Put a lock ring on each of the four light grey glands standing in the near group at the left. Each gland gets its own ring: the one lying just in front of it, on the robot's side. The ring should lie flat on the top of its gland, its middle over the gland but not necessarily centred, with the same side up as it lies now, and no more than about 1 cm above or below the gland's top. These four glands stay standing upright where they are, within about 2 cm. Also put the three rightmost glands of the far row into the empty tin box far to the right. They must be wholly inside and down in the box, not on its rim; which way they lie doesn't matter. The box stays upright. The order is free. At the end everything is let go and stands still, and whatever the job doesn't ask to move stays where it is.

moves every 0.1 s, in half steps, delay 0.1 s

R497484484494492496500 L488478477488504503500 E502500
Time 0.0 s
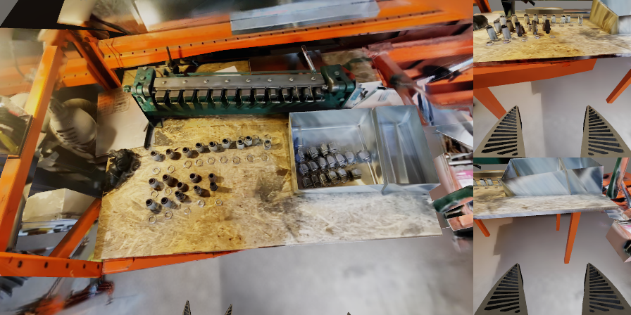C565 R587701221505561579600501492119e565646073 L472704227506562578600496495119e449646081 E500530

R492466469485482493500 L478454454478510506500
R493448460481476489500 L469426442473514508500
R497438458479474488500 L463420431483516507500
R500456476489484493500 L475442464482508505500
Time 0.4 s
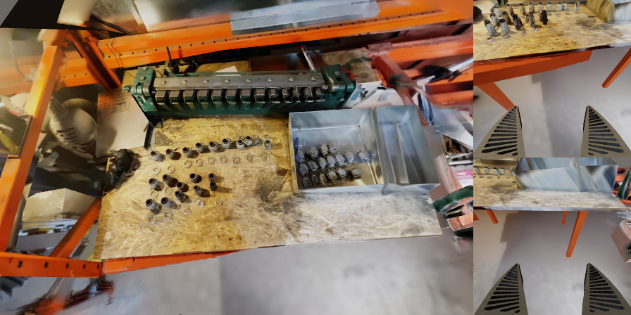C565 R585695214498570572600497505119e573645075 L470695217510573568599498488119e442642087 E500530

R504454478489484493500 L454446447469508512500e314358587
R497452456483476491500 L446426424457512515500e308304613
R506460473485486489500 L434426429461508517500e329314599
R515450461481482485500e685404554 L410402402451512520500e302214607
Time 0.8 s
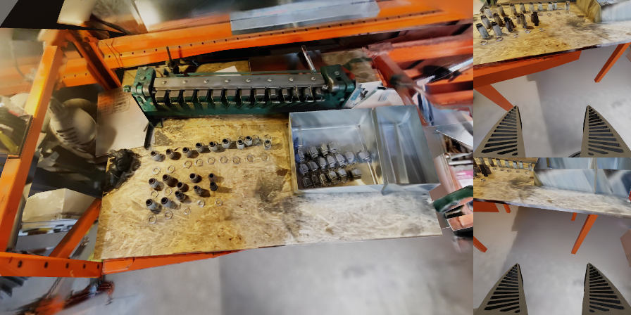C565 R581689210491574567598496517119e586643078 L472691214514575564598497483119e428636091 E500530

R523460462481486487500e654412546 L403412411457506519500e326230589
R534466469485492487500e623424533 L384430421461498519500e355256565
R541474483491498491500e588440519 L368450432465488519500e387292541
R534458477489490489500e579430530 L360434420461490519500e409276537
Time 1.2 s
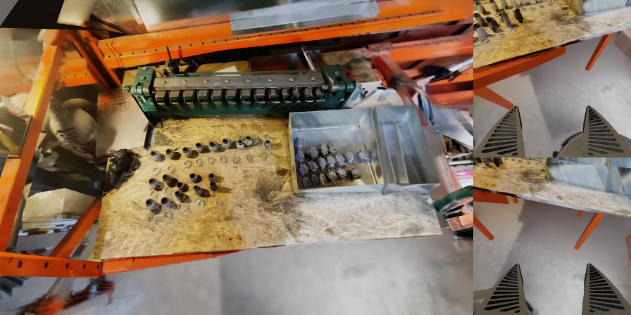C565 R579684205489580560596494526119e607633085 L475683206517583553596498471119e410612103 E500530

R519468485493490490500 L382440449473490516500e439328521
R517452485491486489500 L397414462477496514500e461334519
R497450462481478489500e570394545 L427400459477506512500
R514424469483476485500 L439382464477510512500
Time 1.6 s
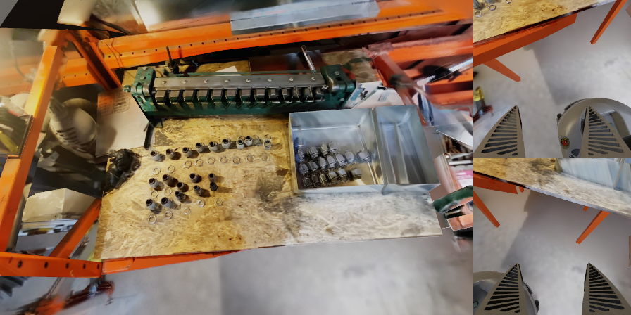C565 R578680197487586549592493538119e618620090 L459677189510595530596499471119e400581109 E500530

R525408484487478485500 L447378468479512510500
R512408479485476487500 L456380471481512507500e524358522
R511400483487476489500 L460384475483510507500e535350517
R508402493491478491500 L482410499492506503500e529390508
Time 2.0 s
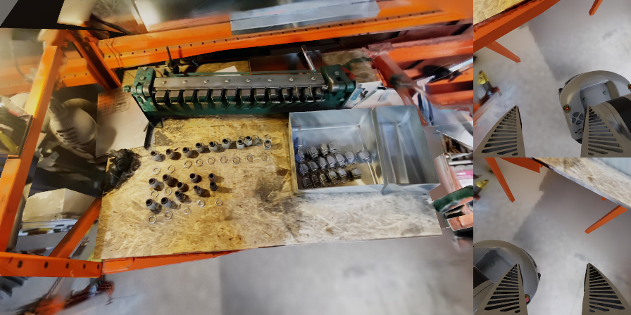C565 R577672185487594531583494556119e629595099 L450664176505599509593499464119e402558114 E500530

R504412504495482492500 L496434520e518432501
R500430506498486494500 L502464520506502500500
R498448502498490496500 L501488508
R498462500498492496500 L500498502
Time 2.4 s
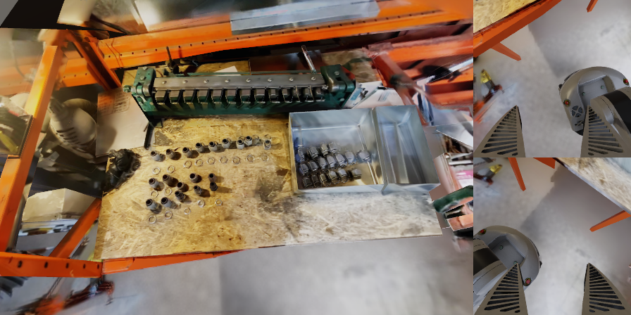C565 R578660182488597522575495566119e631575104 L449654177504600508592499462119e405545115 E500530

R498472498498492496500 Le508478499
R498476498498494496500 Le510472499
R498482496498494496500 L507484514
R498484498 L500498504
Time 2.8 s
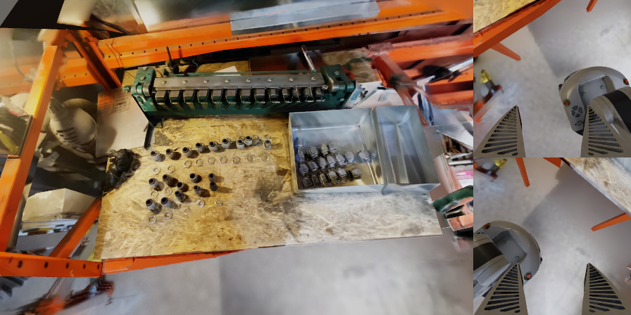C565 R577656180489598519572495569119e630568106 L449654177504600508592499461119e406543114 E500530

R500486498498496498500e498466500 L498506496
R500488494e498462500 L500506494e510474501
R496476506502496498500 Le512470499
R494484504 L503486514
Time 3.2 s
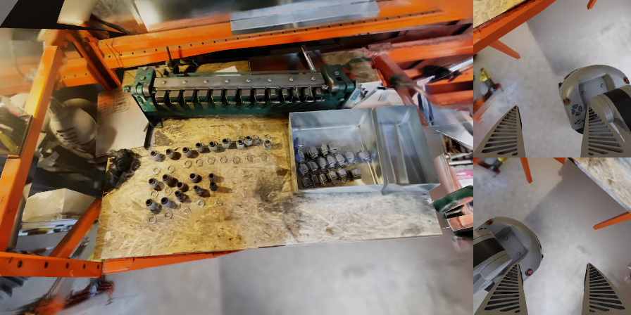C565 R577655178490598516570496571119e629563106 L448656175504600506592499462119e407541115 E500530

R500496500
Re500484498 L494506494
Re500484498 L496506494
R494490506
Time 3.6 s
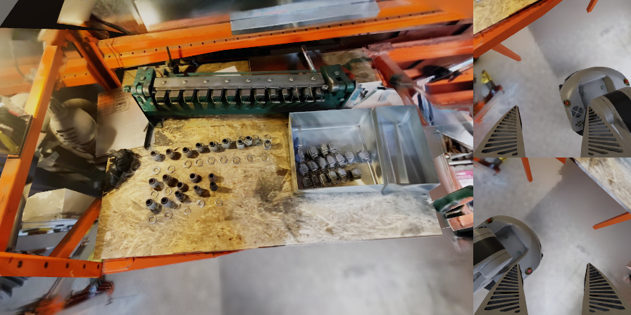C565 R577654178490598516569495572119e629561107 L449654177504600508592499461119e407539114 E500530

R494494502
hold
hold
hold
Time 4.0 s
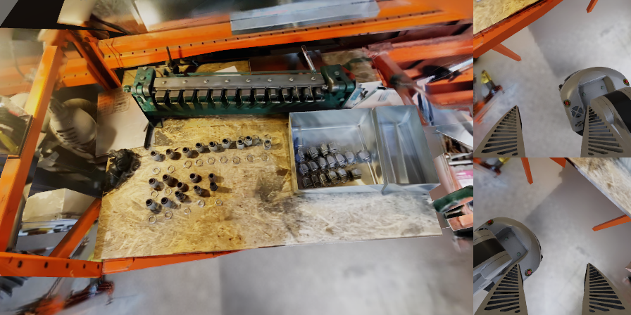C565 R576653179490598517569495572119e629560107 L449654177504600508592499462119e408539114 E500530

hold
hold
B505500500
B510500501
B515500502
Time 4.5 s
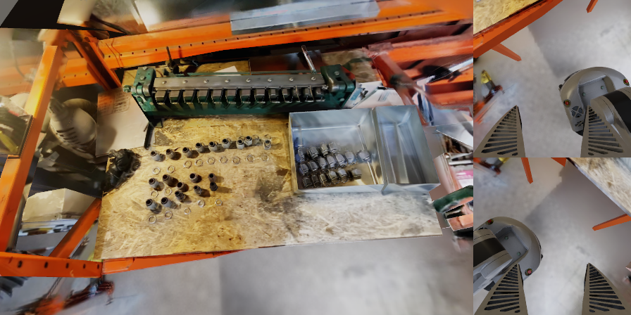C565 R577653179490598516569495572119e629560107 L449654177504600508592499461119e408539115 E500530

B519501502
B521501502
B522501503
B522501503
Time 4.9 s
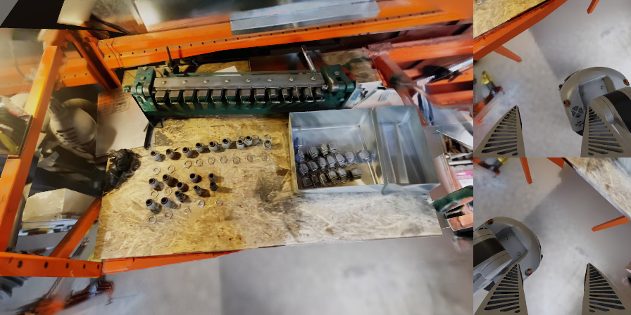C565 R577653183490598516569495572119e629560111 L449654181504600508592499462119e408539118 E500530

B522501503
B522502503
B522502503
B522502504
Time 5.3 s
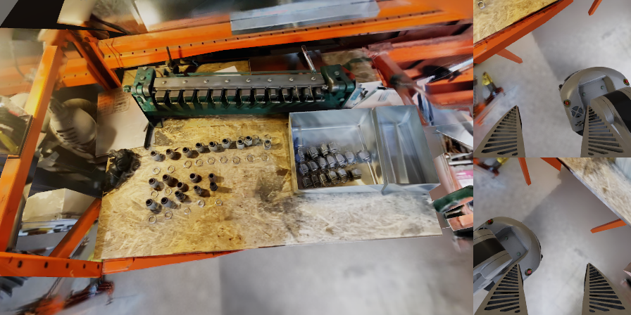C565 R577653188490598516569495573119e629560117 L449654186504600508593499462119e408539122 E500530

B522502504
B522503503
B522503503
B522503503
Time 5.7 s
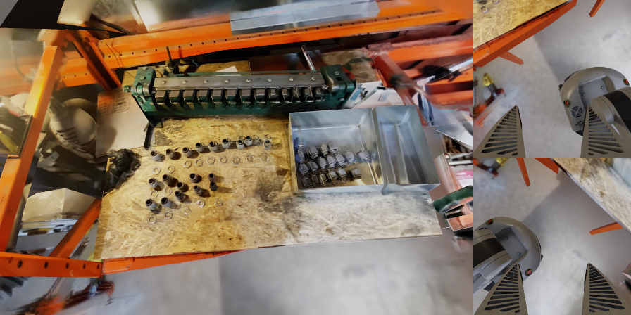C565 R576653193490598516568495573119e630560122 L448654190504600508593499463119e408539126 E500530

B522503503
B522503503
B522503503
B522503503
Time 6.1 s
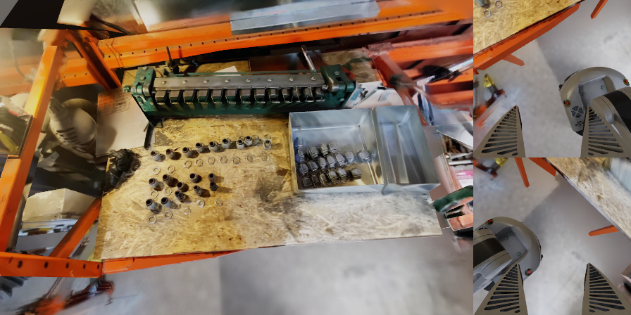C565 R576653199490598516568495573119e630560128 L448654195504600508593499463119e408539131 E500530

B522503503
B522503503
B522503503
B522503504
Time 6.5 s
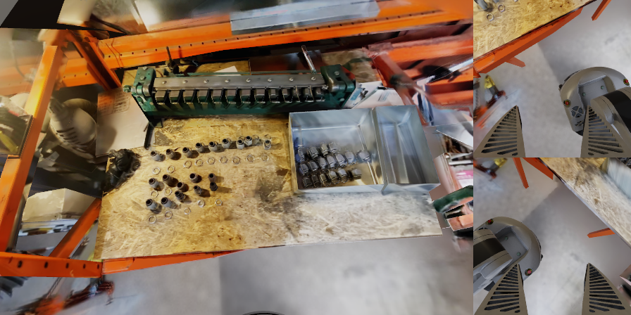C565 R575653205490598516567495574119e630560134 L448654199504600508593499464119e408539135 E500530

B522503504
B522503503
B522503503
B522503503
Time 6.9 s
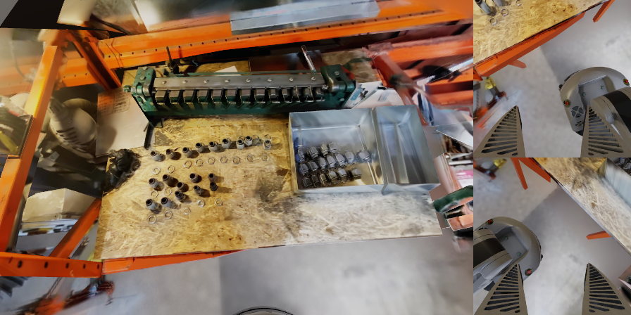C565 R575653210489598516567495574119e629560140 L447654204504600508594499465119e408539140 E500530

B522503503
B522503503
B522503503
B523503503
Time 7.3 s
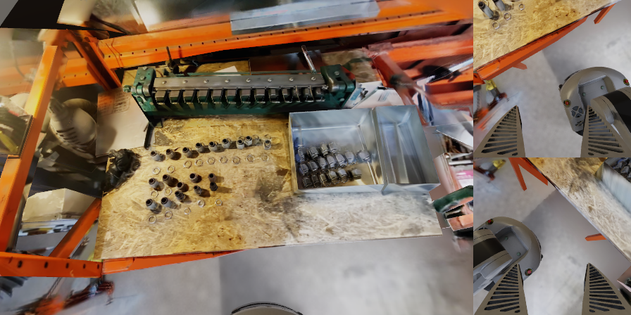C565 R574653215489598516566495575119e629560146 L446654209504600508594499465119e408539144 E500530

B523503504
B523503504
B522503503
B522503503
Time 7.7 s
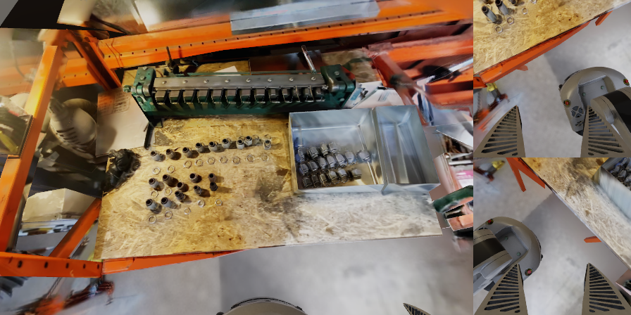C565 R574653221489598516566495575119e629560152 L446654213504600508594499466119e408539149 E500530

B522503503
B522503503
B522503503
B522503503
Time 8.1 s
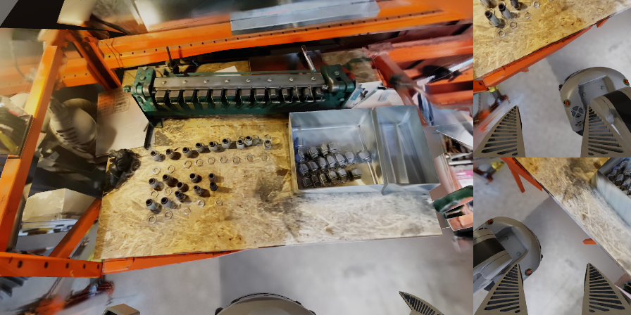C565 R573653226489598516565495576119e629560157 L445654218504600508594499466119e408539153 E500530

B522503503
B522503503
B522503503
B522503504
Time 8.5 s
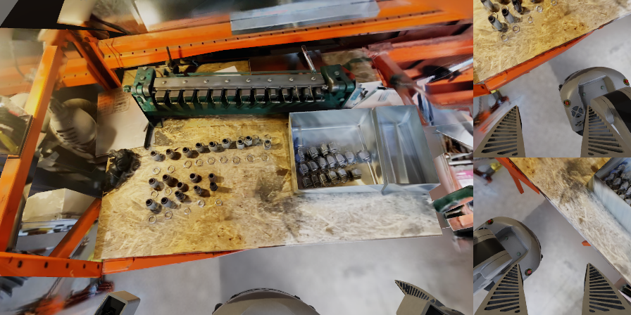C565 R573653231489598516565495576119e629560162 L445654222504600508594499467119e408539157 E500530

B522503504
B522503503
B522503503
B522503503
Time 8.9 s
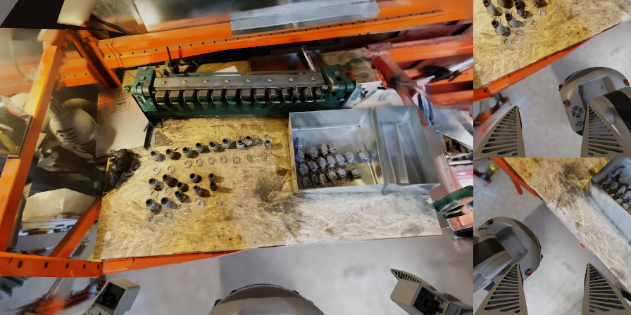C565 R572653237489598516564495576119e628560169 L444654227504600508595499468119e407539162 E500530

B523503503
B523503503
B523503503
B522503503
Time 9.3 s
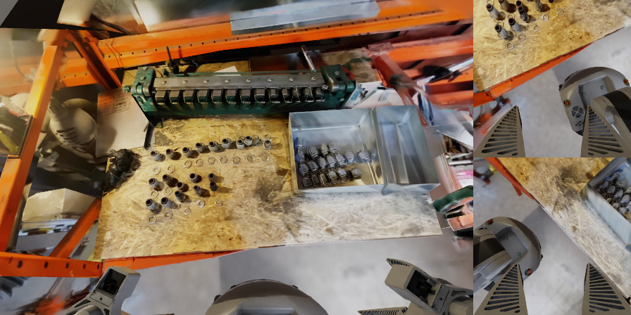C565 R571653242489598516564495577119e628560174 L443654231504600508595499468119e407539166 E500530

B522503503
B522503503
B522503504
B522503504
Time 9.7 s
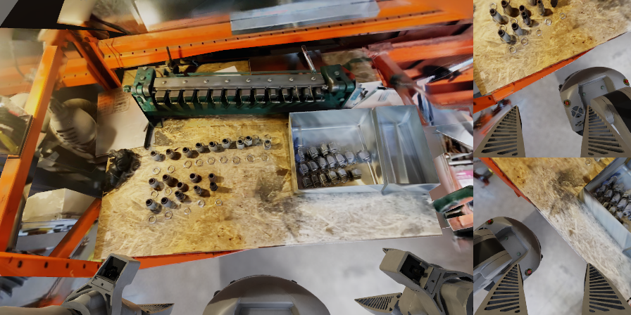C565 R570653248489598516563495577119e628560180 L443654237504600509595499469119e407539171 E500530

B522503503
B522503503
B522503503
B522503503
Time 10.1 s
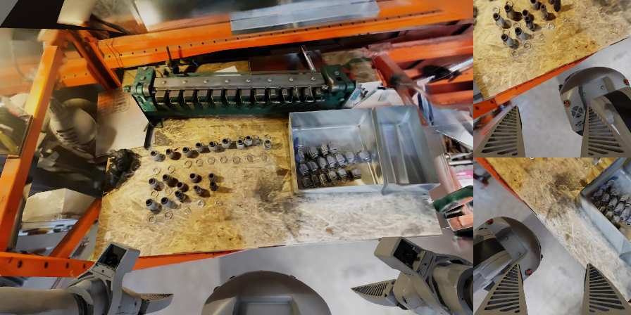C565 R569653253489598516563495577119e627560186 L442654241504600509595499469119e406539175 E500530

B522503503
B522503503
B522503503
B523503503
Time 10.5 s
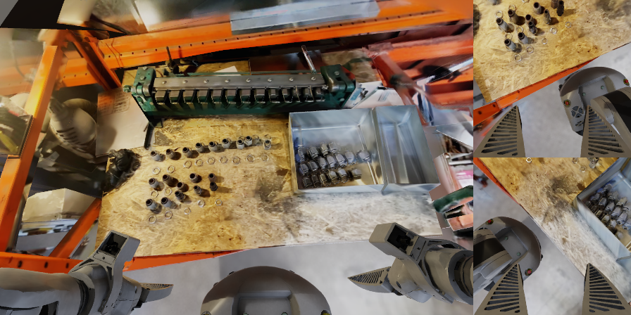C565 R569653259489598515562495578119e627560192 L441654246503600509595499470119e406539180 E500530

B523503504
B523503504
B522503503
B522503503
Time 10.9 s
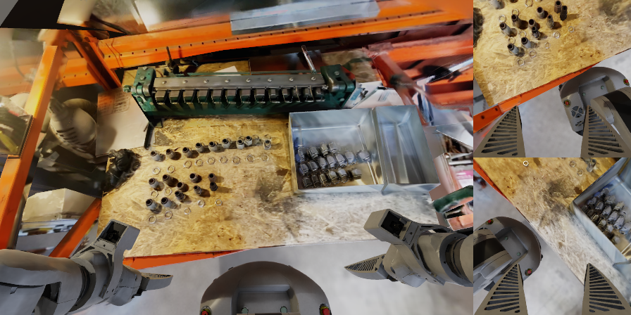C565 R568653264488598515562495578119e627560197 L440654250503600509596499471119e406539183 E500530

B522503503
B522503503
B522503503
B522503503
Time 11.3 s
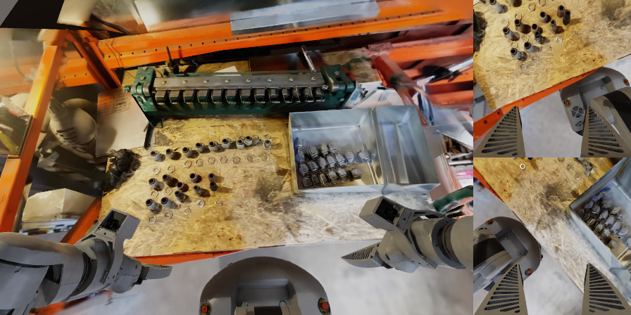C565 R567653269488598515562495579119e626560203 L440654255503600509596499471119e405539188 E500530

B522503503
B522503503
B523503503
B523503503
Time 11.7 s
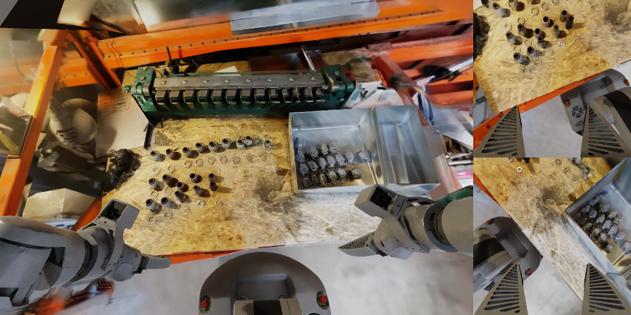C565 R566653275488598515561495579119e625560209 L439654260503600509596499472119e405539193 E500530

B523503503
B522503504
B522503504
B522503503
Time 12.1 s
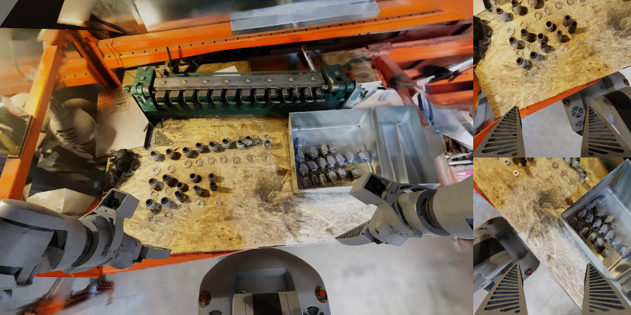C565 R565653280488598515561495579119e625560215 L438654264503600509596499472119e404539197 E500530

B522503503
B522503503
B522503503
B522503503
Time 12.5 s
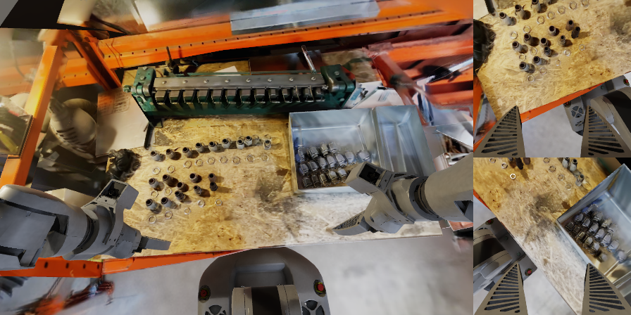C565 R564653286488598515560495580119e624560221 L437654269503600509596499473119e404539202 E500530

B522503503
B523503503
B523503503
B523503504
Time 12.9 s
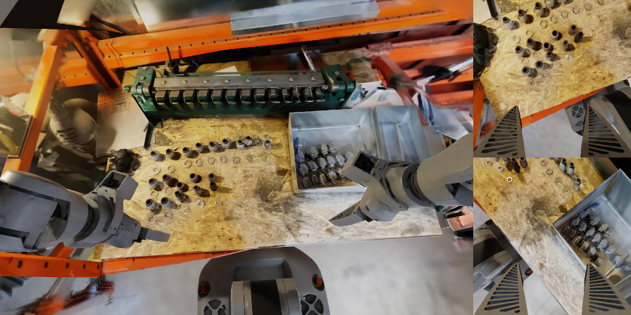C565 R563653292488598515560495580119e624560227 L436654274503600509596499474119e403539206 E500530

B523503503
B522503503
B522503503
B522503503
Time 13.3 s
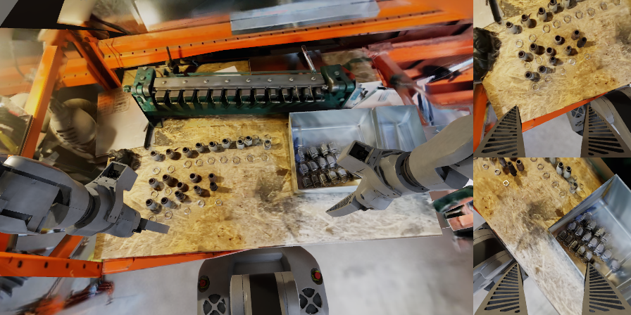C565 R562653297488598515559495581119e623560233 L435654278503600509597499474119e403539210 E500530

B522503504
B522502503
B522502503
B522502503
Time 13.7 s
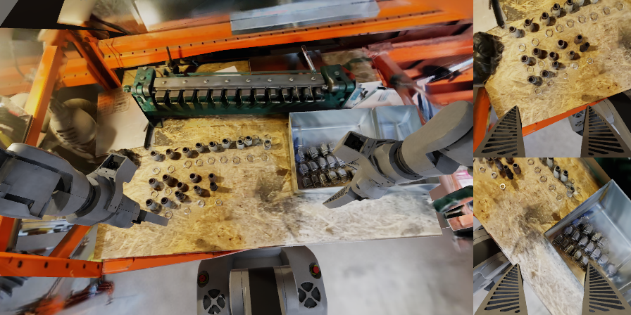C565 R560653302488598515558495581119e622560238 L434654283503600509597499475119e402539215 E500530

B522503503
B523503503
B523503503
B523503503
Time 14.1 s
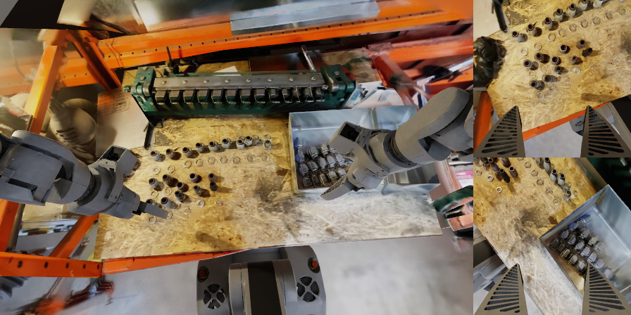C565 R559653308488598515558495581119e622560244 L433654287503600509597499475119e402539219 E500530

B523503504
B522503504
B522503503
B522503503
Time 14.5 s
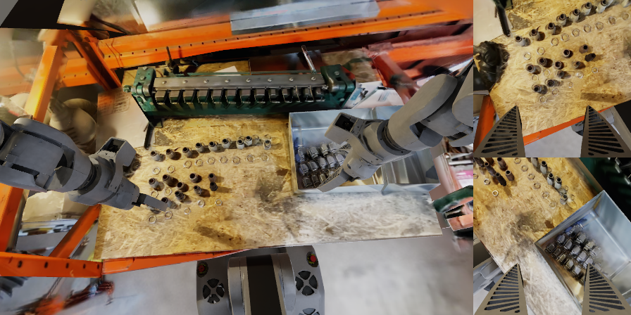C565 R558653313488598515557495582119e621560250 L432654292503600509597499476119e401539224 E500530

B522503503
B522503503
B522503503
B522503503
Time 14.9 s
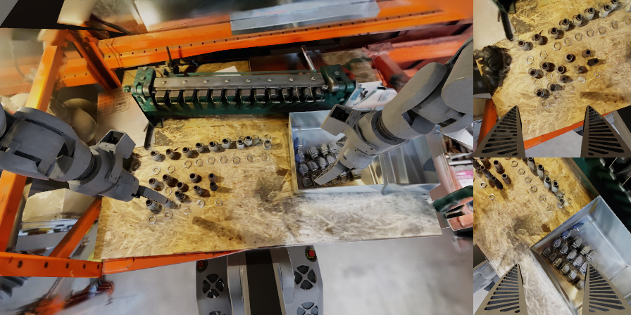C565 R557653318487598515557495582119e620560256 L431654297503600509597499477119e400539228 E500530

B522503503
B523503503
B523503503
B523503504
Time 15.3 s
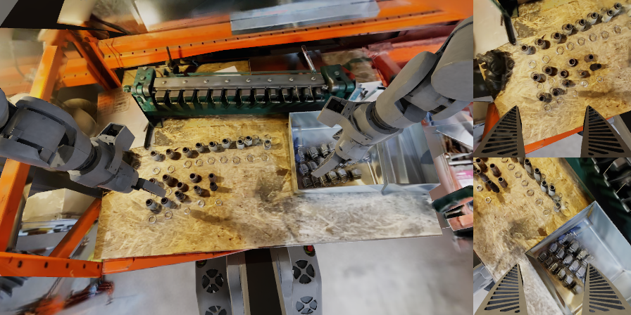C565 R556653324487598515556495582119e619560261 L430654301503600509597499477119e400539232 E500530

B523503504
B522502503
B522502503
B517502502
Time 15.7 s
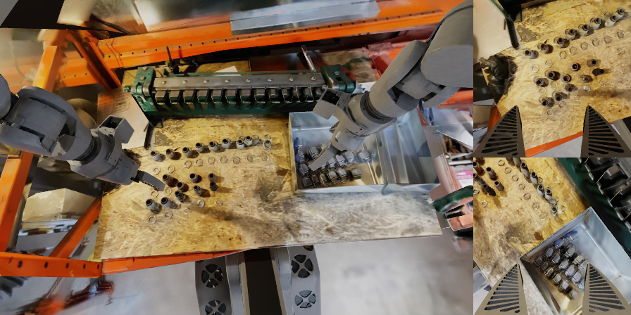C565 R554653329487598514556495583119e618560267 L428654306503600509598499478119e399539236 E500530

B512502501
B508502501
B505502501
hold
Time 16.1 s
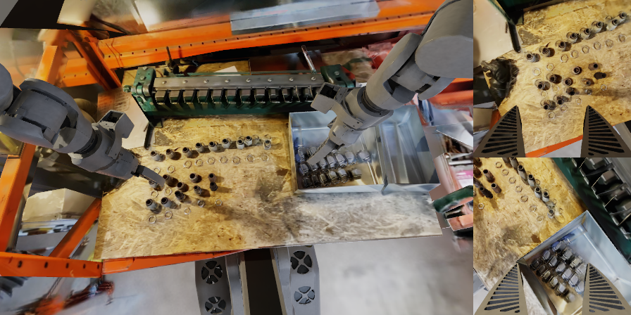C565 R554653332487598514556495583119e618560271 L428654309503600509598499478119e399539239 E500530

hold
hold
hold
L506530505498510502460
L511558507496520504460
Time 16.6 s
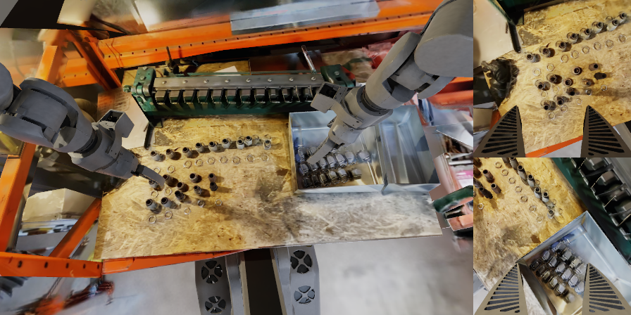C565 R554653333487598514556495583119e618560271 L428654310502600509597500477109e399540241 E500530

L515582495490524503460
L515586493490524501461
L515578491490520501469e524520541
L515576487490520501493e530510541
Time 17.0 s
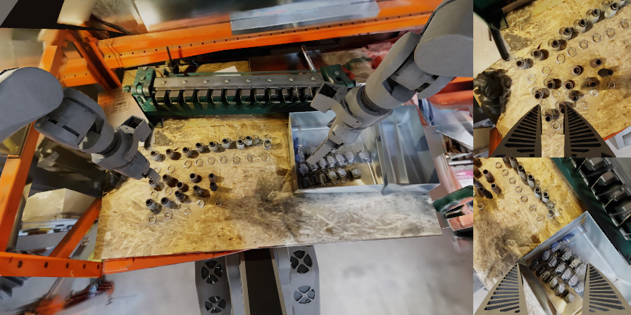C565 R554653333487598514556495583119e618560271 L430665313502600508593501463042e401546247 E500530

L515560514496522502500
L513560509498512502500
L509566495
L500540496
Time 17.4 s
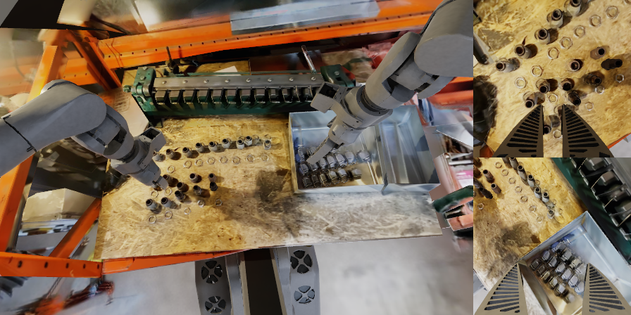C565 R554653333487598514556495583119e618560271 L432680312501600502588500452034e406549254 E500530

L496534498e517494514
L496536500e518492516
L507524515
L507514509
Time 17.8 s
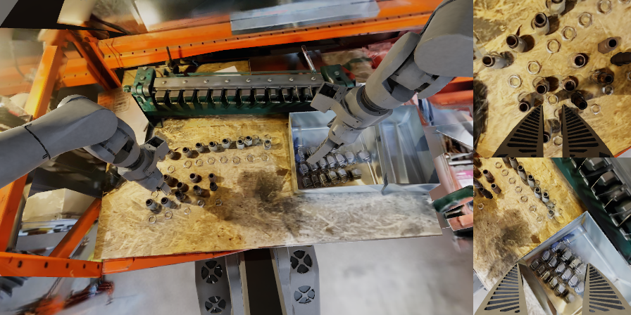C565 R554653333487598514556495583119e618560271 L432688311500600502588501452034e408550257 E500530

L502518498
L498520496
L498522496e513496511
L498518498e515492512
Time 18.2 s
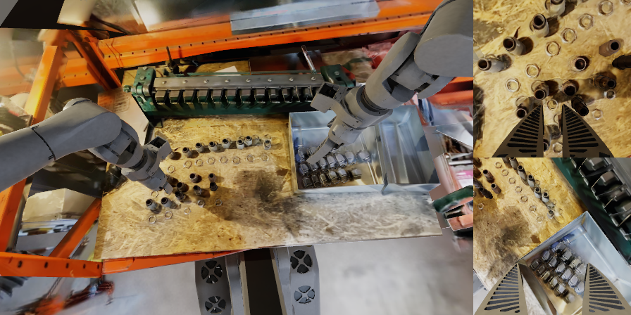C565 R554653333487598514556495583119e618560271 L432691311500600502588501452034e409551258 E500530

L505504511
L503506506
L502512500
L500514498
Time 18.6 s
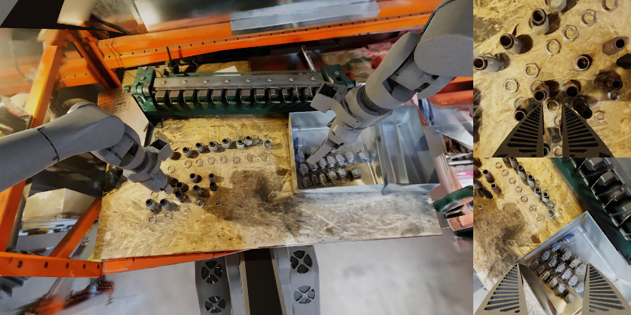C565 R554653333487598514556495583119e618560271 L432693312500600502588501452034e411550259 E500530

L500512496
L498508498e508496505
L498506498e508494505
L503496506
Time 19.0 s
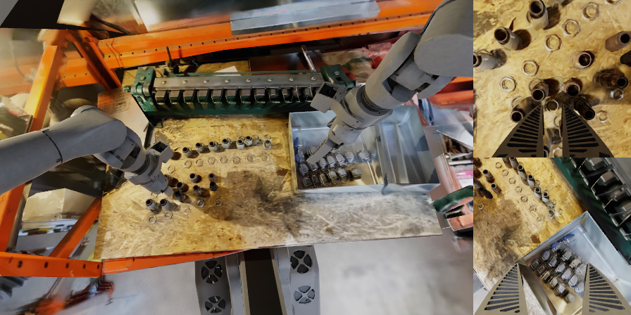C565 R554653333487598514556495583119e618560271 L432695311500600502588501452034e412551260 E500530

L504496504
hold
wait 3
L500506500500506498500
L498512500500510498500
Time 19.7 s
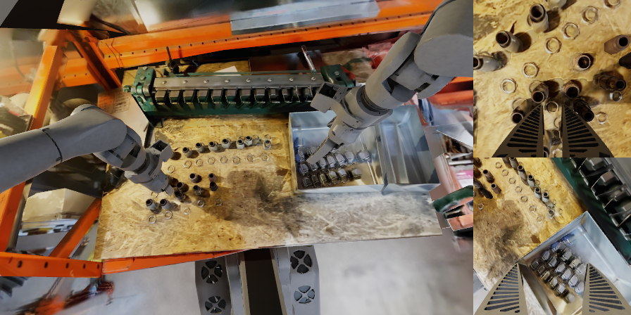C565 R554653333487598514556495583119e618560271 L432695312501600502588500452034e412550260 E500530

L498510500500506500500
L500510498
L500508498
L498504500
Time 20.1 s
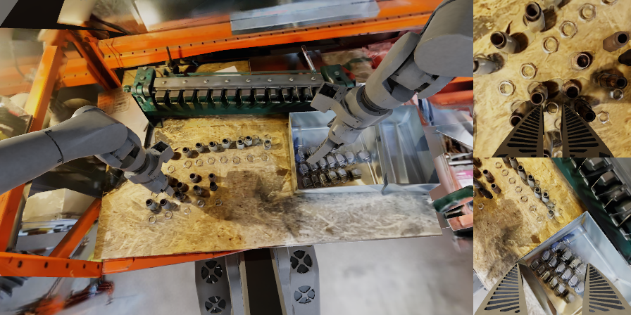C565 R554653333487598514556495583119e618560271 L432696312502600502586500449034e412551260 E500530

L498504500
hold
L500502500500502500484
L498502502500502500484
L500502500500500500492
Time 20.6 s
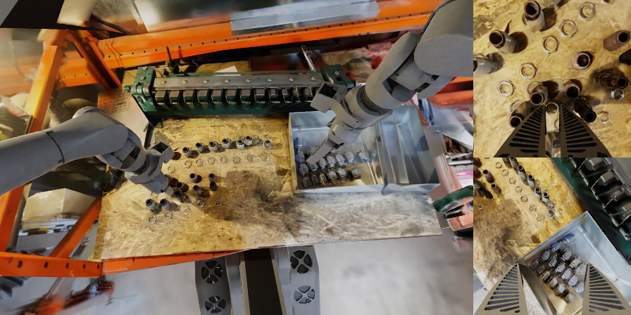C565 R554653333487598514556495583119e618560271 L432696312502600502586500449023e412551260 E500530

hold
hold
hold
hold
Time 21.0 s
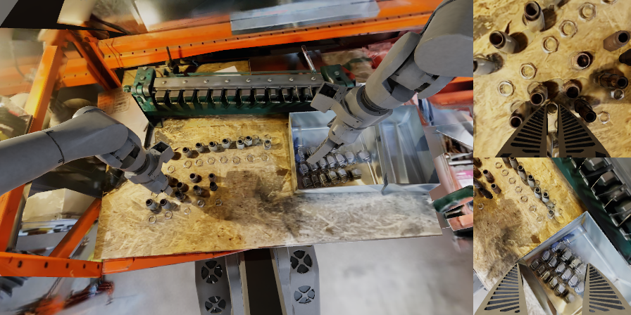C565 R554653333487598514556495583119e618560271 L432696312502600502586500449019e412550260 E500530

L500468500
L500436500
L498422504
L499426508
L500452522e518466504
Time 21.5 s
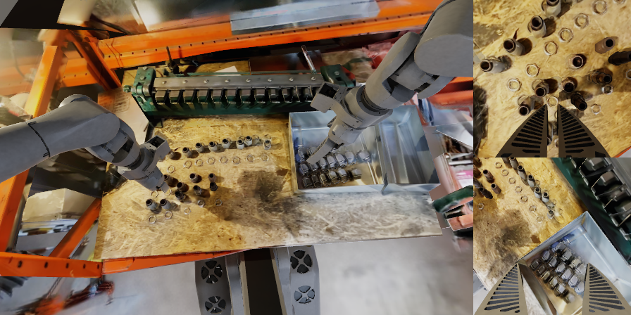C565 R554653333487598514556495583119e618560271 L432686311501600502586500449017e412546258 E500530

L500474536e532478519
L503486534
L501494530
L497500528
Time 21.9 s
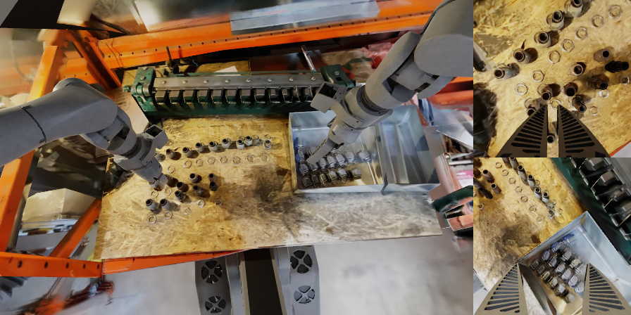C565 R554653333487598514556495583119e618560271 L432681316502600502586499449017e415542260 E500530

L499502526
L500502520
L501502512e523494512
L501506506e519494510
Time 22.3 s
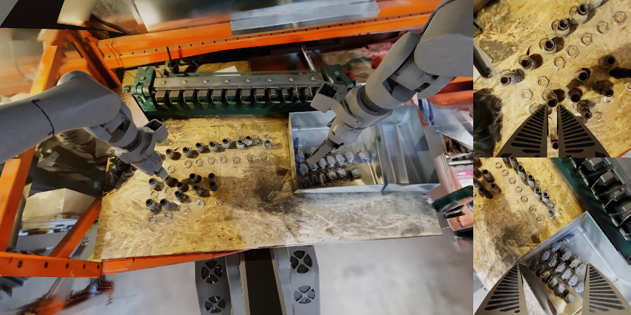C565 R554653333487598514556495583119e618560271 L431682320501600501586500449017e418543262 E500530

L507502511
L505504507
L504508500
L502512498
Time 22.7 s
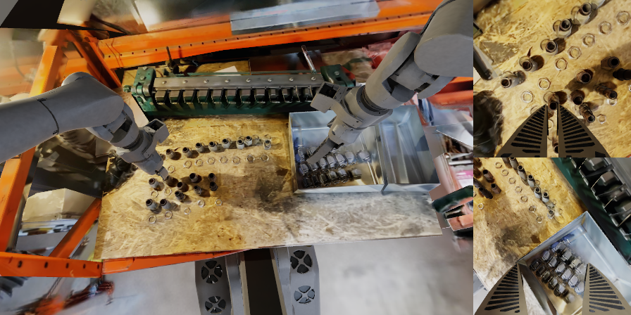C565 R554653333487598514556495583119e618560271 L431683322501600502586500449017e421542264 E500530

L502512500
L502508500
hold
hold
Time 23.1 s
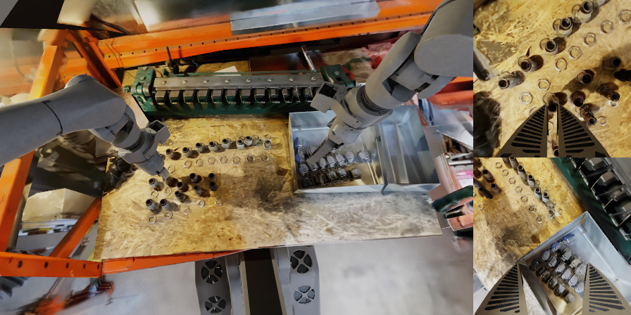C565 R554653333487598514556495583119e618560271 L431685322501600502586500449017e421543264 E500530

hold
hold
L500476498500500500518
L500454498500500500518
L502456484500500500511
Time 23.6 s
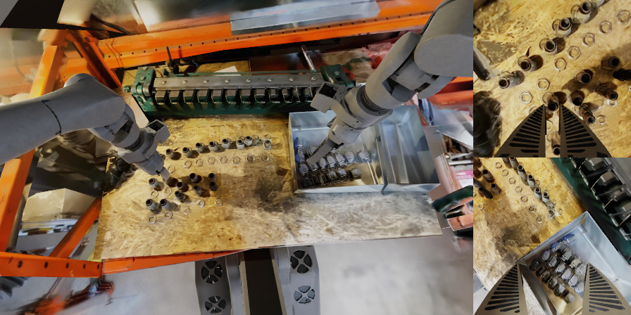C565 R554653333487598514556495583119e618560271 L431683321501600502586500449029e421542264 E500530

L503470470
L500488458
L499496452
L499518466
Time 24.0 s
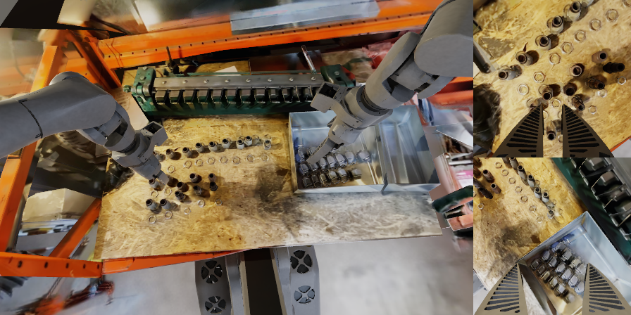C565 R554653333487598514556495583119e618560271 L432679315501600502586500448034e417539260 E500530

L500534484e498508502
L503544492e507518513
L504540498
L502536498
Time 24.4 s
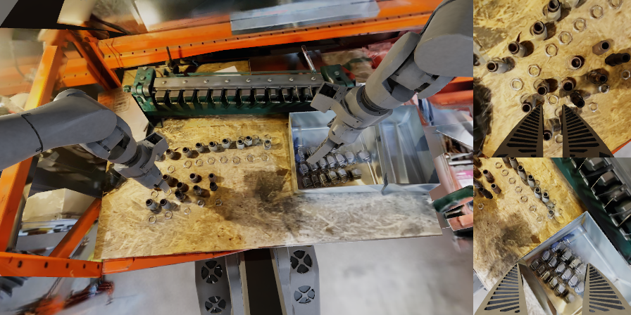C565 R554653333487598514556495583119e618560271 L432685312501600502586500449034e415540259 E500530

L498522500
L496518502
L496518504
L496520502
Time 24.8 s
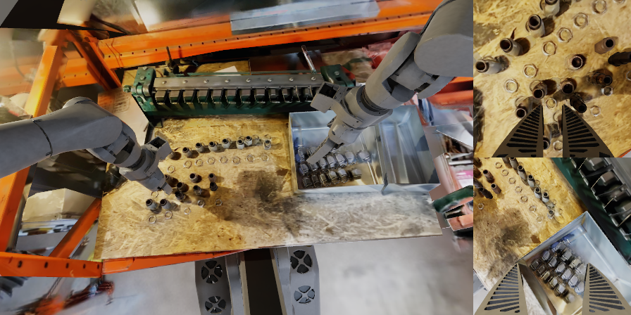C565 R554653333487598514556495583119e618560271 L433690311502600501586499449034e415543260 E500530

L496516502
L496512502
L496512502
L496512504
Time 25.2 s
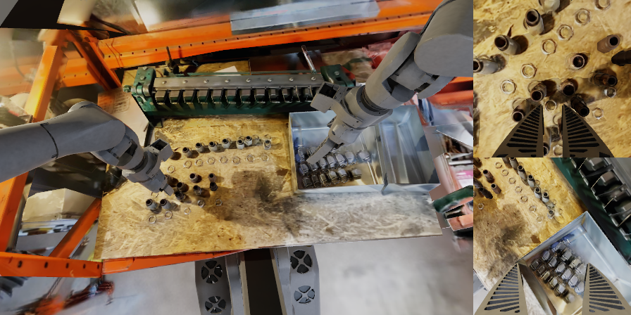C565 R554653333487598514556495583119e618560271 L433692311502600501586499449035e416545261 E500530

L496512504
L496508502
L496504502
L496502502
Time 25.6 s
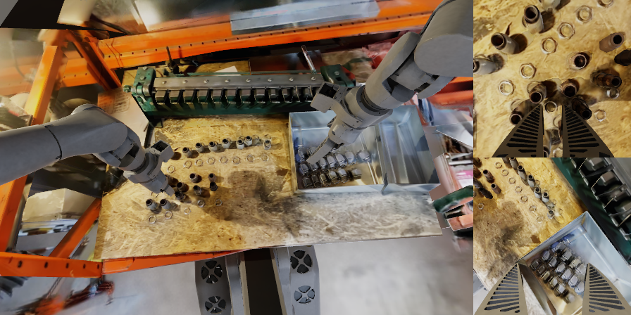C565 R554653333487598514556495583119e618560271 L433694311502600501586499449035e416546262 E500530

L496502502
L496500502
L496500502
L496500502
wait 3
L498506500
L498514500
L498514500
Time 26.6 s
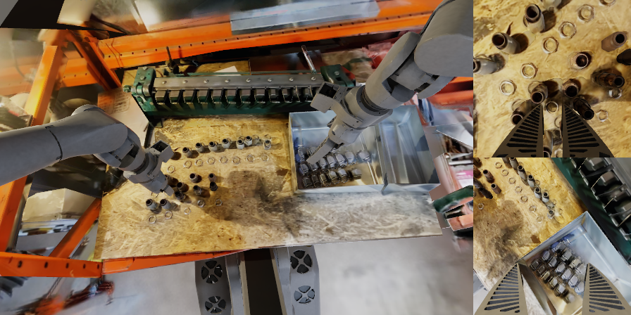C565 R554653333487598514556495583119e618560271 L432695311501600502586500449035e416546262 E500530

L500508500
L502504502
hold
hold
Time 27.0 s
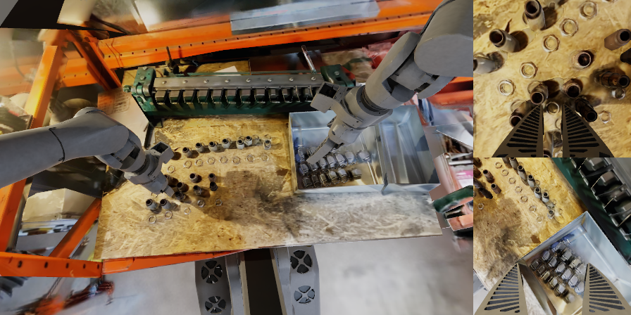C565 R554653333487598514556495583119e618560271 L432696311501600502586500449035e416547262 E500530

hold
L502500500500500500483
L502500500500500500483
L502500500500500500492
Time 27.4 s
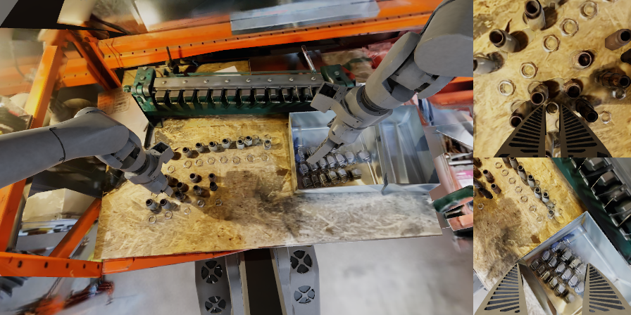C565 R554653333487598514556495583119e618560271 L432697312501600502586500449024e416547262 E500530

L502500500500500500495
L502500500500500500495
L502500498500500500495
L502468498500500500505
L502434498
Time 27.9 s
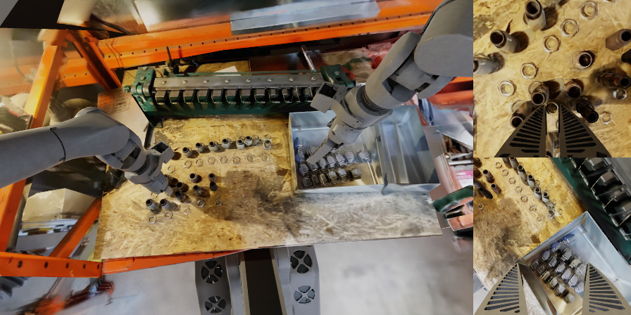C565 R554653333487598514556495583119e618560271 L431697312501600502586500449023e416547263 E500530

L497420506
L499426508
L500454522
L500474536
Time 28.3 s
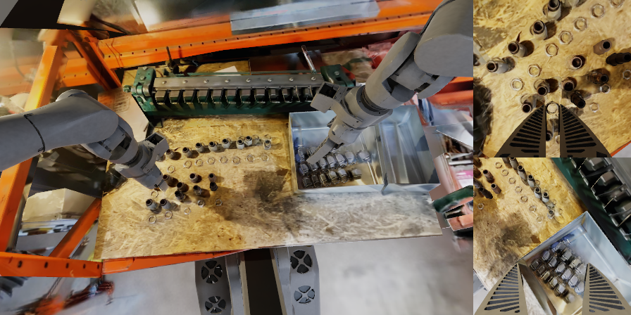C565 R554653333487598514556495583119e618560271 L432683312501600502586500449023e416540259 E500530

L495490528
L496500520
L496504522
L496504522
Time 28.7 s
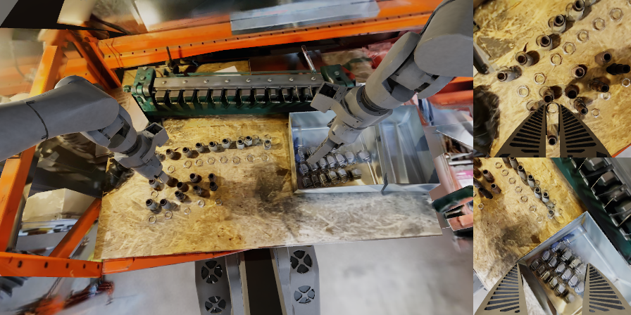C565 R554653333487598514556495583119e618560271 L432681318501600502586500449023e419539261 E500530

L496506518
L497504510
L500506504
L500508502
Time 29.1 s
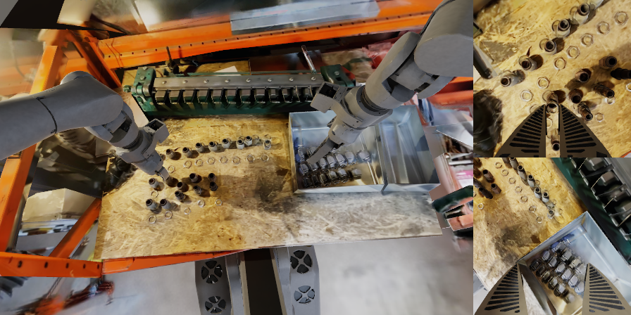C565 R554653333487598514556495583119e618560271 L432682321501600502586500449023e421541264 E500530

L498512504
L498512504
L500512502
L500510502
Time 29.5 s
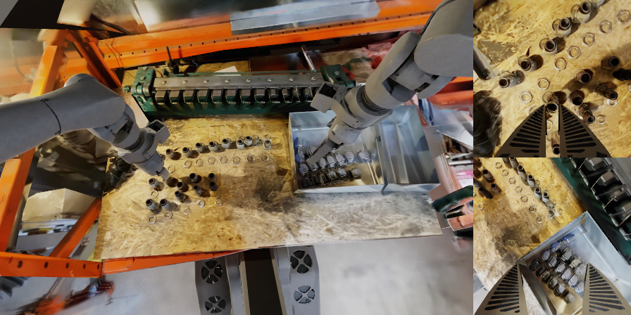C565 R554653333487598514556495583119e618560271 L432684321501600502586500449023e422542264 E500530

L498506502
hold
hold
hold
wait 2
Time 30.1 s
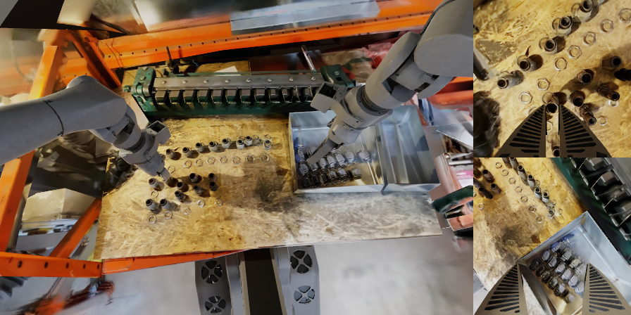C565 R554653333487598514556495583119e618560271 L432685321501600502586500449023e422543265 E500530

hold
hold
L500500500500500500514
L500500500500500500513
L500500500500500500509
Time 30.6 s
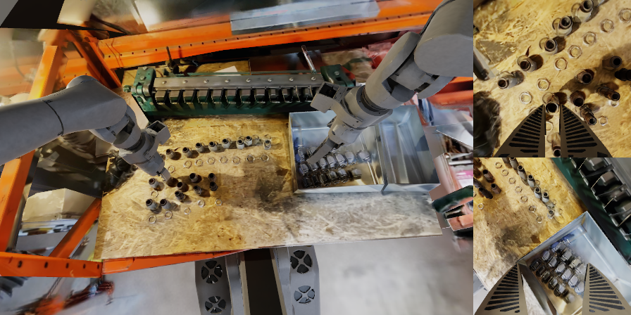C565 R554653333487598514556495583119e618560271 L431685322501600502586500449030e422543265 E500530

hold
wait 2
L500474500
L500446500
L501446488
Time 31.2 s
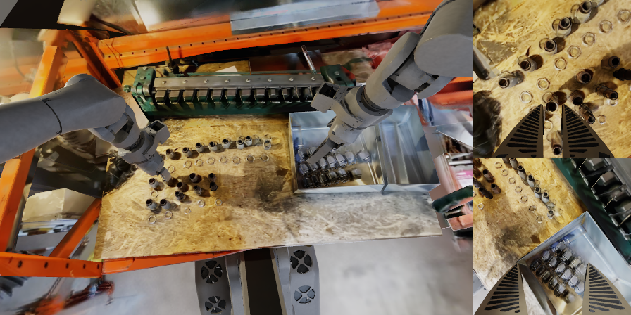C565 R554653333487598514556495583119e618560271 L431683321501600502586500449034e421542264 E500530

L502462478500498500500
L504482456500494500500
L504492442500494500500
L505494434500494500500
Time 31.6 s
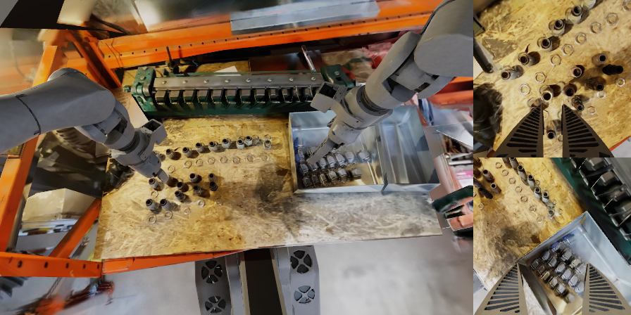C565 R554653333487598514556495583119e618560271 L432677315501600502587500450034e417537259 E500530

L506494436
L508494439500496500500e470482463
L510494439500494498500e472484463
L510492443502494498500
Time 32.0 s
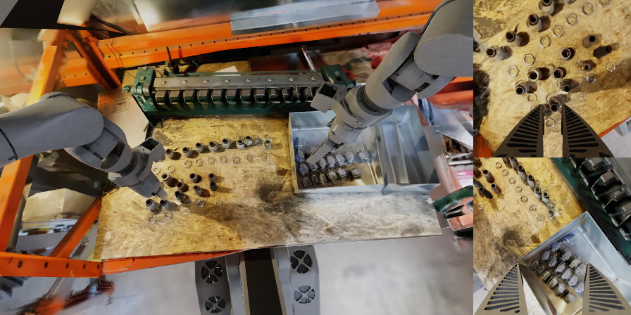C565 R554653333487598514556495583119e618560271 L433677302501600501588500453034e410535252 E500530

L512492445502494498500
L510506459
L507518475
L503534488
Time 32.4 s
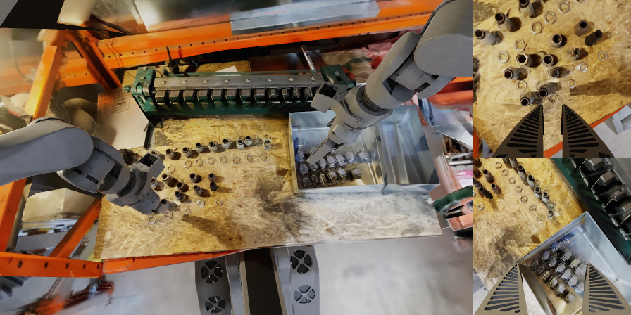C565 R554653333487598514556495583119e618560271 L435678292501600502590500456034e405534246 E500530

L501548494
L498550498
L498544498
L500534498
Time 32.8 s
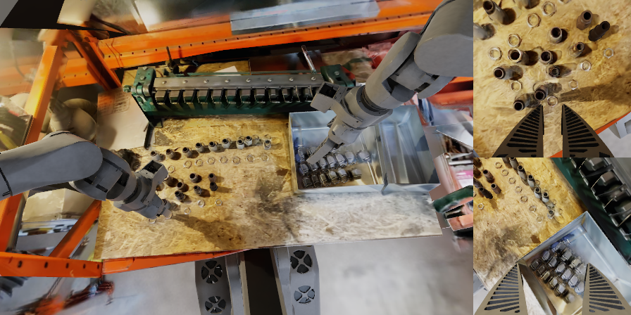C565 R554653333487598514556495583119e618560271 L435686291502600502590500456034e405538248 E500530

L500520498
L500516500
L500516500
L502516500
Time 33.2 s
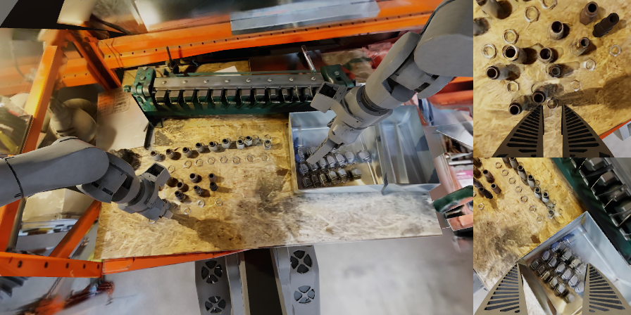C565 R554653333487598514556495583119e618560271 L435690291501600502590500456034e405541250 E500530

L502514500
L500512500
L500510500
L500510502
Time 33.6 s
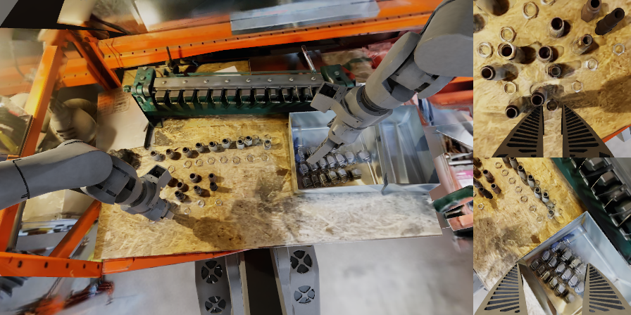C565 R554653333487598514556495583119e618560271 L435693291501600502590500456034e406542251 E500530

L500512502
L500508500
hold
hold
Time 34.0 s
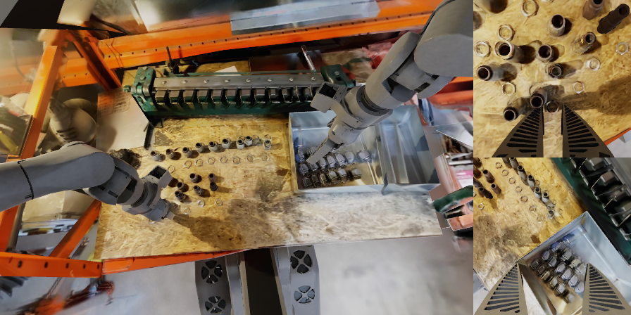C565 R554653333487598514556495583119e618560271 L435695291501600502590500456034e406543252 E500530

hold
L502506500
L502512500
L500510500
L500506500
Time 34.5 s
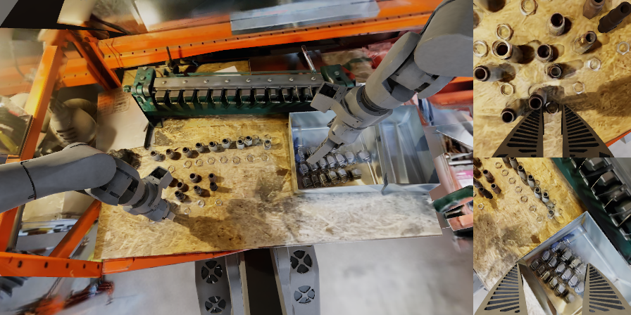C565 R554653333487598514556495583119e618560271 L435696291502600502590499456034e406544252 E500530

hold
hold
hold
hold
L500500500500498502483
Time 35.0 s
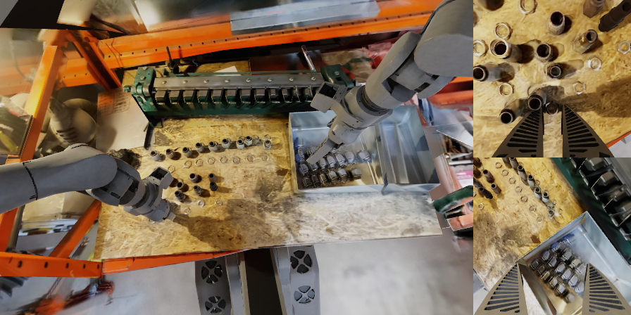C565 R554653333487598514556495583119e618560271 L435696291502600502590499456034e406544252 E500530

L500500500500498502483
L500500500500500500492
L500500500500500500495
L500500500500500500495
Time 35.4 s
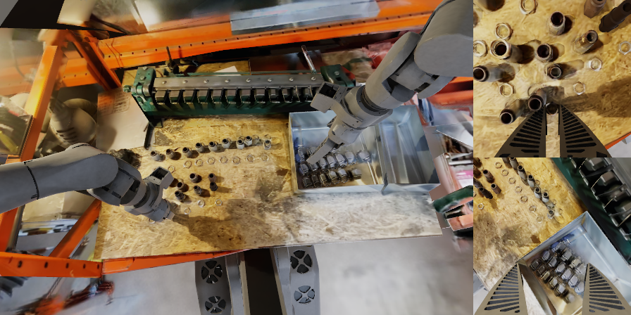C565 R554653333487598514556495583119e618560271 L435696291501600502590500456023e406544253 E500530

L500500500500500500495
L500468500500500500505
L500436500
L498424504
L497430506
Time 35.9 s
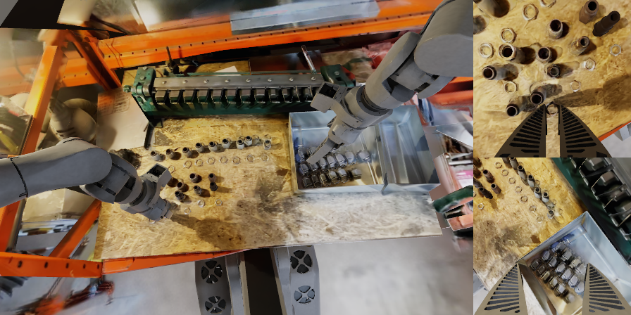C565 R554653333487598514556495583119e618560271 L435689291501600502590500456023e406540250 E500530

L492454517
L489476531e504496504
L492490523
L491504513
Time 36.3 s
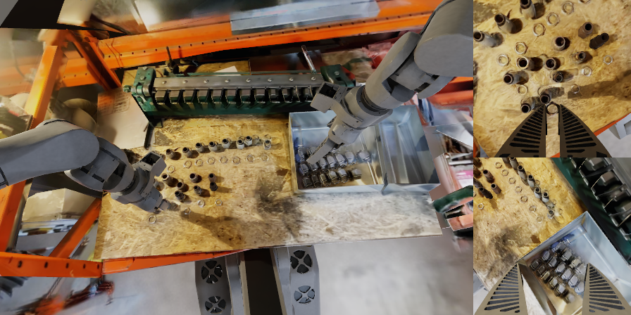C565 R554653333487598514556495583119e618560271 L435681295501600503590500456023e406536248 E500530

L492506517
L492506519
L493506513
L495508508
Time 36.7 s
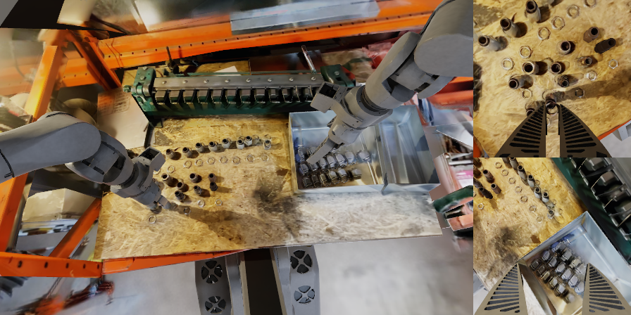C565 R554653333487598514556495583119e618560271 L433682299501600503590500457023e407537250 E500530

L498510502
L498512500
L500512502
L500512502
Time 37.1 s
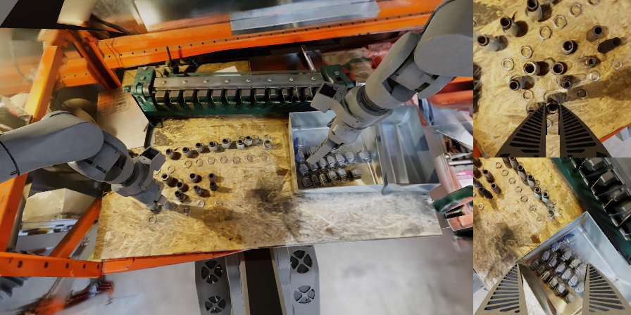C565 R554653333487598514556495583119e618560271 L432683300501600502590500457023e408538251 E500530

L500510502
L500506500
hold
hold
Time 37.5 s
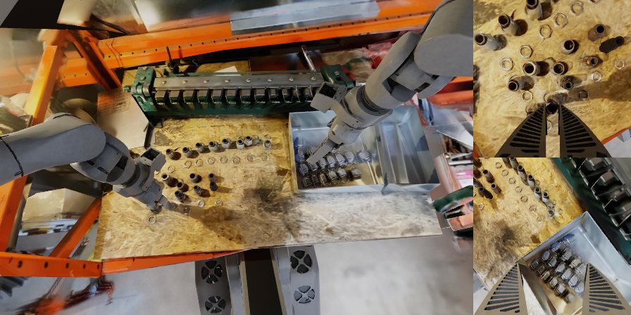C565 R554653333487598514556495583119e618560271 L432685300501600502590500457023e408539252 E500530

hold
L502502500500500500514
L502502500500500500513
L500500500500500500509
hold
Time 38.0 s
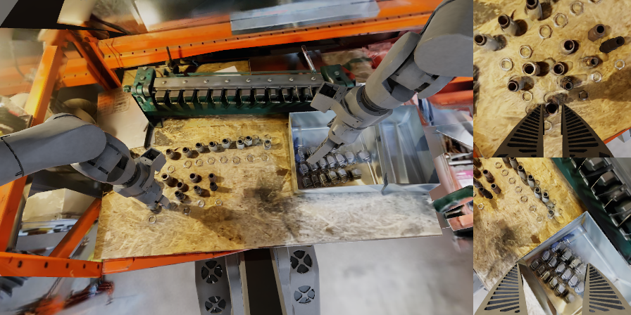C565 R554653333487598514556495583119e618560271 L432685300501600502590500456034e408539252 E500530

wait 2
L500476498
L498450498
L484454484
L471474471
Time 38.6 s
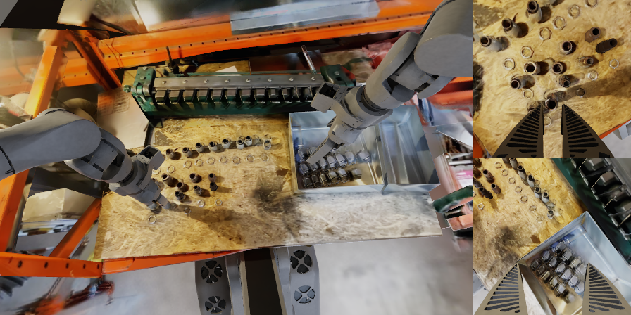C565 R554653333487598514556495583119e618560271 L432680299501600502590500456034e407537249 E500530

L456490455500498500500
L453494449
L470494463500496498500
L486510478
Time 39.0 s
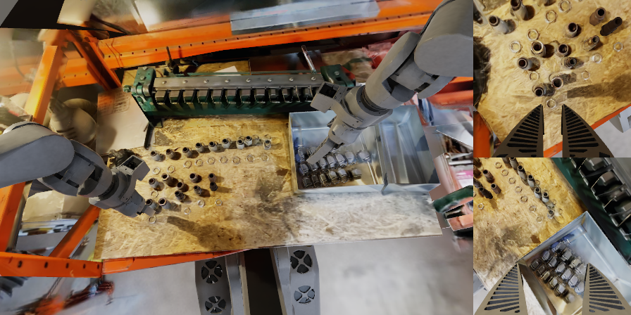C565 R554653333487598514556495583119e618560271 L424678290501600502590500457034e400537240 E500530

L485526486e494506495
L491542489e501510510
L500540502
L502540500
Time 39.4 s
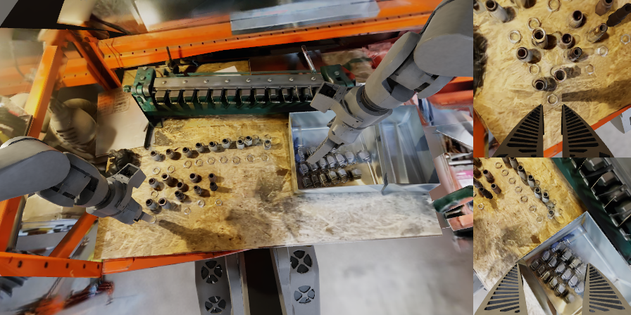C565 R554653333487598514556495583119e618560271 L422684288501600502591500458034e398538238 E500530

L498528496
L498522498
L498522500
L498522500
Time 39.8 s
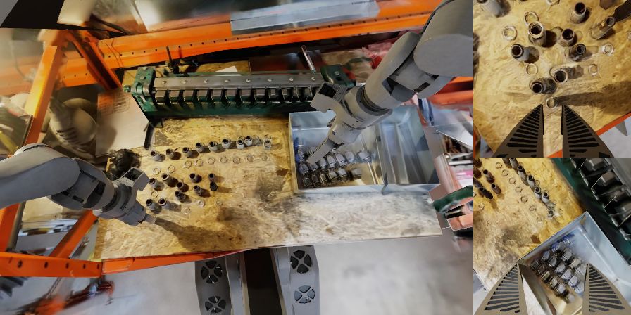C565 R554653333487598514556495583119e618560271 L422689287501600502591499458034e399541241 E500530

L500518500
L500514502
L498512502
L498512502
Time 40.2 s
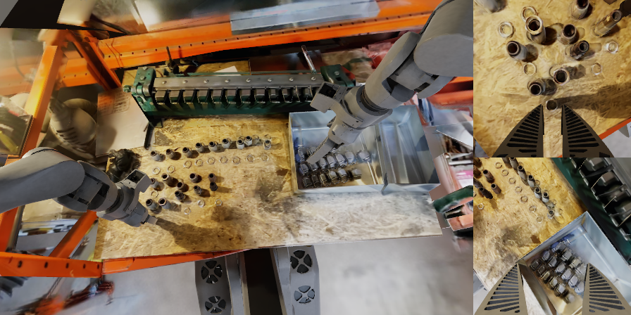C565 R554653333487598514556495583119e618560271 L422692287501600502591499458034e399543242 E500530

L500512500
L500512500
L498508502
L498504502
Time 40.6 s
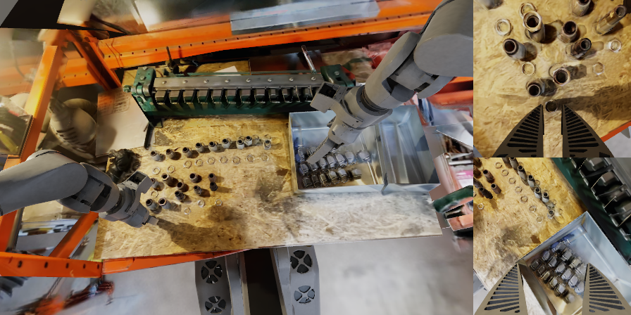C565 R554653333487598514556495583119e618560271 L422694287502600502591499458034e399544243 E500530

hold
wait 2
L500506502
L500512504
L500512502
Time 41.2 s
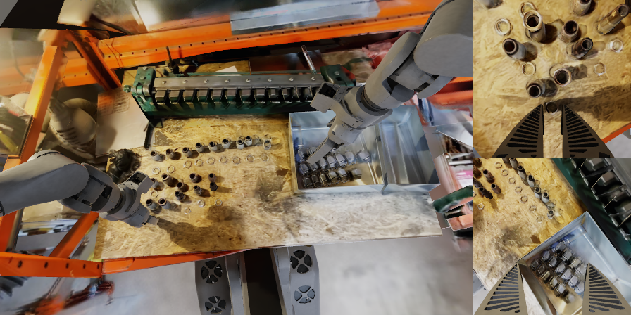C565 R554653333487598514556495583119e618560271 L422695287502600502591499458034e399544243 E500530

L500508500
hold
hold
hold
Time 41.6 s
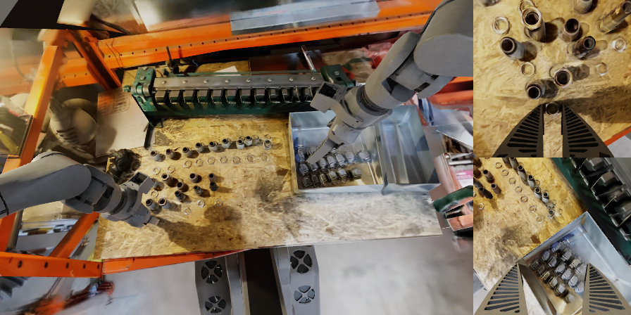C565 R554653333487598514556495583119e618560271 L422697288501600502591499458034e400545244 E500530

hold
L500500500500500502483
L500500500500500502483
L500500498500500500493
L502500498500500500495
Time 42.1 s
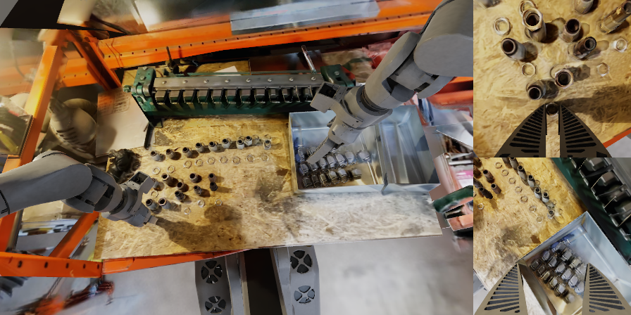C565 R554653333487598514556495583119e618560271 L422697288501600502591500458023e400545245 E500530

L502500498500500500495
L500500500500500500495
L500464500500500500505
L500428500
L499420506
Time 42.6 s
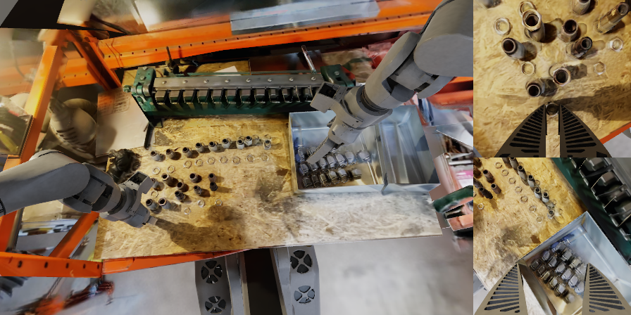C565 R554653333487598514556495583119e618560271 L422693287501600501591500458023e400543243 E500530

L497430510
L495458530
L493480546
L493496533
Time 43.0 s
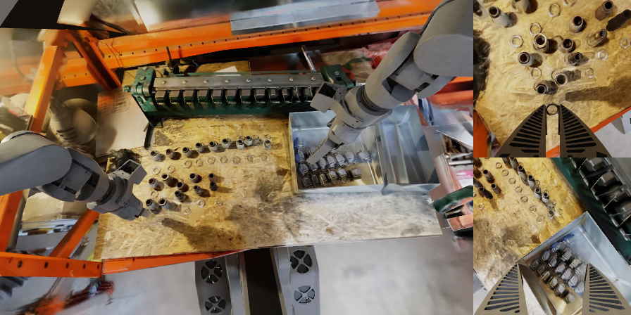C565 R553653333487598514555495583119e618560271 L422681291501600502591500458023e400537240 E500530

L492504523
L493504527
L493504527
L496504524
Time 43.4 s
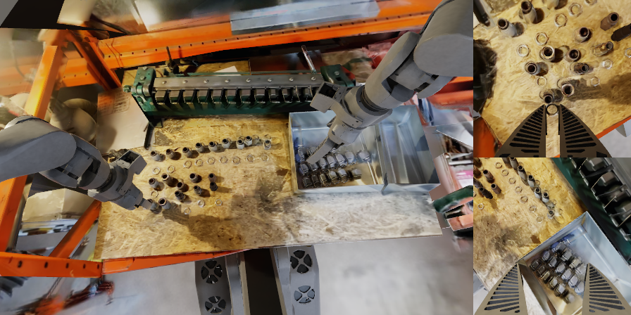C565 R553653333487598514555495583119e618560271 L421681296501600502591500458023e403537244 E500530

L496504516
L497508508
L498512504
L498512504
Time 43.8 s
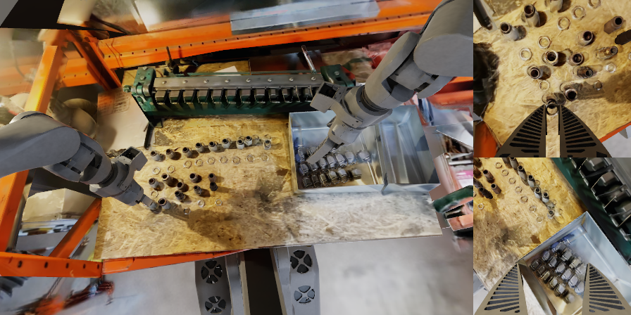C565 R553653333487598514555495583119e618560271 L421682299501600502591500458023e405537247 E500530

L498512504
L500512504
L500512504
L498508504
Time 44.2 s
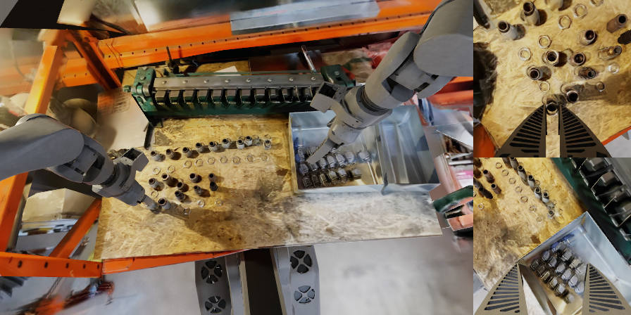C565 R553653333487598514555495583119e618560271 L421685300501600502591500458023e405538248 E500530

L498502502
hold
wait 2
L498500504
L498502504
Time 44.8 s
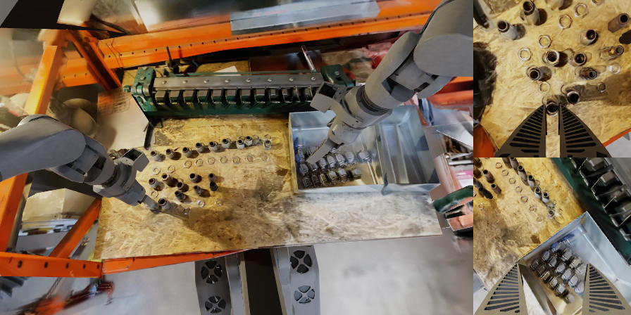C565 R553653333487598514555495583119e618560271 L421685300501600502591500458023e405539249 E500530

hold
hold
L500500500500500500514
L500500502500500500513
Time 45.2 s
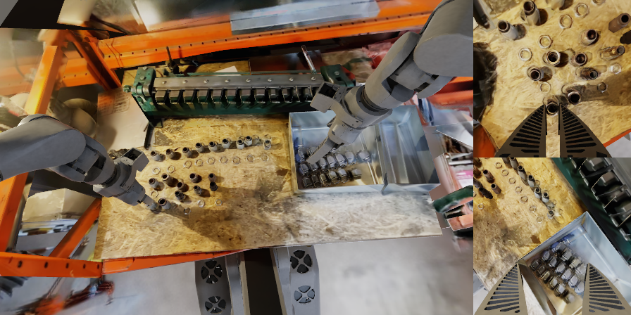C565 R553653333487598514555495583119e618560271 L420685300501600502591500458023e405539249 E500530

L500500502500500500509
hold
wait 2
L500476500
L500454500
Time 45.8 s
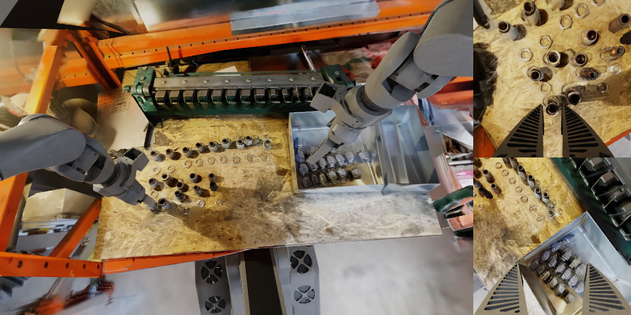C565 R553653333487598514555495583119e618560271 L420685300501600502591500458034e406539249 E500530

L500454516
L503470530500502498500
L497488544500504500500
L493502546500506502500
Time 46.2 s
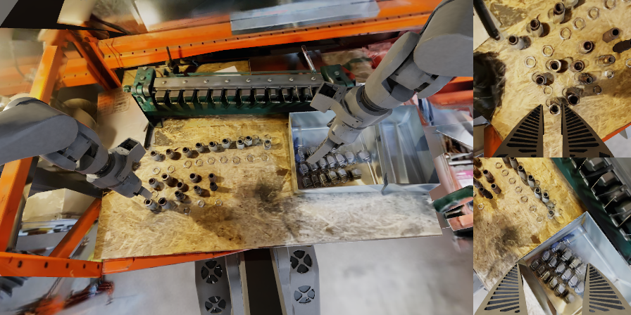C565 R553653333487598514555495583119e618560271 L421678305501600502590500457034e407536249 E500530

L497524528
L501542512
L500550500
L498546498
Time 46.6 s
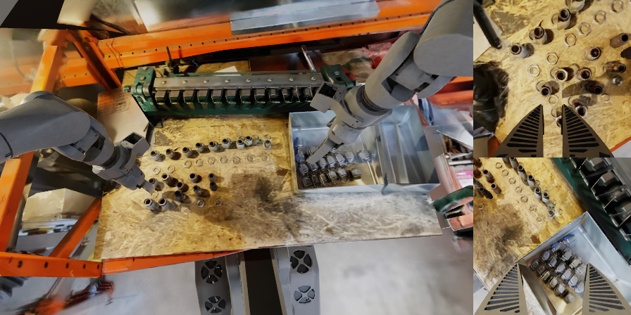C565 R553653333487598514555495583119e618560271 L420683310501600502589500455034e411538254 E500530

L496538498
L496522500
L496518500
L496518502
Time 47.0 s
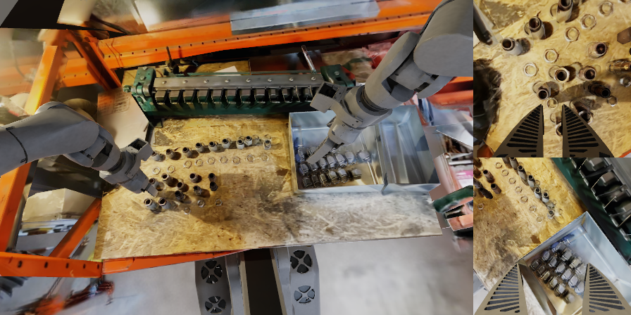C565 R553653333487598514555495583119e618560271 L420689310501600502589500455034e411542257 E500530

L498518500
L498516502
L498514502
L496512500
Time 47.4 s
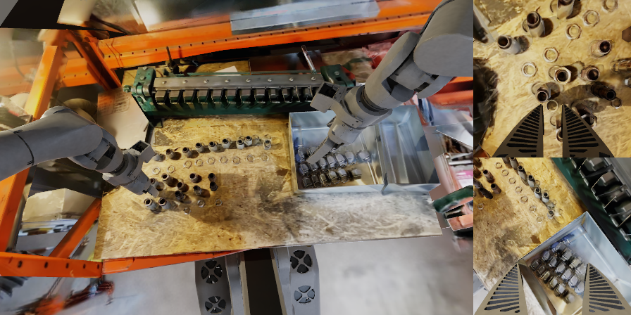C565 R553653333487598514555495583119e618560271 L420692310501600502589500455034e412544258 E500530

L496510500
L496510502
L496510502
L496506502
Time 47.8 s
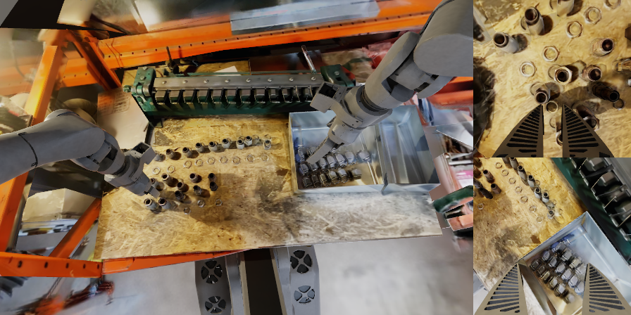C565 R553653333487598514555495583119e618560271 L420694309501600502589500455034e412545258 E500530

L496502502
L496500502
L496500502
hold
hold
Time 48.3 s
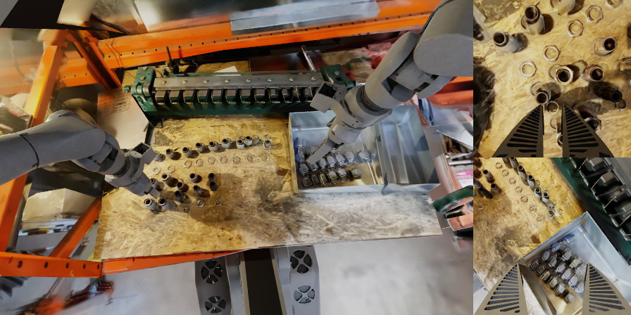C565 R553653333487598514555495583119e618560271 L420695309501600502589500455034e412546258 E500530

hold
L502506500
L502512500
L502512498
L502508498
hold
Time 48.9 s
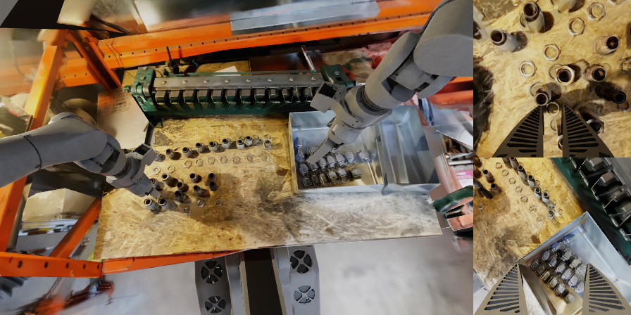C565 R553653333487598514555495583119e618560271 L420696309501600502589500455034e412547259 E500530

hold
hold
hold
L502500502498500498483
L502500500498500498483
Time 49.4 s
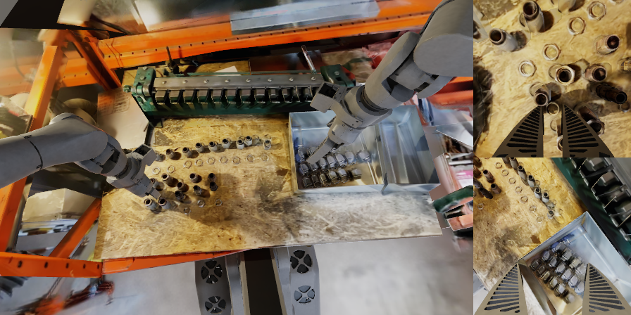C565 R553653333487598514555495583119e618560271 L420697310501600502589500455029e412547259 E500530

L502500498500500500493
L502500498500500500495
L500500498500500500495
L500500498498500500495
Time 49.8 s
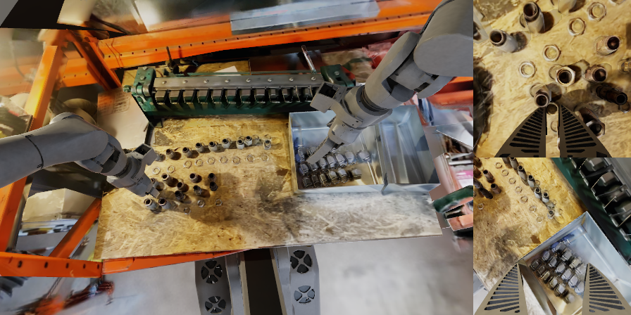C565 R553653333487598514555495583119e618560271 L420697310501600502589500455023e412547259 E500530

L500468498498500500505
L502436498
L504422502
L502428504e487464472
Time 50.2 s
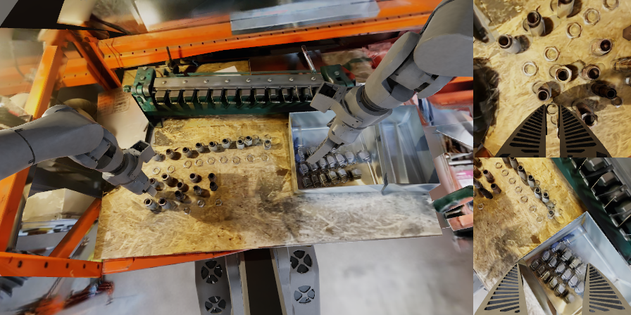C565 R553653333487598514555495583119e618560271 L420690310500600502589501454023e412543258 E500530

L500452516e499480490
L497476530
L498490524
L498500520
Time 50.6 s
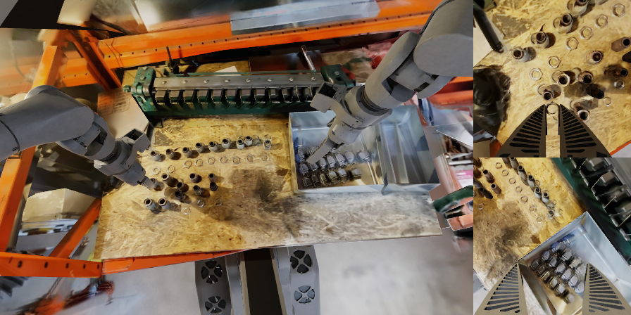C565 R553653333487598514555495583119e618560271 L420681313501600502589500455023e413539256 E500530

L498504520
L500504522
L500504518
L501508510
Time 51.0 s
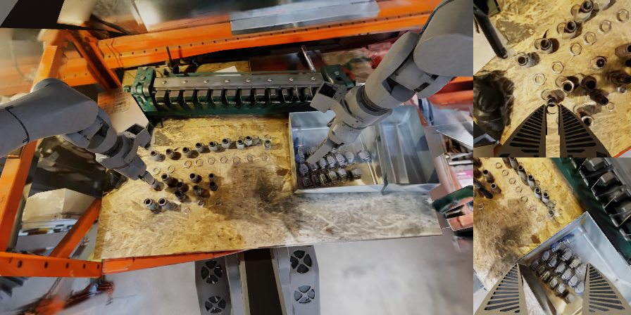C565 R553653333487598514555495583119e618560271 L420682317501600502589500455023e415540259 E500530

L502512504
L502512502
L500510504
L500510504
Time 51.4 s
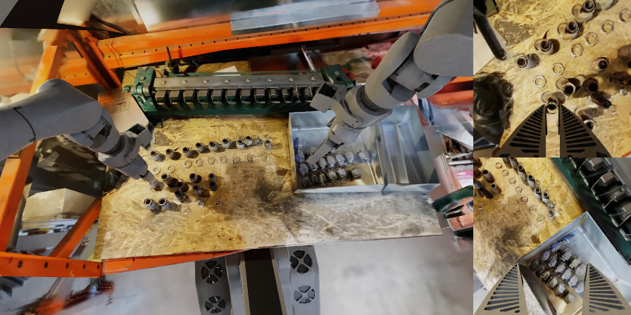C565 R553653333487598514555495583119e618560271 L420683318501600501589500455023e416542260 E500530

L500510502
L500506502
L498502504
L498500504
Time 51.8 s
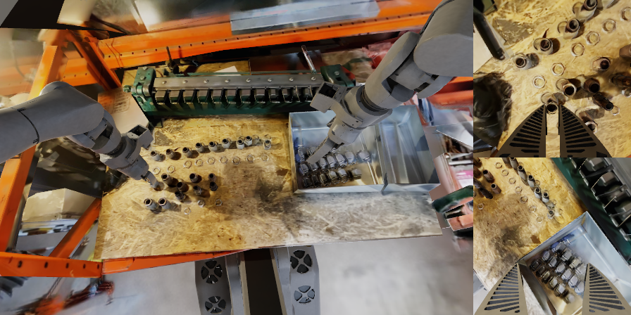C565 R553653333487598514555495583119e618560271 L420685318501600501589500455023e417543261 E500530

hold
hold
hold
L502502500
L502502498
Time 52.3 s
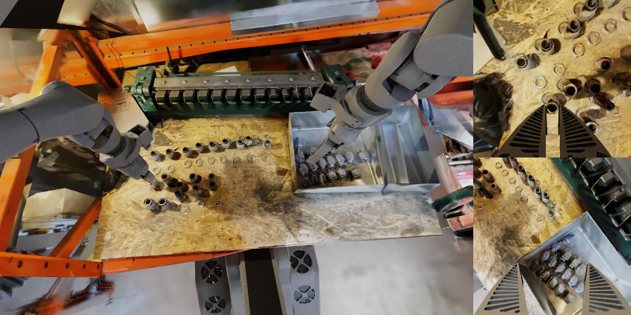C565 R553653333487598514555495583119e618560271 L420685318501600501589500455023e417543261 E500530

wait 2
L500500500500498500514
L500500500500498500513
L500500498500500498509
hold
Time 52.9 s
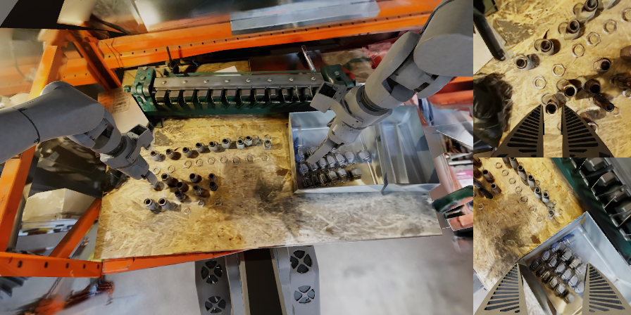C565 R553653333487598514555495583119e618560271 L420685319501600502589500455033e417543261 E500530

hold
hold
L502470498
L507440493
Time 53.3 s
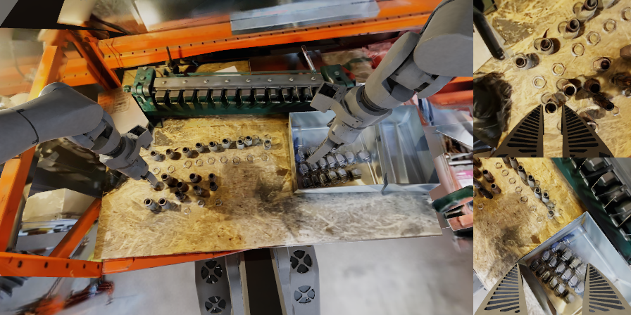C565 R553653333487598514555495583119e618560271 L420685318501600501589500455034e416542260 E500530

L516418480
L525410468
L525416468
L523424472
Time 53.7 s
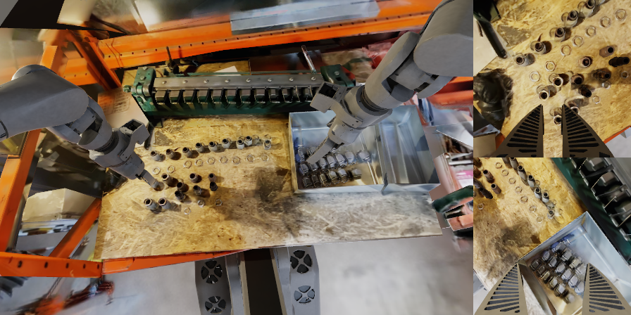C565 R553653333487598514555495583119e618560271 L424670313501600501589499455034e414534254 E500530

L512454485
L504480498e507480493
Le510488501
L506496503
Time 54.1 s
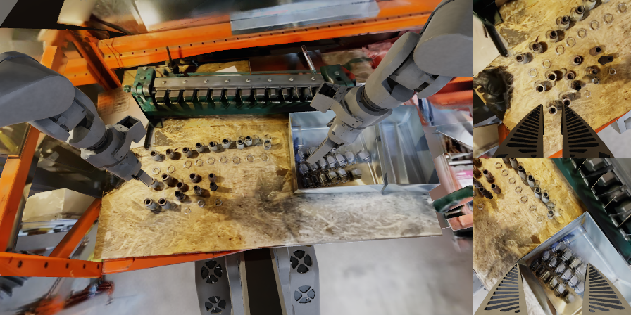C565 R553653333487598514555495583119e618560271 L425663310501600501589500455034e413528250 E500530

L506498501
L504500498
L504500498
hold
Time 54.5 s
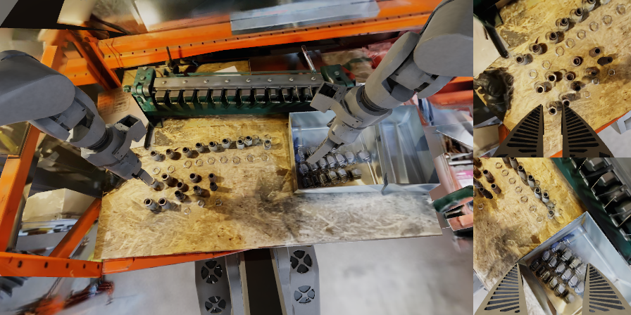C565 R553653333487598514555495583119e618560271 L426663310501600502589500455034e413528250 E500530

hold
hold
hold
R478516514500496502460
R457530528502492504460
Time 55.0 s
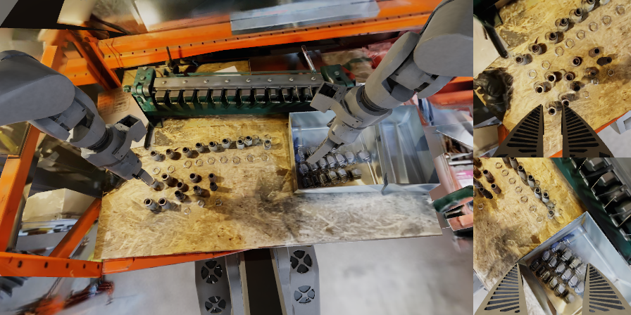C565 R553653334487598515555495583109e617560272 L426663310501600502589500455034e413528250 E500530

R455532524500492504460
R456536522500492502468e470490521
R449540529502490502477e465490525
R436526540506490505500
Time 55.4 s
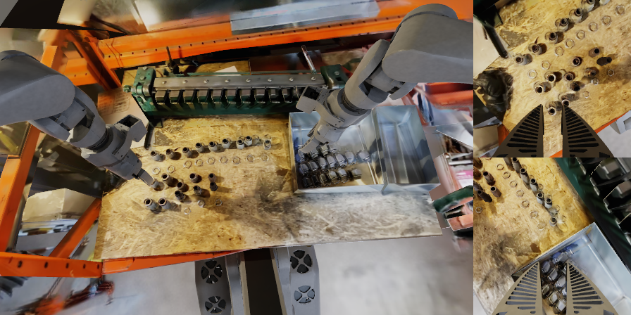C565 R545660338484598514551496586044e612561276 L426663310501600502589500455034e413528250 E500530

R459518526504494502500
R464530518500492504500
R453536527502488504500
R445544530502486504500
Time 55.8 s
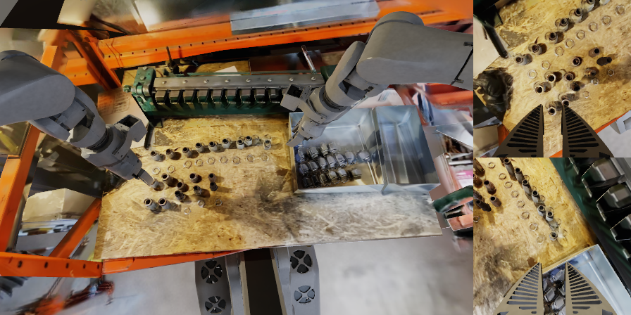C565 R535664345481597516546495589042e606562280 L426663310501600502589500455034e413528250 E500530

R462532516502492504500
R468538515
R466548519500498500500
R460548520
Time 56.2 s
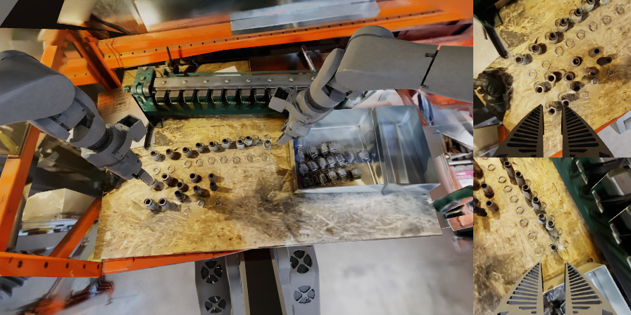C565 R529670349478596516542494591042e601565282 L426663310501600502589500455034e413528250 E500530

R464540514
R475536511
R481532508
R485528505
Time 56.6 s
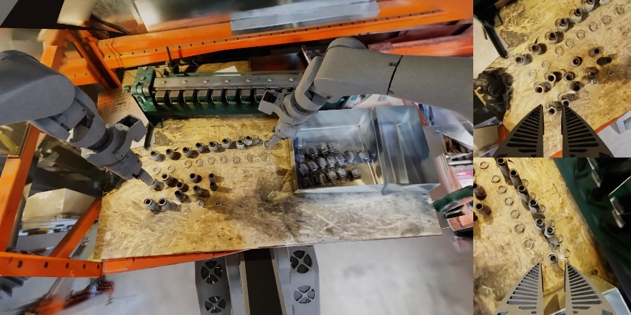C565 R522678353478596516541494591042e593570285 L426663310501600502589500455034e413528250 E500530

R490522503
R492518503
R494516503
R494516501
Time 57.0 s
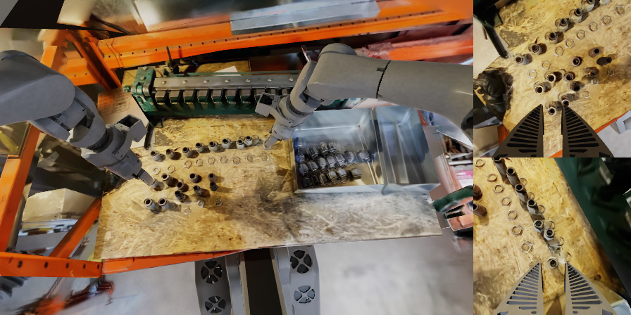C565 R521681354478596516541494591042e591572286 L426663310501600502589500455034e413528250 E500530

R496514502
R496514502
R496514502
R496512500
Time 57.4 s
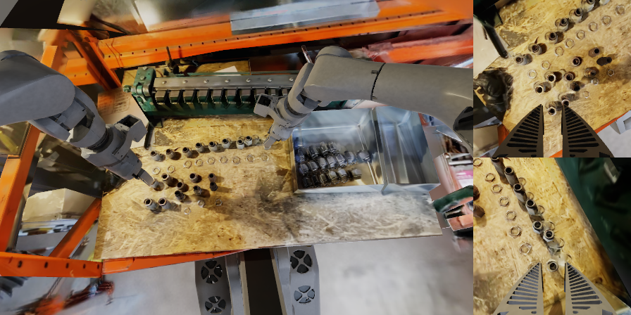C565 R519683355478596516541494591042e589574286 L426663310501600502589500455034e413528250 E500530

R498508498
R500506498
R502504498
R502504498
R502504498
R500504498
hold
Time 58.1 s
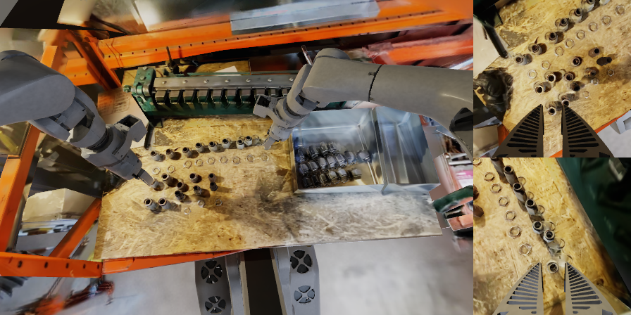C565 R519684355478596516541494591042e589575286 L426663310501600502589500455034e413528250 E500530

hold
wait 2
R502518500
R502534502
R502544502
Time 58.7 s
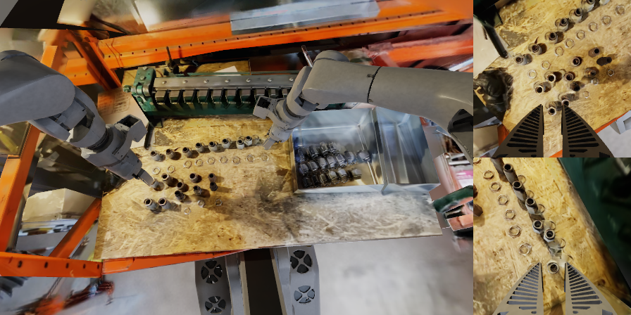C565 R519685355478596516540494591042e589575286 L426663310501600502589500455034e413528250 E500530

R500546502
R500528500
R500510500
R500500504500500502475
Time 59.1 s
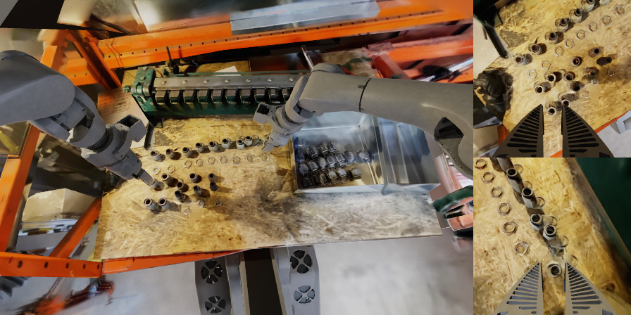C565 R519693355478596515540495591042e588580286 L426663310501600502589500455034e413528250 E500530

R502500504500500502475
R504500502500500500489
R504500502500500500491
R504500502500500500491
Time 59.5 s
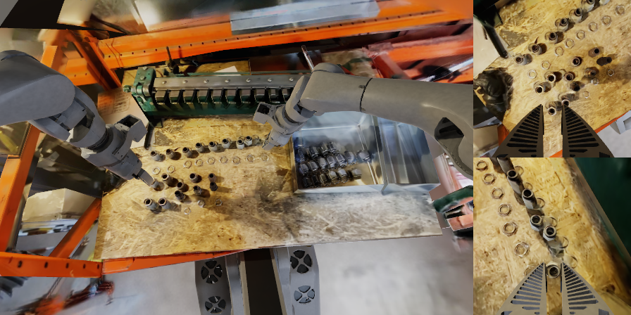C565 R519693355477596515540495591027e588579286 L426663310501600502589500455034e413528250 E500530

R502500500500500500491
R502470500
R502438498
R507416493
R514412485
R531408475e556460484
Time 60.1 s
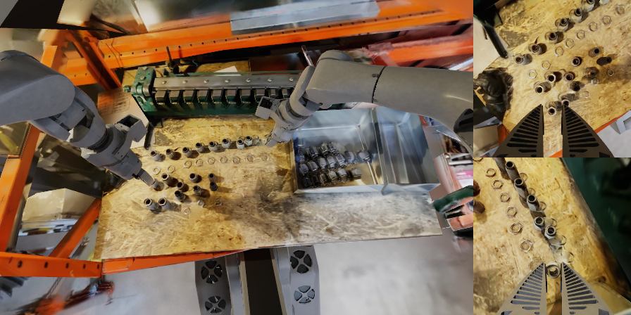C565 R521683353478596515540495592027e592574286 L426663310501600502589500455034e413528250 E500530

R541404470e565460477
R547418471
R539424476
R515450488
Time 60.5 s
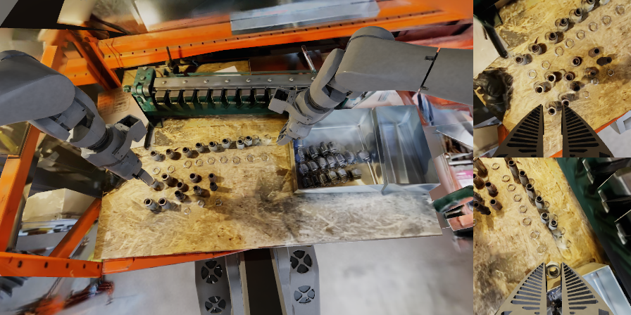C565 R529670348478596515540495592027e601567282 L426663310501600502589500455034e413528250 E500530

R502476496
R494490499
R492492499
R492492499
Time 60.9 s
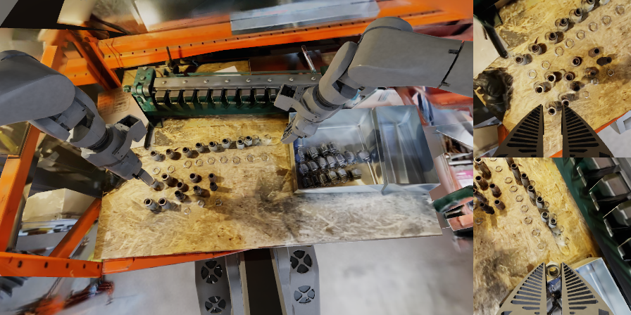C565 R531664346478596515540495591027e605564280 L426663310501600502589500455034e413528250 E500530

R494492499
R496494500
R496496500
hold
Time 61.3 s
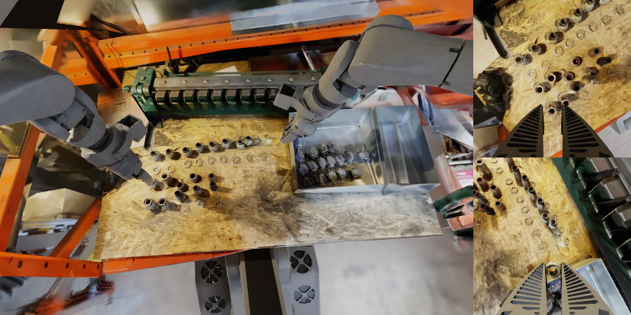C565 R531664346477596515540495591027e605564280 L426663310501600502589499455034e413528250 E500530

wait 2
R530498501500502498490
R560496504498506496490
R559498508498506496490
R559498508500506498490
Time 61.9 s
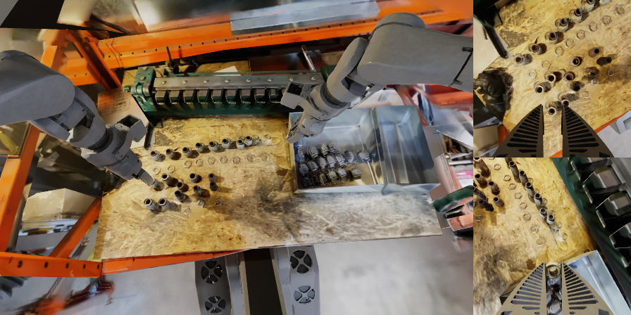C565 R537663346478597515542496591027e608563279 L426663310501600502589499455034e413528250 E500530

R571498509500508498490
R577496510498508496490
R547496509
R549496509500506498490
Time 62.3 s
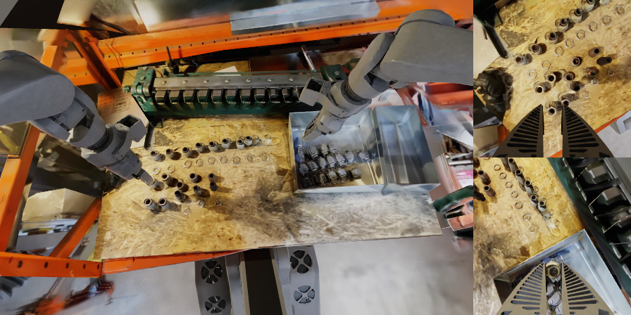C565 R549662347481597514546496589027e613562275 L426663310501600502589499455034e413528250 E500530

R567498509498508498490
R579496510498508498490
R549494511
R547494509500506498490
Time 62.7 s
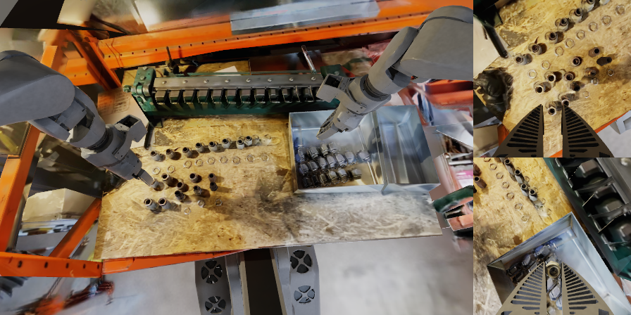C565 R561662348483598514549497587027e617561272 L426663310501600502589499455034e413528250 E500530

R563496509500506496490
R579496510500508496490
R549496509
R549496509500506498490
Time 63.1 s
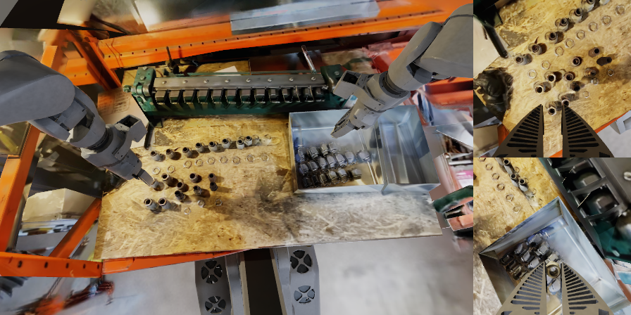C565 R571661349485598514552496585027e620561269 L426663310501600502589499455034e413528250 E500530

R565498509498506498490
R579496512498508496490
R547496509
R547496509500504498490
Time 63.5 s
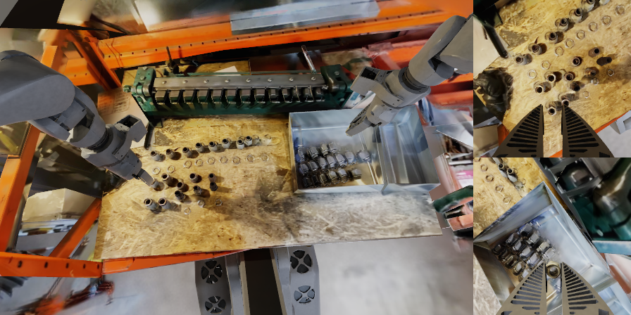C565 R583660350488598513556496583027e622560267 L426663310501600502589499455034e413528250 E500530

R566498507498506498490
R579496510498508496490
R550496507
R550496507500506498490
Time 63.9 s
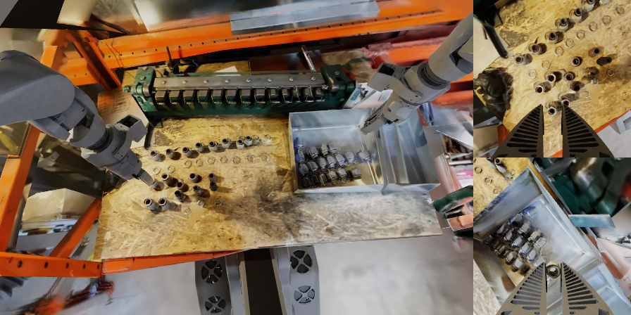C565 R594660351490599512559496581027e624560265 L426663310501600502589499455034e413528250 E500530

R566498507498506498490
R581498510498508496490
R550498507
R550498507500506496490
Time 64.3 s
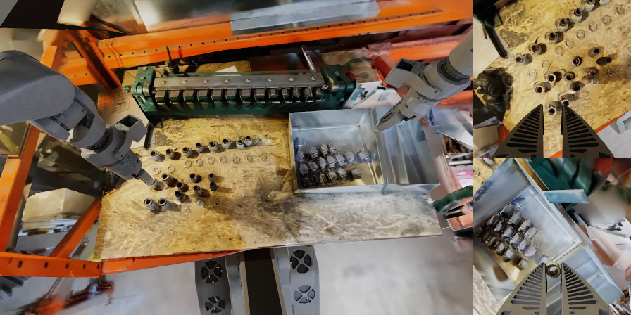C565 R606659352492599511563496578027e625560264 L426663310501600502589499455034e413528250 E500530

R566500507498508496490
R576500508496510496490e500514502
R566518505498506496490e500522502
R558540500
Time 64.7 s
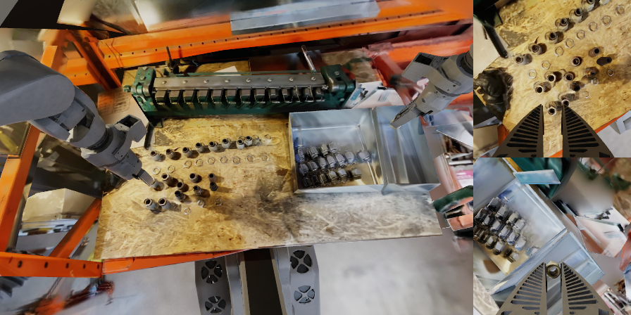C565 R618658354495599511567495574027e625561264 L426663310501600502589499455034e413528250 E500530

R543562496
R527578495
R513570493
R507570495
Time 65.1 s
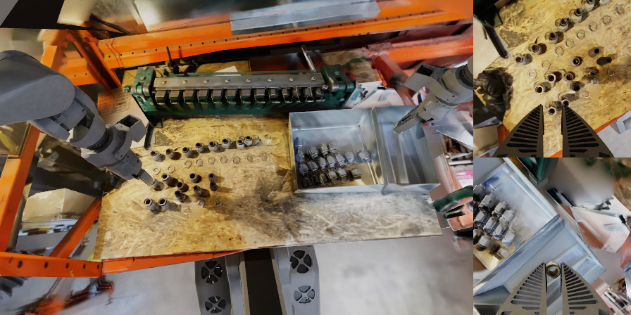C565 R624668354495599511567495574027e625567264 L426663310501600502589499455034e413528250 E500530

R502570498
R503570494
R503558494
R503548494
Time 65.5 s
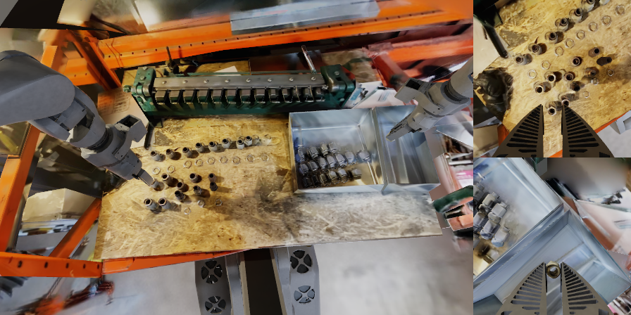C565 R625680354495599511567495574027e624572265 L426663310501600502589499455034e413528250 E500530

R502540496
R502532496
R502528498
R502522498e494522503
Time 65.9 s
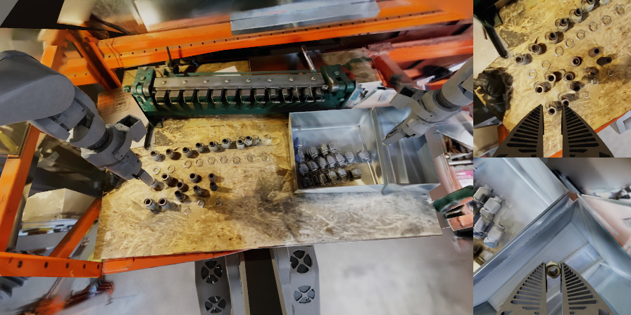C565 R625686354495599511567495574027e623575266 L426663310501600502589499455034e413528250 E500530

R502520498
R507524487
R507520491
R506516497
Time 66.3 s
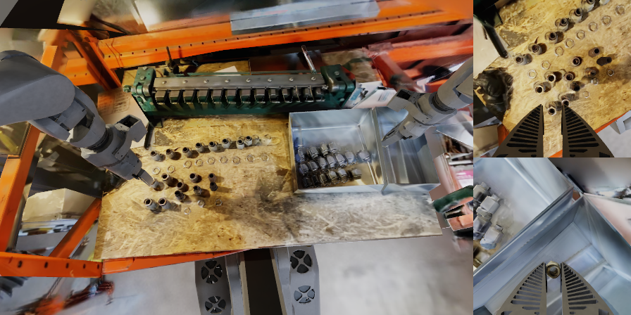C565 R624689354495599511567495574027e622578266 L426663310501600502589499455034e413528250 E500530

R504516498
R502512498
R500508498
R502506498
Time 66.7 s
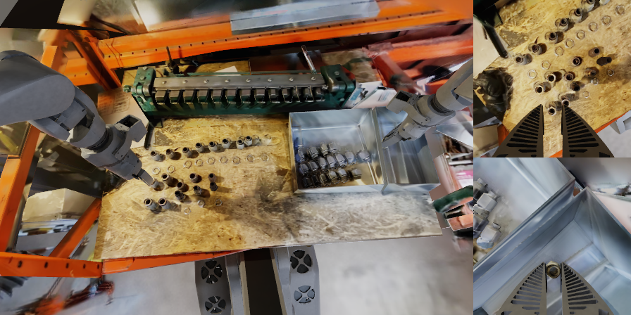C565 R625691354496599511567495574027e622579266 L426663310501600502589499455034e413528250 E500530

R500506498
R500506498
R500506498
R500504500
hold
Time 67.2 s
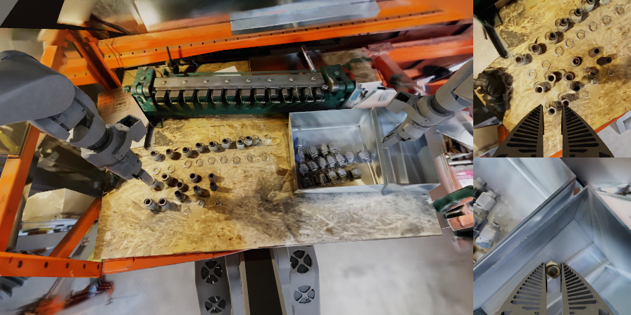C565 R625691354496599511567495574027e622579266 L426663310501600502589499455034e413528250 E500530

hold
hold
R500500500498502500517
R500500500498500500517
R500500498500500500513
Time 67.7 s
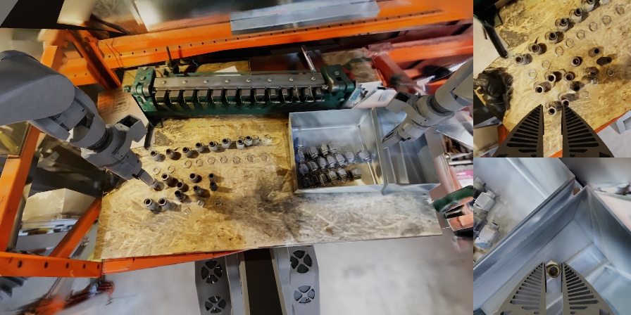C565 R625691354496599510567495574035e622579267 L426663310501600502589499455034e413528250 E500530

hold
hold
hold
hold
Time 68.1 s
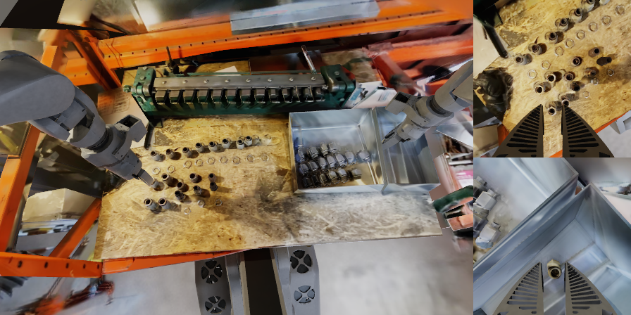C565 R625692353495599510567495574041e622578266 L426663310501600502589499455034e413528250 E500530

R502462502
R500424500
R502394504
R502382504
R491400505
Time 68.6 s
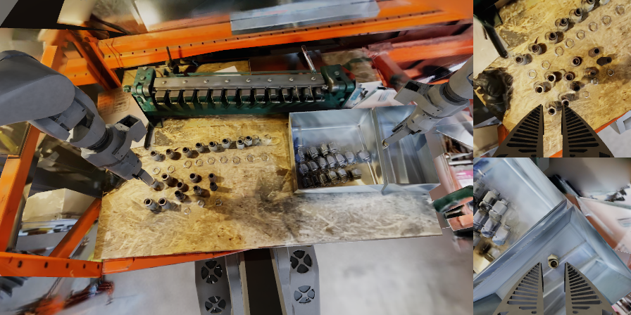C565 R625677353496599509567496574041e624572265 L426663310501600502589499455034e413528250 E500530

R479420504
R456454495
R436478493
R448492495
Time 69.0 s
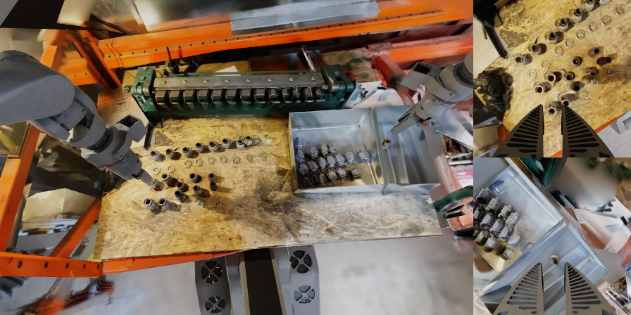C565 R619664353496599510567495574041e625566264 L426663310501600502589499455034e413528250 E500530

R448498495e495508506
R434502493e493510509
R430516481
R451512485
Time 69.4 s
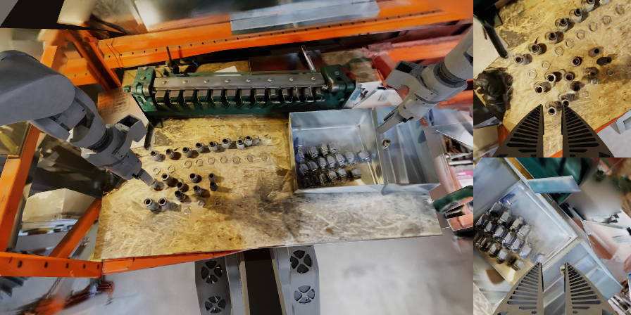C565 R607662353495599511568495574041e623566266 L426663310501600502589499455034e413528250 E500530

R449510487
R437510487
R425512484
R451510487
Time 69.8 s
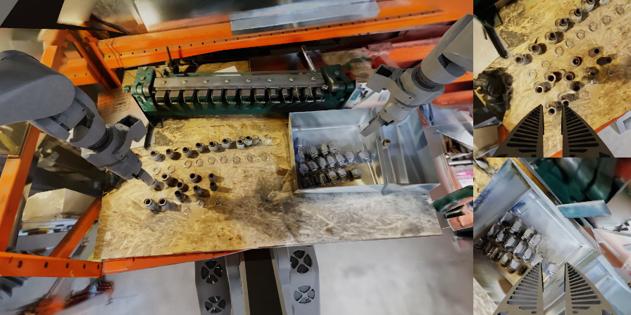C565 R595663351495599511568495573041e621566268 L426663310501600502589499455034e413528250 E500530

R451510487
R437510487
R425512484e471496525
R451514485e478488518
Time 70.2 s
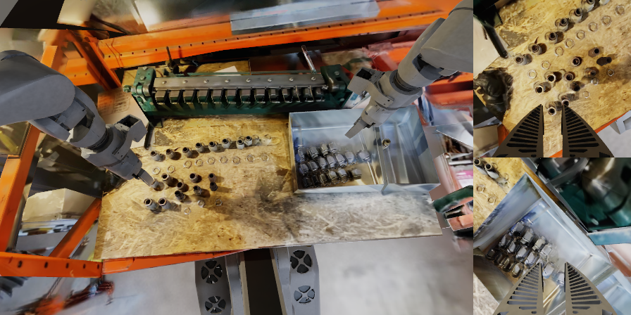C565 R583664349495599511568495573041e617567272 L426663310501600502589499455034e413528250 E500530

R452502495
R438498500
R427508488
R453512487
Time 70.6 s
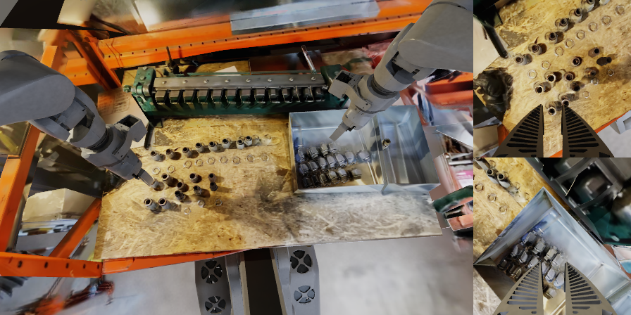C565 R571664348495599511568495574041e612566276 L426663310501600502589499455034e413528250 E500530

R453514487e474488517
R439510488e466482521
R423496502
R447498503
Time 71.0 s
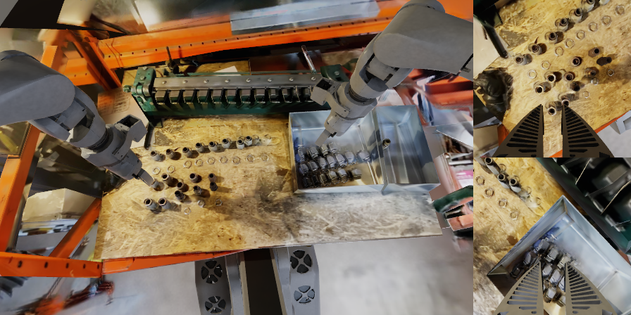C565 R560666345496599510568496574041e606566280 L426663310501600502589499455034e413528250 E500530

R450508495500494498500
R438510494498492498500e458482520
R424510494498488498500e448476521
R449496509504492500500
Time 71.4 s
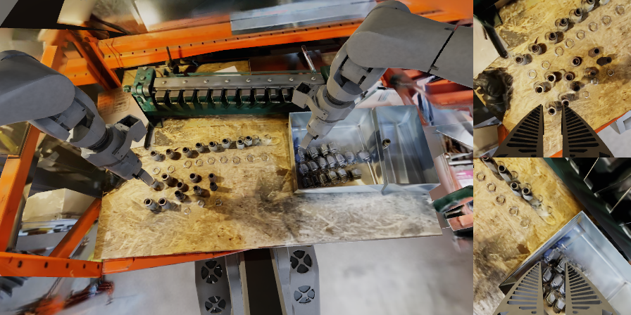C565 R548668344496600509565495576041e599565283 L426663310501600502589499455034e413528250 E500530

R447500505504486500500
R439506506502476496500
R429508503500474496500e442474516
R431512503500472496500e438472514
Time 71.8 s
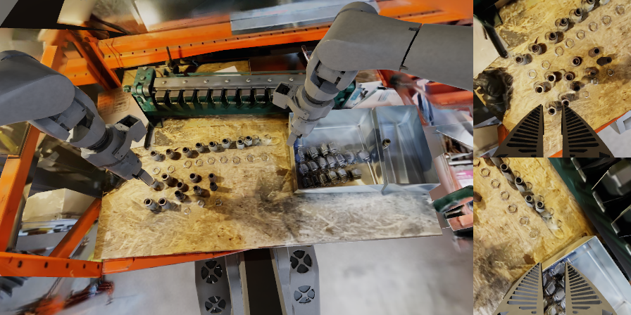C565 R539667346496599511557493582041e592562286 L426663310501600502589499455034e413528250 E500530

R422502518504468496500
R436502513504474498500
R439508510504474496500
R434512511503468494500
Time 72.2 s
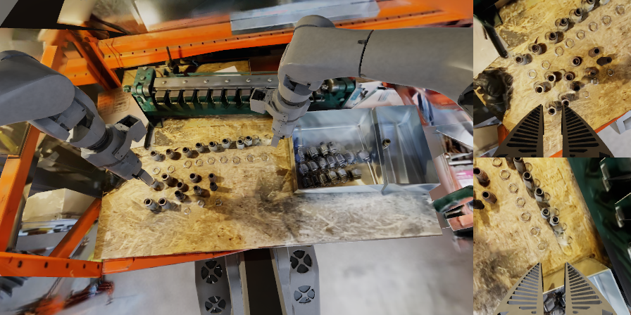C565 R525669347497599511540492591041e581559288 L426663310501600502589499455034e413528250 E500530

R447510505500476496500
R449510505502474498500
R443514510502466496500
R441514506503460494500
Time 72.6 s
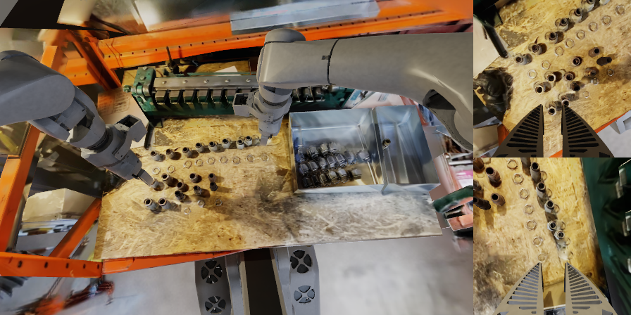C565 R514670350498599512520488597041e571559289 L426663310501600502589499455034e413528250 E500530

R453514503503460494500
R451526507500474496500
R446532513500488500500
R451540507
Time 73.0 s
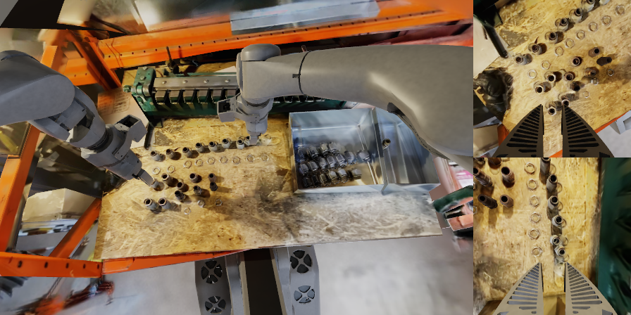C565 R504673352498599514498486599041e562561288 L426663310501600502589499455034e413528250 E500530

R470532503500496498500
R480530502
R486532503
R488532503
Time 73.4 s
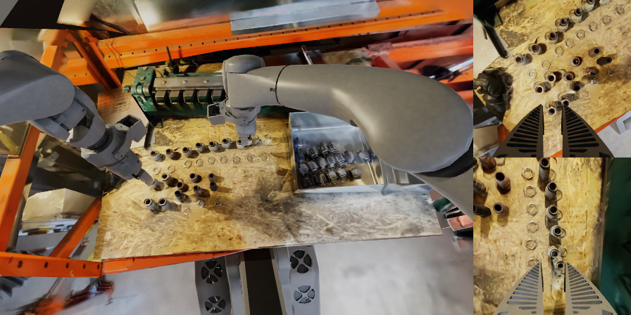C565 R498678354498599514497486599041e555567287 L426663310501600502589499455034e413528250 E500530

R490528501
R492522499
R494518499
R496516500
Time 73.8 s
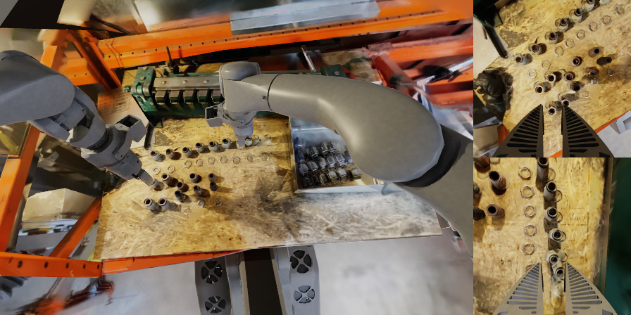C565 R496682355498599514497486599041e552572286 L426663310501600502589499455034e413528250 E500530

R496518500
R496516500
R496516500
R498514500
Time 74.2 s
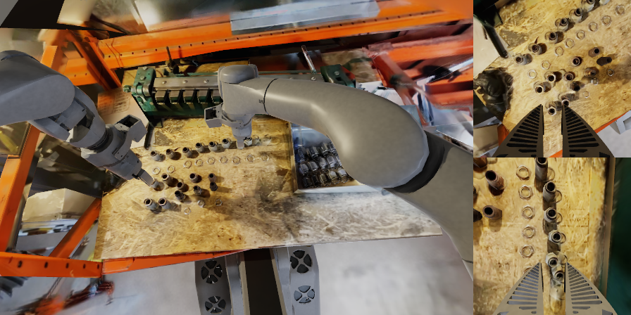C565 R495684355498599514497486599041e550575286 L426663310501600502589499455034e413528250 E500530

R500510498
R500508496
R500506496e504512500
R500506498
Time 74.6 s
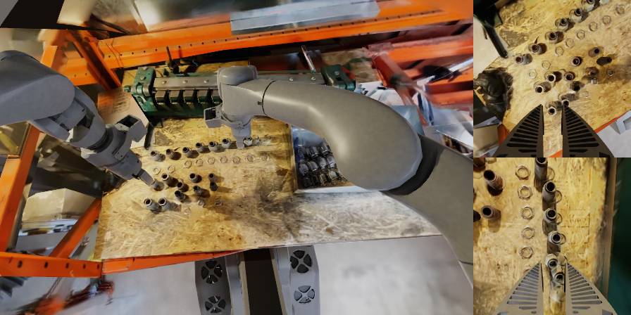C565 R494684356498599514496486599041e549576285 L426663310501600502589499455034e413528250 E500530

R505510492
R504504500
hold
hold
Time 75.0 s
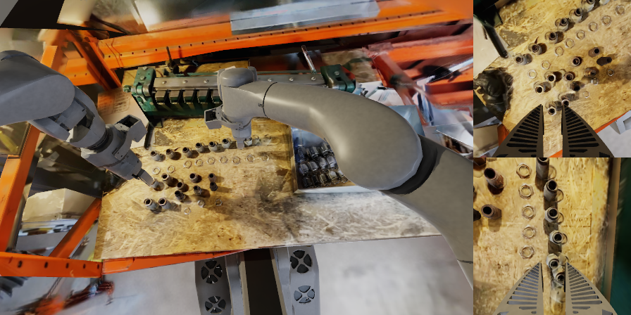C565 R495686355499599514496486599041e549577285 L426663310501600502589499455034e413528250 E500530

hold
hold
hold
hold
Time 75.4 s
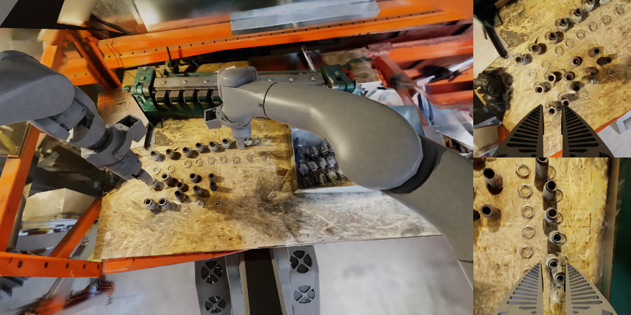C565 R495686355498599514496486599041e549578285 L426663310501600502589499455034e413528250 E500530

R500516500
R502532504
R498540504
R498542504
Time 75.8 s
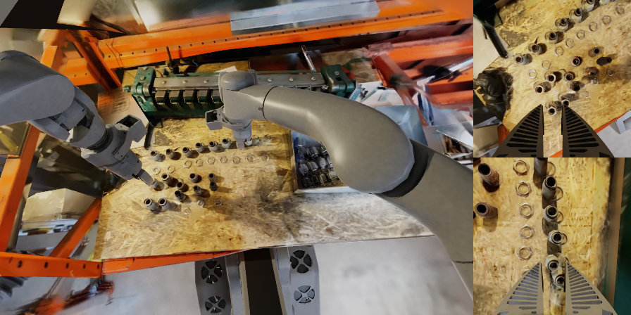C565 R495689356498599514497486599041e548581284 L426663310501600502589499455034e413528250 E500530

R498528500
R498512498
R498500502500500500475
R498500502500500500475
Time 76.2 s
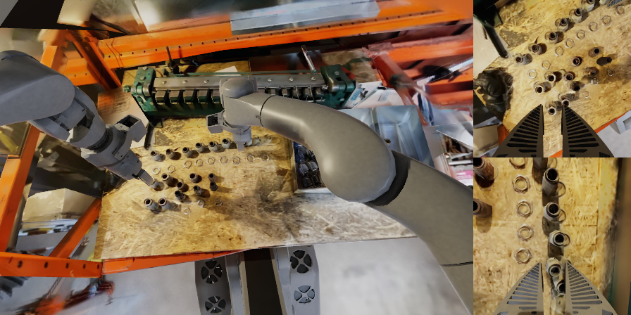C565 R495693356498599513496486599041e546585283 L426663310501600502589499455034e413528250 E500530

R500502502500498500490
R500500502500498500491
R500500502500500500491
R500500502500500500491
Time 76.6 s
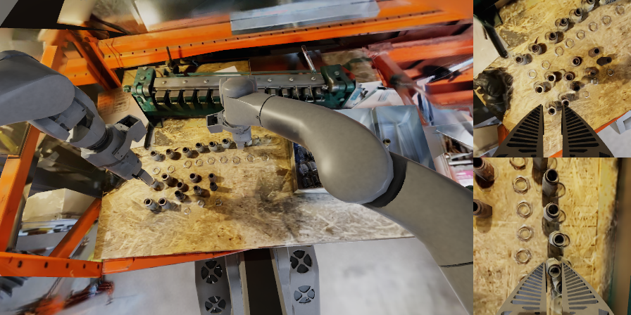C565 R495693356498599513496487599027e546586282 L426663310501600502589499455034e413528250 E500530

R500466498
R500432496
R506408501
R512406499
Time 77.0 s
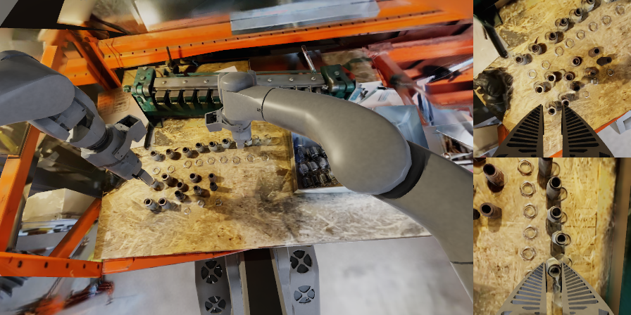C565 R495687354498599512495488599027e550579285 L426663310501600502589499455034e413528250 E500530

R532408485e568424521
R547410475e586424519
R561422472
R553426475
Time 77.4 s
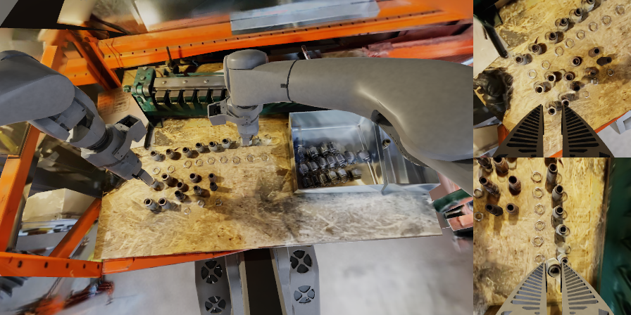C565 R501671349498599512495487599027e561565288 L426663310501600502589499455034e413528250 E500530

R529452489
R510476503
R500492504
R498494502
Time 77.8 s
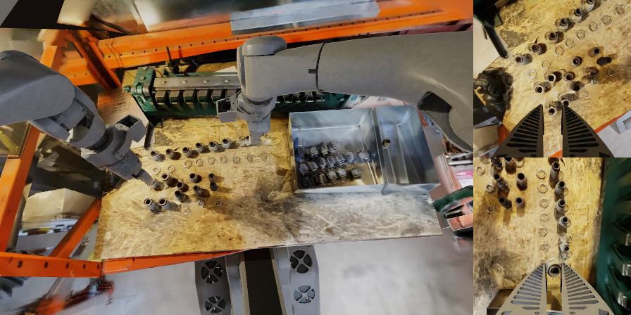C565 R506664346499599513496487599027e569558289 L426663310501600502589499455034e413528250 E500530

R498494502
R498494502
R498496502
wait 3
R528498499
R559498496
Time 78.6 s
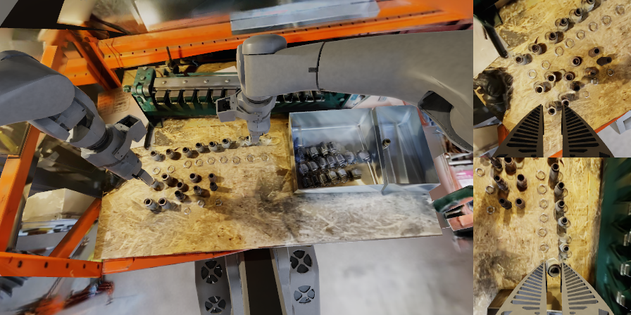C565 R506664346498599513496487599027e569558289 L426663310501600502589499455034e413528250 E500530

R563500496
R563500496
R569502495
R577500496
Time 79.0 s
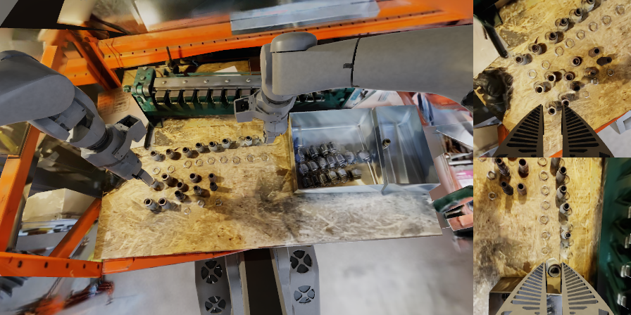C565 R519664345498599513496487599027e580555287 L426663310501600502589499455034e413528250 E500530

R552500499
R552498499e552502487
R565500497e560504482
R575502492
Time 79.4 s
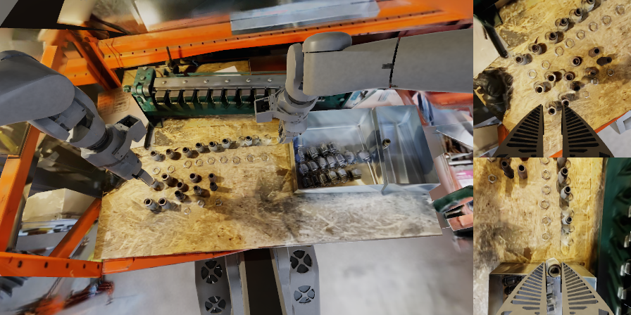C565 R531663345498599514496486599027e591553285 L426663310501600502589499455034e413528250 E500530

R553502495
R551498497500502502490
R563500496
R575498496500504500490
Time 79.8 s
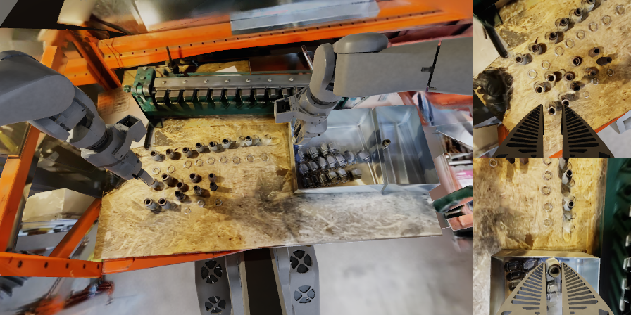C565 R543663344498599513497487599027e601553281 L426663310501600502589499455034e413528250 E500530

R545498497
R547498497500512502490
R563498496498522504490
R565500497498524504490
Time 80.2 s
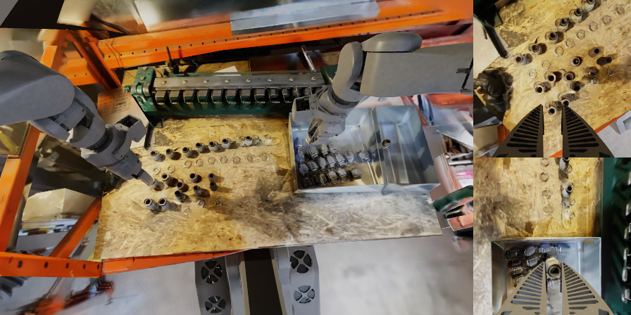C565 R554663343498599513504487599027e609553277 L426663310501600502589499455034e413528250 E500530

R564498499498522504490e539518476
R573500498498520504490e541518472
R577502494498520502490
R553502493498514502490
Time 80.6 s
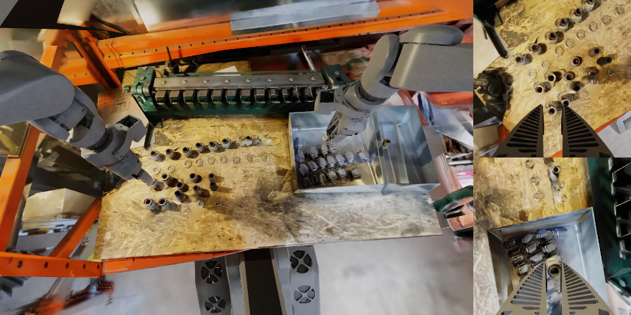C565 R565662344497599513517488598026e615555272 L426663310501600502589499455034e413528250 E500530

R553498497498514502490
R567500497498516502490
R578498500500520502490
R552498499500514502490
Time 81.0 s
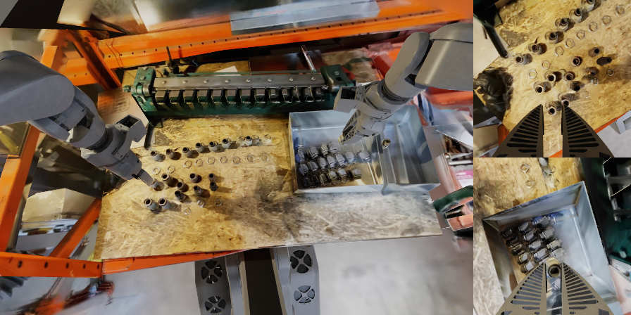C565 R579662343497599512530490595026e621556267 L426663310501600502589499455034e413528250 E500530

R554498500498514502490
R566498499498516502490
R578496500500518502490e527522471
R550498499500512502490e520520478
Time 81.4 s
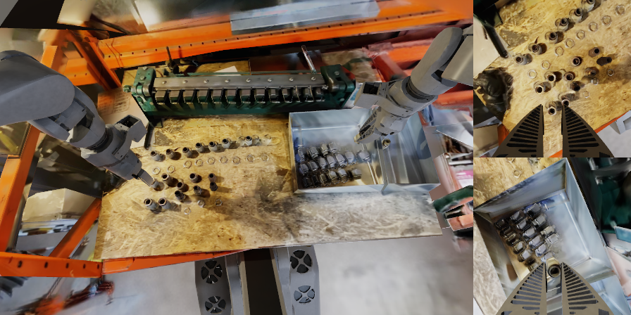C565 R591661343497599511540491591026e625557262 L426663310501600502589499455034e413528250 E500530

R553506493498514504490
R565506493496518504490
R579502496498520502490
R552498499500512502490
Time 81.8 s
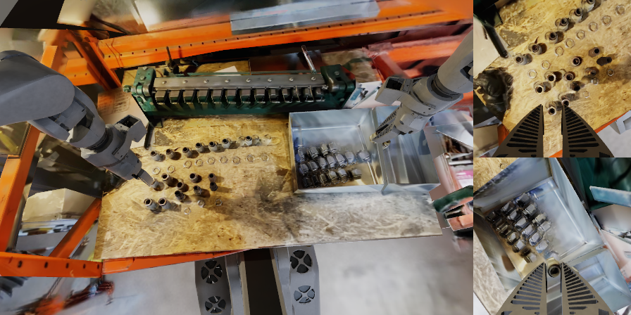C565 R601661343496599510549493587026e629560259 L426663310501600502589499455034e413528250 E500530

R552498499500514502490
R564498499498520502490
R571500497498522502490
R565512497498518502490
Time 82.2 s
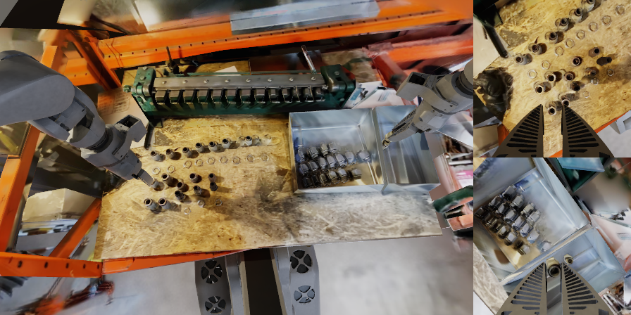C565 R614660343496599511560494580026e631561256 L426663310501600502589499455034e413528250 E500530

R561522494498516502490
R545550493498508502490
R529572491
R515562492
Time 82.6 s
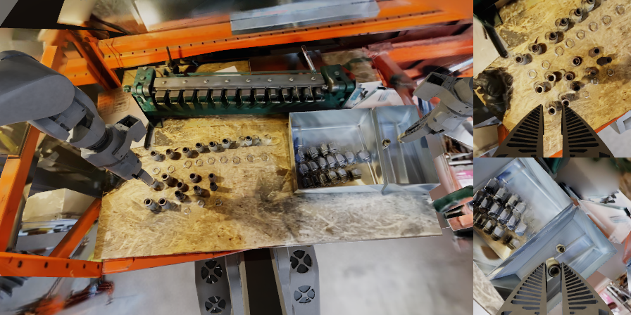C565 R625665343496599511567495574026e632564254 L426663310501600502589499455034e413528250 E500530

R507562493
R500568496
R499572492
R499562492
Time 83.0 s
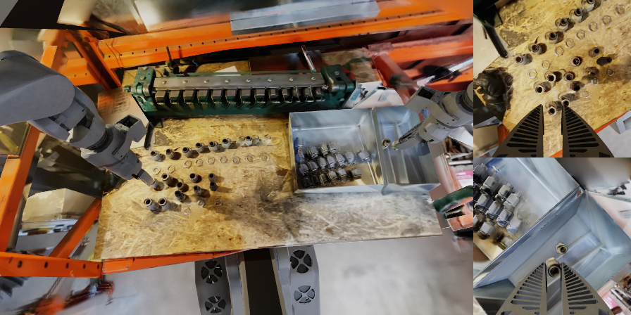C565 R626676343495599511567495574026e631568255 L426663310501600502589499455034e413528250 E500530

R499550492
R499542494
R498534496
R498530496
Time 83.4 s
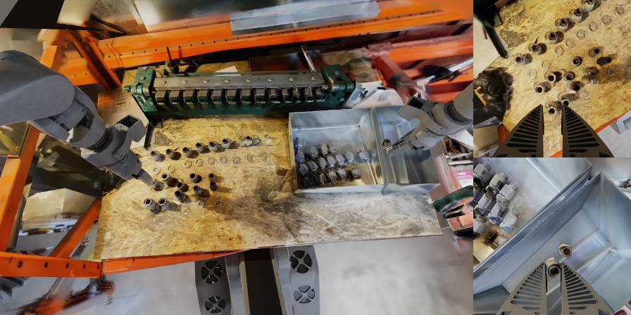C565 R626685343495599511567495574026e630572256 L426663310501600502589499455034e413528250 E500530

R498524496
R498520496
R498518498
R498516498
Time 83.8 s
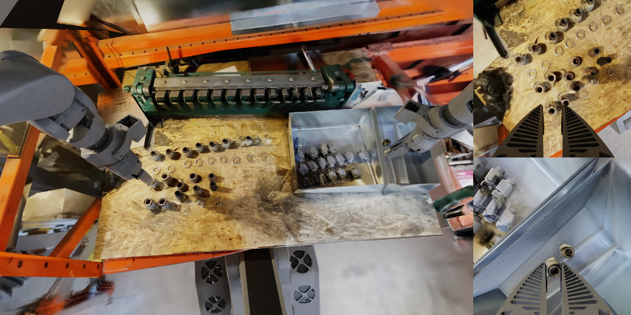C565 R626688343495599510567495574026e630573257 L426663310501600502589499455034e413528250 E500530

R498516496
R498516496
R498514496
R498510498
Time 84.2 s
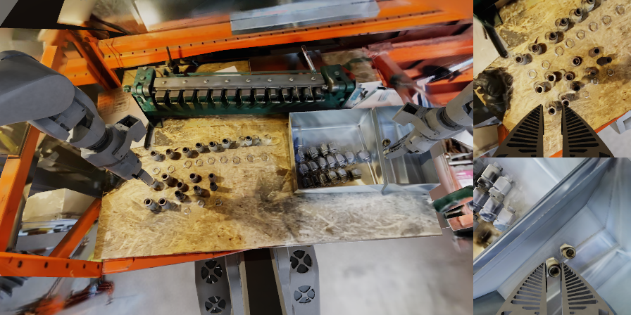C565 R626690343495599510567495574026e630574257 L426663310501600502589499455034e413528250 E500530

R498506498
R498504498
R498504498
R498504498
R498504498
hold
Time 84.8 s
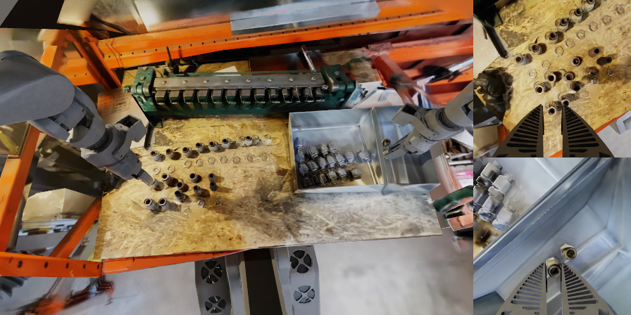C565 R626691343495599510567496574026e630574257 L426663310501600502589499455034e413528250 E500530

hold
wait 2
R500500500500500500517
R500500500500500500517
R500500500500500500513
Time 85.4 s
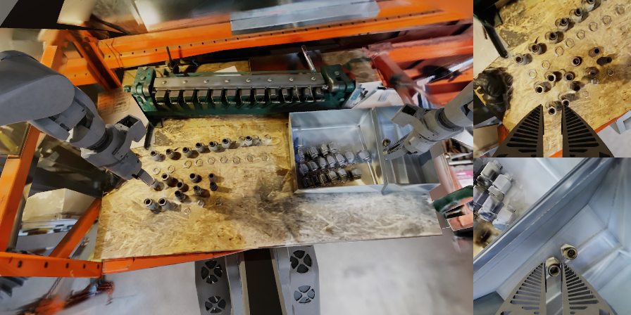C565 R626691342495599510567496574029e630574257 L426663310501600502589499455034e413528250 E500530

hold
hold
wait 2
R500464500
R500428500
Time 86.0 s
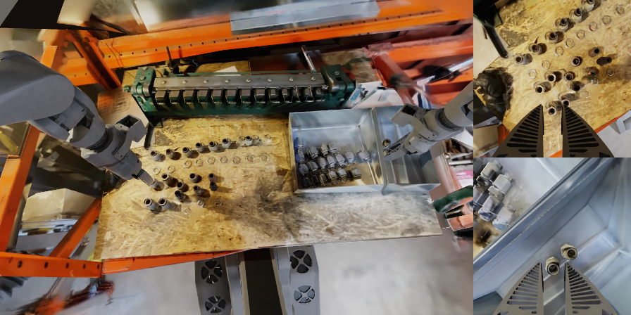C565 R626691342495599510567496574041e630574257 L426663310501600502589499455034e413528250 E500530

R504396504
R504384504
R489402507
R477424508
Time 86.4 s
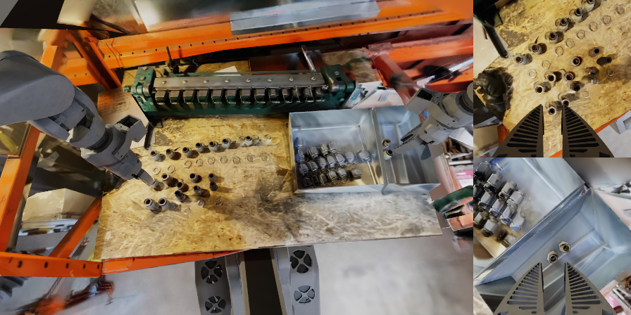C565 R625673342495599509567496574041e631567255 L426663310501600502589499455034e413528250 E500530

R455458503
R439478504
R447490503
R448500499
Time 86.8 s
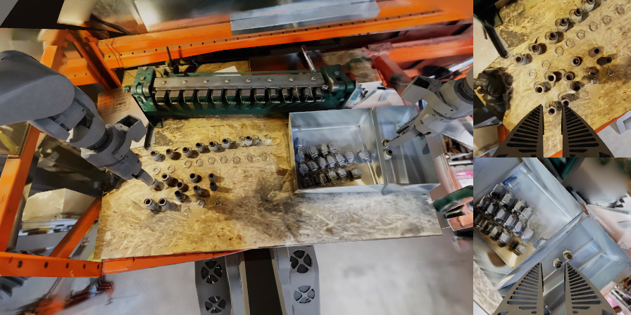C565 R616665343495599510567496574041e630564256 L426663310501600502589499455034e413528250 E500530

R436504497
R428506496
R456506495
R456508493
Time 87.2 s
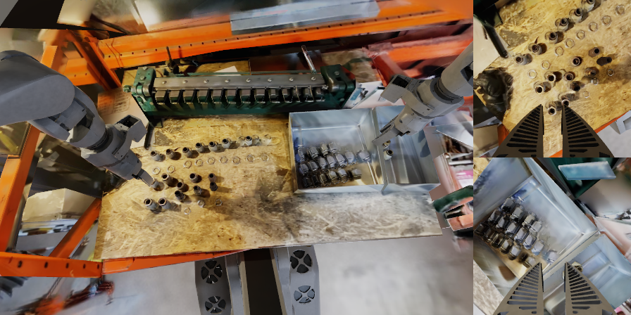C565 R603664344495599511567496574041e628563260 L426663310501600502589499455034e413528250 E500530

R440506496
R428506494
R456508493
R456508493
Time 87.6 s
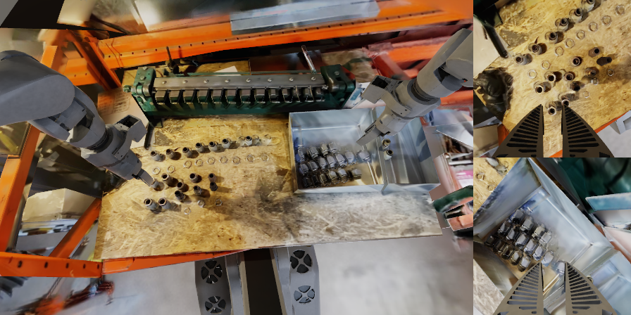C565 R593664344494599511567496574041e624563264 L426663310501600502589499455034e413528250 E500530

R440506496
R428506496
R456508493e473484523
R458508496e473480523
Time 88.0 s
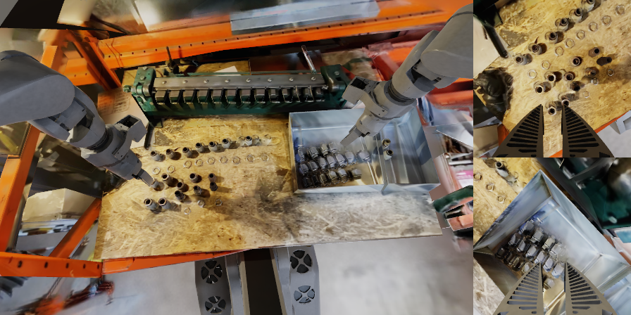C565 R580666343495599510567496574041e619564270 L426663310501600502589499455034e413528250 E500530

R440492512
R427494510
R458506498
R458508496e468482521
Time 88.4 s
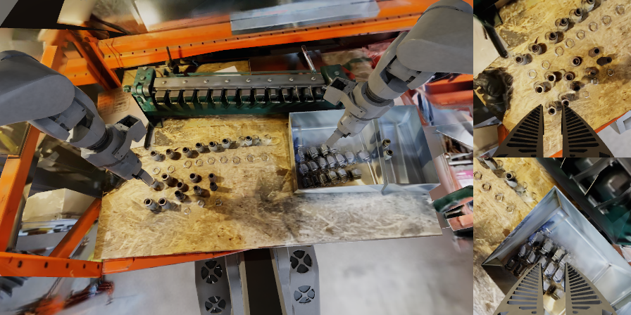C565 R568665344494599511567496574041e613562275 L426663310501600502589499455034e413528250 E500530

R444504498e459476526
R426492512
R453494509
R453504505502498500500
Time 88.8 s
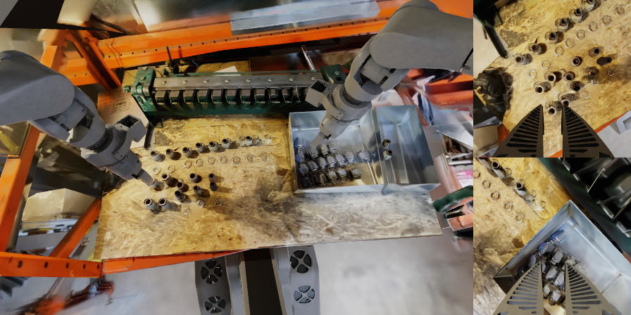C565 R557666344495599510567496574041e606559279 L426663310501600502589499455034e413528250 E500530

R441506506504498502500e466484515
R427508506504496502500e460482516
R454496515506496501500
R454498517508494503500
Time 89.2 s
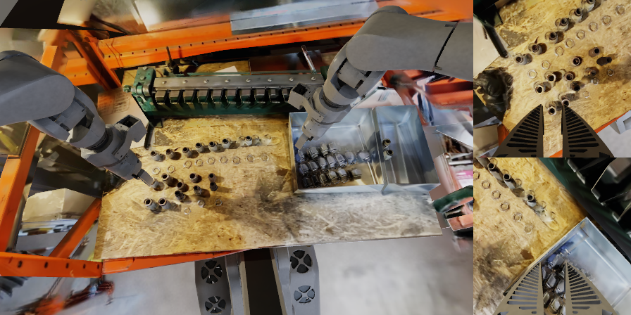C565 R545668344493599511566496575041e600558282 L426663310501600502589499455034e413528250 E500530

R440504518509492507500
R426510514511490511500
R453510505507494507500
R457510510507494507500e494502503
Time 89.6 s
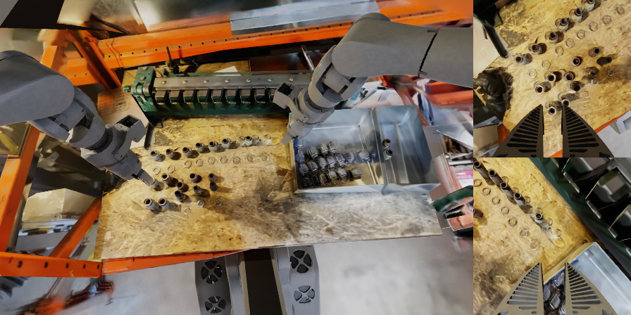C565 R533668348487598518563494578041e597559284 L426663310501600502589499455034e413528250 E500530

R442512518511490509500e492510503
R429514521513488511500
R455510511507492507500
R456514513511490509500
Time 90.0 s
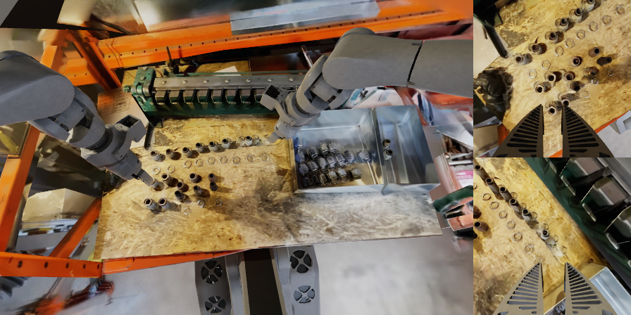C565 R522670351480595523559493581041e597561284 L426663310501600502589499455034e413528250 E500530

R441514522518484516500
R455514511513488513500
R461524510505494507500
R458534518504496504500
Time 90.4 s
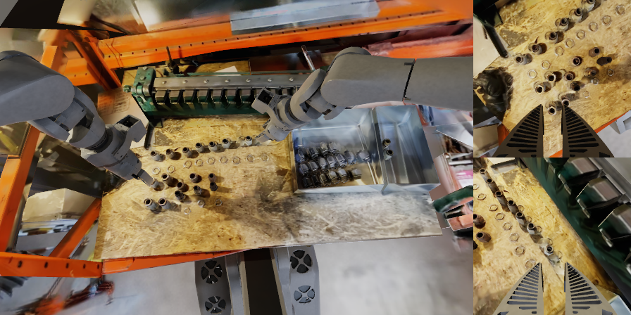C565 R513672355470591530553490584041e598565284 L426663310501600502589499455034e413528250 E500530

R454536517504496502500e471540511
R469528511
R483534504
R491532507
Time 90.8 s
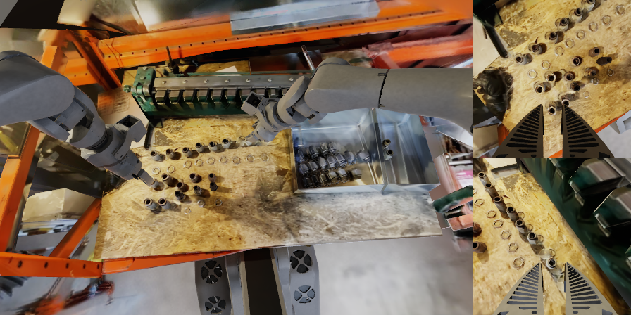C565 R505677358468589531552489585041e593571286 L426663310501600502589499455034e413528250 E500530

R489526507
R491520505
R494516503
R496514504
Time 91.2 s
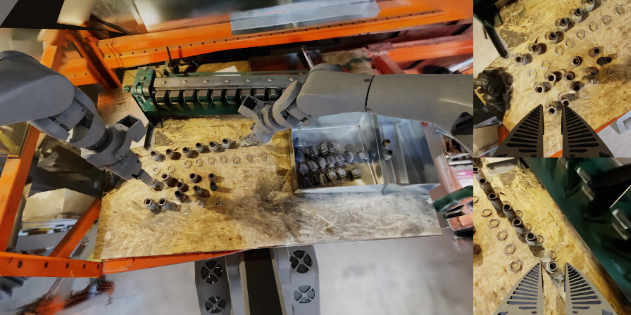C565 R503682360468590531552489585041e590574286 L426663310501600502589499455034e413528250 E500530

R498514504
R498512504
R498512502
R498512502
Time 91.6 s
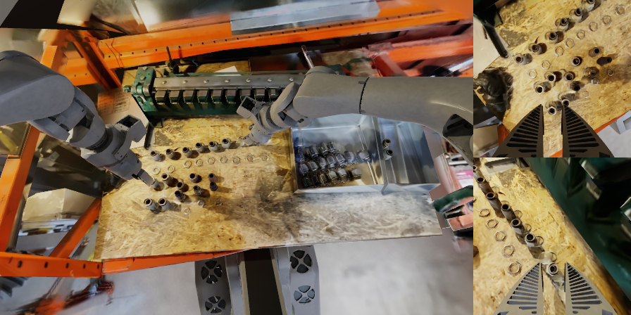C565 R502683360468589531552489585041e588575287 L426663310501600502589499455034e413528250 E500530

R500510502
R502506502
R504504500
R504504500
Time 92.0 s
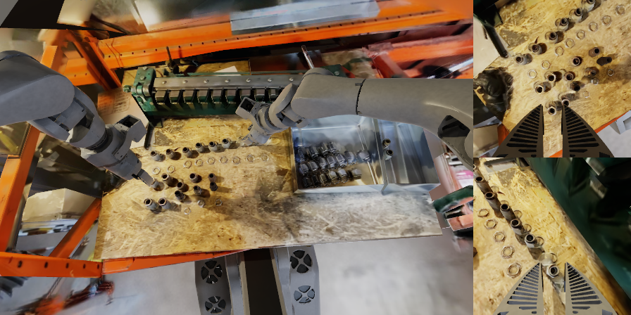C565 R501685361468589531552489585041e587576287 L426663310501600502589499455034e413528250 E500530

R504504500
R504504500
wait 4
R502516500
R504530502
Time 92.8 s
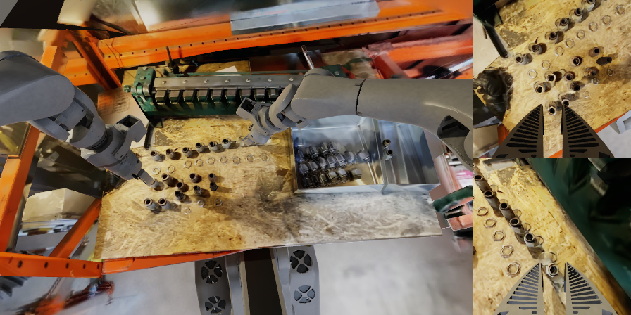C565 R502685361468590531551488585041e587577287 L426663310501600502589499455034e413528250 E500530

R502540502
R502540502
R500526500
R500510498
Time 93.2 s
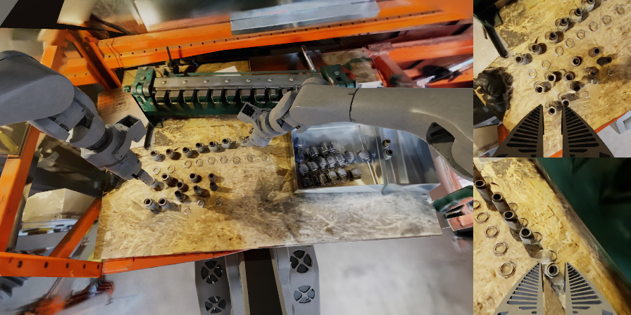C565 R502692361468590531551488585041e586580286 L426663310501600502589499455034e413528250 E500530

R498500500500500502475
R500500500500500502475
R500500498500500500490
R500500498500500500492
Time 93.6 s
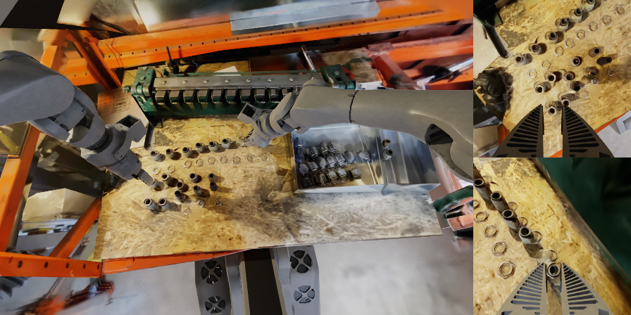C565 R502693362468589531552489585026e586581286 L426663310501600502589499455034e413528250 E500530

R500500498500500500492
R500500498500500500492
R500468498
R498434496
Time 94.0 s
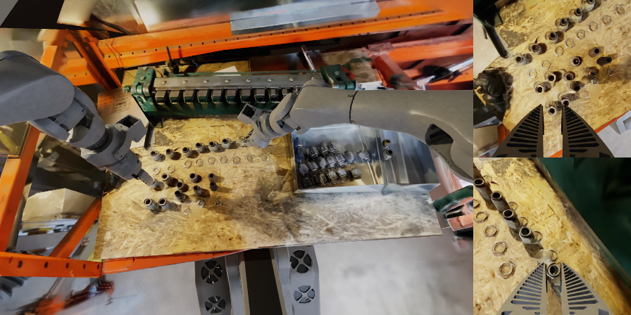C565 R502693361468590531551489585026e587580286 L426663310501600502589499455034e413528250 E500530

R509412491
R520414482e549462491
R538412466e566464481
R551412453
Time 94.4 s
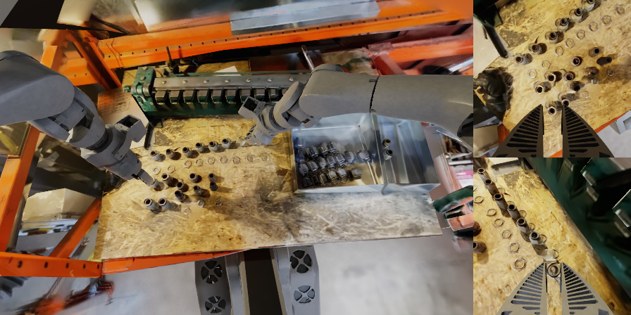C565 R504678356468590531551489585026e593573285 L426663310501600502589499455034e413528250 E500530

R549416457
R542420466
R524450484
R508476501
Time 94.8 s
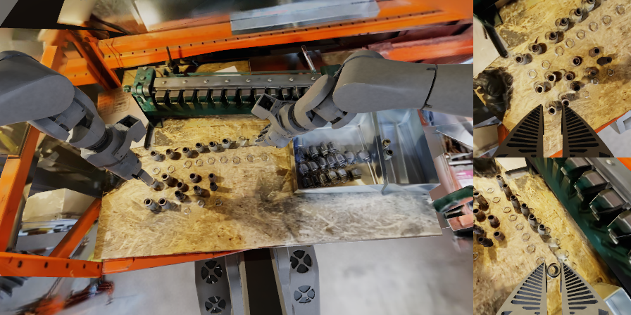C565 R513665347468590530551489585026e604566281 L426663310501600502589499455034e413528250 E500530

R500490504
R500492504
R500494504
hold
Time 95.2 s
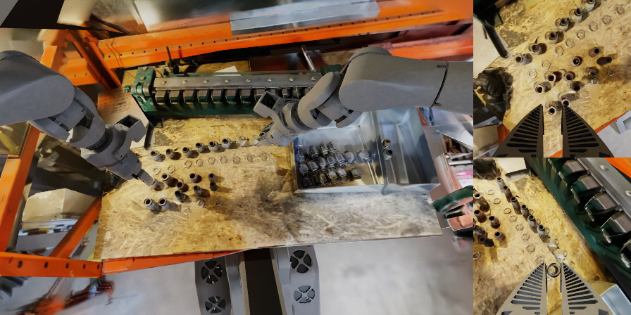C565 R513663347468589531551489585026e606565280 L426663310501600502589499455034e413528250 E500530

hold
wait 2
R530500497
R559500494
R561502494
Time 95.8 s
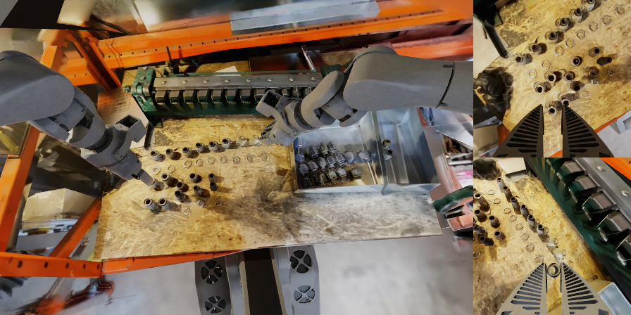C565 R516663347468589531551489585026e608565278 L426663310501600502589499455034e413528250 E500530

R563502495
R571502493
R577502492
R551500495e535514470
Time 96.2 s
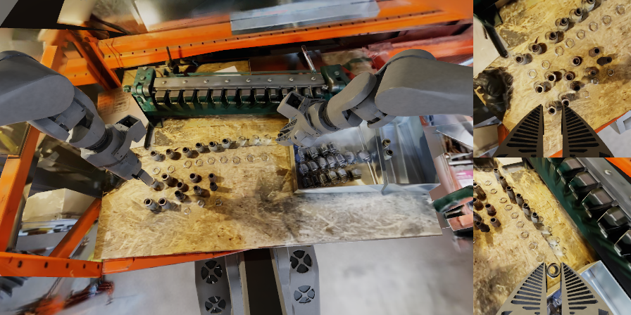C565 R527663346468589531551489585026e616565273 L426663310501600502589499455034e413528250 E500530

R551500493e534518467
R566508487
R578510484
R553504492
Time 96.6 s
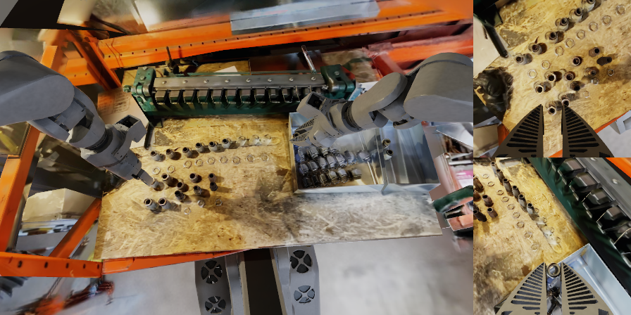C565 R541663345468589531551488585026e624568265 L426663310501600502589499455034e413528250 E500530

R551498493496504498490
R564500489493504493490
R577500490493506491490
R553500496496506496490
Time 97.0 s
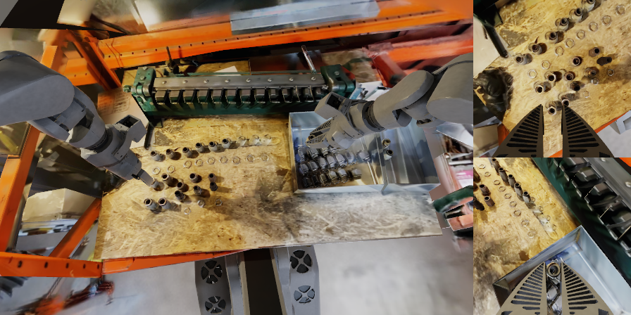C565 R552663342471591529552490585026e629568260 L426663310501600502589499455034e413528250 E500530

R553500494496506496490
R566502489493506493490
R578500488493506493490
R553498496496504496490
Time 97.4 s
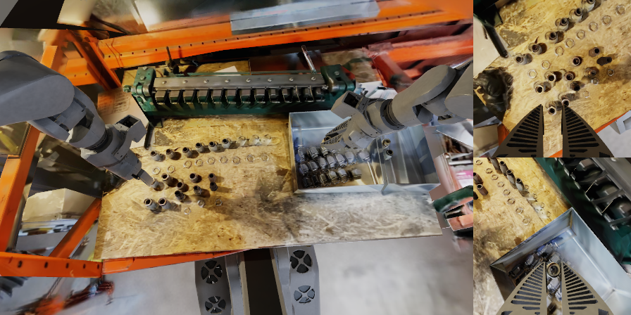C565 R562663341475593527555491583026e631567256 L426663310501600502589499455034e413528250 E500530

R551498493496504498490
R565500491494504495490
R577500490493508493490
R551500493496506496490
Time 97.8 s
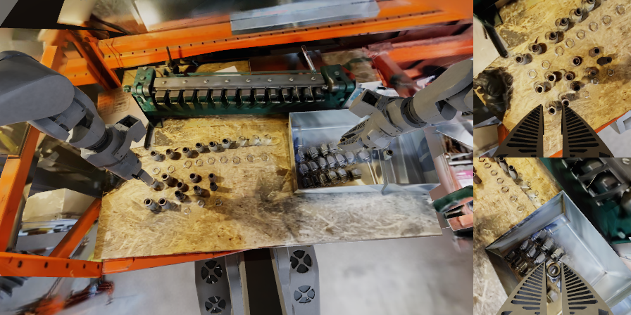C565 R576662339479595524557492582026e633568252 L426663310501600502589499455034e413528250 E500530

R551500493496504496490
R564500489494504495490
R576498488493506493490
R551498493496506496490
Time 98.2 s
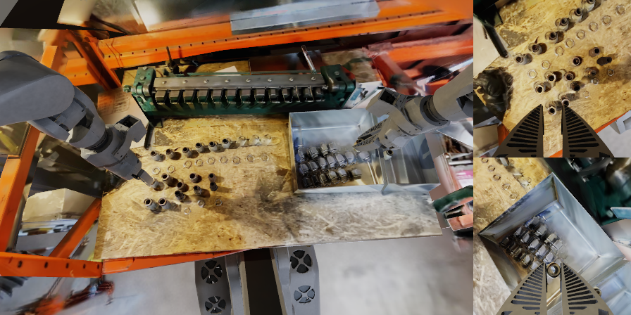C565 R588662337483596521559493580026e635568249 L426663310501600502589499455034e413528250 E500530

R549498493496504496490
R566502489494504495490
R575500490492506495490
R547498495496504498490e503486490
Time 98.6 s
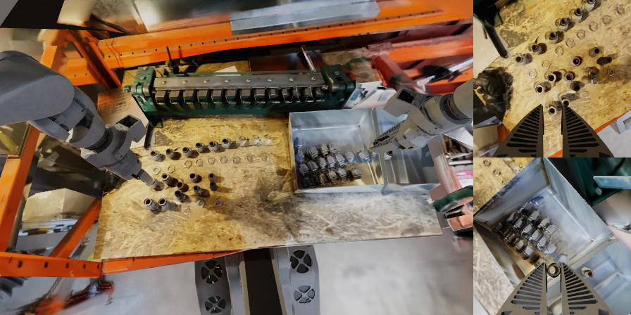C565 R600662335487598517562494578026e636568246 L426663310501600502589499455034e413528250 E500530

R547498495496504496490e503484490
R558484504499504494490
R573490498497506494490
R547498495
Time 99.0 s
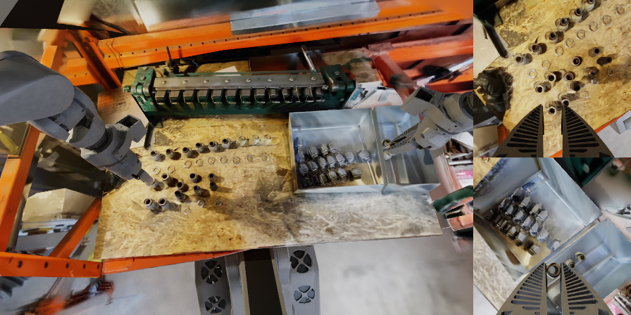C565 R612662333491599514565495576026e636566245 L426663310501600502589499455034e413528250 E500530

R547506495496504496490
R561516490493504493490
R551514491492504495490
R533536495
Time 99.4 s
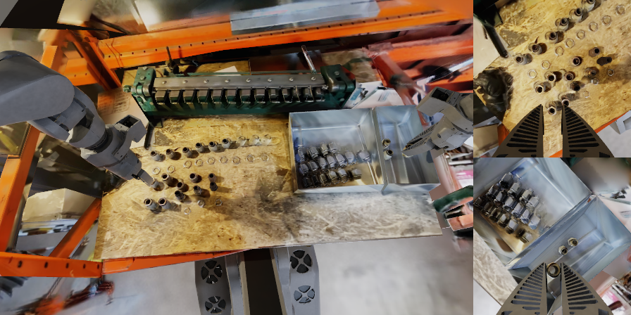C565 R623663332495599511567495574026e637566244 L426663310501600502589499455034e413528250 E500530

R527564493e500504498
R517556490e500500498
R506546501
R500556504
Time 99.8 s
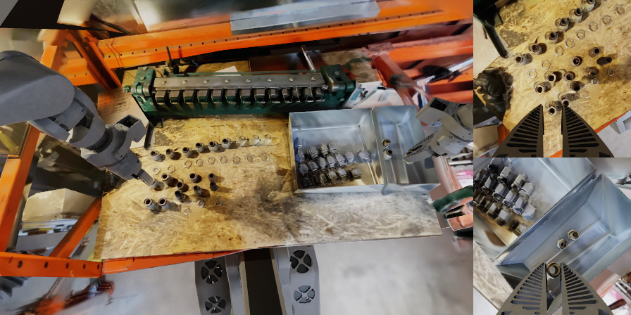C565 R627672331495599510568496574026e636567244 L426663310501600502589499455034e413528250 E500530

R501570494
R501560492
R501548492
R499540494
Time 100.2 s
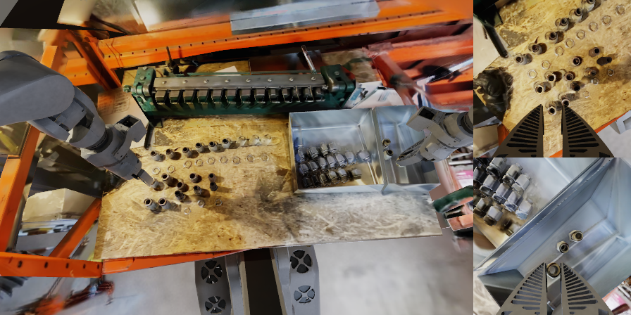C565 R627681332495599510568496574026e636569246 L426663310501600502589499455034e413528250 E500530

R498534496
R500528496e497494508
R500524496e497490508
R499512506
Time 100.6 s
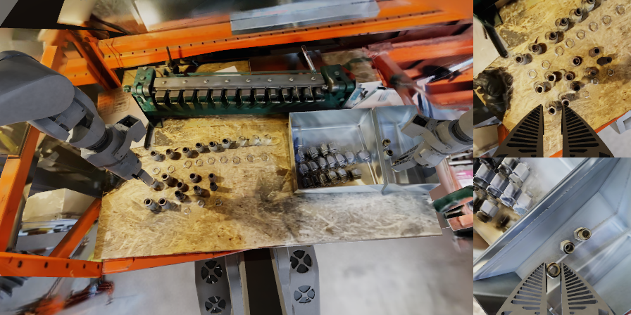C565 R627688330495599509568497574026e635570247 L426663310501600502589499455034e413528250 E500530

R497510506
R500514498
R500516496
R500516496
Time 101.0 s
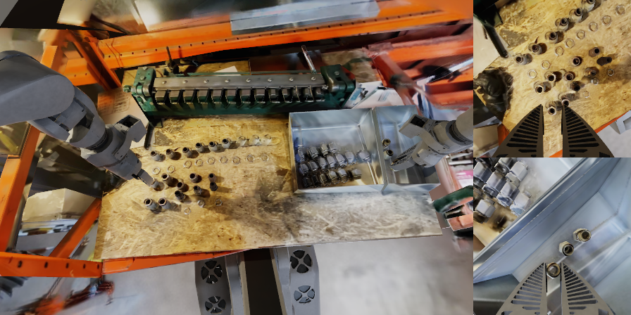C565 R627690332495599510567496574026e635569248 L426663310501600502589499455034e413528250 E500530

R498512496
R498508498e498490504
R498506500e498488504
R501498506
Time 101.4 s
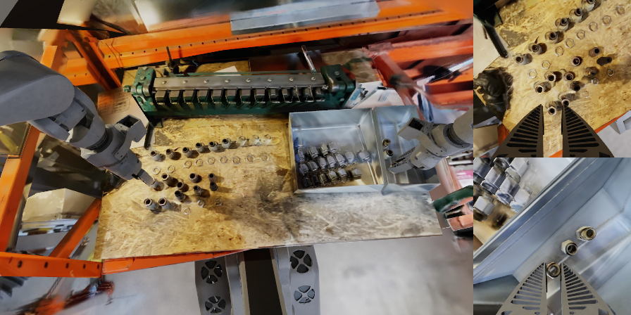C565 R627692331495599509568496574026e634569249 L426663310501600502589499455034e413528250 E500530

hold
hold
hold
R500502500500500498518
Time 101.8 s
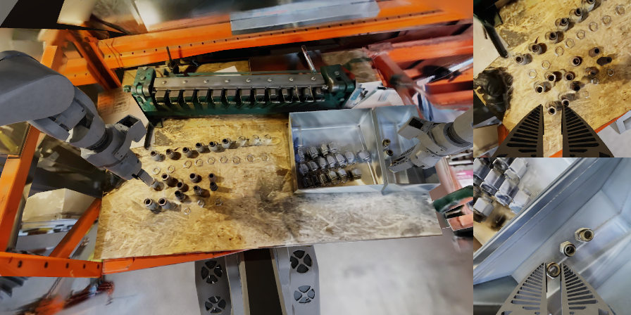C565 R627691331495599510567496574026e634569249 L426663310501600502589499455034e413528250 E500530

R500502498500500498518
R498500496500500500514
hold
hold
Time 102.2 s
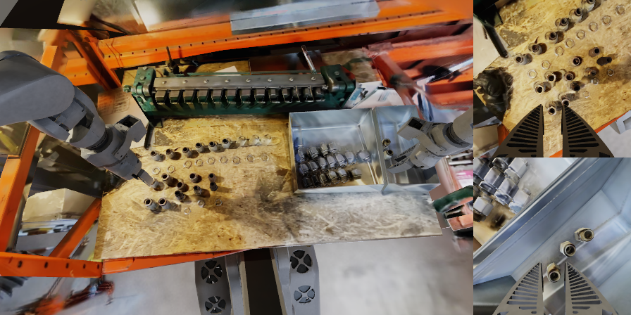C565 R627691331496599510567495574042e634568249 L426663310501600502589499455034e413528250 E500530

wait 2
R500470500
R502438500
R499408506
R499396508
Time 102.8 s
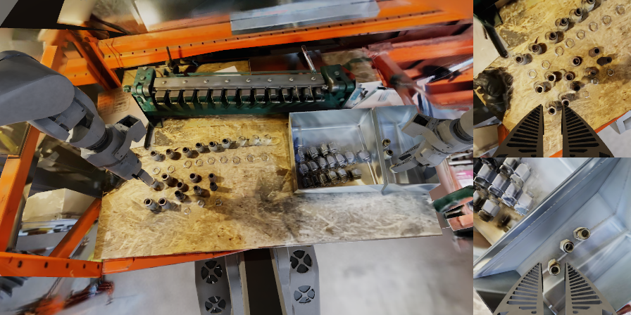C565 R627684330496600509567496574042e635566247 L426663310501600502589499455034e413528250 E500530

R497402512
R499412512
R499448508
R499480506
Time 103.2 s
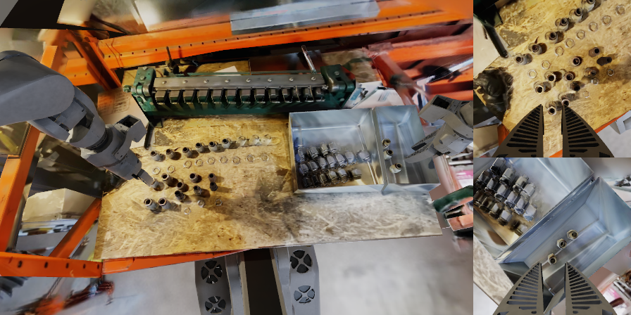C565 R627667331496599510567496574042e636561245 L426663310501600502589499455034e413528250 E500530

hold
hold
hold
hold
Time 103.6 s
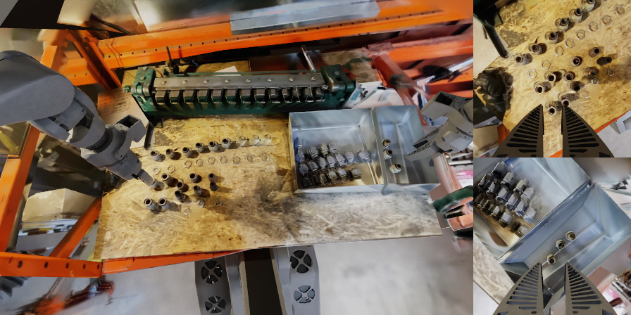C565 R627666331496599510567495574042e636560244 L426663310501600502589499455034e413528250 E500530

hold
hold
hold
hold
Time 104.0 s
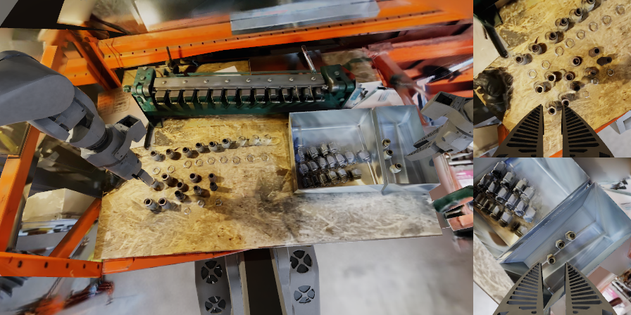C565 R627666331496599510567495574042e636560244 L426663310501600502589499455034e413528250 E500530

hold
hold
hold
hold
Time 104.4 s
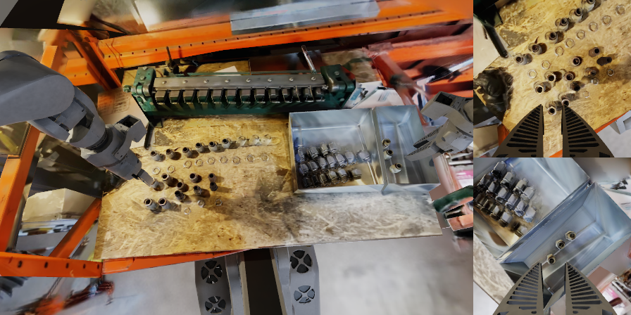C565 R627666331496599510567495574042e636560244 L426663310501600502589499455034e413528250 E500530

hold
hold
hold
hold
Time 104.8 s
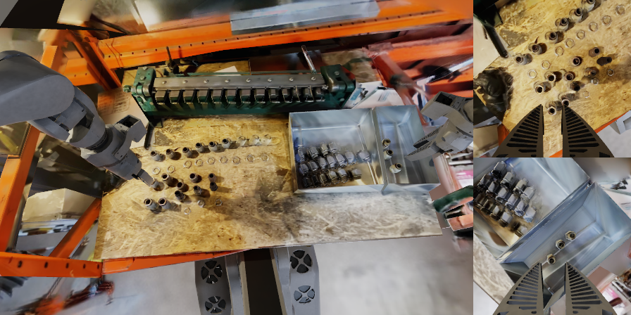C565 R627666331496599510567495574042e636560244 L426663310501600502589499455034e413528250 E500530

done
